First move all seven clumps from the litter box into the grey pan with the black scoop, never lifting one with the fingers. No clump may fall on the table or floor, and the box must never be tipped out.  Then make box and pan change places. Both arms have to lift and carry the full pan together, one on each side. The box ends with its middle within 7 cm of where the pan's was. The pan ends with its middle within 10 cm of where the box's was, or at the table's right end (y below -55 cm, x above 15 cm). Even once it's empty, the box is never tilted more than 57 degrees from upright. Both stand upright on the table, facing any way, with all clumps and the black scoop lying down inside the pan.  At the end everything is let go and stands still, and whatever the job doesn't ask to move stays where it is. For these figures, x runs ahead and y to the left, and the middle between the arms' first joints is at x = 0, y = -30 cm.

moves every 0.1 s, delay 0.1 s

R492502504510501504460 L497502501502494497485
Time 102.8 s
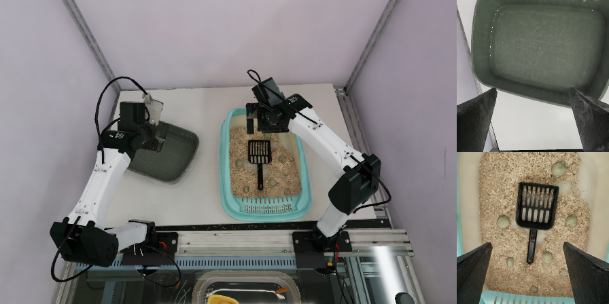C559 R527684383490582556599505509086 L427681373495570572593530478086

R485504507520503507460 L494505501504488494485
R487520493528506507469 L488512498506478489489
R486521481536509507500 L483513497509470486500
R489526475539511507500 L479512496512464483500
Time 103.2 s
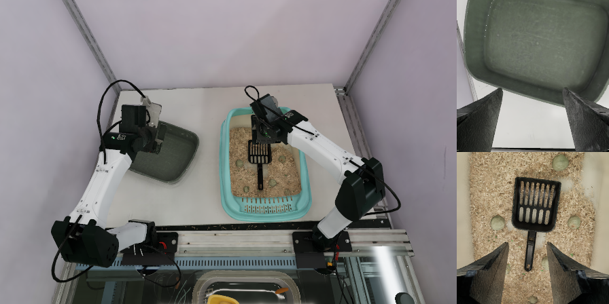C559 R527696378492579561599503510045 L426686372491572569596525486072

R492529478539514508500 L478510497513460482500
R495533488534515508500 L478510499514459481500
R498537493528515507500 L478511499514458481500
R498530502522513507500 L478513499514458482500
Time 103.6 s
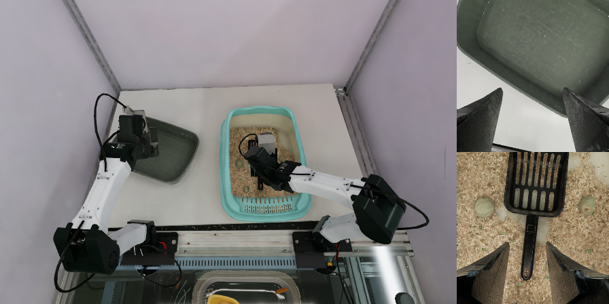C559 R528716363496562578600497508044 L420693368478571567597511521072

R496526507517511507500 L478512498514457482500
R496521509512508507500 L478512499514458483500
R496516508510506506500 L478512499515458483500
R496511506508505505500 L478514500515460484500
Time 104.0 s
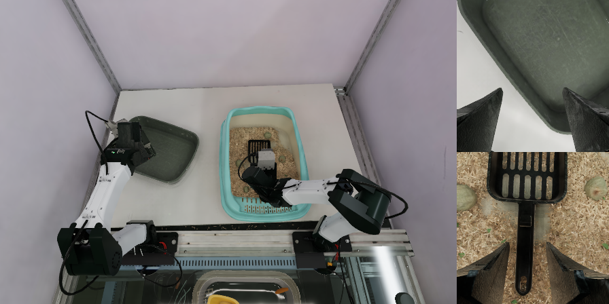C559 R529729362501554584600496502044 L414700366464572560583494556072

R497509505506504504500 L479514501515462485500
R497503504505503503500 L479515505516464486500
R498499504505503503500 L480516509517466487500
R498496504505503502500 L484525509514474491500
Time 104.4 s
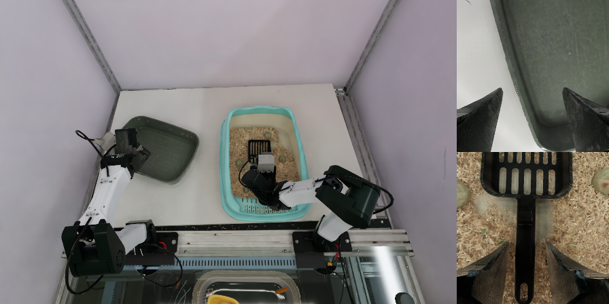C559 R529733362501553585600497500044 L409707364456573552557478579072

R499496503504503502500 L487533509511480494500
R500496503504503501500 L491536507507488497500
R500496503504503501500 L493534506505492500500
R500497502503502501500 L493526506504494501500
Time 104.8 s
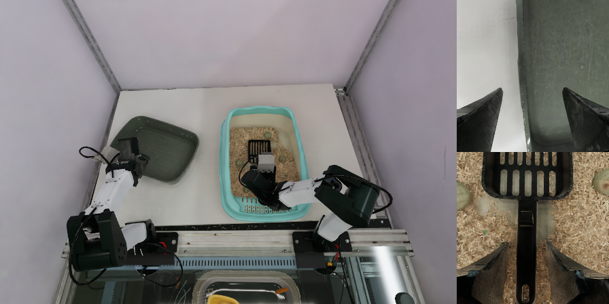C559 R529733362501552586600498499044 L407720363453575547541471587072

R500498502 L495520505504496502500
L494509506504496502500
L494501506504497503500
L494496507504497503500
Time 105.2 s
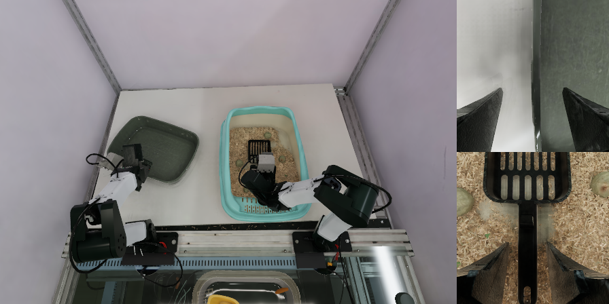C559 R528732363502550587600499498044 L407728362453576545539472588072

L494495506504497503500
L494496504503497502500
L494497503502497502500
L495498502502497502500
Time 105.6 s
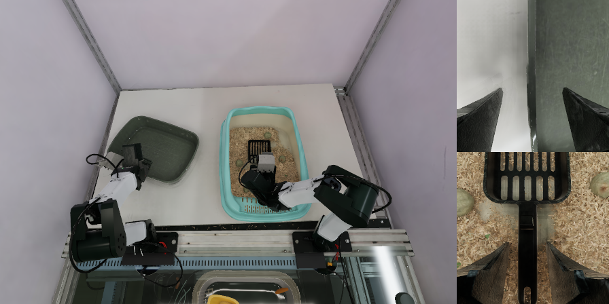C559 R528732363502549587600499498044 L406727363452574547539470587072

L496498501
L497499501
hold
hold
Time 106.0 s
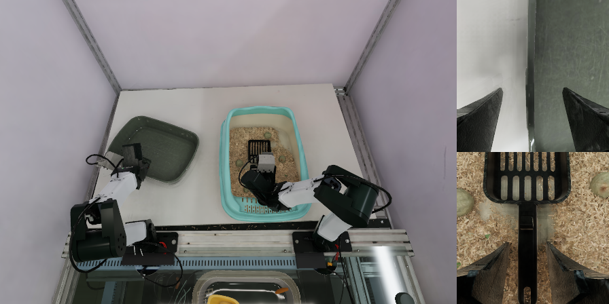C559 R528732363502549587600499498044 L405726364450573547537469588072

hold
hold
L501501498499501500460
L501501498499501500460
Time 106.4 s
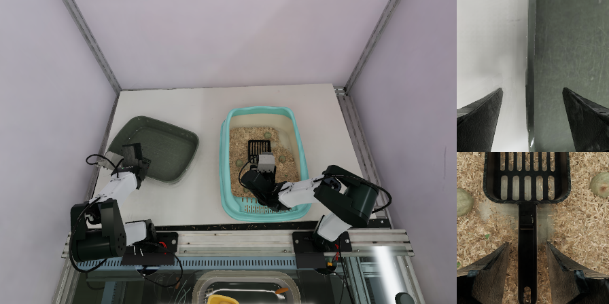C559 R529732363502549587600499498044 L405726364450572547537469588067

L501501498499501500460
L501500499500501500467
L500500499500501500472
L501500499500501500488
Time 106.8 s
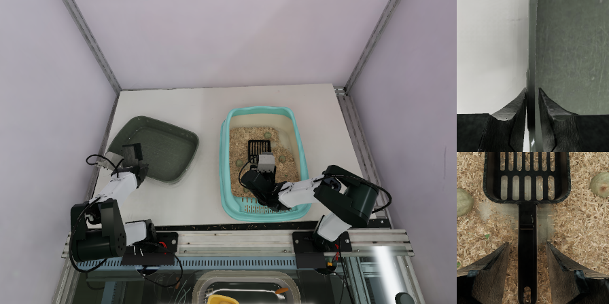C559 R529732363502549587600499498044 L405727363450573547537469588011

L499495501501504500494
L496491503502506500494
L493492502502514501494
L491493502502521501494
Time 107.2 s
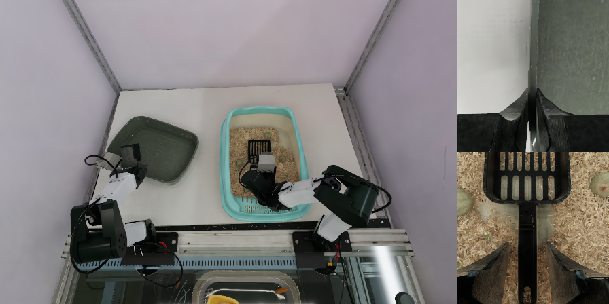C559 R529732363502549587600499498044 L404727363450573547538470587008

L492494503501531501494
L494495506500539501494
L499496510500545501494
L504496513501548500494
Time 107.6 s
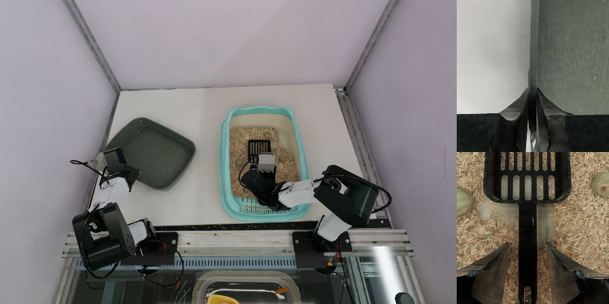C559 R528732363502550587600499498044 L398727360459574553552471580008

L507494518502547501494
L508493520503545501494
L510496518503537500494
L512499514503530500494
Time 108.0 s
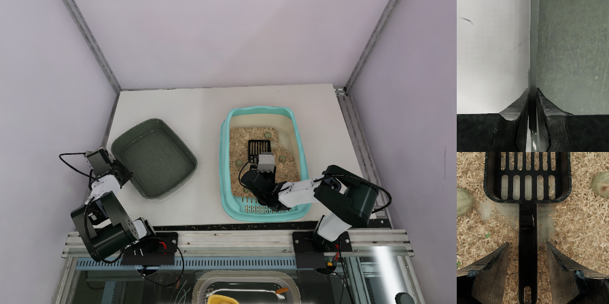C559 R528732363502550587600499498044 L396727362479574564576472558008

L512499511502522499494
L511499507502515499494
L509499505501511498494
L509499504500508498494
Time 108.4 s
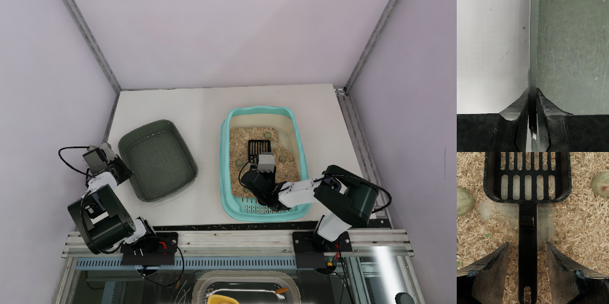C559 R528732363502550587600499498044 L397727364489573568585472545008

L508499503500507498494
L508499503500507498494
L507499503500506498494
L506499502500505498494
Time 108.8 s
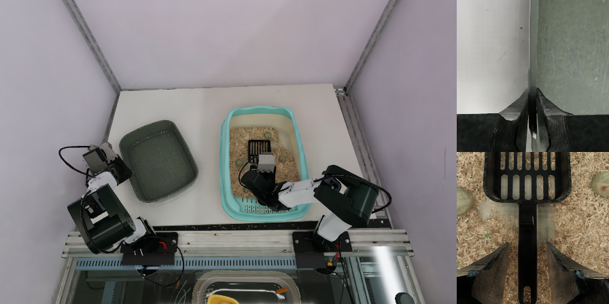C559 R528733363502550587600499498044 L397727365490572568586471542008

L505499501500504498494
L504499501500502498494
L505499501500502498494
L504499501
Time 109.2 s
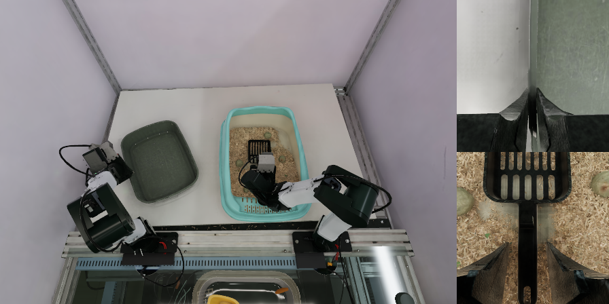C559 R528733363502550587600499498044 L398727365492572569587471540008

L503499500
L503499500
L503499500
L502499500
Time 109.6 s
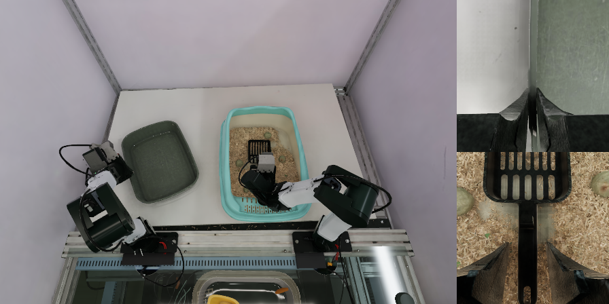C559 R528733363502550587600499498044 L398727365493572569588471539008

L502499501
hold
hold
hold
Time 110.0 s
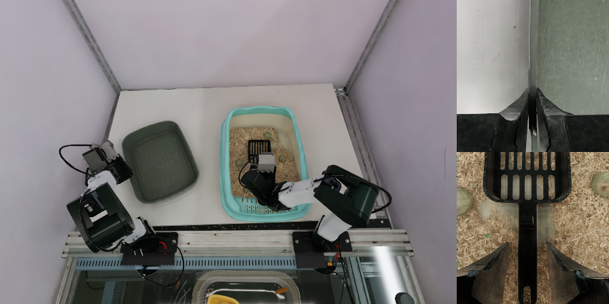C559 R528733363502550587600499498044 L398727365494573568587471539008

R500500498500500500460 L500499501500500499540
R500500497500500500460 L500499501500500499540
R500500498500500500468 L503502496497499498540
R500500498501500500478 L501503493496499499540
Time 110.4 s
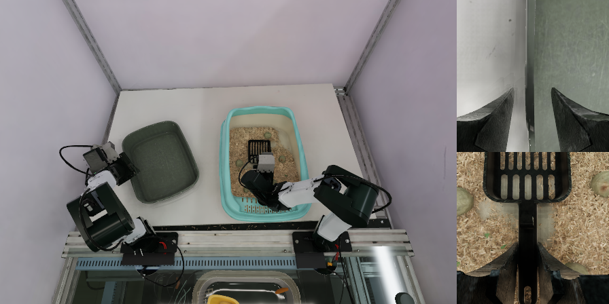C559 R528733363502550587600499498022 L400728364498574567587468538046

R504503495499500497478 L502489492495499499538
R508506493497500495478 L502475491495499499525
R512497490496500492490 L499446496498499501500
R516488488494500490490 L497425499501499504500
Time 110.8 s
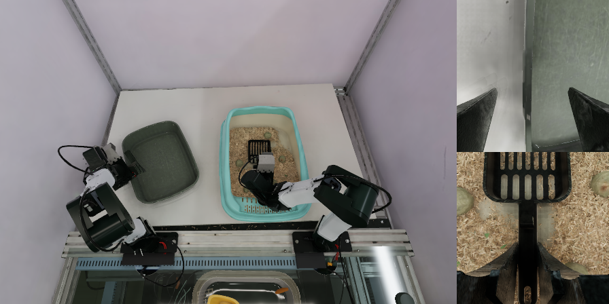C559 R529733363502550587600499498022 L402726361501578562585466541086

R515463489495500491490 L507415497503501505500
R508438493497500495490 L520419492501502505500
R499416499 L543439482497503504500
R496406501502500502490 L557456475495503503500
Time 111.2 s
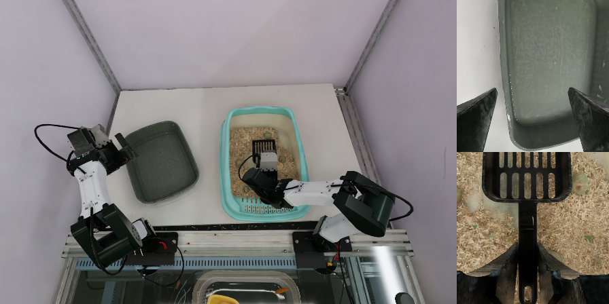C559 R533724360506554584600491498022 L405698364500573568587467536086

R500407501502500502490 L565473470493503504500
R504411501501500502490 L565480469493501504500
R521417507502500502490 L563485472494498505500
R535421514503501503490 L560488476496496506500
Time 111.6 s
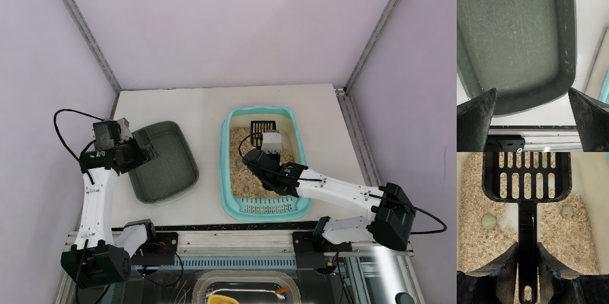C559 R529695362503551586600498498022 L430688357510577563592468524086

R558439518 L559491479498494506500
R568451520501499499490 L557491483500492505500
R570462520500497498490 L557492489502491505500
R567466521500494497490 L558492493503491504500
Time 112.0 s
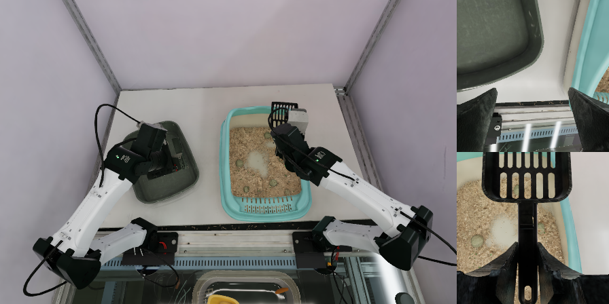C559 R549679369509550586599500490022 L456686346516581556595472514086

R560465522502492498490 L558495496504491503500
R555463523503490499490 L559496498505492501500
R541463520505489500490 L557498499507492499500
R527464518506488500490 L558499501508494497500
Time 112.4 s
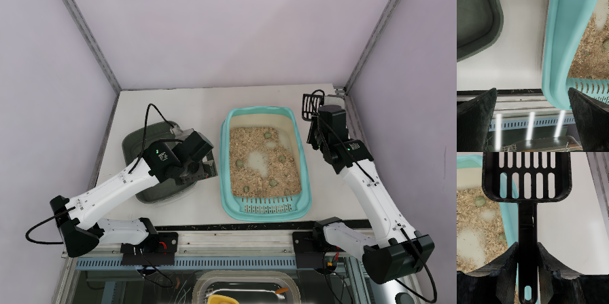C559 R574674376515554583599498484022 L479687340515585551596476513086

R507473514506488500490 L553508504508495497500
R495479510506488500490 L550515507508495496500
R491480507506491500490 L534523512509495495500
R493479506507494500490 L522529515510495495500
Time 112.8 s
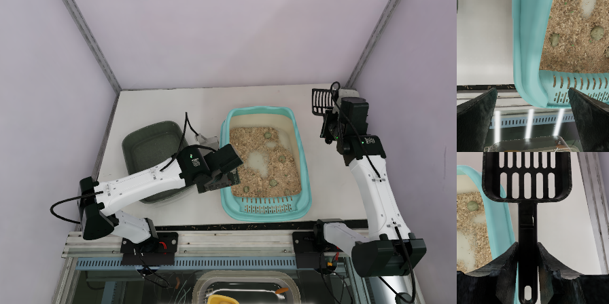C559 R580672378510555583599499489022 L495693336515586549596476512086

R495479506507496500490 L508536516510495496500
R496478506507497500490 L501543515509496499500
R497480506507498500490 L500541514509497500500
R498484504506498500490 L500537514509497500500
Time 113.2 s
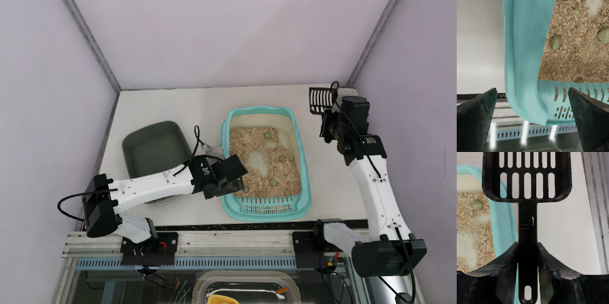C559 R579670379507553584600499493022 L497705336515586549596475514086

R499491503504499500490 L499532513509497501500
R500494502 L497528512508498502500
R500495502 L497517512508498501500
R500496501 L498508512509498501500
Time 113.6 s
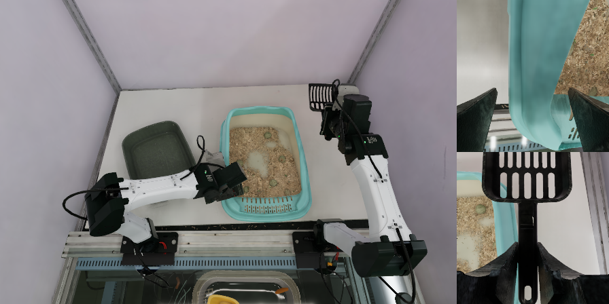C559 R578668380506551586600499494022 L497715336514586549596476515086

R501497500 L498503512509498501500
R500498499 L496502512508498501500
L495503511508498502500
L495503511508498502500
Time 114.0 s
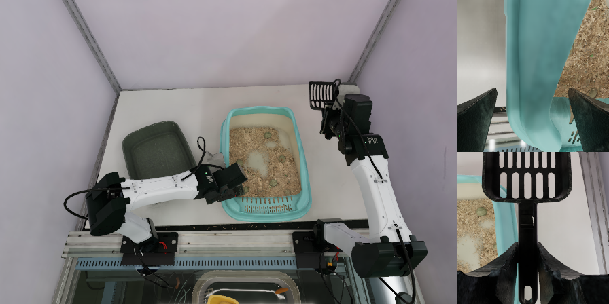C559 R578667380506549587600499494022 L498715336515586550596475515086

L494503510507498502500
L496501509506498502500
L497499506504499501500
L499498504
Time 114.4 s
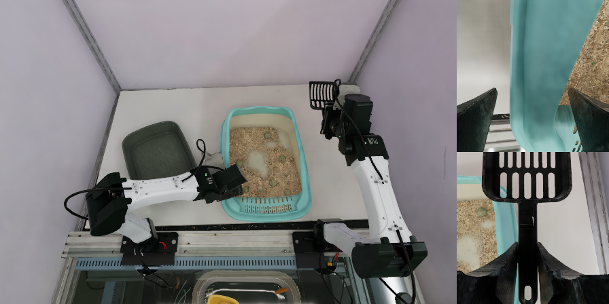C559 R578666380506549587600499494022 L496716338513583554596475515086

hold
hold
hold
hold
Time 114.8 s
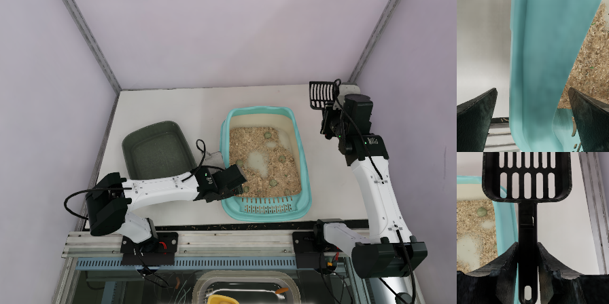C559 R578666380506549587600499494022 L496716339512582556596475515086

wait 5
L499500498500501500460
L498500498500501500460
L498500498500501500460
L500499499500500500460
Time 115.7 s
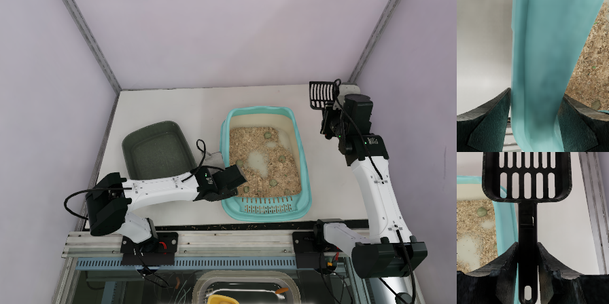C559 R578666380506549587600499494022 L496716339512582556596476514051

L500499499500499499460
L500499499499499499460
L498500498
L496500497499499501490
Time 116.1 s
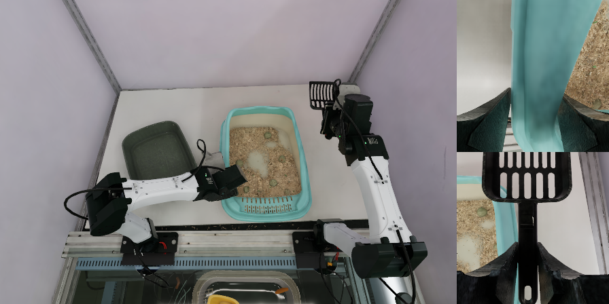C559 R578666380506549587600499494022 L496716339512582556596476514051

L493498497497499502490
L490496496495499504490
L487487497491499504490
L486477498488498504490
L485464501483498504490
L488453505481497502490
L491446509478496500490
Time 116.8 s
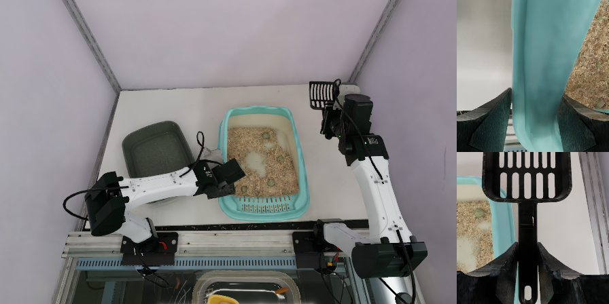C559 R578666380506549587600499494022 L493712339509587549598483513049

L493446510477495498490
L495447513478494497490
L496448514478494496490
L498453516481493495490
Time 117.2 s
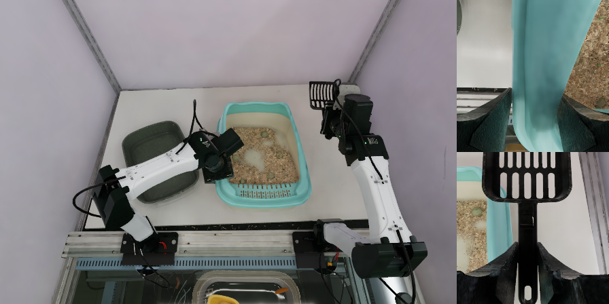C559 R578666380506549587600499494022 L492698344508594532598487516049

L501456517484493493490
L502465513488493492490
L503471511491493492490
L503478508494493492490
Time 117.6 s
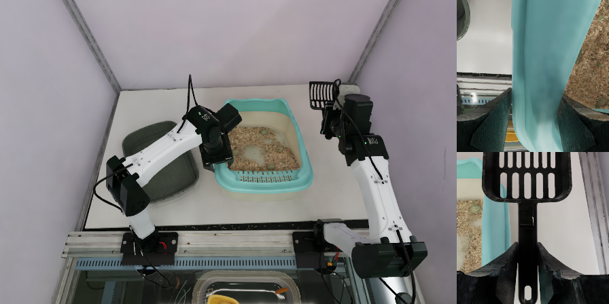C559 R578666380506549587600499494022 L492690350508598520598488519049

L504481505496493493490
L504484503497493493490
L505484503497493493490
L505484503497493493490
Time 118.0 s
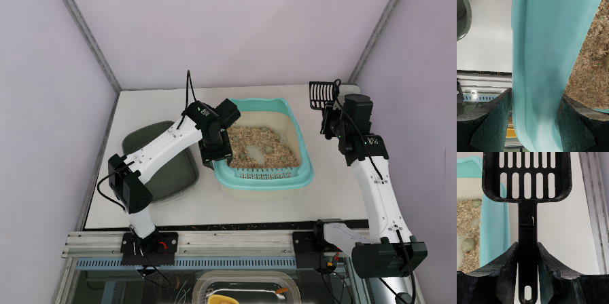C559 R578666380506549587600499494022 L491688351508598518598488519049

L505484503498492493490
L504485502498493493490
L504488501499494494490
L506490502501496494490
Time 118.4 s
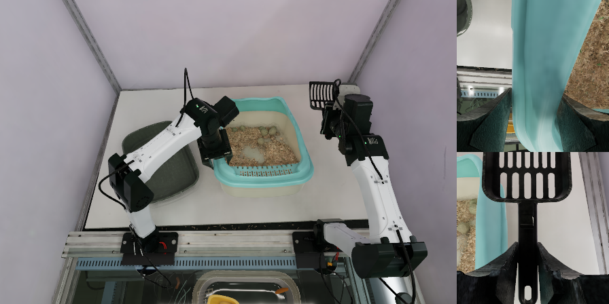C559 R578666380506549587600499494022 L491687351509598515597488522049

L507492502502498495490
L507494503503499496490
L506495503503500496490
L505495504503501497490
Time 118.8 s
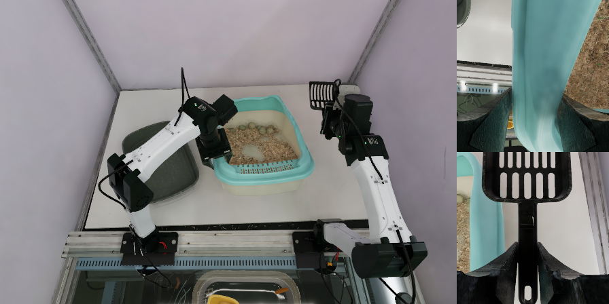C559 R578666380506549587600499494022 L491686351510599513595487527049

L505495504504502497490
L504495504504502497490
L509497506506501496490
L513499508509501494490
L515506503513501493490
L515513500517501493490
L516523494521501493490
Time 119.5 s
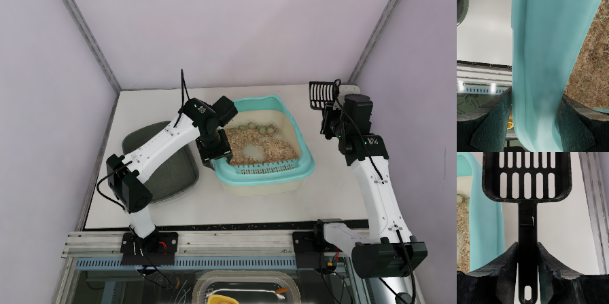C559 R578666380506549587600499494022 L491687350511598515595485528049

L517527492523501494490
L517532490524501493490
L517535489524500493490
L516537491524500494490
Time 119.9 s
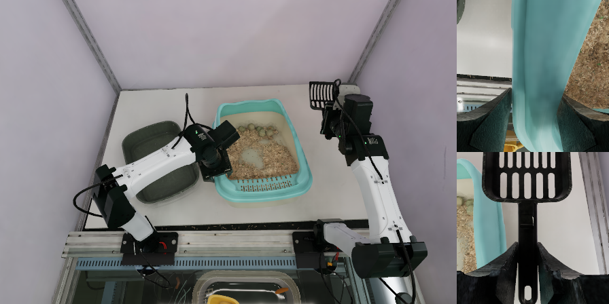C559 R578666380506549587600499494022 L491698342509595529596483524049

L517538492523500494490
L516535496520500495490
L513533498519500496490
L512525501515500496490
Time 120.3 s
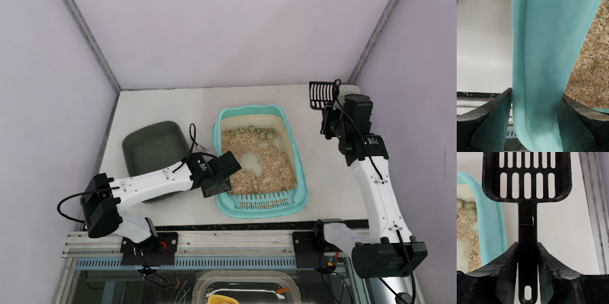C559 R578666380506549587600499494022 L490709336508589544596482520049

L510520502513500497490
L510512505510500496490
L510507505508500496490
L509505506507500496490
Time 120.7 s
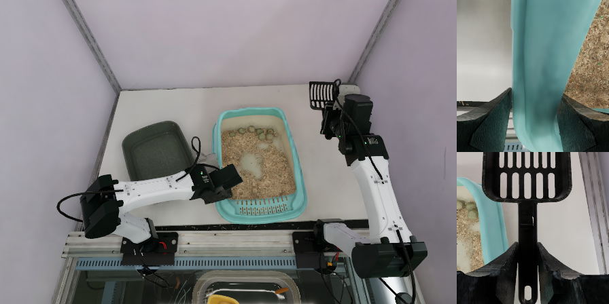C559 R578666380506549587600499494022 L491714335507587549596481519049

L509504506507500496490
L509504506507500496490
L509504506507500496490
L509503507506500496490
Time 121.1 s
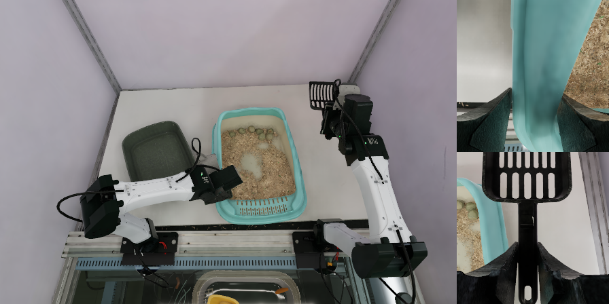C559 R578666380506549587600499494022 L491715334507586550597481518049

L510500507505500496490
L510497507504500495490
L510497507504500496490
L510497507504500496490
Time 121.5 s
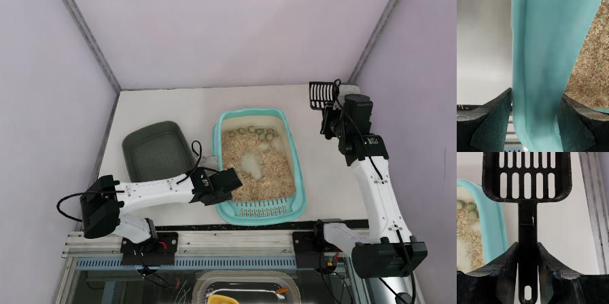C559 R578666380506549587600499494022 L490716334507585552597481518049

L510497507504500496490
L510498507503500496490
R490508489492500500490 L510498507503500496538
R479516477485500499490 L510497507503500496538
R460514467479500499490 L504500504502500499536
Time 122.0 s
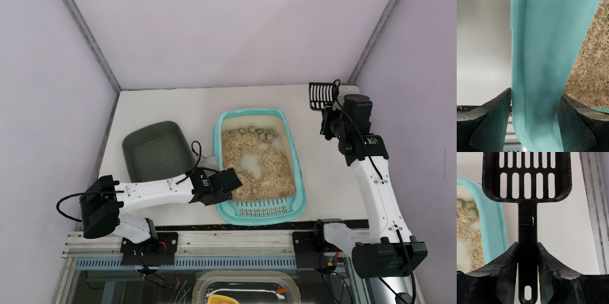C559 R577668379505552585600499495022 L493715335511584553595476518067

R446504462478501498490 L482509495498501510500
R439492463480504498490 L470500490495501516500
R439491463480508498490 L463489487494501519500
R439495467480511498490 L467461488494501517500
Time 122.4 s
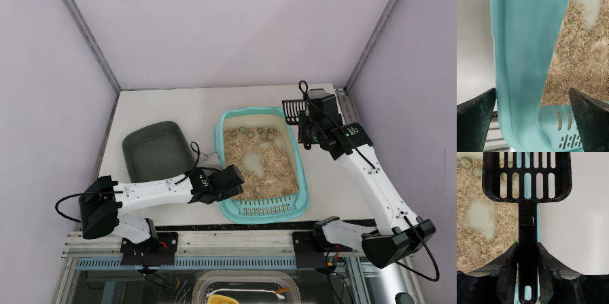C559 R556670369498569572600497505022 L497712338517581557593468518087

R439497471480512499490 L471437489495502515500
R445506482479513502490 L454433493498500514500
R452515491477514504490 L424450493498498519500
R482532501475514503490 L391481495498494526500
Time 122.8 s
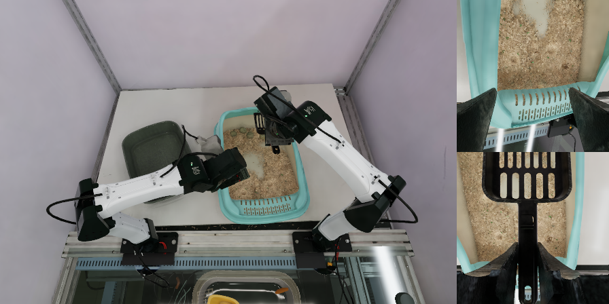C559 R531671364499583556600498504022 L502685341527572564587453517087

R503544505472512503490 L376497499498492529500
R521550508472510503490 L373506501500492529500
R526552511473508502490 L374516500500494530500
R518551512476502503490 L376526497498495532500
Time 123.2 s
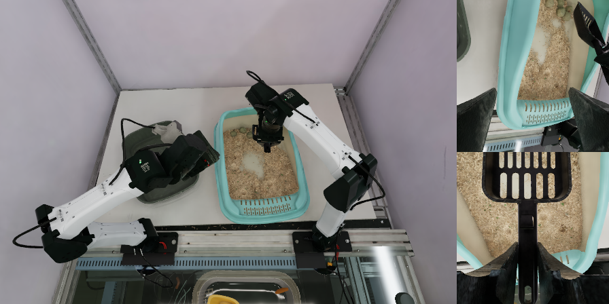C559 R531684368503594534599500490022 L476669347519561577581446523087

R510548515481498503490 L382529496495496532500
R504539510487496503490 L390529494493498531500
R501532503492496502490 L400530492490502528500
R501523503495496500490 L411530492487506524500
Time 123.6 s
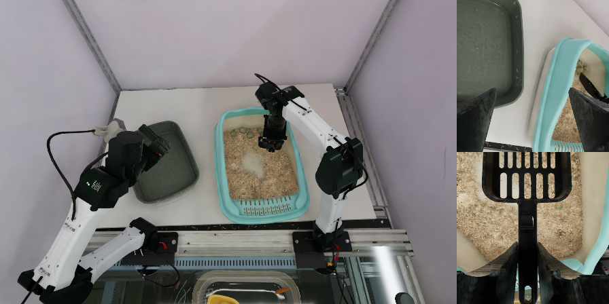C559 R536700373503599514599499486022 L437662353491547588579450535087

R501518507496497499490 L423532495485510519500
R500512518497498499490 L438532498485515512500
R498509525497498499490 L449532502486519505500
R495501534 L470535505486521499500
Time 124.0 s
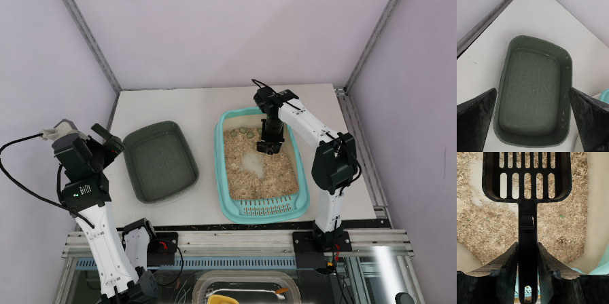C559 R535707376503599510599498488022 L402659352463539584579466551087

R494495537501498500490 L484533505488520494500
R495493529 L507528503490520492500
R498494521 L517524498491517492500
R499493517502499500490 L522521495491514492500
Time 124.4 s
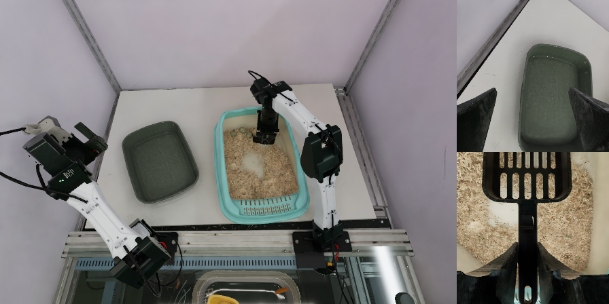C559 R532709387502599511599500488022 L389663356467541585583470547087

R498492519504499501490 L521523493490512491500
R497493520510499502490 L520525492490511490500
R494494522515499502490 L519525491489510489500
R494496515520499501490 L519525491489508489500
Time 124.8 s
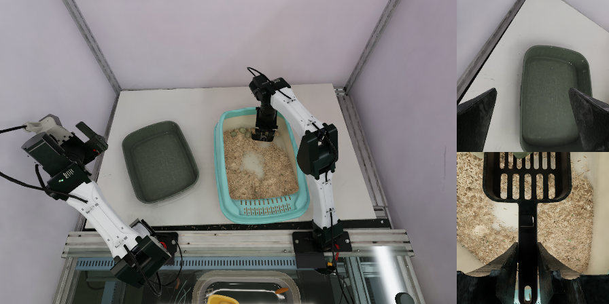C559 R531709390501599512599500488022 L390662356470539587586472542087

R493495511526500501490 L519525490489506489500
R492494508532501500490 L518525489490504489500
R489491507537502500490 L516523489491502489500
R486489509541504502490 L513520489492501490500
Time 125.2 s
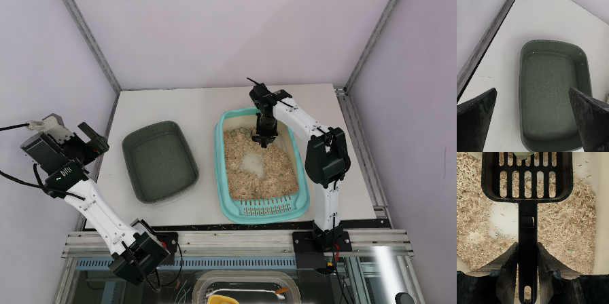C559 R531713387502597525600501490022 L392664356476542587588471538087

R484485512545505503490 L511517490493500492500
R483481516551506505490 L508514492494499494500
R482478521556508506490 L506510494495499495500
R484475524560509508490 L503507496497499497500
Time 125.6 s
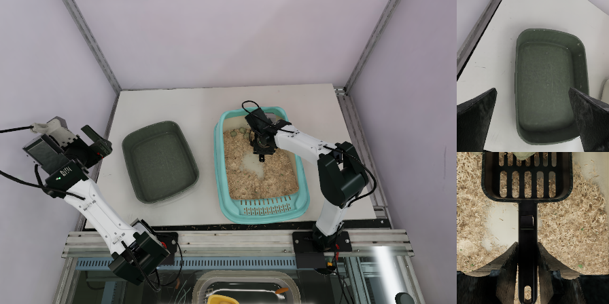C559 R529720381503585552600501493022 L394667355480548586587468538087

R485471526563511510490 L500504497
R501480509554503503490 L499501499
R515489490545496494490
R515481492534496494490
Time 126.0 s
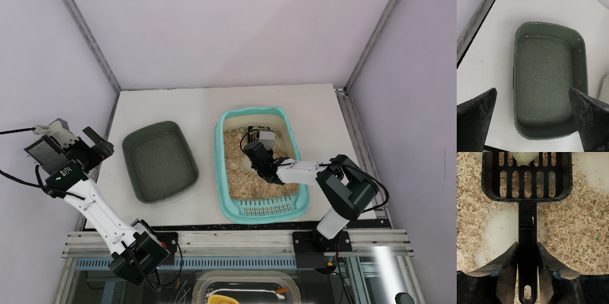C559 R529729377502559581600502497022 L395668354481550585586467539087

R505467506526499499490 L498500500
R492456521521503505490 L498500500
R492460519516504506490
R495469513512504505490
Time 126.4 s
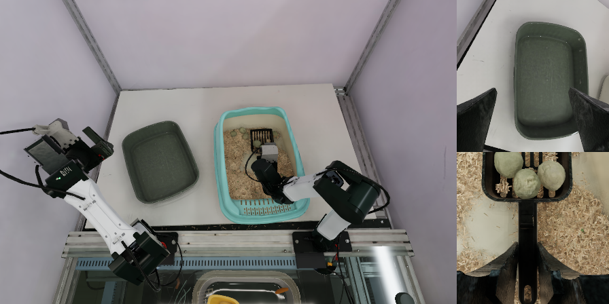C559 R533729374500544590600496503022 L395668354481550584586467539087

R496473511510503504490
R496476509508503504490
R496483506506502503490
R496491504503501501490
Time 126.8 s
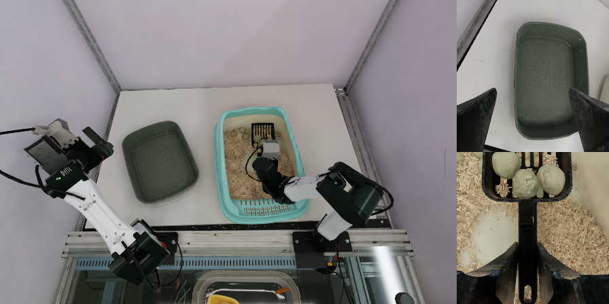C559 R532724376501537593600498500022 L395668354480550584586467539087

R497497502
R498500501
R499503500
R500504499
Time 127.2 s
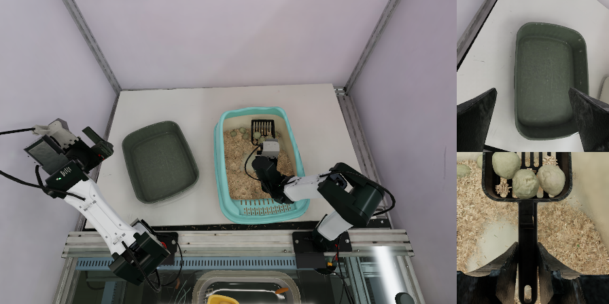C559 R532721377501534594600499499022 L395668354480550584586467539087

R500504499
R500504499
R500504499
R500504499
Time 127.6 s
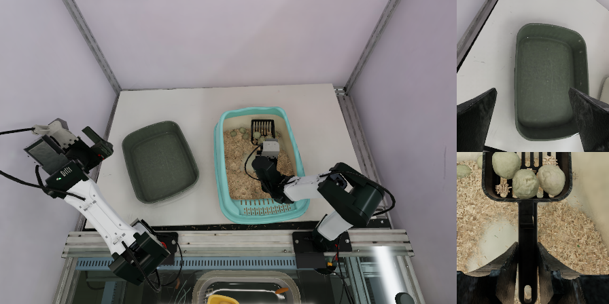C559 R531721377501534594600499499022 L395668354480550585586467539087

R500504499
R500504499
R500504499
R500504499
R500504499
R500503499
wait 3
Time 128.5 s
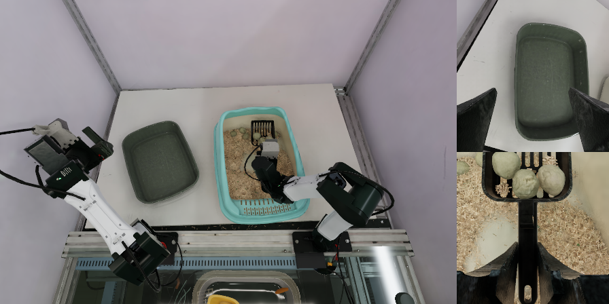C559 R532722377501535594600499499022 L395668354480550584586467539087

hold
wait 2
R507494490495498496490
R515489481491496490490
R516458476492493492490
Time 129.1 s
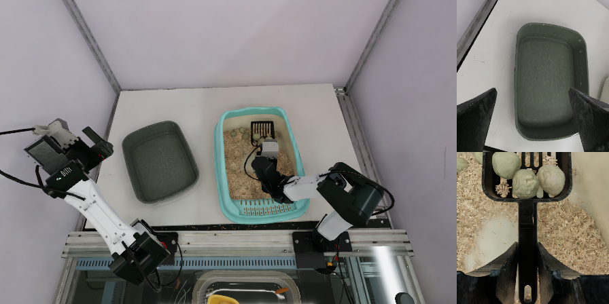C559 R532722376501538593600496500022 L395668354480550584586467539087

R512429476496491496490
R499406479502488502490
R489400480504485504490
R466431479502482501490
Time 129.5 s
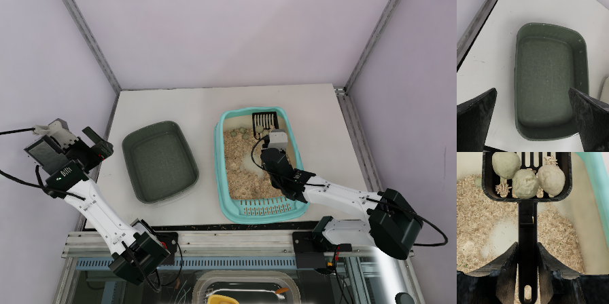C559 R533697371492535593600500508022 L395668354480550584586467539087

R448461480499480498490
R432494482496480495490
R426510486496481494490
R424513490497483496490
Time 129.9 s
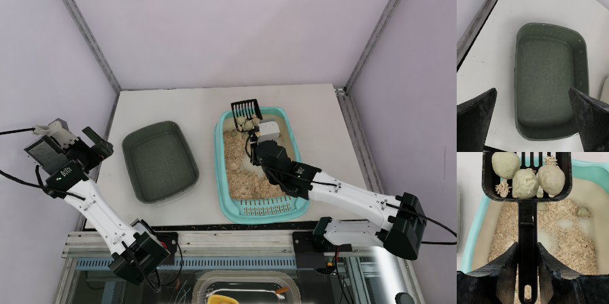C559 R516681366473533591596503527022 L395668354480550584586467539087

R423509492499483499490
R420506495501484502490
R418505497501483504490
R418511498501483504490
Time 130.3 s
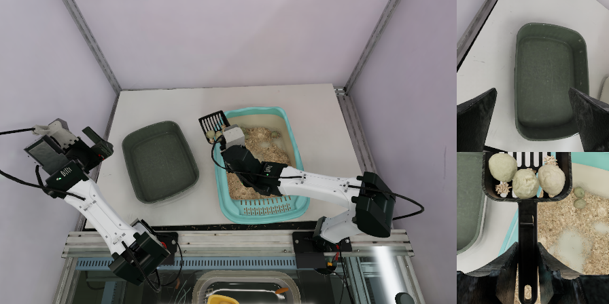C559 R493689362461540583590497543022 L395668354480550584586467539087

R419516498500483503490
R422523498499483502490
R423527496497483501490
R427532495492483501490
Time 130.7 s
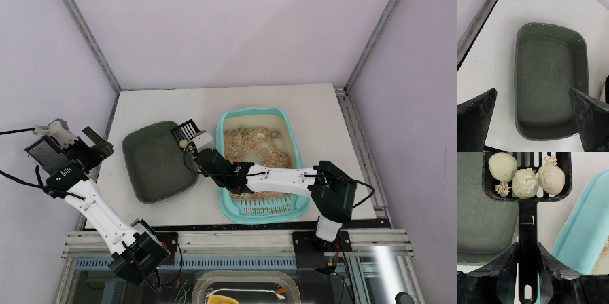C559 R470700362450545574582496557022 L395668354480550584586467539087

R430535494487483500490
R437524497472486509490
R445515499457490516490
R462498505444497523490
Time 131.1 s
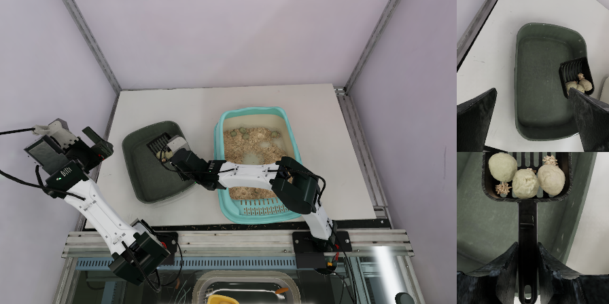C559 R448711360439555558572507569022 L395668354480550584586467539087

R477486514437505526490
R486480516436510526490
R487478512436512525490
R485479507439512523490
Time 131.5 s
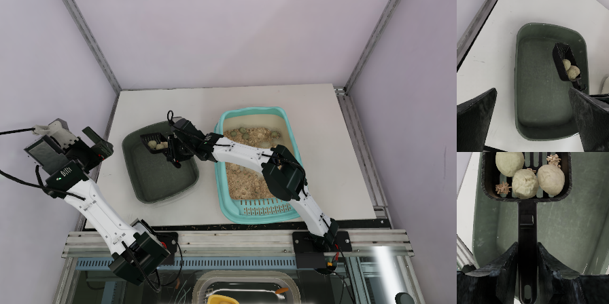C559 R439707371428561533568556547022 L395668354480550584586467539087

R485478506441513522490
R485476507444514520490
R487473512446516519490
R489473515450517517490
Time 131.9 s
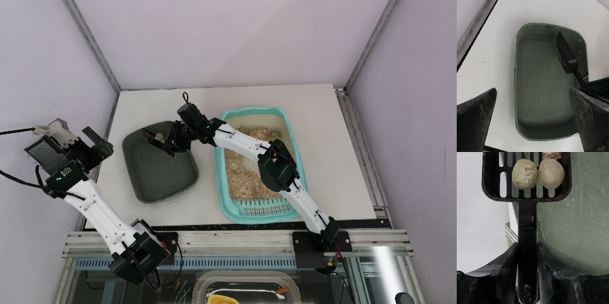C559 R434703376420558515558581501022 L395668354480550584586467539087

R492474519454517515490
R497481514466512510490
R498487507478507507490
R501494500486502503490
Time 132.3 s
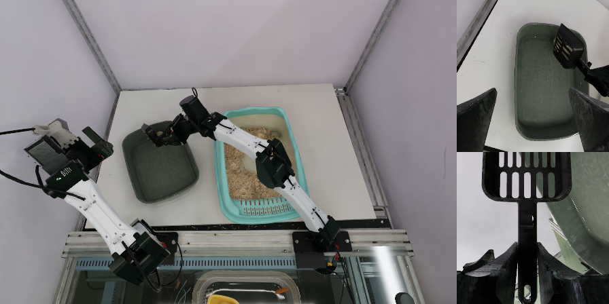C559 R431696382414551509544581462022 L395668354480550584586467539087

R501498498491500502490
R503501498493499500490
R504506496493499498490
R511507490509493493490
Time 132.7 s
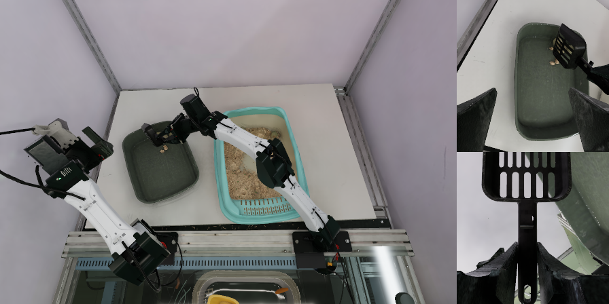C559 R431695382414550507542579456022 L395668354480550584586467539087

R519506484525488489490
R530502480543481483490
R541493478556477480490
R549470477565473480490
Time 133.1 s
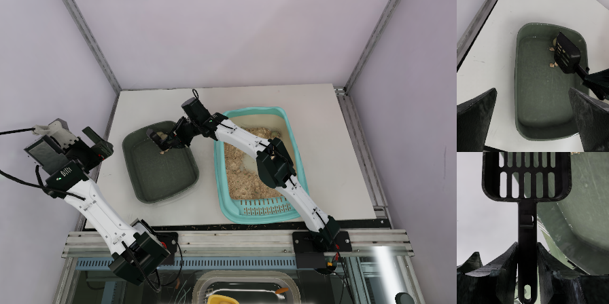C559 R436703380420559508555579473022 L395668354480550584586467539087

R554456478570470480490
R557456484568470480490
R558465491563473479490
R542482498545481483490
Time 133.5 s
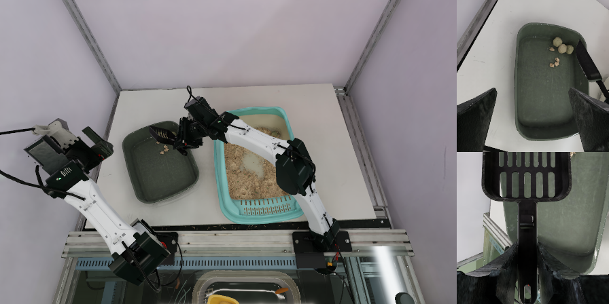C559 R451692372426563523567566534022 L395668354480550584586467539087

R526495502529489488490
R512501504516494493490
R508504501509496495490
R505500499506497497490
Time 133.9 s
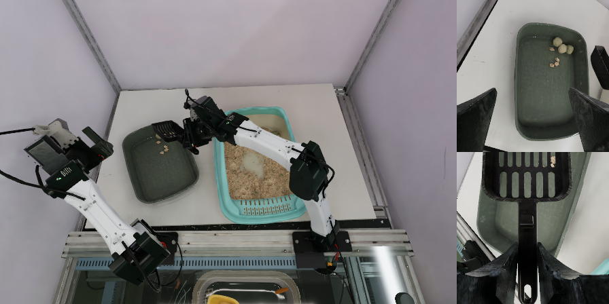C559 R458690372429563532567546558022 L395668354480550584586467539087

R504497498505498498490
R503497497503499499490
R502496497
R501492498
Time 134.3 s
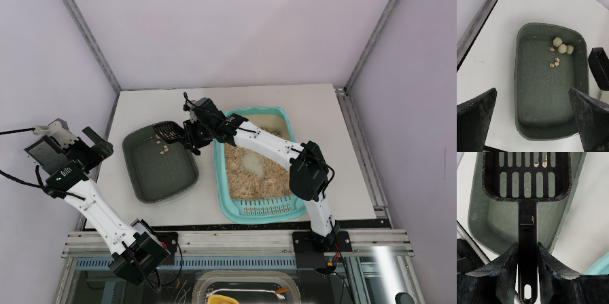C559 R459692372431565532567542561022 L395668354480550584586467539087

R500490500
R500491500
R500496501
R499500501
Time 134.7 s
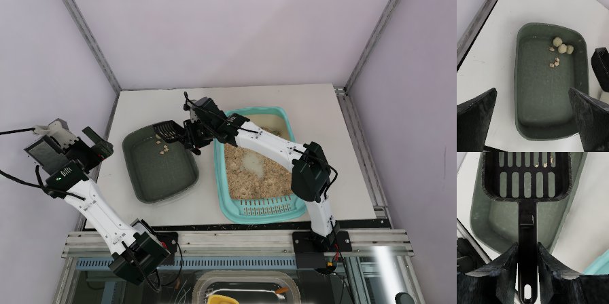C559 R459689371430563533567542562022 L395668354480550584586467539087

R499502501
R499502501
R499502501
R499502501
R499502501
R499502501
R499502501
R499502501
R500502501
R500502501
R500502501
R500502501
R513500492501503495490
R527499483503506490490
R550492468507511483490
R569481455512515477490
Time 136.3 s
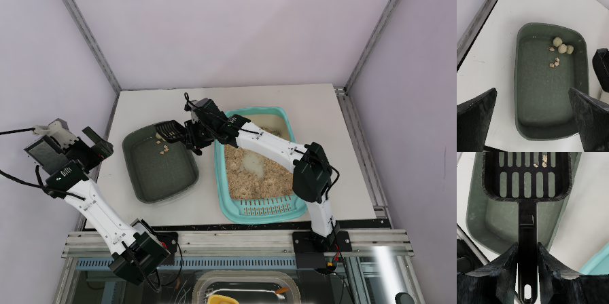C559 R462691370434566536570538560022 L395668354480550584586467539087

R582468452515518475490
R591466457516521473490
R598475472510524473490
R604488483504526471490
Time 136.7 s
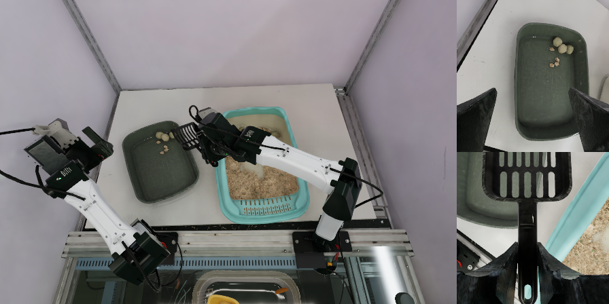C559 R480678355450568553582518555022 L395668354480550584586467539087

R604496496494526473490
R602494502488525476490
R591490517483524484490
R581488526482523490490
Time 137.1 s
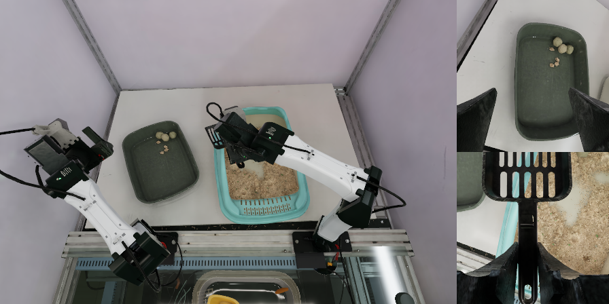C559 R505674355476577559594502535022 L395668354480550584586467539087

R551518521476514491490
R522551514470505490490
R499578506466497488490
R488585502465493488490
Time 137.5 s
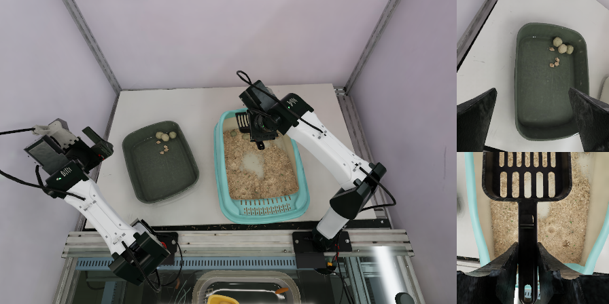C559 R520675367490586549599503515022 L395668354480550584586467539087

R486571506472493492490
R486557512478494496490
R494541509485496497490
R501532503490497498490
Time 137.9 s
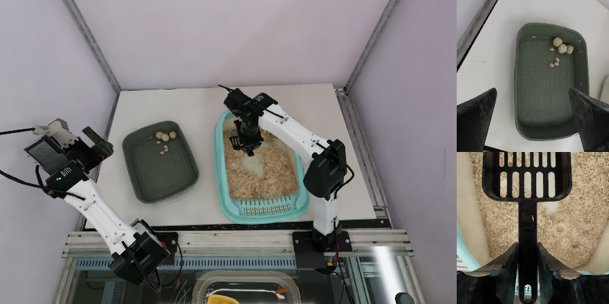C559 R514698371495597524598500518022 L395668354480550584586467539087

R506525501492497497490
R509523503493497496490
R510521511493498495490
R509520518493498494490
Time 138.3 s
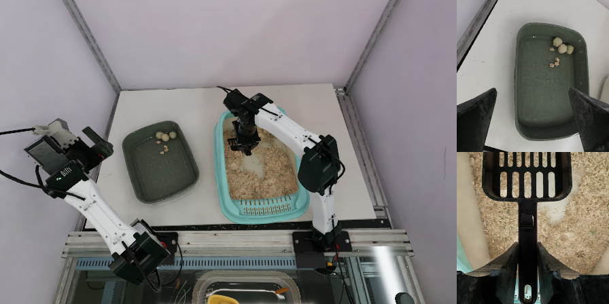C559 R513704374494598521598502519022 L395668354480550584586467539087

R505514525494498495490
R504510529495497496490
R505508526496497497490
R507508525498497497490
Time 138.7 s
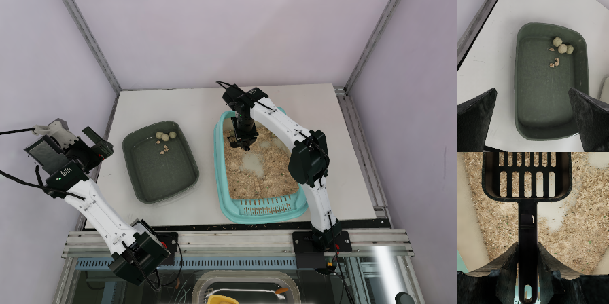C559 R512706381495599516598501519022 L395668354480550584586467539087

R503509529503498499490
R498509533507499501490
R495510535512499502490
R493510536516500504490
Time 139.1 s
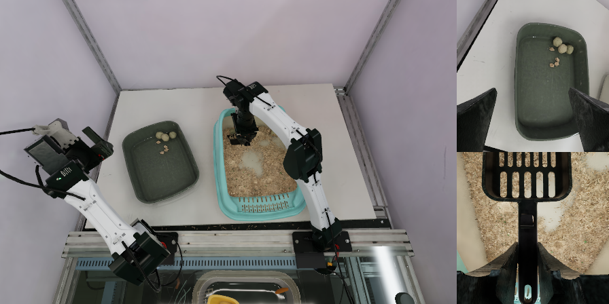C559 R512706384495599514598502521022 L395668354480550584586467539087

R493510531521500505490
R494507525526501506490
R494500521533501508490
R493496519537502509490
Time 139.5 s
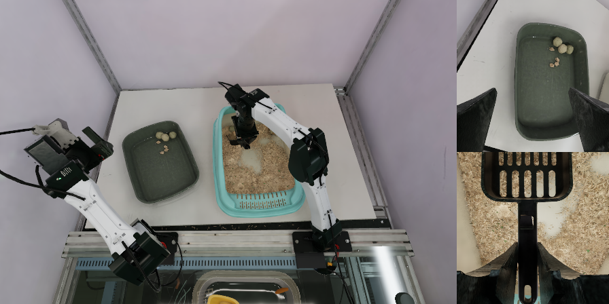C559 R512711385492597521598504521022 L395668354480550584586467539087

R492492521542503510490
R489487523545505513490
R487482525550506515490
R486478526553508518490
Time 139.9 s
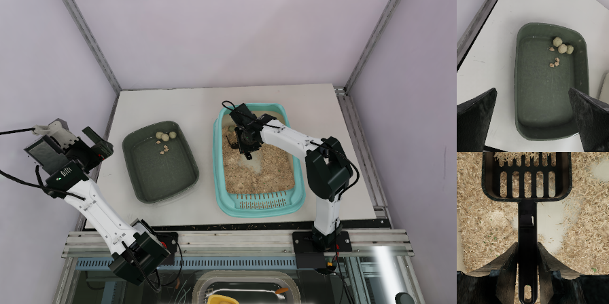C559 R513718381486588545597503524022 L395668354480550584586467539087

R489480524553508517490
R494483521552509517490
R505496498543511508490
R513507479536513500490
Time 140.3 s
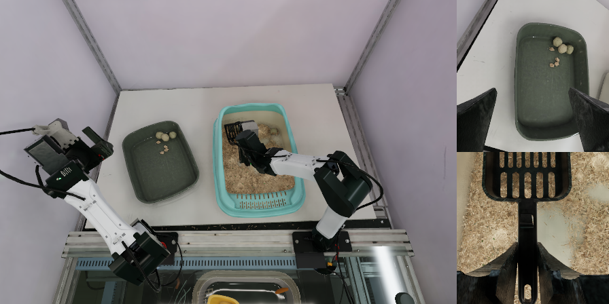C559 R512721381479560577597505523022 L395668354480550584586467539087

R511498483526511498490
R508487497519509500490
R508482510513508501490
R510489510508507500490
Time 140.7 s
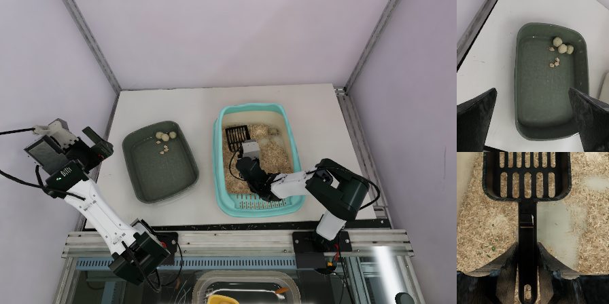C559 R512723374481542589598502520022 L395668354480550584586467539087

R511497505504505497490
R512502502502504496490
R511504501501503496490
R508505500500502496490
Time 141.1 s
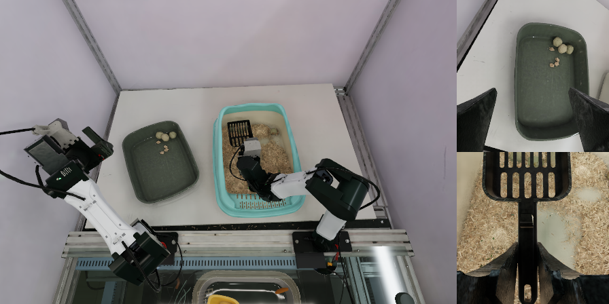C559 R513721376485536592599502516022 L395668354480550584586467539087

R505504499
R501503499
R500503499
R500503499
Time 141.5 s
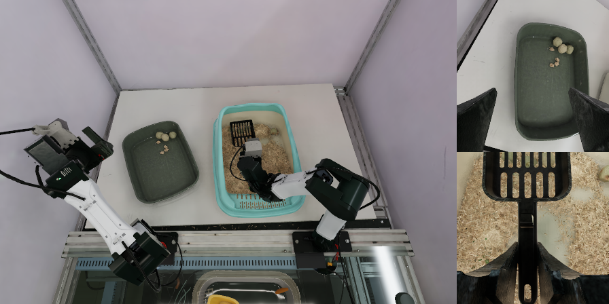C559 R514721376487536593599500514022 L395668354480550584586467539087

R499503499
R499503499
R499503499
R499503499
R499502499
R499502499
hold
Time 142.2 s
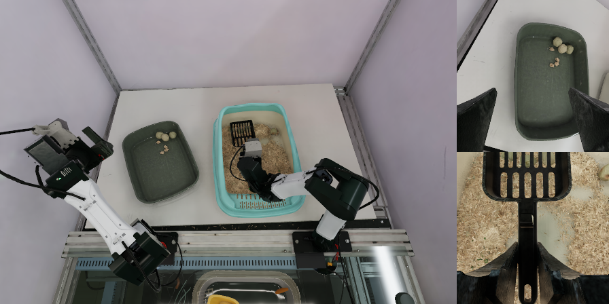C559 R515721376487536592599499514022 L395668354480550584586467539087

hold
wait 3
R502504486495502496490
R505509473491505492490
R514506473482502489490
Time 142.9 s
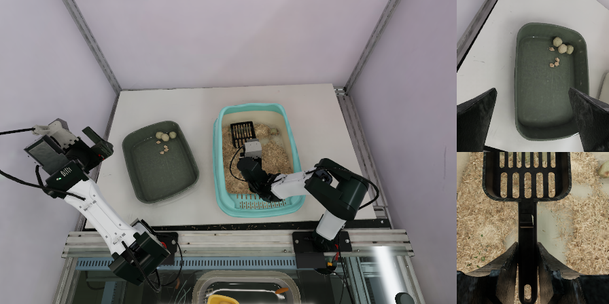C559 R516724375489539591599496514022 L395668354480550584586467539087

R519496480477499490490
R522481484471498494490
R521474479466497497490
R512475479461497497490
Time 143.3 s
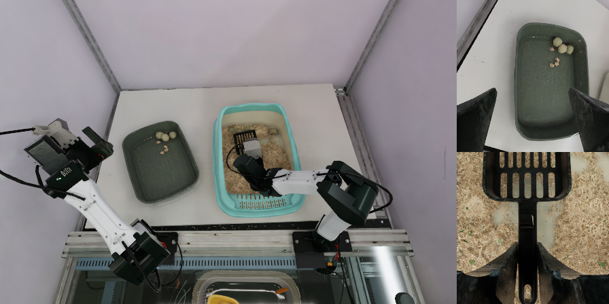C559 R520723370494558581598489516022 L395668354480550584586467539087

R506477479457497496490
R502481489457498496490
R502487495457499494490
R503495498460499493490
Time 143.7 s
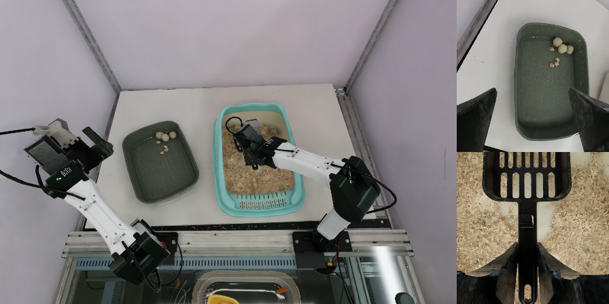C559 R519712372493581559598495520022 L395668354480550584586467539087

R502495500463498494490
R500493505470498495490
R499490511475497497490
R499492513481497498490
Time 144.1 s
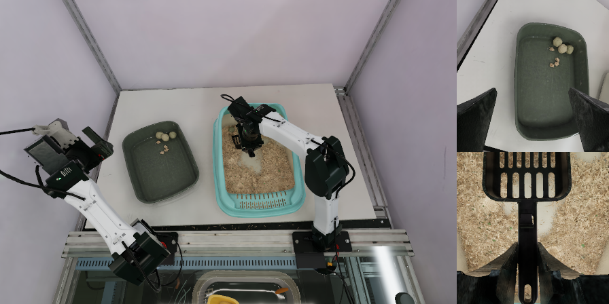C559 R516710380497595532598497519022 L395668354480550584586467539087

R500495513484497498490
R502498513489497498490
R502499518493497499490
R503501520497498499490
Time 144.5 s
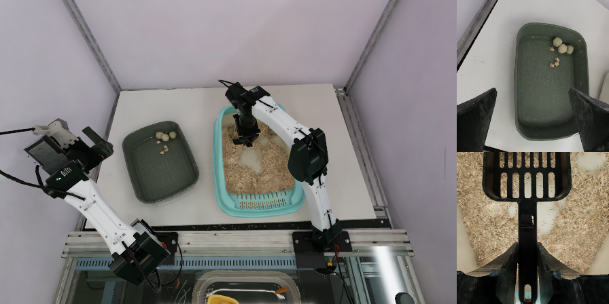C559 R514708386498598519598499520022 L395668354480550584586467539087

R502503524
R497503531505498502490
R492503538510499504490
R491504538515499506490
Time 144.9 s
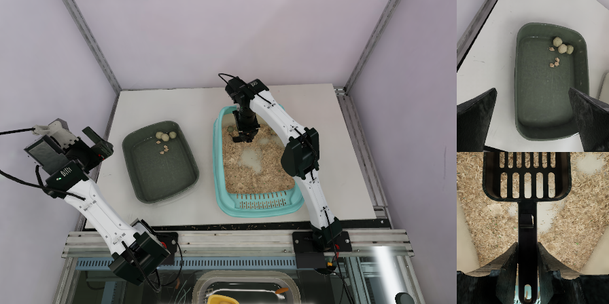C559 R514707389497599515598500521022 L395668354480550584586467539087

R490502536518500507490
R491502526522500507490
R492495521527500509490
R491488517533501510490
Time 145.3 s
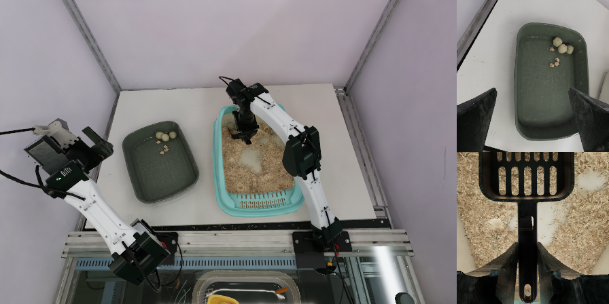C559 R514712392494598520598501521022 L395668354480550584586467539087

R491484517538502511490
R488480518543503513490
R485475519546503515490
R481469520550503519490
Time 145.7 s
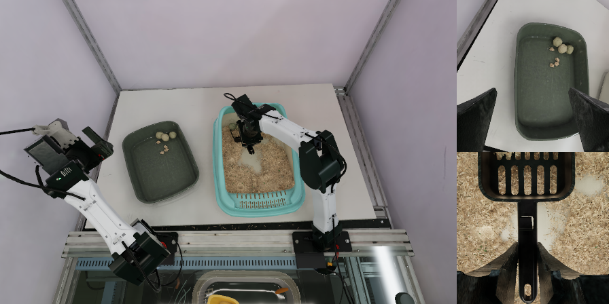C559 R516718388491591541597500522022 L395668354480550584586467539087

R479465522553504521490
R483471518553504520490
R488476514552505519490
R491484500547509512490
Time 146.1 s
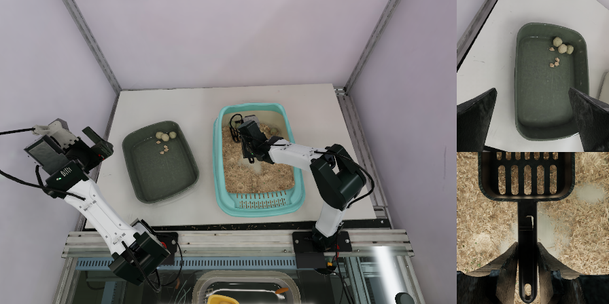C559 R516724385483570569597501523022 L395668354480550584586467539087

R493488486542513506490
R491476492534512506490
R491468504526510508490
R497467517518510509490
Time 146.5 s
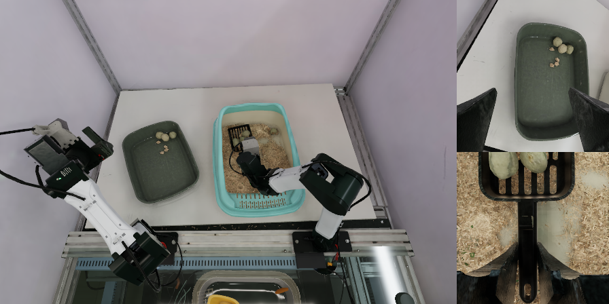C559 R514729377484548586598494521022 L395668354480550584586467539087

R503473517513509508490
R503481511509506505490
R502485508507504504490
R502488506505503503490
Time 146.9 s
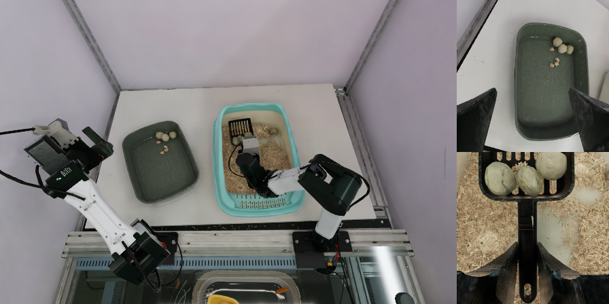C559 R514724380487538591599498515022 L395668354480550584586467539087

R501493503503502502490
R501496501
hold
hold
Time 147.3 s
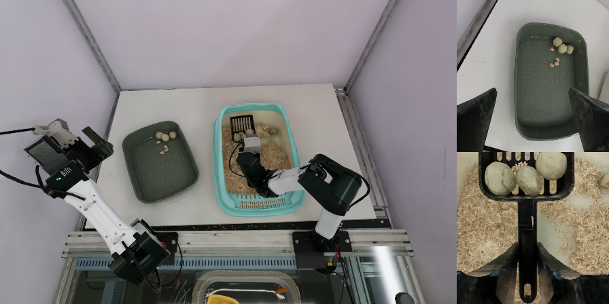C559 R514722381489534593599499512022 L395668354480550584586467539087

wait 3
R508496488493499493490
R516493477487499487490
R516463471486499488490
R510434471488499492490
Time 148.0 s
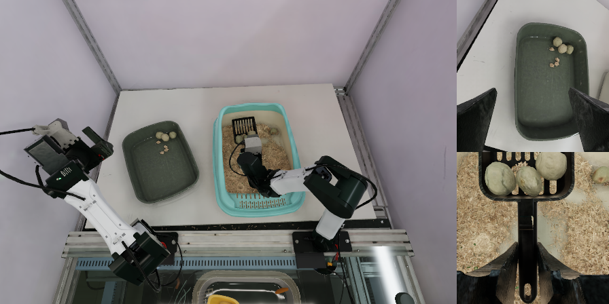C559 R518721379492540591599493512022 L395668354480550584586467539087

R489404476494497502490
R474390478497496509490
R457423479496489507490
R446459479494484502490
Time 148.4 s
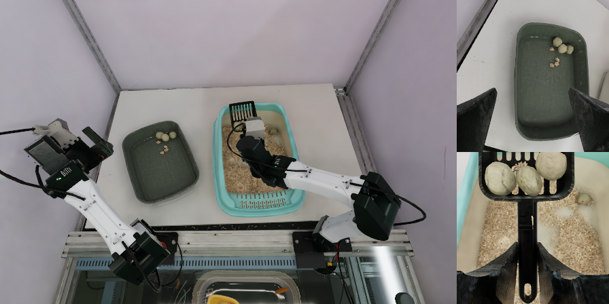C559 R513688375486538591599500516022 L395668354480550584586467539087

R436502478492480496490
R426526479490477492490
R419535477491479492490
R416532475493481494490
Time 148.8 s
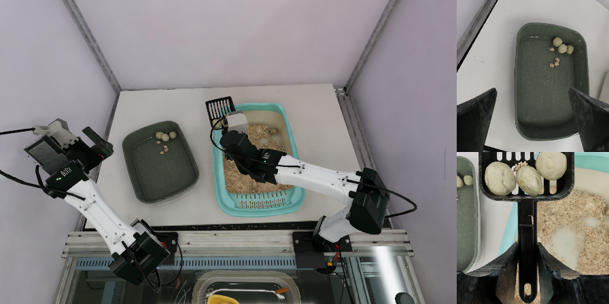C559 R495683370472542586595501531022 L395668354480550584586467539087

R415529472494485497490
R415529470495487498490
R417532469494491498490
R419536468493493498490
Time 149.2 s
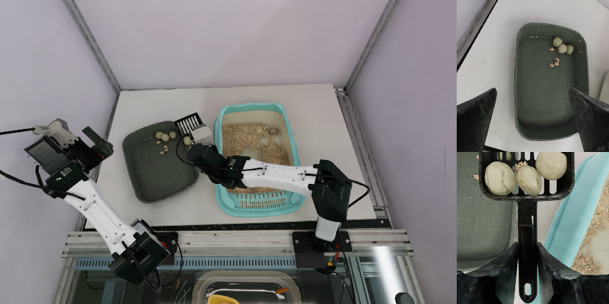C559 R471694362462548579589496546022 L395668354480550584586467539087

R420536468490495501490
R420535469487497504490
R427525476474498516490
R431516481461498527490
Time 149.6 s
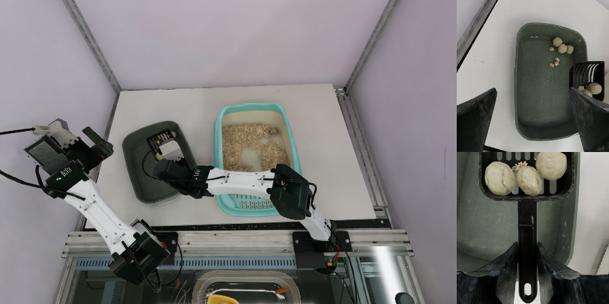C559 R445705354456553572586501552022 L395668354480550584586467539087

R454504492449500535490
R469493503442502540490
R482485514441506540490
R483477516442508541490
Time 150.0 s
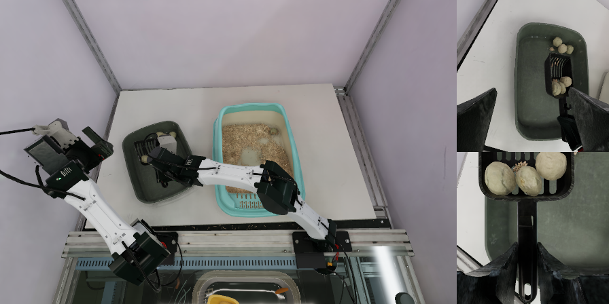C559 R432707355440563549580545540022 L395668354480550584586467539087

R481472509445509540490
R480472505447509538490
R481474501449509535490
R483475505451511533490
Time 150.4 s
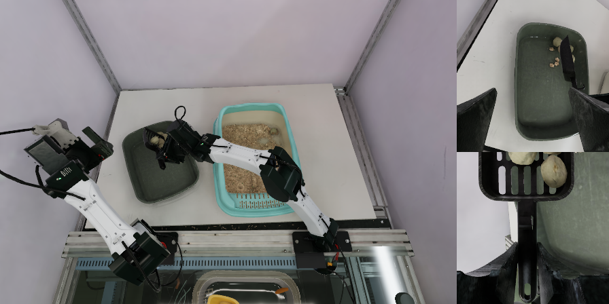C559 R432701366425558532560580498022 L395668354480550584586467539087

R487484509454513528490
R491492512455514523490
R493498508467510516490
R493501502478505511490
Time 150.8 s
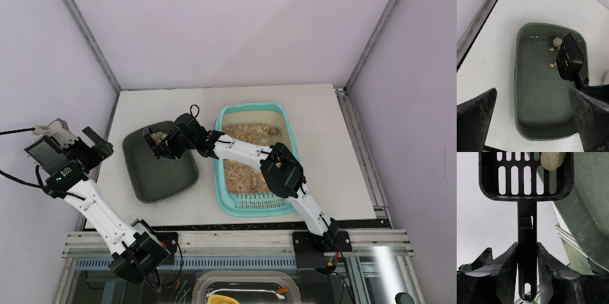C559 R429695370416549525536583458022 L395668354480550584586467539087

R493502495487500507490
R493503494492498505490
R497513491491497499490
R501523488489497495490
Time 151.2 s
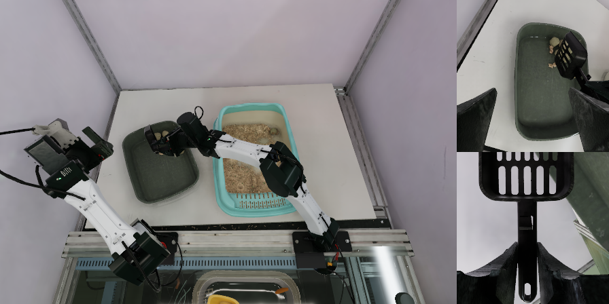C559 R429693372414545524527581447022 L395668354480550584586467539087

R509526478502491485490
R517526470515485475490
R528520462531478467490
R535505456544472462490
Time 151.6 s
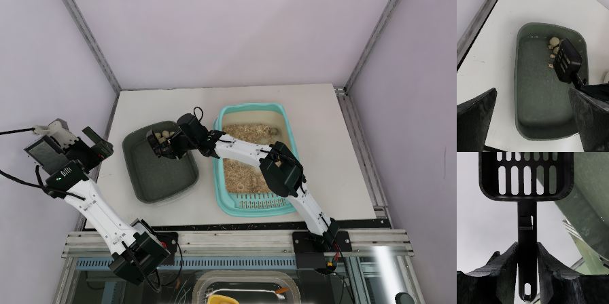C559 R431699370419554521539578452022 L395668354480550584586467539087

R542479456553468463490
R547458459558466464490
R549449470557468468490
R550454481555472469490
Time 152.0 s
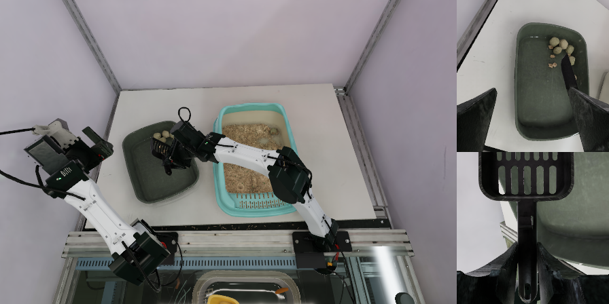C559 R441699357432568528571570501022 L395668354480550584586467539087

R539474491539481475490
R529494497524489481490
R520508499511494485490
R516511498505497489490
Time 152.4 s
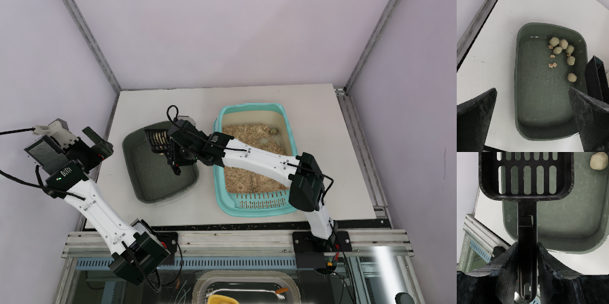C559 R448687354437565542577550538022 L395668354480550584586467539087

R512507496502498492490
R509505496501498494490
R507503495501498495490
R504501496
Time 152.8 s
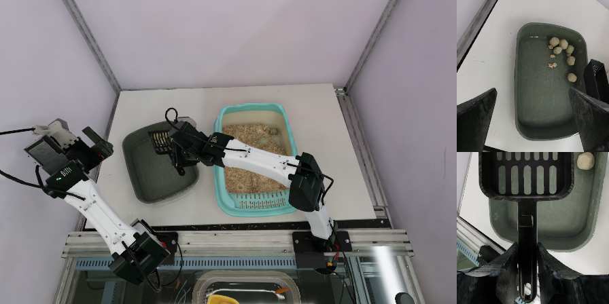C559 R451690354441568543580544541022 L395668354480550584586467539087

R502498496
R499496497
R499495498
R498495499
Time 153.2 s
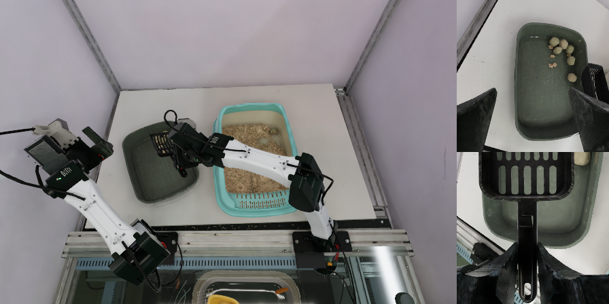C559 R452691353442570542581541542022 L395668354480550584586467539087

R499495500
R499495501
R499495500
R499495500
R499495501
R499496501
R498498501
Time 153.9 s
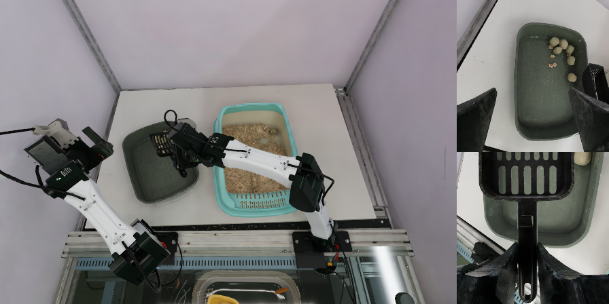C559 R452690353442570542581541543022 L395668354480550584586467539087

R498499501
R498499501
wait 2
R498499501
hold
R516499500501501495490
R534499499502502488490
R559490502506504481490
R581482506511505474490
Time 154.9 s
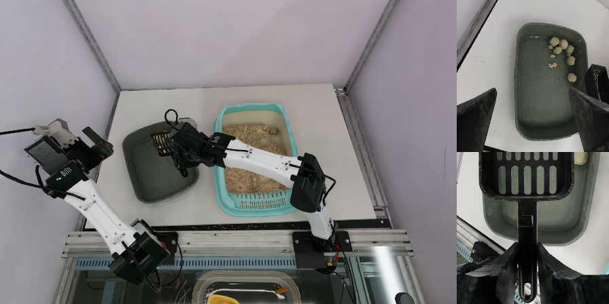C559 R455689353444571543582539542022 L395668354480550584586467539087

R597480509512507471490
R605484510511508468490
R608493512504512468490
R607500512499515469490
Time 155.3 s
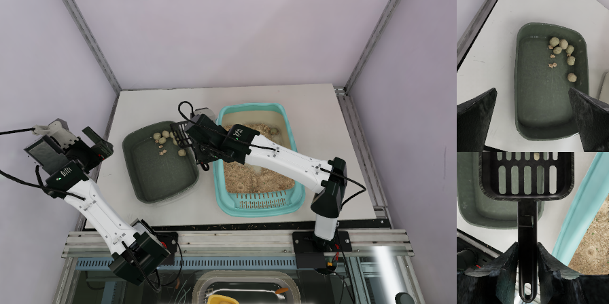C559 R476675354457572555589521541022 L395668354480550584586467539087

R603505510492518472490
R599503507488520476490
R592497508485522483490
R587492510484524488490
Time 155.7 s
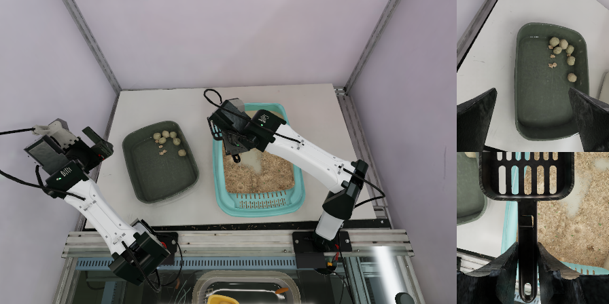C559 R503673360482580557597505525022 L395668354480550584586467539087

R578498516482524494490
R569507519480524497490
R552535516474519498490
R536558512470514498490
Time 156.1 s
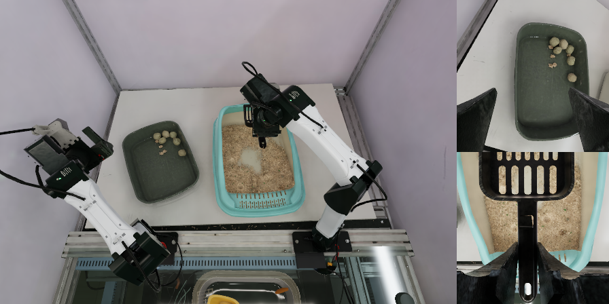C559 R526668369497586552600505498022 L395668354480550584586467539087

R522580509465508498490
R516592506463505498490
R512584511468502500490
R511573515474499502490
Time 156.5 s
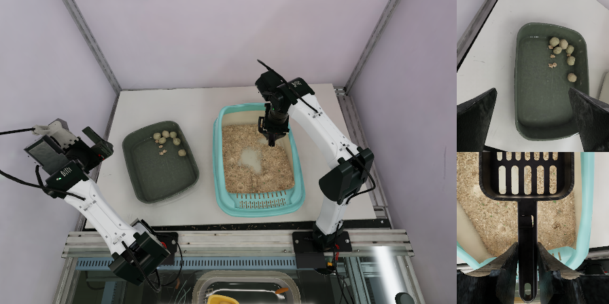C559 R535685375502596528599502484022 L395668354480550584586467539087

R508558509481498502490
R505551500485497500490
R504543496486497498490
R503537499487497498490
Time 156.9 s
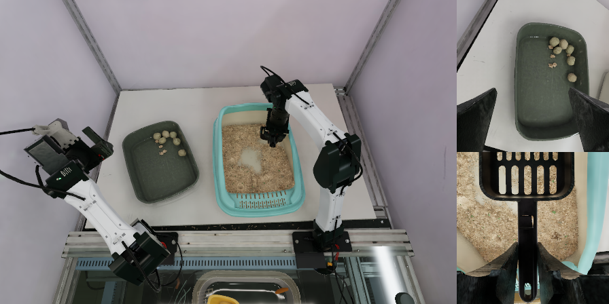C559 R538699380500599516598502482022 L395668354480550584586467539087

R502532509488498497490
R500528516488498497490
R497520524491498498490
R496515525491499498490
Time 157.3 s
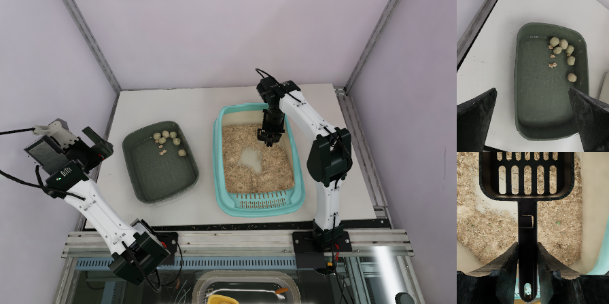C559 R535705386500599513599502484022 L395668354480550584586467539087

R499514515490499497490
R501515508489499497490
R504516503490499497490
R502516510495499499490
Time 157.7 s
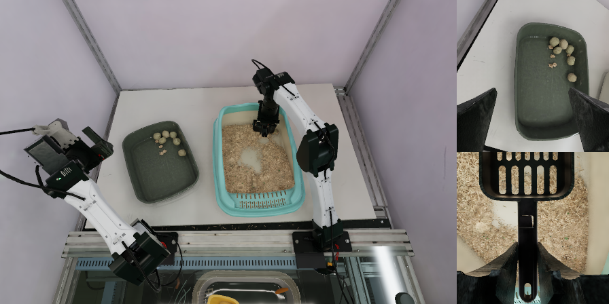C559 R532705395499599515599503484022 L395668354480550584586467539087

R501517513501499499490
R499518516506500500490
R497519514512500500490
R495516511519501499490
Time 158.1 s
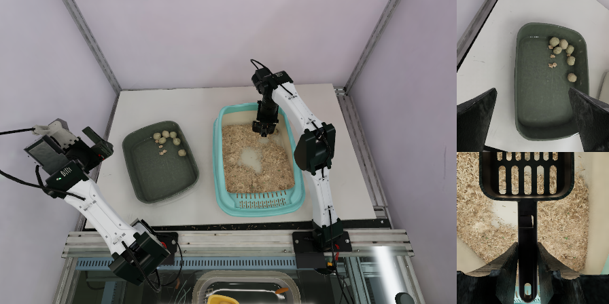C559 R531706395500599513599502485022 L395668354480550584586467539087

R495512510526502499490
R494511509530504498490
R492509510534505498490
R490506512537505499490
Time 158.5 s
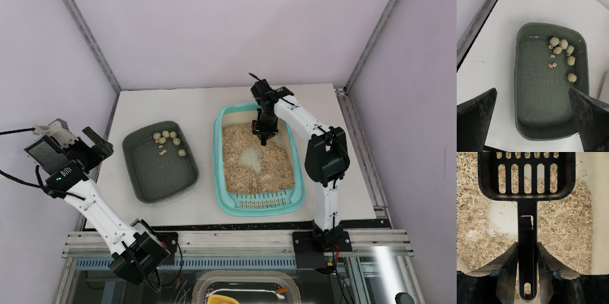C559 R531711392501595530599503487022 L395668354480550584586467539087

R490506513541506500490
R491506513543507500490
R493506514546509500490
R493502516548510501490
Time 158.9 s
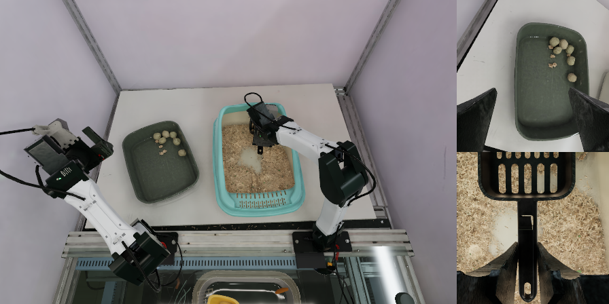C559 R528715390502579561599506489022 L395668354480550584586467539087

R507512497541501495490
R520520477533492488490
R522512479522493488490
R513498494515496492490
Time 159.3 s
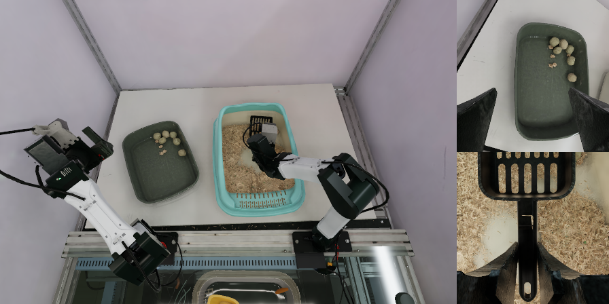C559 R531724383502556583600504495022 L395668354480550584586467539087

R501486511511500497490
R501490509507501498490
R504498504503501497490
R505501501502501497490
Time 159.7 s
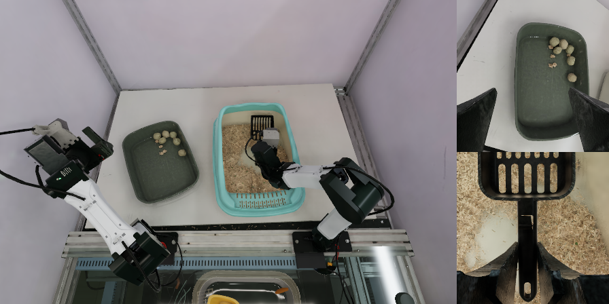C559 R531722383501547588600502498022 L395668354480550584586467539087

R504503500501501497490
R504505499
R504507497498500497490
R503508497498500498490
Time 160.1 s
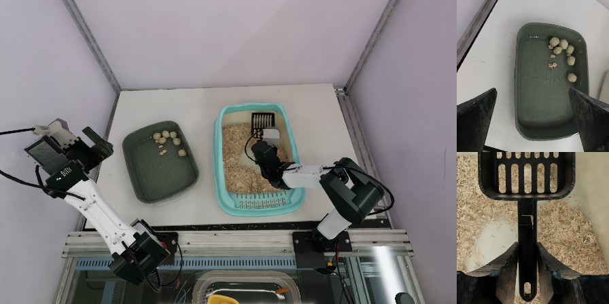C559 R532720384502544590600501497022 L395668354480550584586467539087

R502508496
R502508496
R501507497
R500505498
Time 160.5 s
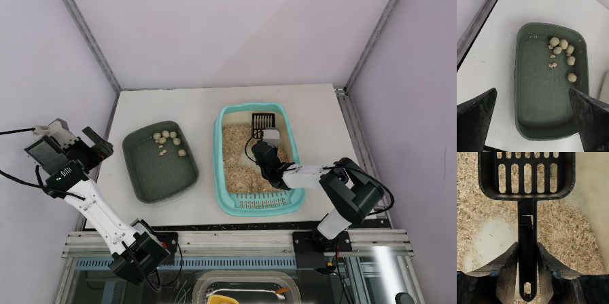C559 R532721384502545589600500497022 L395668354480550584586467539087

R500504499
R500503499
R500502499
hold
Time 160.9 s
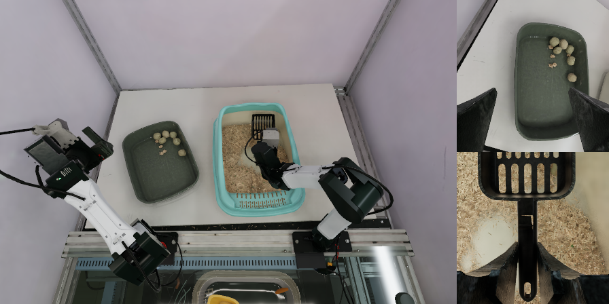C559 R532721384503545589600500497022 L395668354480550584586467539087

hold
R519505468477503490490
R539509435455506480490
R527471434443510489490
R508431443441515503490
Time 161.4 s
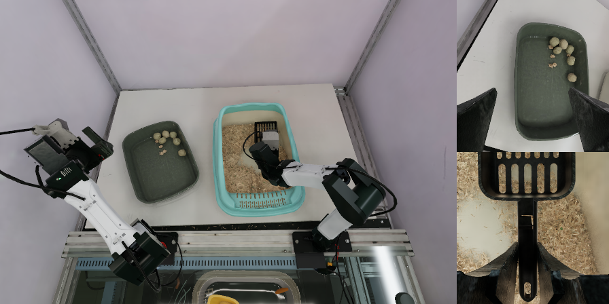C559 R536724377510560580599489496022 L395668354480550584586467539087

R496422459437519511490
R492424469433522516490
R491452489434521518490
R487478503437517520490
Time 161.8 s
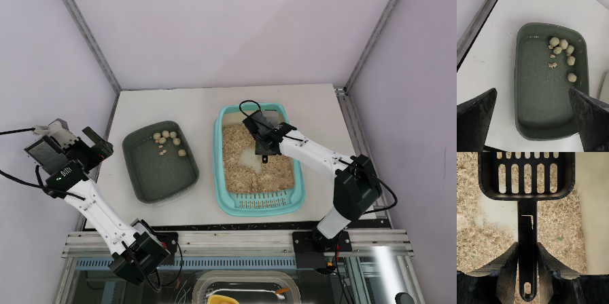C559 R531704377510584554599495490022 L395668354480550584586467539087

R493503493450513515490
R500520474464507509490
R507518463475502503490
R505507476484501502490
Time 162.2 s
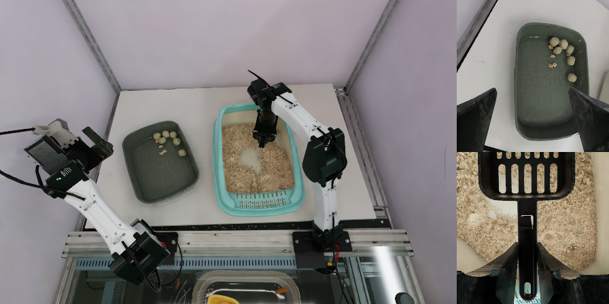C559 R530706383504599514597499477022 L395668354480550584586467539087

R506503500491501502490
R510505513492501502490
R510502524495501502490
R512497530496500503490
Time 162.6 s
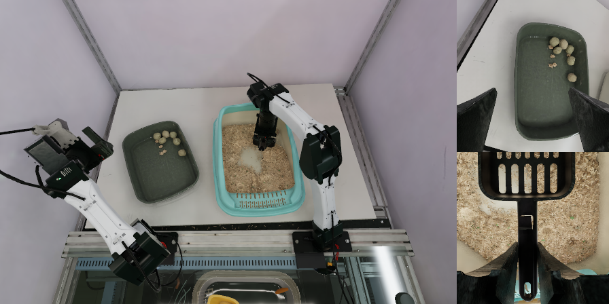C559 R530710384504600506597497476022 L395668354480550584586467539087

R511493524497500502490
R509492517497499502490
R506493513499498503490
R503493517503499504490
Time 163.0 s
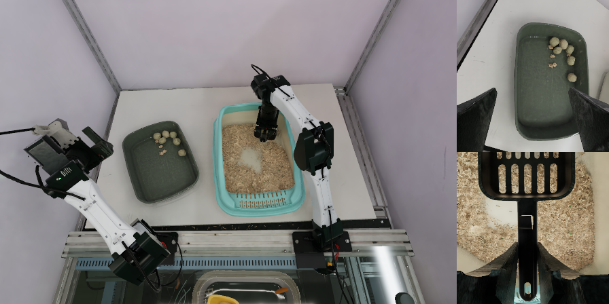C559 R532710392503600505597498476022 L395668354480550584586467539087

R501495519508499504490
R500497522512500503490
R498498519518500502490
R496499516523501501490
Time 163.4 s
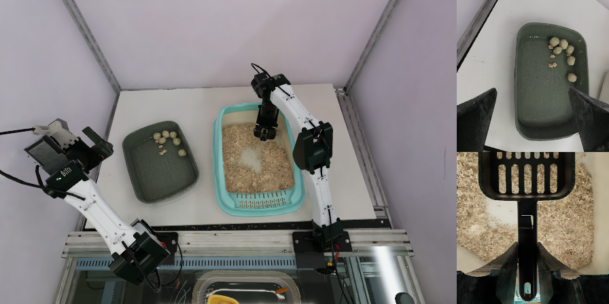C559 R532710393503600506597499477022 L395668354480550584586467539087

R495498509528501500490
R492497509531503499490
R490495510536504499490
R488491513538505500490
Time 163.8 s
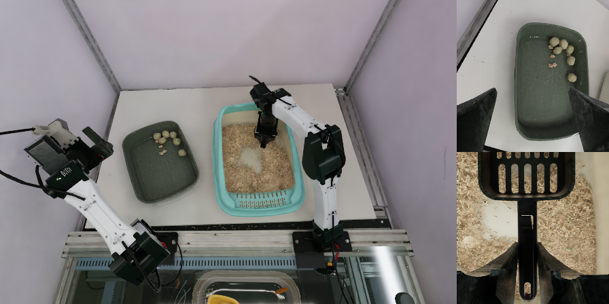C559 R532716391506597524598499479022 L395668354480550584586467539087

R488489515543506500490
R487486519546506501490
R485481525553508503490
R483475530557509506490
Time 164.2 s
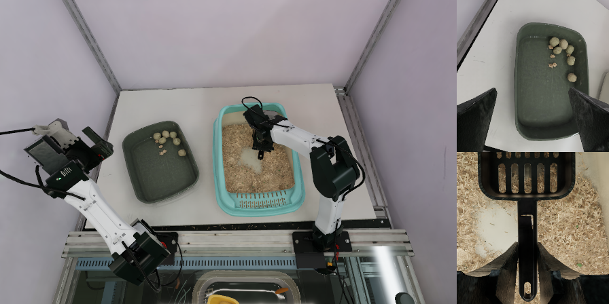C559 R530722386511585551598499480022 L395668354480550584586467539087

R496483511549497500490
R510490490540486493490
R512484491528487493490
R504472505521491497490
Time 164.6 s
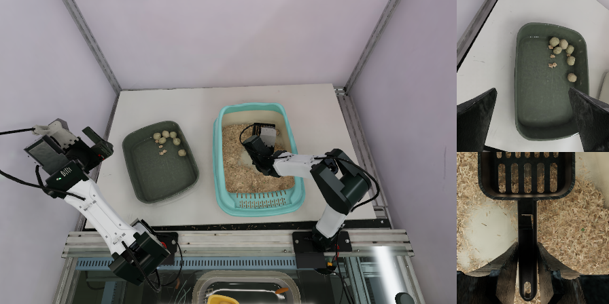C559 R533730380510564576599498489022 L395668354480550584586467539087

R491462523518497504490
R490467521514499505490
R494473515510500504490
R497477511508500503490
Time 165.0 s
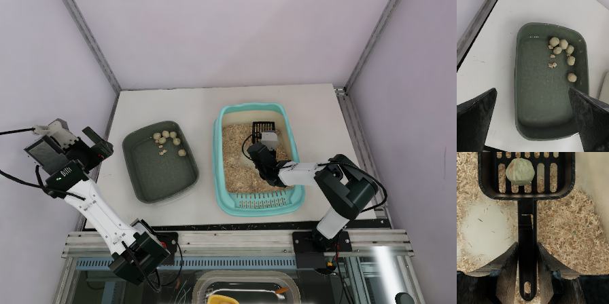C559 R533727381506555583600496495022 L395668354480550584586467539087

R497480509507501503490
R498486507505501503490
R499493504
R500499502
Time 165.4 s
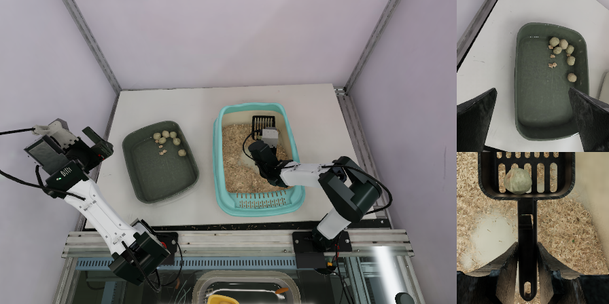C559 R532722383505549587600499494022 L395668354480550584586467539087

hold
hold
R505492489495497496490
R510484478491495493490
R510456471492491493490
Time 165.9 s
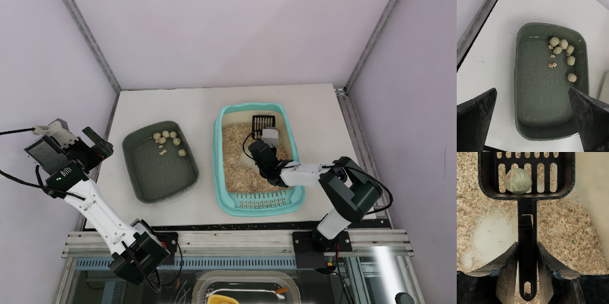C559 R533721383506550587600498494022 L395668354480550584586467539087

R507434468494488496490
R493419470497484499490
R480416470499481501490
R456445473497478499490
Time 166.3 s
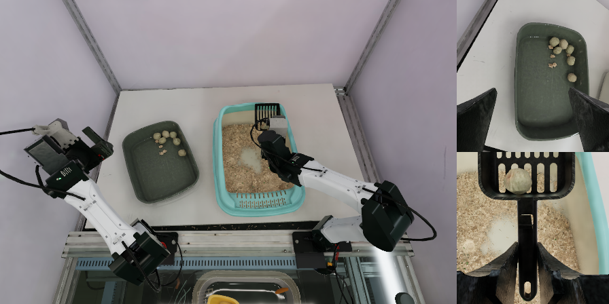C559 R533694378498545589600502502022 L395668354480550584586467539087

R439475475494477496490
R425507478491477493490
R419525482490478491490
R417532483491480492490
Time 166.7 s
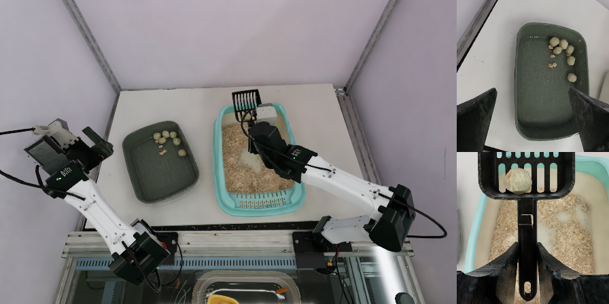C559 R515677372478542588597504522022 L395668354480550584586467539087

R416530482493482493490
R415529479494484495490
R414530477494486497490
R416536474494489497490
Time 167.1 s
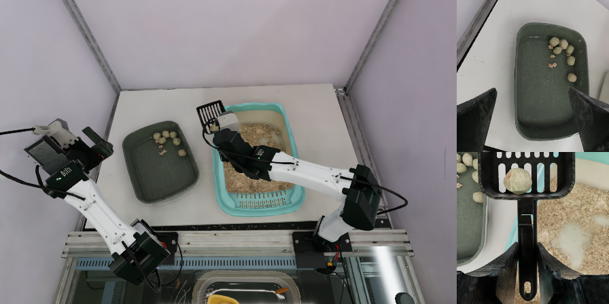C559 R489684367467548581592499539022 L395668354480550584586467539087

R418541472493491497490
R421545469493494496490
R424548467492496495490
R426548467490498497490
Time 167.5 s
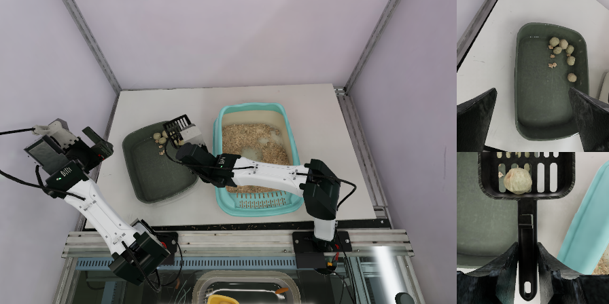C559 R462693359458552575587499549022 L395668354480550584586467539087

R427549467487498500490
R430540474475498511490
R432533479464497521490
R453520491450498530490
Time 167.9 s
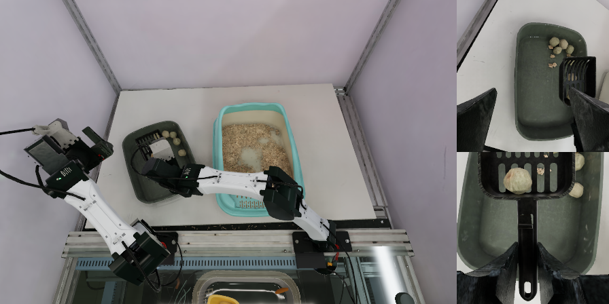C559 R437702351452556567584510553022 L395668354480550584586467539087

R471510501441500536490
R487502512438504536490
R489492516439506538490
R488486509442507537490
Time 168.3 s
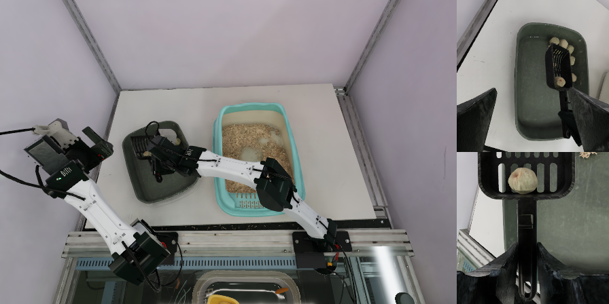C559 R429703358435563542576557533022 L395668354480550584586467539087

R485481503444507537490
R485478499447508535490
R487478503449510533490
R493485507451512528490
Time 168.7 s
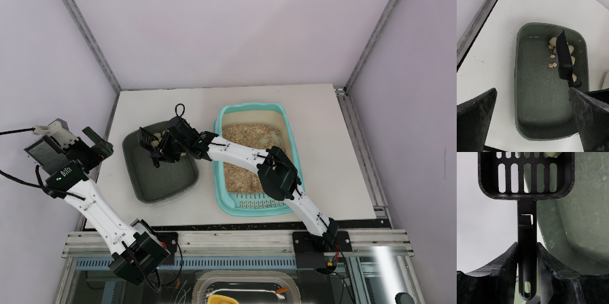C559 R427698365420554526553584489022 L395668354480550584586467539087

R497492510453514523490
R499497507465509516490
R498500500476504510490
R497502494486499506490
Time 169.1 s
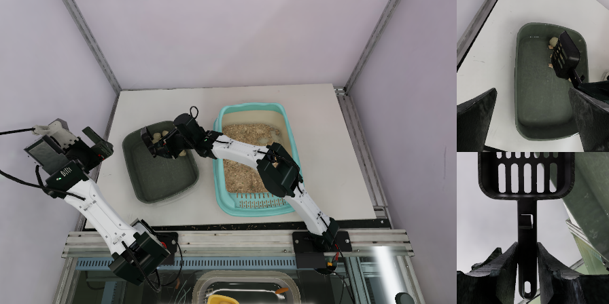C559 R426694370413545522531582452022 L395668354480550584586467539087

R498507492490497503490
R499510491492496501490
R499512491493496500490
R499513492494497500490
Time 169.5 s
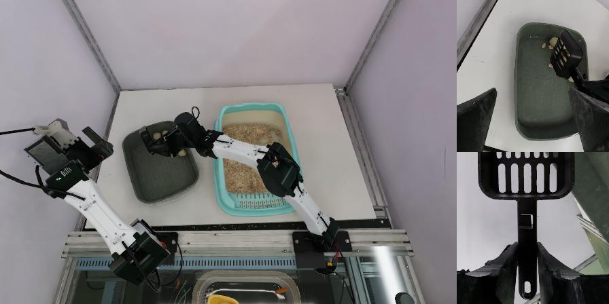C559 R426691370412542520527580447022 L395668354480550584586467539087

R500514494496498499490
R501513497497499498490
R500510499
R500506501
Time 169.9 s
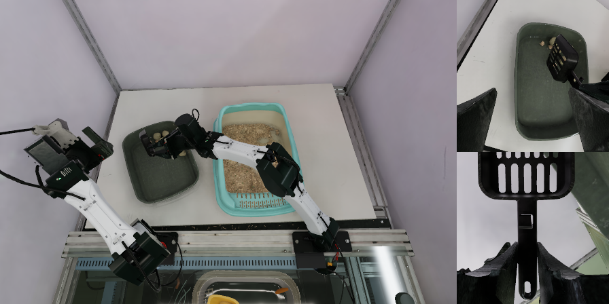C559 R426693369411543516527578444022 L395668354480550584586467539087

R500504501
R500502501
hold
hold
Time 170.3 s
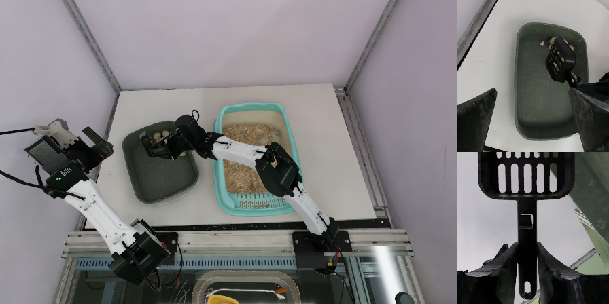C559 R426695369411543516528578444022 L395668354480550584586467539087

hold
R503509496513494488490
R506519490526489476490
R507520490534486472490
R508518490537485473490
R507519488537484474490
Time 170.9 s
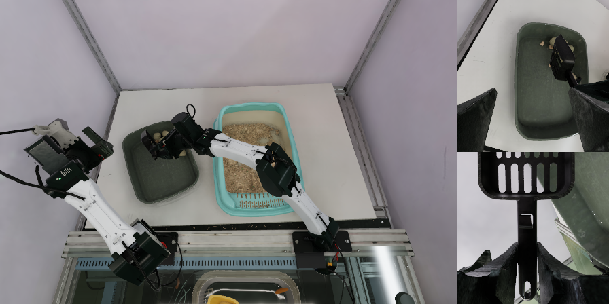C559 R427697368417553518543581461022 L395668354480550584586467539087

R506521489536485475490
R506522493536486475490
R507521495536486476490
R507518497537487476490
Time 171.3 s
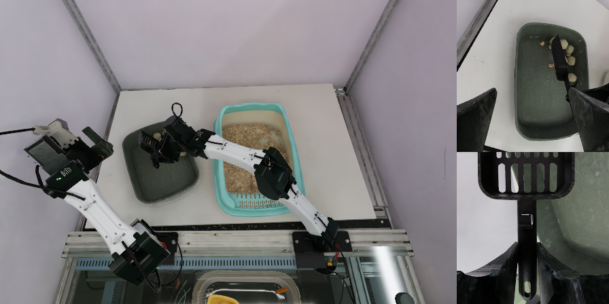C559 R427702365426562525563577494022 L395668354480550584586467540087

R506516499537487477490
R505515500538487477490
R505515501538487478490
R503513503538488479490
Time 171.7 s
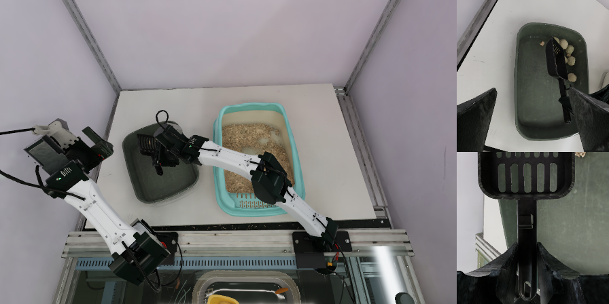C559 R428708363434566536575560526022 L395668354480550584586467540087

R501510505539489481490
R505526505542488475490
R511544505545486469490
R512552505535490472490
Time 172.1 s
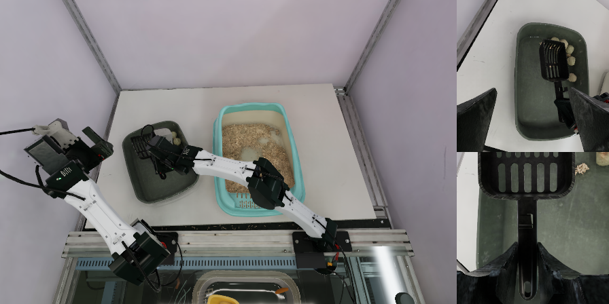C559 R428713362440563549578533553022 L395668354480550584586467540087

R510552506523493479490
R506536510514497488490
R505522511509500494490
R502507509507501498490
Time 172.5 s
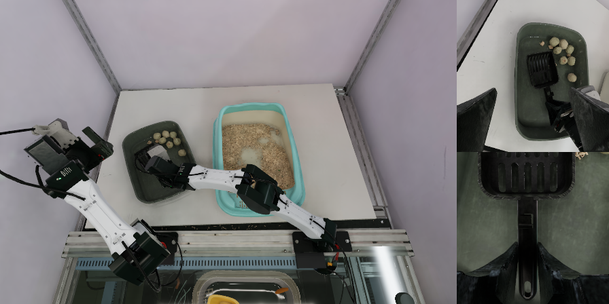C559 R431731360449565556576505565022 L395668354480550584586467540087

R501499509506502499490
R501497508505502499490
R503499507504502499490
R502498506504502499490
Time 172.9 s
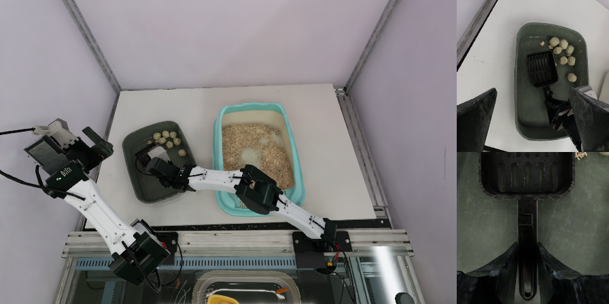C559 R431732361449564557576503565022 L395668354480550584586467540087

R502497506504501499490
R502498505503501499490
R502498504
R501499502
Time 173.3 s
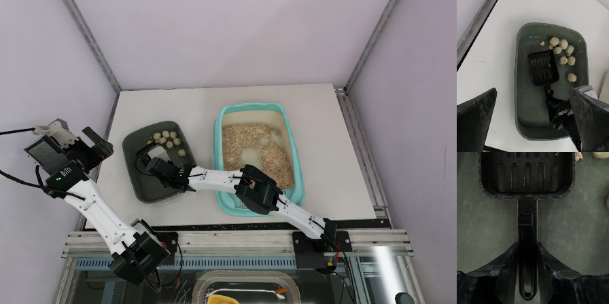C559 R431732362450563559576501564022 L395668354480550584586467540087

hold
hold
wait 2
R499500500500500500540
R499500499500500500540
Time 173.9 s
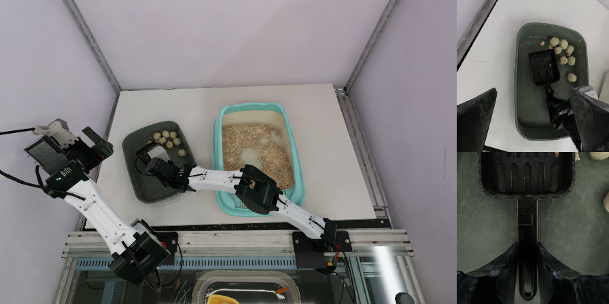C559 R431731362450563560577500564023 L395668354480550584586467540087

R500500500500500500540
R500500500500500500528
R500500500500500500524
R500500499500500500516
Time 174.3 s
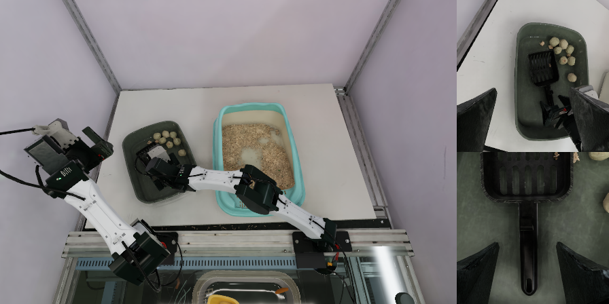C559 R431731362450563560577500564077 L395668354480550584586467540087

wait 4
R504503499499500498500
R507506498498500496500
R513496496497500493500
R518485493496500490500
R514453494497500493500
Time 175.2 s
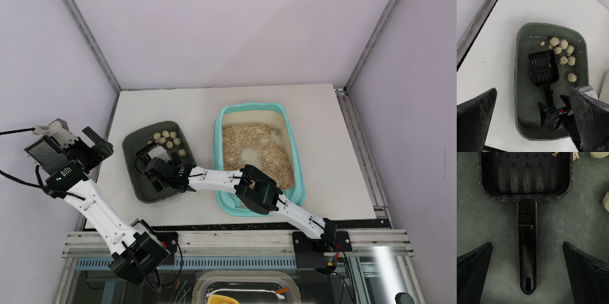C559 R433732362452565559577498564085 L395668354480550584586467540087

R506419497499500498500
R511394502501502504500
R522385504503504506500
R559414503501509499500 L499499501
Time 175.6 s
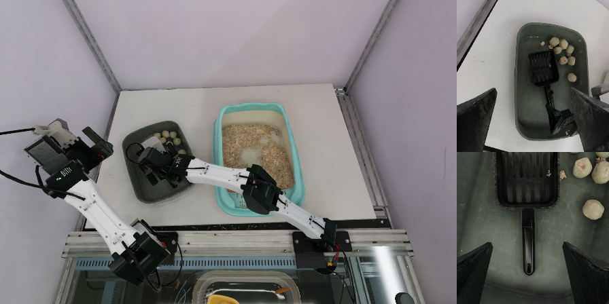C559 R432713362451564560577499564085 L395668354480550584586467540087

R586431504499513495500 L498498502501500501500
R607450506499517492500 L512498504501501503500
R613461508499519493500 L525499506502502505500
R611472508499519493500 L551502509501504509500
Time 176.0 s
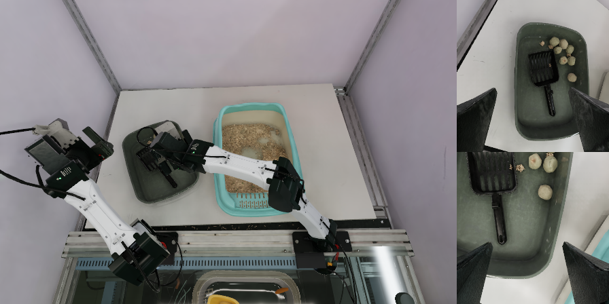C559 R454695364461566564582494556085 L396668354481550585586468539087

R609482505499519492500 L567506510501504512500
R608486504499519492500 L574508511500501514500
R608486503499519492500 L569510513501496515500
R608485503499519493500 L561509516502489517500
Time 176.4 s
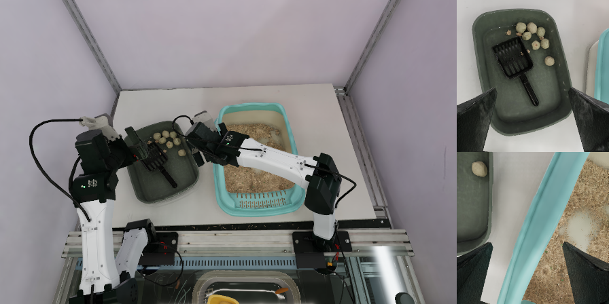C559 R486690367479569570590486541085 L426669357496547588596477516087

R608483503500519493500 L556510520503485518500
R607485503500519493500 L556507523505484519500
R606487503500518493500 L559499524508486518500
R602492506502517493500 L565486524513490515500
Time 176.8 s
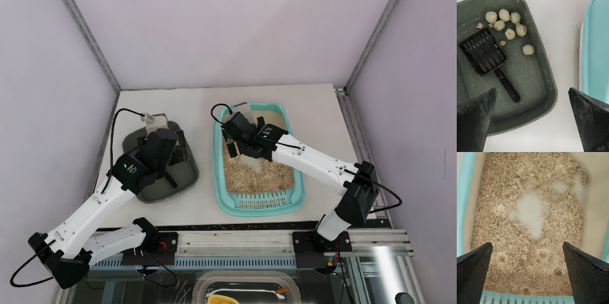C559 R517685372496568573596482522085 L453677361492552585599498511087

R600496509503516493500 L571482522514493513500
R592517507503513493500 L576487522515495509500
R582534507503511493500 L581496524514497507500
R553554499500505494500 L557527515511497507500
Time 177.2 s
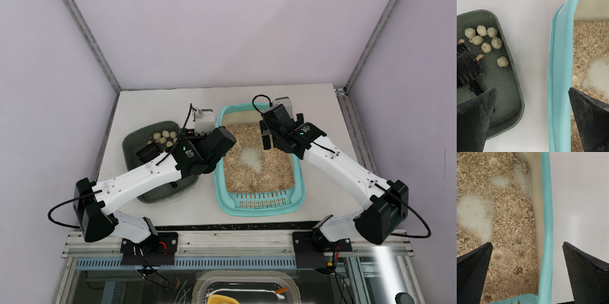C559 R549686375515566573597477502085 L480679368487545588599511510087

R525563496498500495500 L534549508509497506500
R503552496498497498500 L506557500507496505500
R496539497498496500500 L492558497506496505500
R494520501500497501500 L490545497506496504500
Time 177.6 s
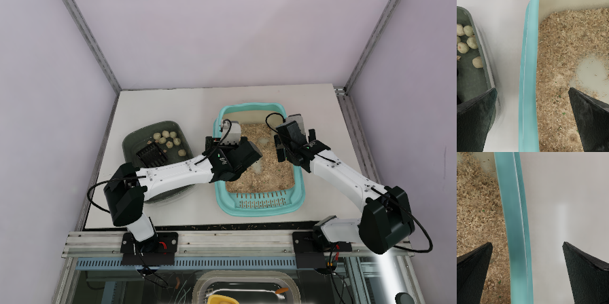C559 R562705373524568569595469498085 L492695369484542589598518508087

R494511501500497501500 L491532497506497504500
R495506499 L495514500506497502500
R496506497 L496503501506497502500
R496507495498498501500 L496498501506497502500
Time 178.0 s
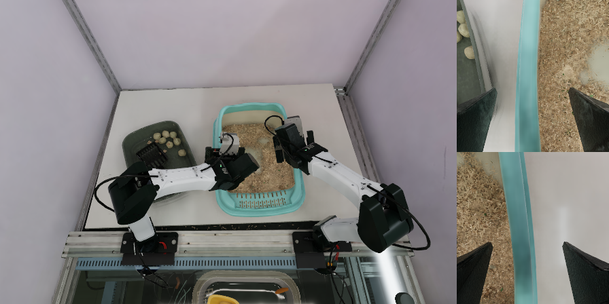C559 R561707374523567571595470498085 L490707368483542589598520509087

R497507495497498500500 L494498501505497503500
R497507495497498500500 L494498500505497504500
R497504496 L493499499504497504500
R499503497 L493499499504498504500
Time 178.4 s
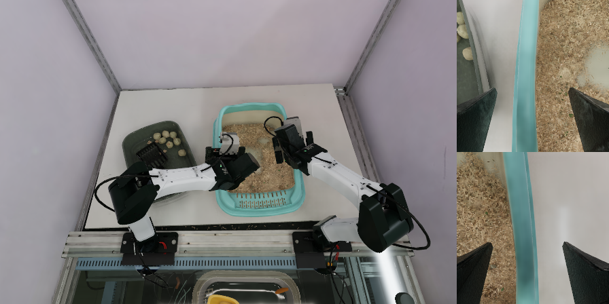C559 R560708374522567571595470499085 L491706369483541590598519510087

R500503497 L494500499503498503500
R501502498 L495500500502499503500
R501501498 L498499500
R501501499
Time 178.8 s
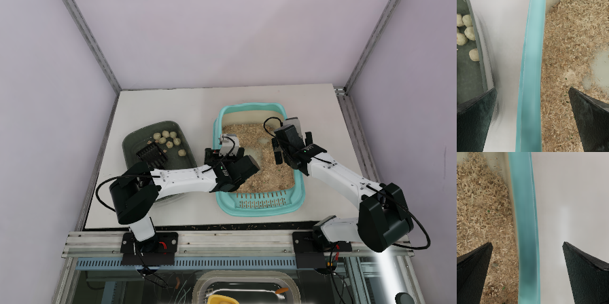C559 R560709374521568570595470500085 L489706369480537591597521512087

R501501499
hold
hold
hold
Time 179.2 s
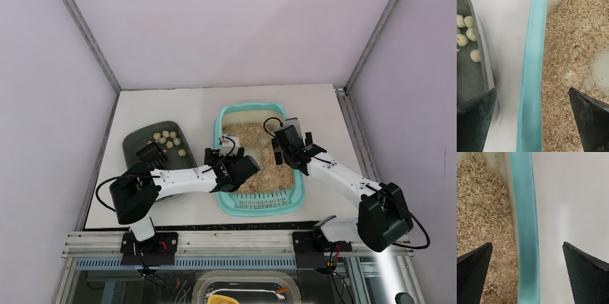C559 R560709373521568570595470500085 L489706369480537591597522513087

hold
hold
R500499500501500501460 L500500500499500500460
R500499500501500501460 L500500500499500500460
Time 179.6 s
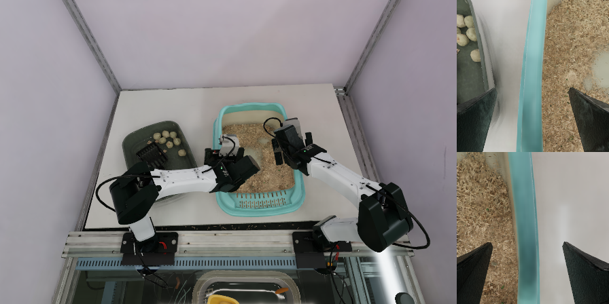C559 R560709373522569570595470500080 L489706369480537591597522513081

R500499500501500500460 L500500500499500500460
R500499500501500500460 L500500500499500500460
R500499500501500501460 L500500500499500500460
R500498501501500501473 L500500500499500500472
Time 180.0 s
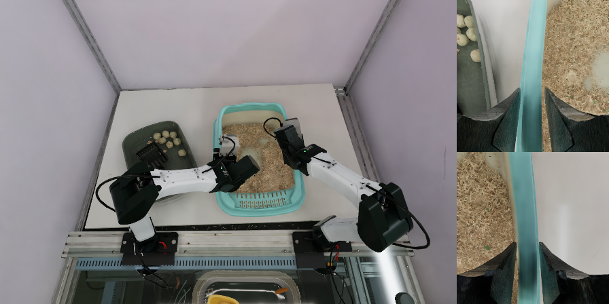C559 R560709373522569570595469500023 L489706368480537591597522512025

R500499500501500501482 L501500500499500499481
R500499500501500501482 L501500500499500498481
R500499500501500501482 L501500500499500498481
R501500498499500500490 L498501499498500500490
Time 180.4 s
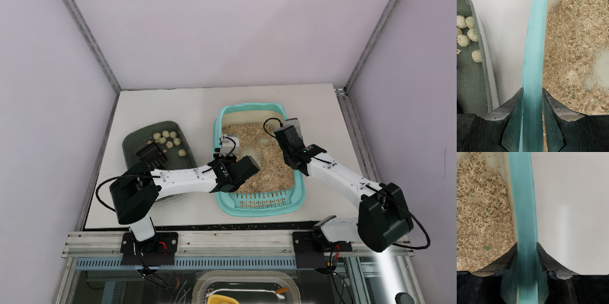C559 R560709373522568570595470500018 L489706368480537591597523512021

R503502495497500499490 L496503498498500502490
R500489502499500500490 L495492499498499502490
R496475508502499502490 L495481500498499502490
R492468533503495502490 L492475512498495501490
R487461558504491502490 L488469526500489500490
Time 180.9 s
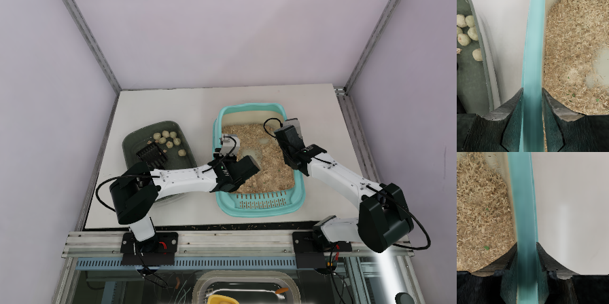C559 R560709373521569569595470501018 L489706368480539590596525511020

R480465587504484501490 L485471543502483500490
R476471606505480501490 L482475552503480501490
R473476614506478501490 L481478556504478501490
R470478616506476502490 L481479557505477501490
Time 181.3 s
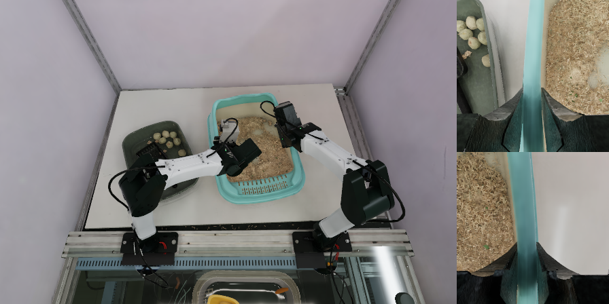C559 R556707392514574566594469514018 L486703378468543584593528521019

R467475618510475503490 L485479560508477498490
R464472619512475504490 L490478562511477496490
R467478600513478505490 L495486553512481495490
R471485582513482505490 L498492544513485495490
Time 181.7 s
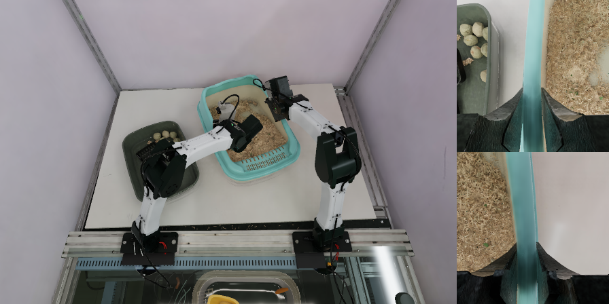C559 R549708424501574567589469532018 L483705397450544575587528541019

R480493547510487505490 L497497525511490496490
R488497527508491503490 L498501513509494496490
R490498518507493503490 L499501509508495496490
R490498516506494503490 L500500508508496496490
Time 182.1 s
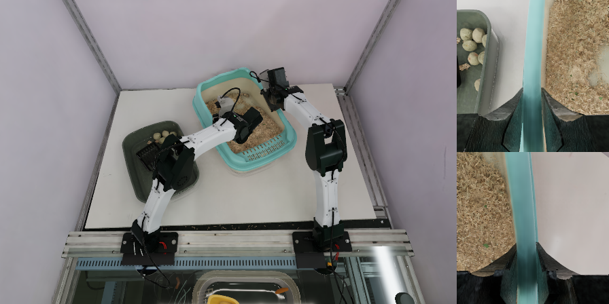C559 R545710436495572569587469538018 L482706403444541572583528548019

R491497516506494503490 L500500508508496496490
R492497516506494503490 L500501508508496496490
R492498516506494503490 L500500508508496496490
R492497516506494503490 L500500508508496496490
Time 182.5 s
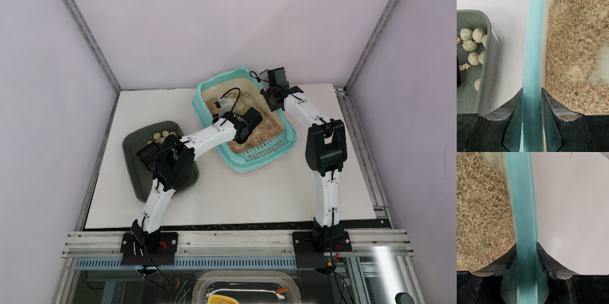C559 R545710436494572570587470539018 L481706403444541572583528549019

R491498514505494503490 L501500508507496496490
R493498511504496502490 L502500507507497496490
R495498508503498502490 L503500506505498496490
R497499505 L503501505504499496490
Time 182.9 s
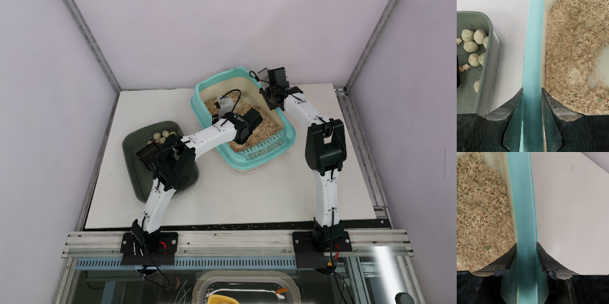C559 R543710439490569572586469542018 L481706404442538572582527551020

R499499502 L504501504503499496490
L504501504502500496490
L504501503502500496490
L504501503502500496490
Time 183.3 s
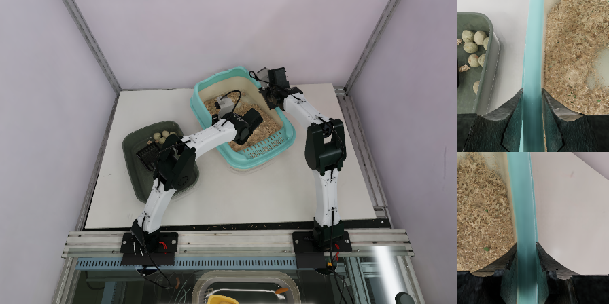C559 R543709440488567573585469543018 L481706404442537573581526552020

R502498496499502500540 L504494501501500496540
R502495493498502500540 L505488498500500496540
R503494492498502500540 L504487498499501497540
R506493491498503499531 L497486491493503505531
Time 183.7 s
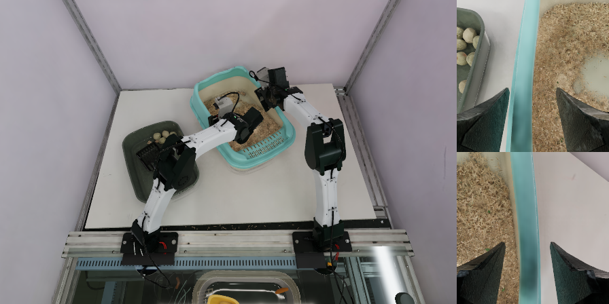C559 R542709440486567573585470544056 L483706406443536574582513557058

R508491491497504498528 L489487484487504512527
R509490490497504497518 L482487479483504517517
R511481480495504497500 L484475471480505520500
R514474469493504496500 L486464463478505522500
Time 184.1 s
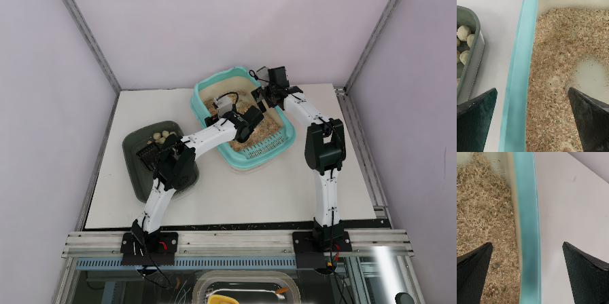C559 R541708441485567573585471544085 L484704407443536574581509558086

R514452456494504497500 L513442472490505507500
R513423448498504498500 L537428481503506493500
R488412442501505503500 L502442465500509492500
R462415437502505507500 L453466445492511498500
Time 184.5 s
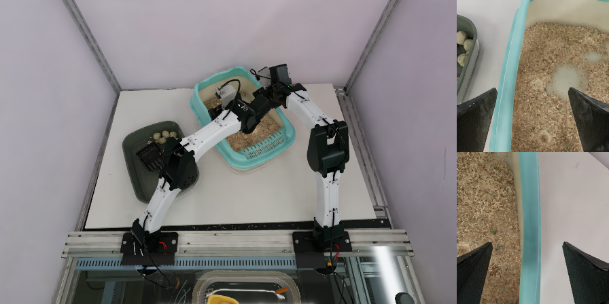C559 R543702434486571569585472546085 L493687408447535577581493558086

R435443436498504509500 L405493433484512505500
R423472436494505510500 L393487442487512500500
R426492438490507510500 L400485454492513495500
R433497442490510509500 L406498455490515497500
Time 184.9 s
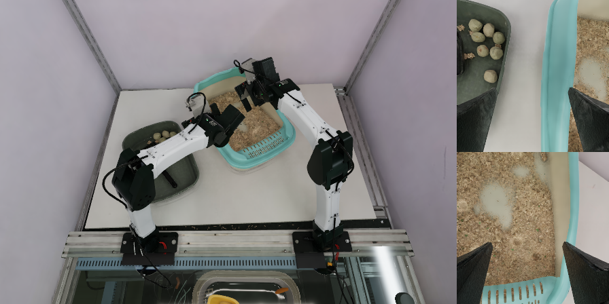C559 R518684419473566570585482550085 L468686390453543577582488557086

R436495448491511510500 L412512454487518499500
R434496453492511510500 L416519453486521500500
R431501456492511510500 L419522454487523500500
R429503458492511510500 L422522454488525499500
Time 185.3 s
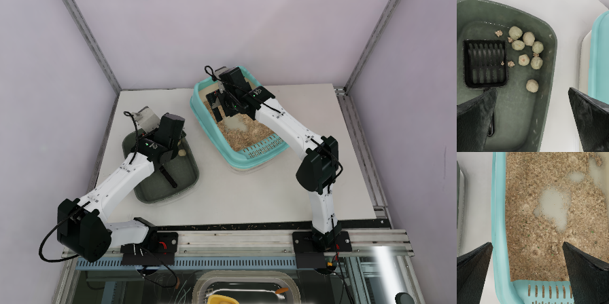C559 R490681404463565566586497551085 L435687378459549577578475557086

R426506463495511513500 L428525461491527500500
R424507467497511516500 L434531467494529501500
R437529473498510514500 L455554474493532502500
R446545480499510513500 L475572480493534503500
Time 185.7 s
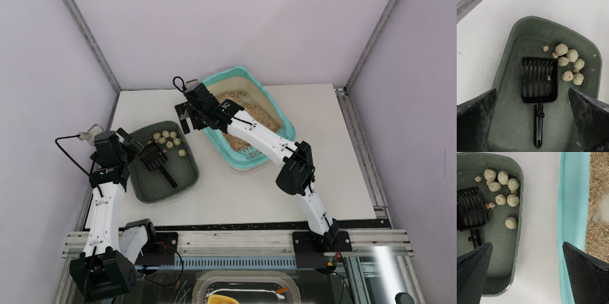C559 R462684391453563562585513551085 L401693366461551576573467560086

R473571489498510506500 L505579488493534503500
R493589497498511500500 L521575493494531503500
R507590502499510497500 L525556496495526504500
R512580504500509496500 L520538496497521505500
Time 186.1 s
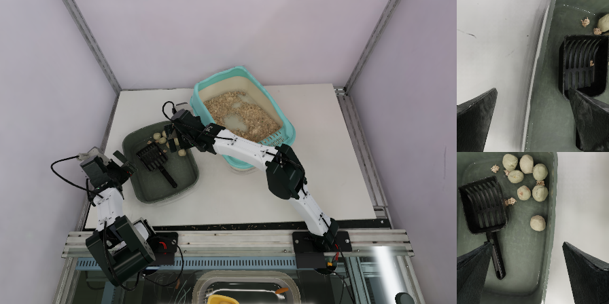C559 R451706384451563560585521548085 L397719360476561576578465552086

R511555503501508497500 L513517499499517506500
R510534504503507498500 L510507499499515507500
R509514504503507498500 L510502498498514506500
R511505503503507498500 L510503496497514506500
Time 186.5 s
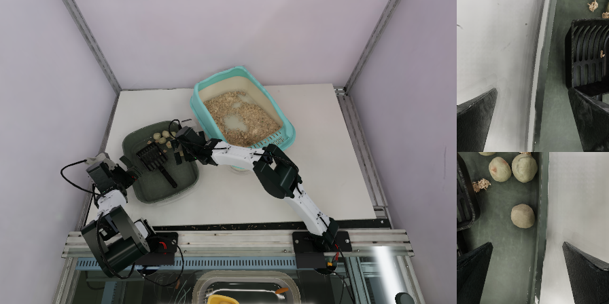C559 R452726384453566559586520547085 L398725360479559578580465548086

R512503502502507496500 L512505494495514505500
R514504501502507496500 L513507493495514504500
R515506500501507495500 L512507492495513504500
R515506500501507495500 L510507492494511504500
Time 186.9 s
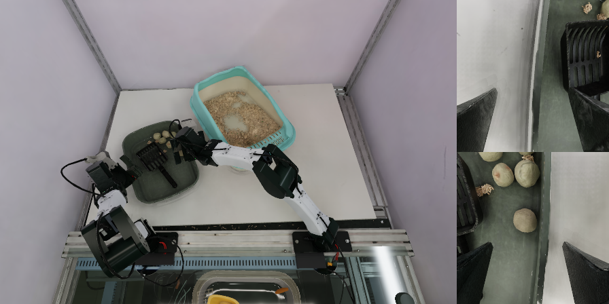C559 R451726385452564560586521546085 L398724361481558579582465545086

R514505499501506495500 L507507492494508503500
R511501499501504496500 L504506493495505503500
R507498499501502497500 L502503496497504503500
R504495499 L500500499499502502500
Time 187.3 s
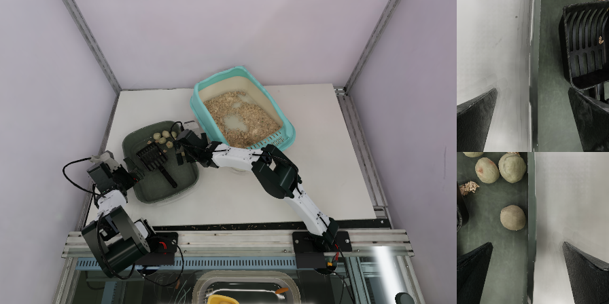C559 R454729385457565563589518542085 L401726359486561578586468540086

R501493499
R500492499 L499498501
R499492499 L499498502
R499492500 L499498502
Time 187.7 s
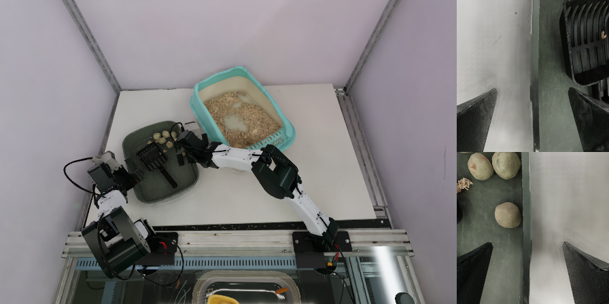C559 R455730385459566563590516541085 L401727359486562577587470539086

R498491500 L499498502
R498492500 L499498502
R499494500 L499498502
R499498500 L499498502
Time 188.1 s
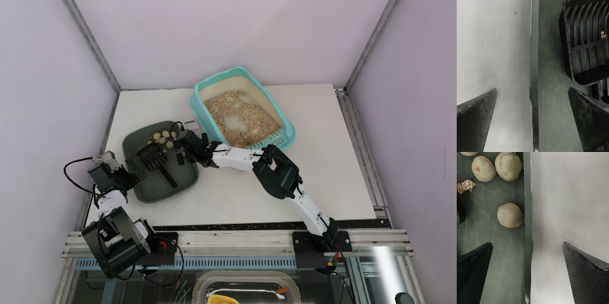C559 R455728385459565563590516542085 L401727359487562578587470539086

L499498502
R499503500 L498498501
R499503500 L498498501
R499503500 L498498501
R499502500 L498498501
R499502500 L498498501
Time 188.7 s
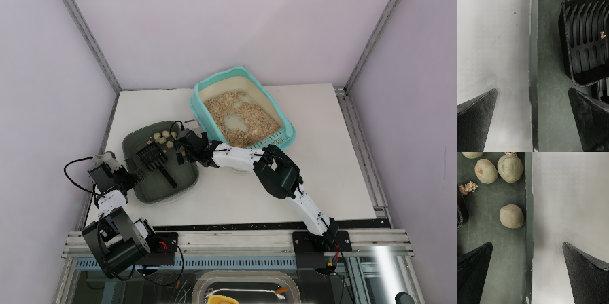C559 R455727385458565564589517542085 L401727359487562578587470539086

R499502500 L498498501
R500502500499500500460 L498498501501500501460
R500502500499500500460 L498498501501500501460
R500502500500500500460 L498499501500500501460
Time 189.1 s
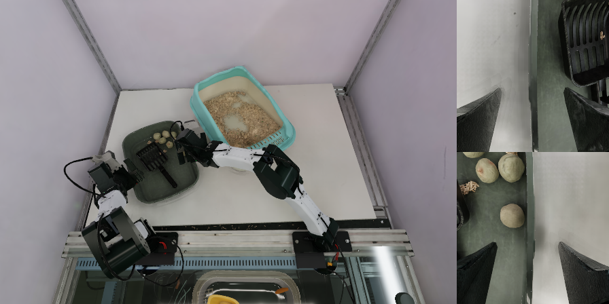C559 R454727384458565563589517542061 L401727359487561578587470539062

R500502501500501500460 L499499501500500501460
R500502501500501499460 L499500500500500500460
R500502501500501499473 L499500500500500500473
R500501501500500499490 L500499501500500500493
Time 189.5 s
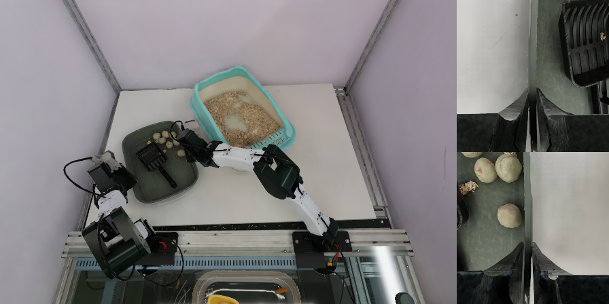C559 R455727384458565563589518541010 L401727359486561578587470539009

R500501501500500499490 L501499501500501500493
R500501501500500499490 L501499501500500500493
R503504499499500497490 L504504496497500498493
R506507497498500496490 L507509491494500496493
R503498492498499495490 L505501485493500495493
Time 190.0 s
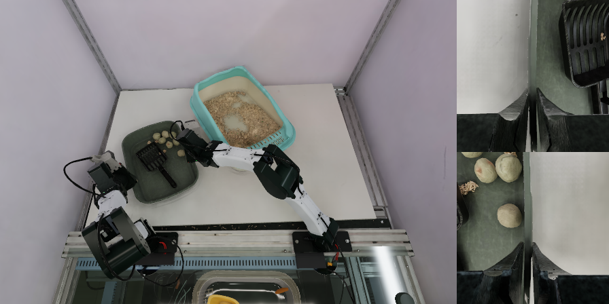C559 R455727384458565563590518541010 L401727359486561578587470540009

R501490487497499494490 L503492479492501493493
R497472481497499494490 L501473473492501493493
R495456477498500494491 L499456471494502494493
R500437476501501496491 L503436474498503497493
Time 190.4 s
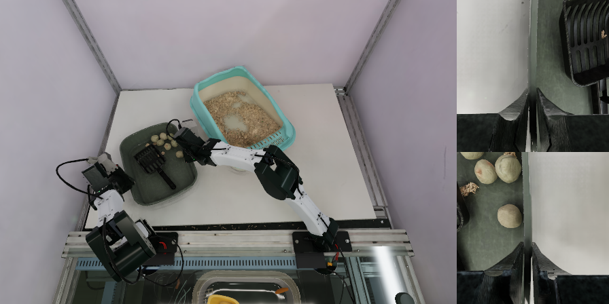C559 R453722381459568560589517542010 L400723354488567573584468543009

R505423475503502498491 L509423476501505498493
R526417473504504500491 L526418480504507500493
R544413471505506500491 L540416485506509501493
R573432470504510498491 L565434491506513500493
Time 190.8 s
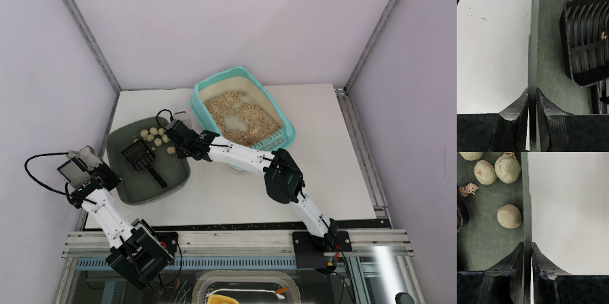C559 R451701375457567561589521541010 L398700347484566574585472544009

R592453468503512496491 L581453495505515499493
R603478468501512494491 L591476497501515496493
R602492469499511495491 L591487497499512495493
R597500473499511496491 L588486502501509495493
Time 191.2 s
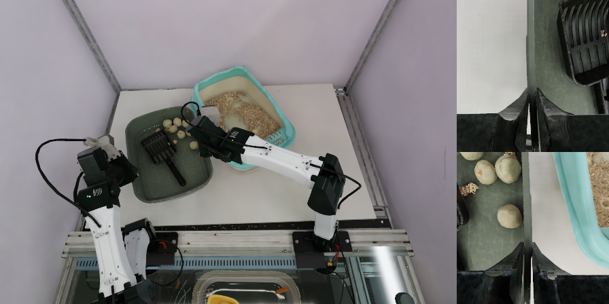C559 R479684366467566568594517529010 L423685346496561579593472526009

R595502477499511497491 L587483507503508496493
R595503479500512497491 L588482511505508496493
R596504481500512497491 L590481514506508495493
R596505481501512497491 L592483515506508495493
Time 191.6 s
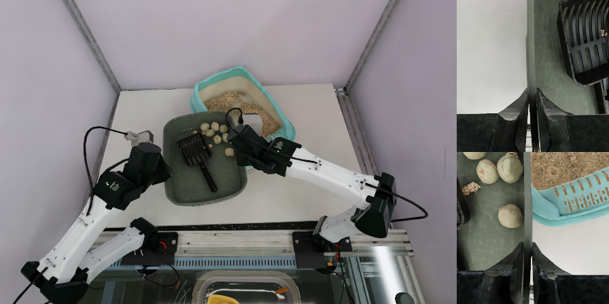C559 R510683357477568570597517516010 L451684346509564576595472513009

R596505481501513496491 L594483516506509494493
R594505481501513496491 L595484516506509494493
R592504482501512497491 L595486515506509494493
R589506483501511497491 L593487514506509495493
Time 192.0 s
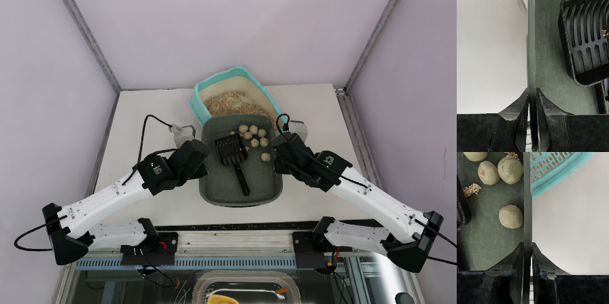C559 R540682351488567573598518499009 L481684349520565573596472499009

R587507482501509496491 L593488514506510496493
R584512480499508495492 L591490513506510497493
R582515479497507495492 L589492513506510498493
R579516482497505495492 L586494512506511499493
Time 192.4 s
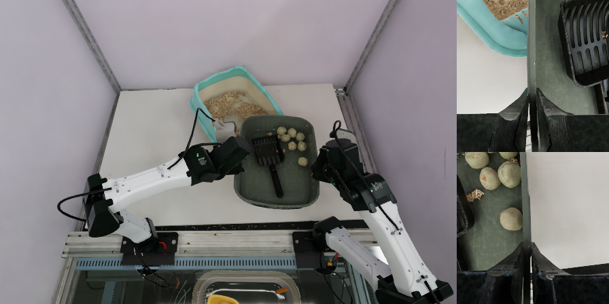C559 R570681345501565576596520481008 L511684352531565569594469487009

R576514486499502495492 L583496512506511501493
R576515492501498493492 L580499513506510501493
R579513498503495491492 L580501513506510501493
R580520501505492489492 L579508512507510499493
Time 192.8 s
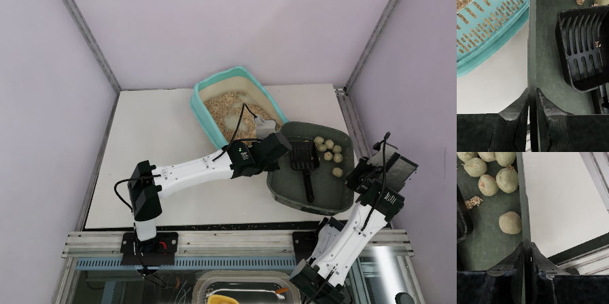C559 R597685337518568571589519459008 L541687354542564565591467474009

R580526502506492486492 L577513511507509498493
R569538504506492485492 L566524510508508497493
R562547505506493485492 L558531510508507496493
R543552508506492485492 L539536510507505496493
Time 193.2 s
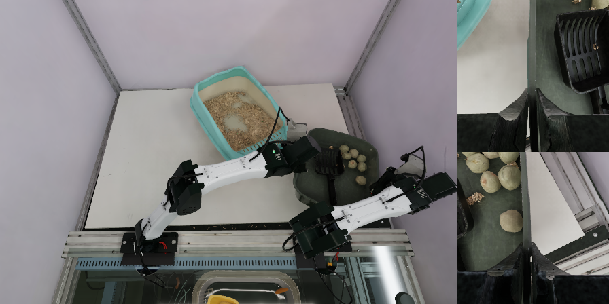C559 R618697334520570569586521454008 L564698357547563562588467467009

R532555508505493486492 L527538509507505496493
R519554507503493487492 L515538506507505498493
R513549508503493487492 L508537505506504497493
R511536510503493487492 L506526506506504496493
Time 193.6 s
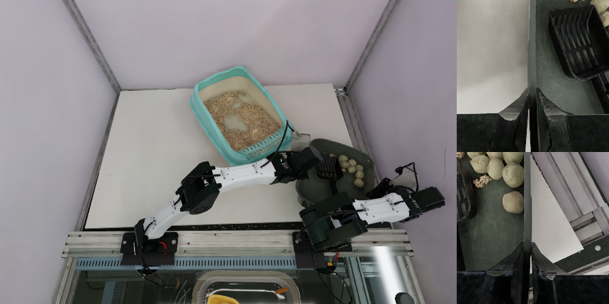C559 R623715335519568570586523455009 L569715359547564561588468465009

R507532510502493488492 L502524507506503498493
R499533506499494492491 L495526504504504501493
R493531504498495496491 L492526505503503503493
R492525501497496498491 L494519504503503502493
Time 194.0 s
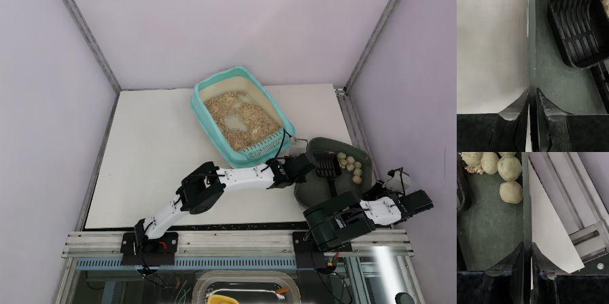C559 R624723338521564574589519458009 L569722359549561562587467463009

R492521498497497500491 L495512504502502502493
R493517497497497500491 L496509503502502502493
R493516496497497500491 L497508502
R493515496496498499491 L497507502
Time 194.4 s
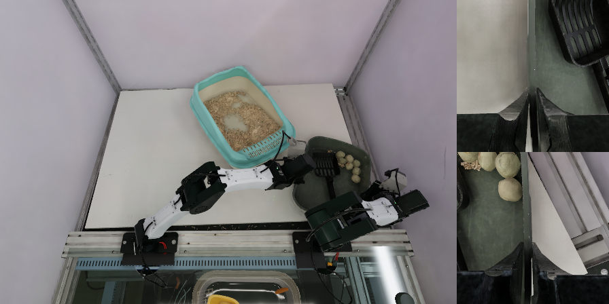C559 R624725338521564574589519459009 L568724360549561562587468462009

R493515496496498500491 L497507502
R494513496497497500491 L497507502
R495509497497497500491 L498505501
R496507497497498500490 L499502501
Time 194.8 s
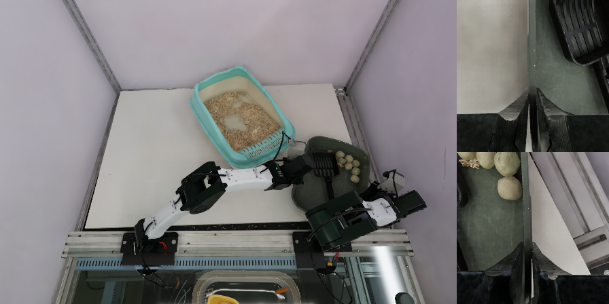C559 R623727338521564574590518459010 L568726360550561562587469461009

R496506497497498500490
R496506497
R496506497
R496505497
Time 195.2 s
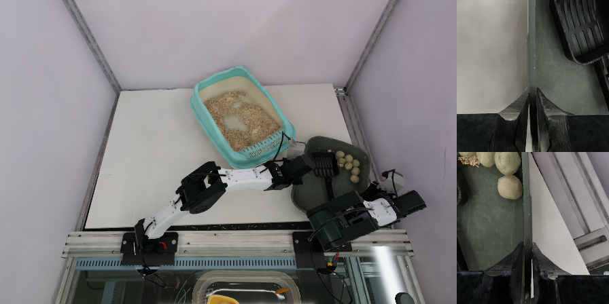C559 R623727338520564574590518461010 L568726360550561562587469460009

R496498496498500501540 L499499500500499500540
R495492495497500502540 L499498499500500500540
R495489496498501503540 L498499499500499500540
R498482501503502503539 L495501498499499502540
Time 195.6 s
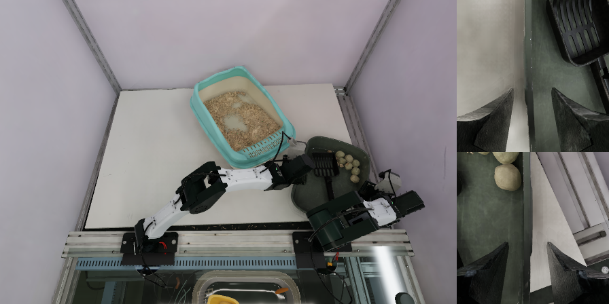C559 R621729336519568570591514462048 L569725360551560562586468460047

R497479504505503505535 L493502498499499503538
R495479504505504507523 L492501497499499503525
R494465504505504509500 L490500496498499505500
R493451505505505509500 L488499496497498506500
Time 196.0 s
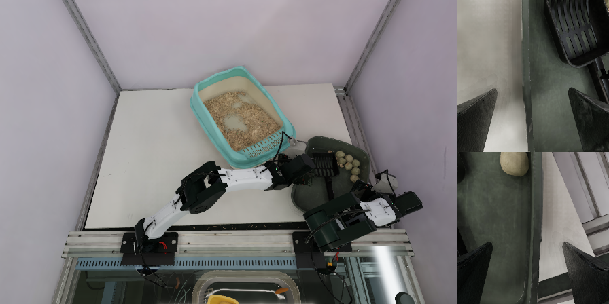C559 R618729334515572568592516463085 L569725360552559562585468459086

R508417512508504500500 L482488493497498508500
R518392518511504493500 L477477490496498510500
R499393543515499492500 L473447487496498510500
R474407563517494494500 L472416486497498508500
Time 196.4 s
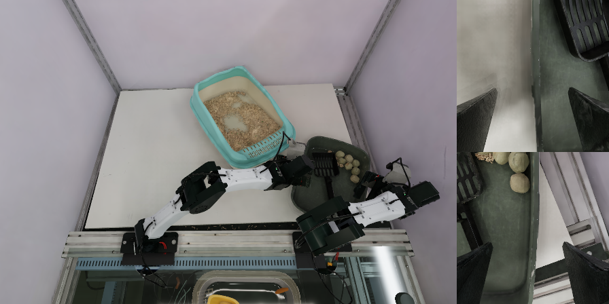C559 R623709337520569570593509465085 L566727359547564560588473460086

R443439579517489501500 L471386489499497504500
R436453583517491504500 L467373491501495503500
R442459586518494505500 L447391505503487507500
R446461589519496505500 L425419520505479513500
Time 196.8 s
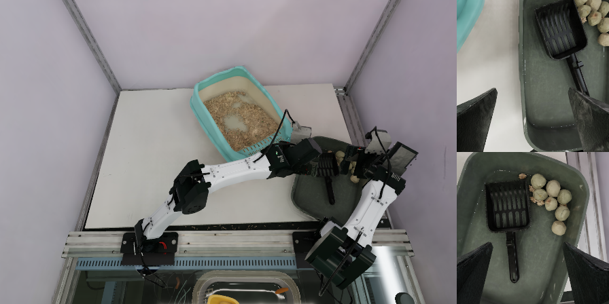C559 R604696358505563578600502492085 L564696359549562561587472460086

R449463591519497505500 L401463534505470523500
R450460593520497504500 L387489545505465528500
R449454596521495504500 L380499551506461530500
R447450598522494504500 L379497550508461529500
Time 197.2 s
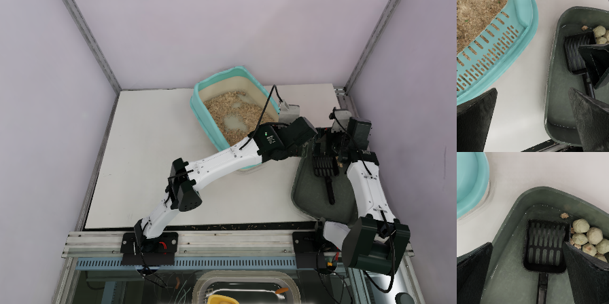C559 R584698380493562578599499510085 L546683369526563573596486478086

R445450599522492505500 L381491548510461528500
R442452597521490505500 L384488545511462527500
R440454597521488506500 L389489547513462525500
R438454597521486505500 L396491551515462523500
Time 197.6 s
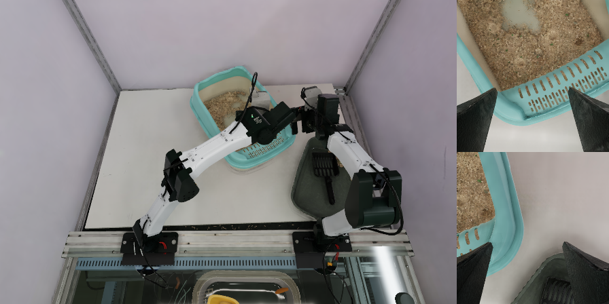C559 R566697406483556581596493526085 L516684387486560579599508511086

R437459598523485505500 L407509551516464520500
R436465597524484505500 L416529549516466519500
R452490571519488506500 L436551527509476519500
R467512546513491508500 L458561510505485517500
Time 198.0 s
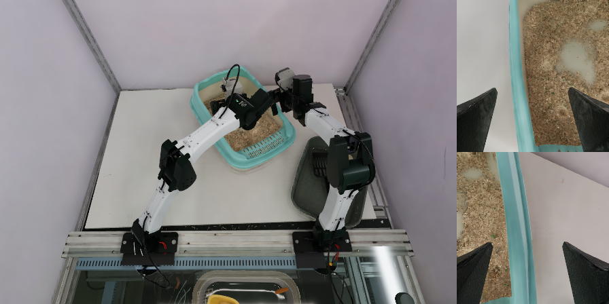C559 R548698433472548583590484540085 L490688404452546575588518545086

R483516521508495509500 L477553497502492514500
R491510513506498510500 L490538492502496510500
R492495510506499511500 L494516495504497507500
R492482511507499512500 L494505494504498507500
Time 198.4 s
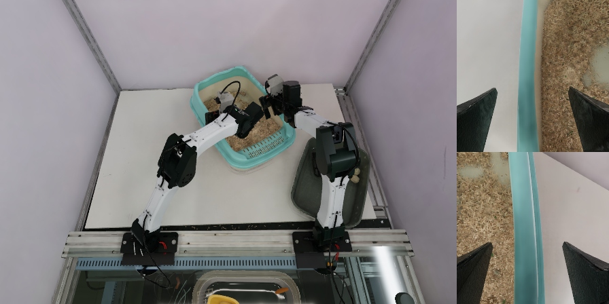C559 R544712438469548582587481545085 L482705406442543570582527551086

R492475511507499512500 L493499494503498507500
R492474510507499512500 L492499492502498508500
R493476509506500512500 L492498491501498508500
R493477509505500512500 L491498491501498508500
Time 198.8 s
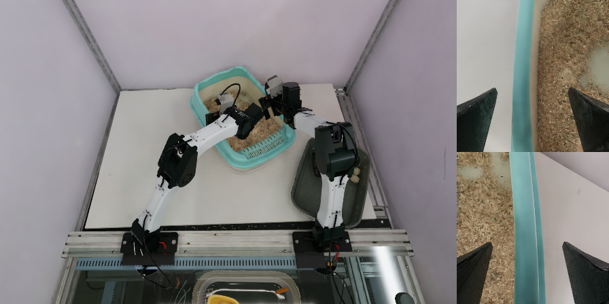C559 R543712439468546583587480545085 L483706407442542570582524552086

R494479507504500511500 L491499491500499508500
R497483506502501510500 L491501491499499508500
R498486504501502508500 L492501493498499507500
R499488504501502506500 L494498496498500504500
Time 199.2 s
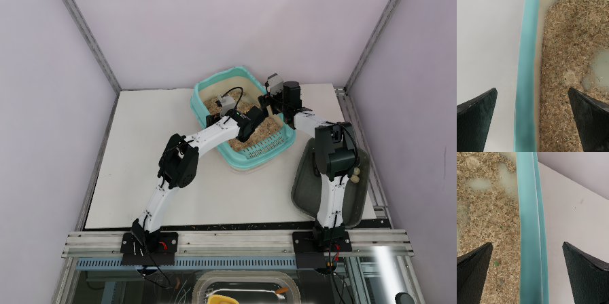C559 R540710440463542583587484547085 L482706405440537571580526554086

R501490503501502503500 L497499498
R502490503
R502492503
R502493502
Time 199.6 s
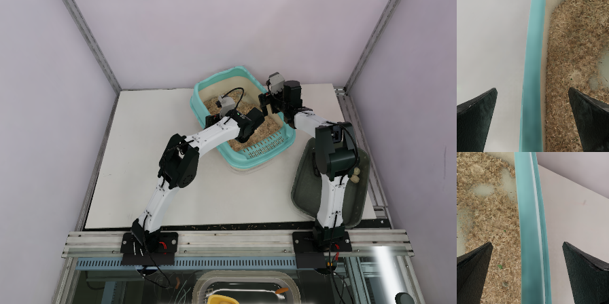C559 R540708440463540583588488545085 L481706404439536570579529554086

R502496501
R502498500
R502499499
hold
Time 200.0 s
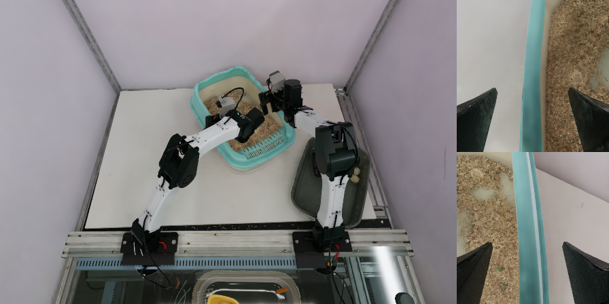C559 R540707441463540584588488545085 L481706404439536570579529554086

hold
hold
hold
R501500499500500500460 L500500500500500499460
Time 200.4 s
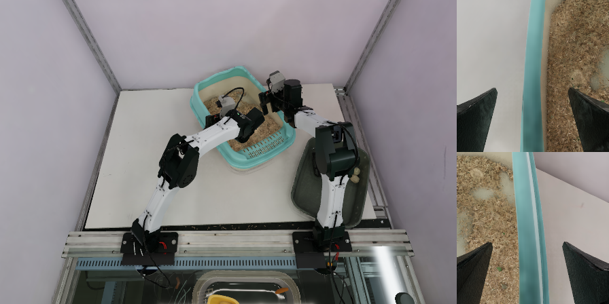C559 R540707441463540584588488545085 L481706404439536570579530553086

R500499499500500500460 L500500500500499499460
R500499499500500500460 L500500500500499499460
R500499499500500500460 L500500500500499499460
R500499499500500500460 L501500501500500499460
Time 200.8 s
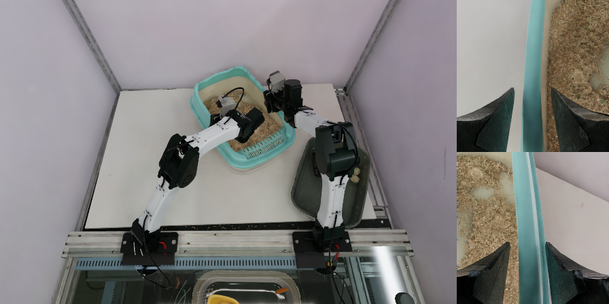C559 R540707441463540584588488545035 L481706404439536570579531553036

R500499499500500500473 L501499501501500499473
R498499498499500501478 L500499502501499499483
R498499499499500502478 L500499501501500499482
R498499499499500502478 L500499501501500499482
R499502497498500501490 L499499500500500500490
R499505495496500501490 L497499498498500502490
R498494496497500501490 L501489503502500498490
R498482496498500501490 L506478509506500494490
R482474491499501502490 L493471506508500492490
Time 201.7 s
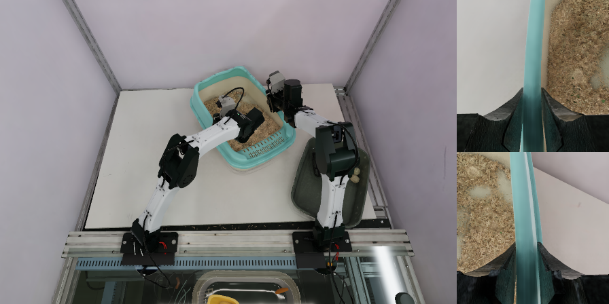C559 R541707441464540584588485545023 L481706404439537570579531553019

R467466486501502503490 L479463503510501491490
R448467480502503504490 L457465494510501493490
R429468475503503506490 L437463489510501494490
R420469474505503507490 L427464488510501495490
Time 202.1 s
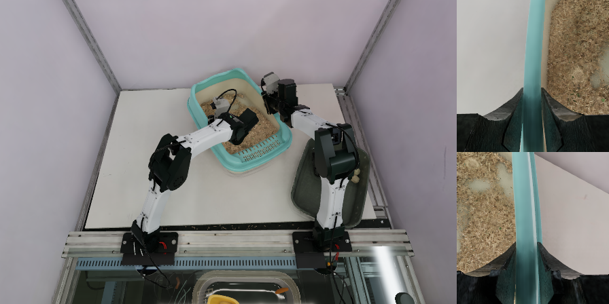C559 R535707435467547582588484545022 L474705400441540570581531550019

R421471474506504508490 L425466489512501497490
R424472476507505507490 L427467491512502497490
R427471478508505507490 L428469493513502498490
R427472480508505506490 L427469493513502499490
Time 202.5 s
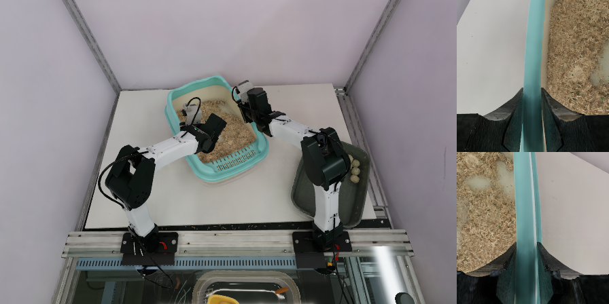C559 R511707423469550581589485544022 L449704390443542570582532547019

R425473482508504506490 L424470493513502500490
R422475484508503506490 L421471492512501502490
R421476485508503506490 L419471491512500503490
R423477485508503506490 L420471491512501504490
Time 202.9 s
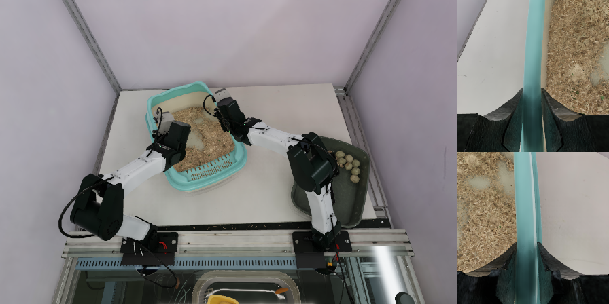C559 R490706412472550582590484541022 L427704381446544572584531544019

R424476485508504505490 L420471492512501504490
R425476487510504507490 L423471494514502505490
R426474489511505509490 L425470497515503506490
R441483494511505509490 L441480501515503507490
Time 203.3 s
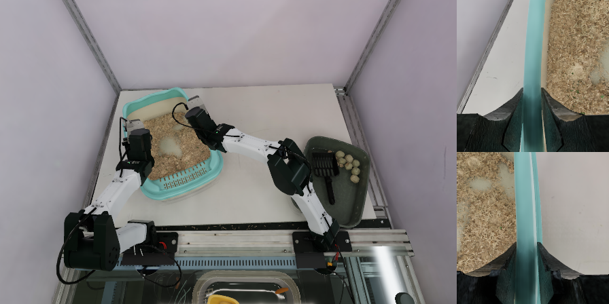C559 R467705404472549582590484540022 L403704373447546571585530544019

R455490499510505510490 L455489506514504507490
R475496505508505508490 L475495512513504507490
R485501506507504507490 L487500513511504506490
R488501508506503506490 L491501510509502505490
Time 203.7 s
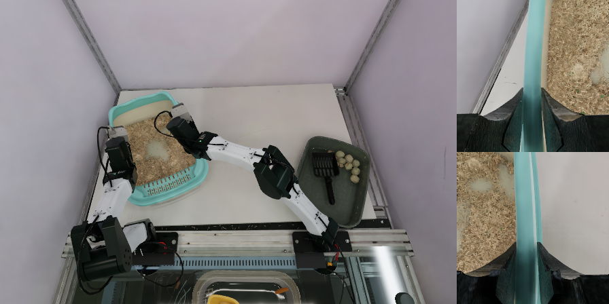C559 R456707400473545585591484538022 L391707370448543573585530543019

R489501508505502506490 L493500508507501503490
R490501508505502506490 L493501505505500502490
R490501508505501506490 L494501504504499501490
R490501507505501505490 L494501504504499501490
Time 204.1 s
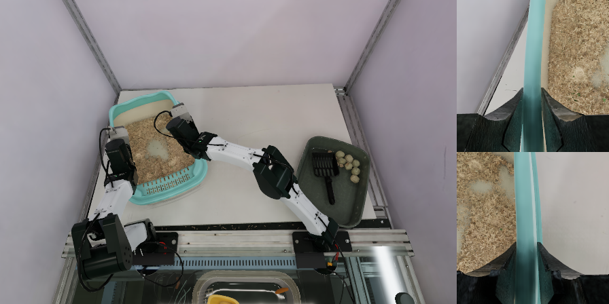C559 R455707400473544586592484537022 L391706372448540576585531542019

R490501507504501505490 L494501503504499501490
R490501507504501505490 L494501503504499501490
R491501507504501505490 L495501502504499500490
R492501505503501505490 L496501501503498500490
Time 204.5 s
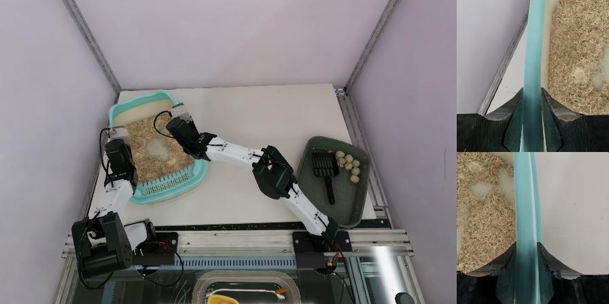C559 R455707401474543587592484536022 L390706372448538576585532542019

R493500504502500504490 L497501500
R494501502501500504490 L498501500
R495501502500500504490 L498501500
R495501500500499503490
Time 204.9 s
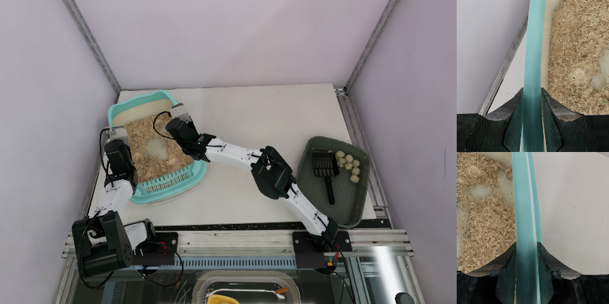C559 R454707402474540588592484535022 L390706372447537577585532543019

R496501500
R496501499
R497501499
R497501498
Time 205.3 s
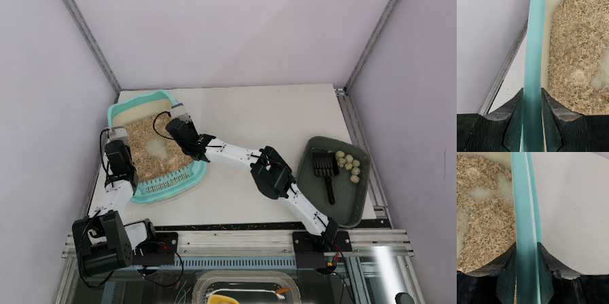C559 R454707402474539588593484534022 L389706373447536577584532543019

R497501498
R497501499
R498501499
R498501499
R497501498
R497501498
R498501499
R498501499
R498500497499500501540 L502496498500500499540
R499499495499500501540 L504491496499500499540
R500498496499499500540 L504489496499500500540
R513501497500501490527 L507484500499504502532
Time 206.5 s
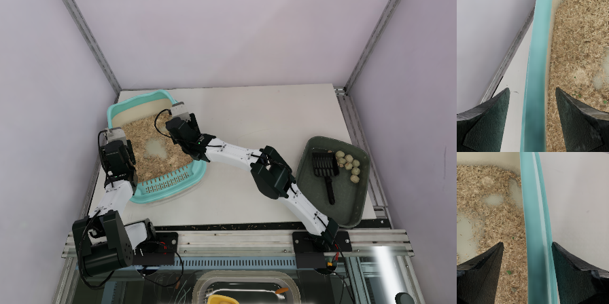C559 R449705402467537587593497536060 L389708371445538574583528547057

R521504497500502483523 L506486500497505503528
R525505497500503479515 L507490498493506502518
R527493491500503478500 L512477493492507503500
R527481485500503478500 L517462489493507504500
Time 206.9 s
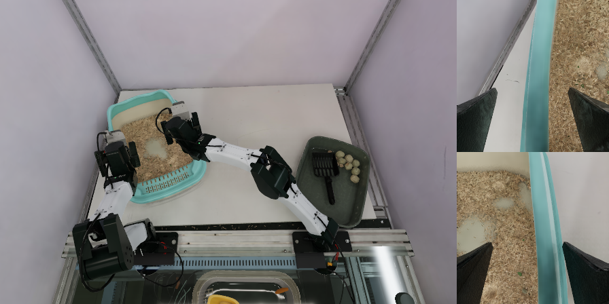C559 R447704402464536586593503537085 L389710367444544570583529548086

R532462477502503479500 L519430488500507505500
R536443471503503481500 L520410486505508506500
R555432471504503482500 L513410485506507506500
R572426475505504483500 L507420484505506506500
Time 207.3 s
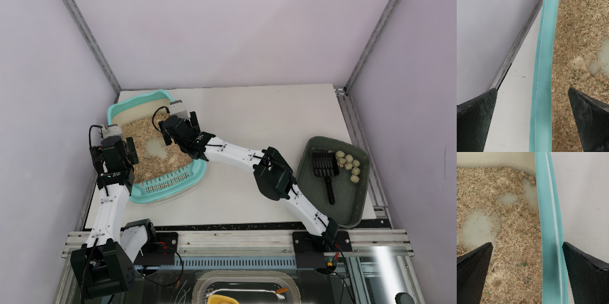C559 R447698397463539584592503539085 L392693364444541572583528549086

R582440483505505482500 L506452488500506505500
R580459488504505480500 L506476493497507504500
R563487495503505477500 L507488496496507504500
R549509499501504475500 L506488498497507504500
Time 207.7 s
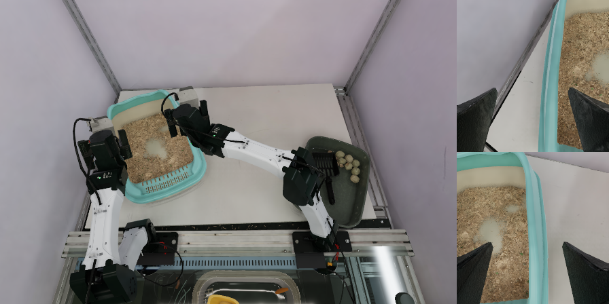C559 R459674391461533586592508538085 L393680361443537573582527550086

R537520499500503474500 L506484501499508505500
R534521497500503474500 L506482502500508505500
R534518497500503474500 L506482503501507505500
R534518497501503474500 L505484503501506505500
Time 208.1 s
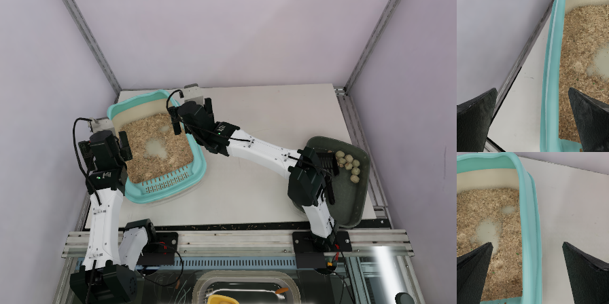C559 R462673391462533586592508538085 L393680360444539573583528548086

R533516498501503475500 L503491502500505504500
R530512498501503478500 L503497502499504502500
R524503499502502483500 L502501502
R518498499502501488500 L501501501
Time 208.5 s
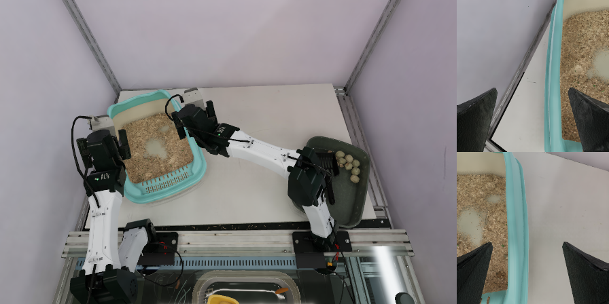C559 R466678391468539586593496536085 L394677360446536576584531545086

R512497499502501491500
R506500499501500494500
R502504500500500497500
R499505501
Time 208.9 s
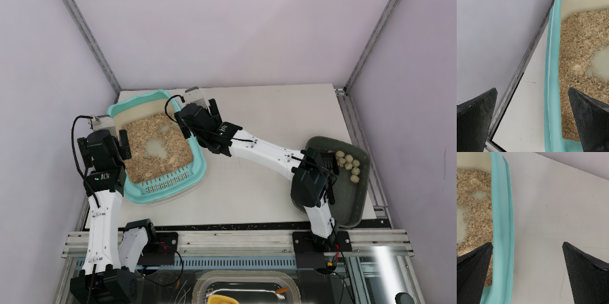C559 R471676391472539588593487535085 L394677361447537576584531544086

R497504501
R496503500
R496503500
R497503500
R497503500
R497503500
R497503500
R497502501
R498502501
R497502501
R497502500
R498502500
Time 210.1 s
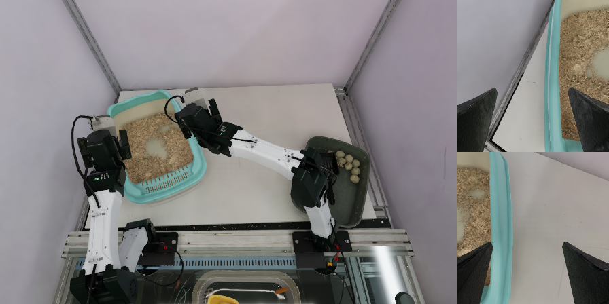C559 R471676391473539588593486535085 L394677361447537576584531544086

R498503500
R499503500
R499503500
R500503500
R500503500
R500503500
R500502500
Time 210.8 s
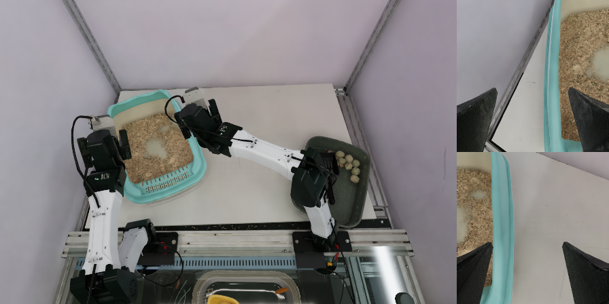C559 R470677391472539588593488535085 L394677361447537576584531544086

hold
hold
hold
hold
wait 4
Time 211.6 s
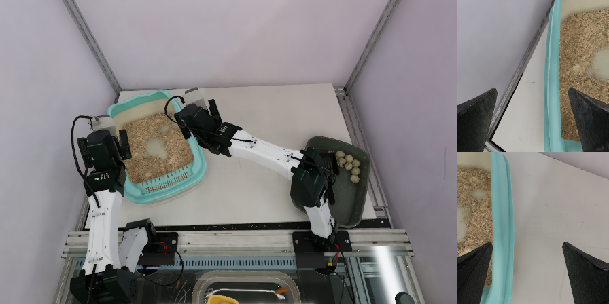C559 R470677391472539588593487535085 L394677361447537576584531544086

done
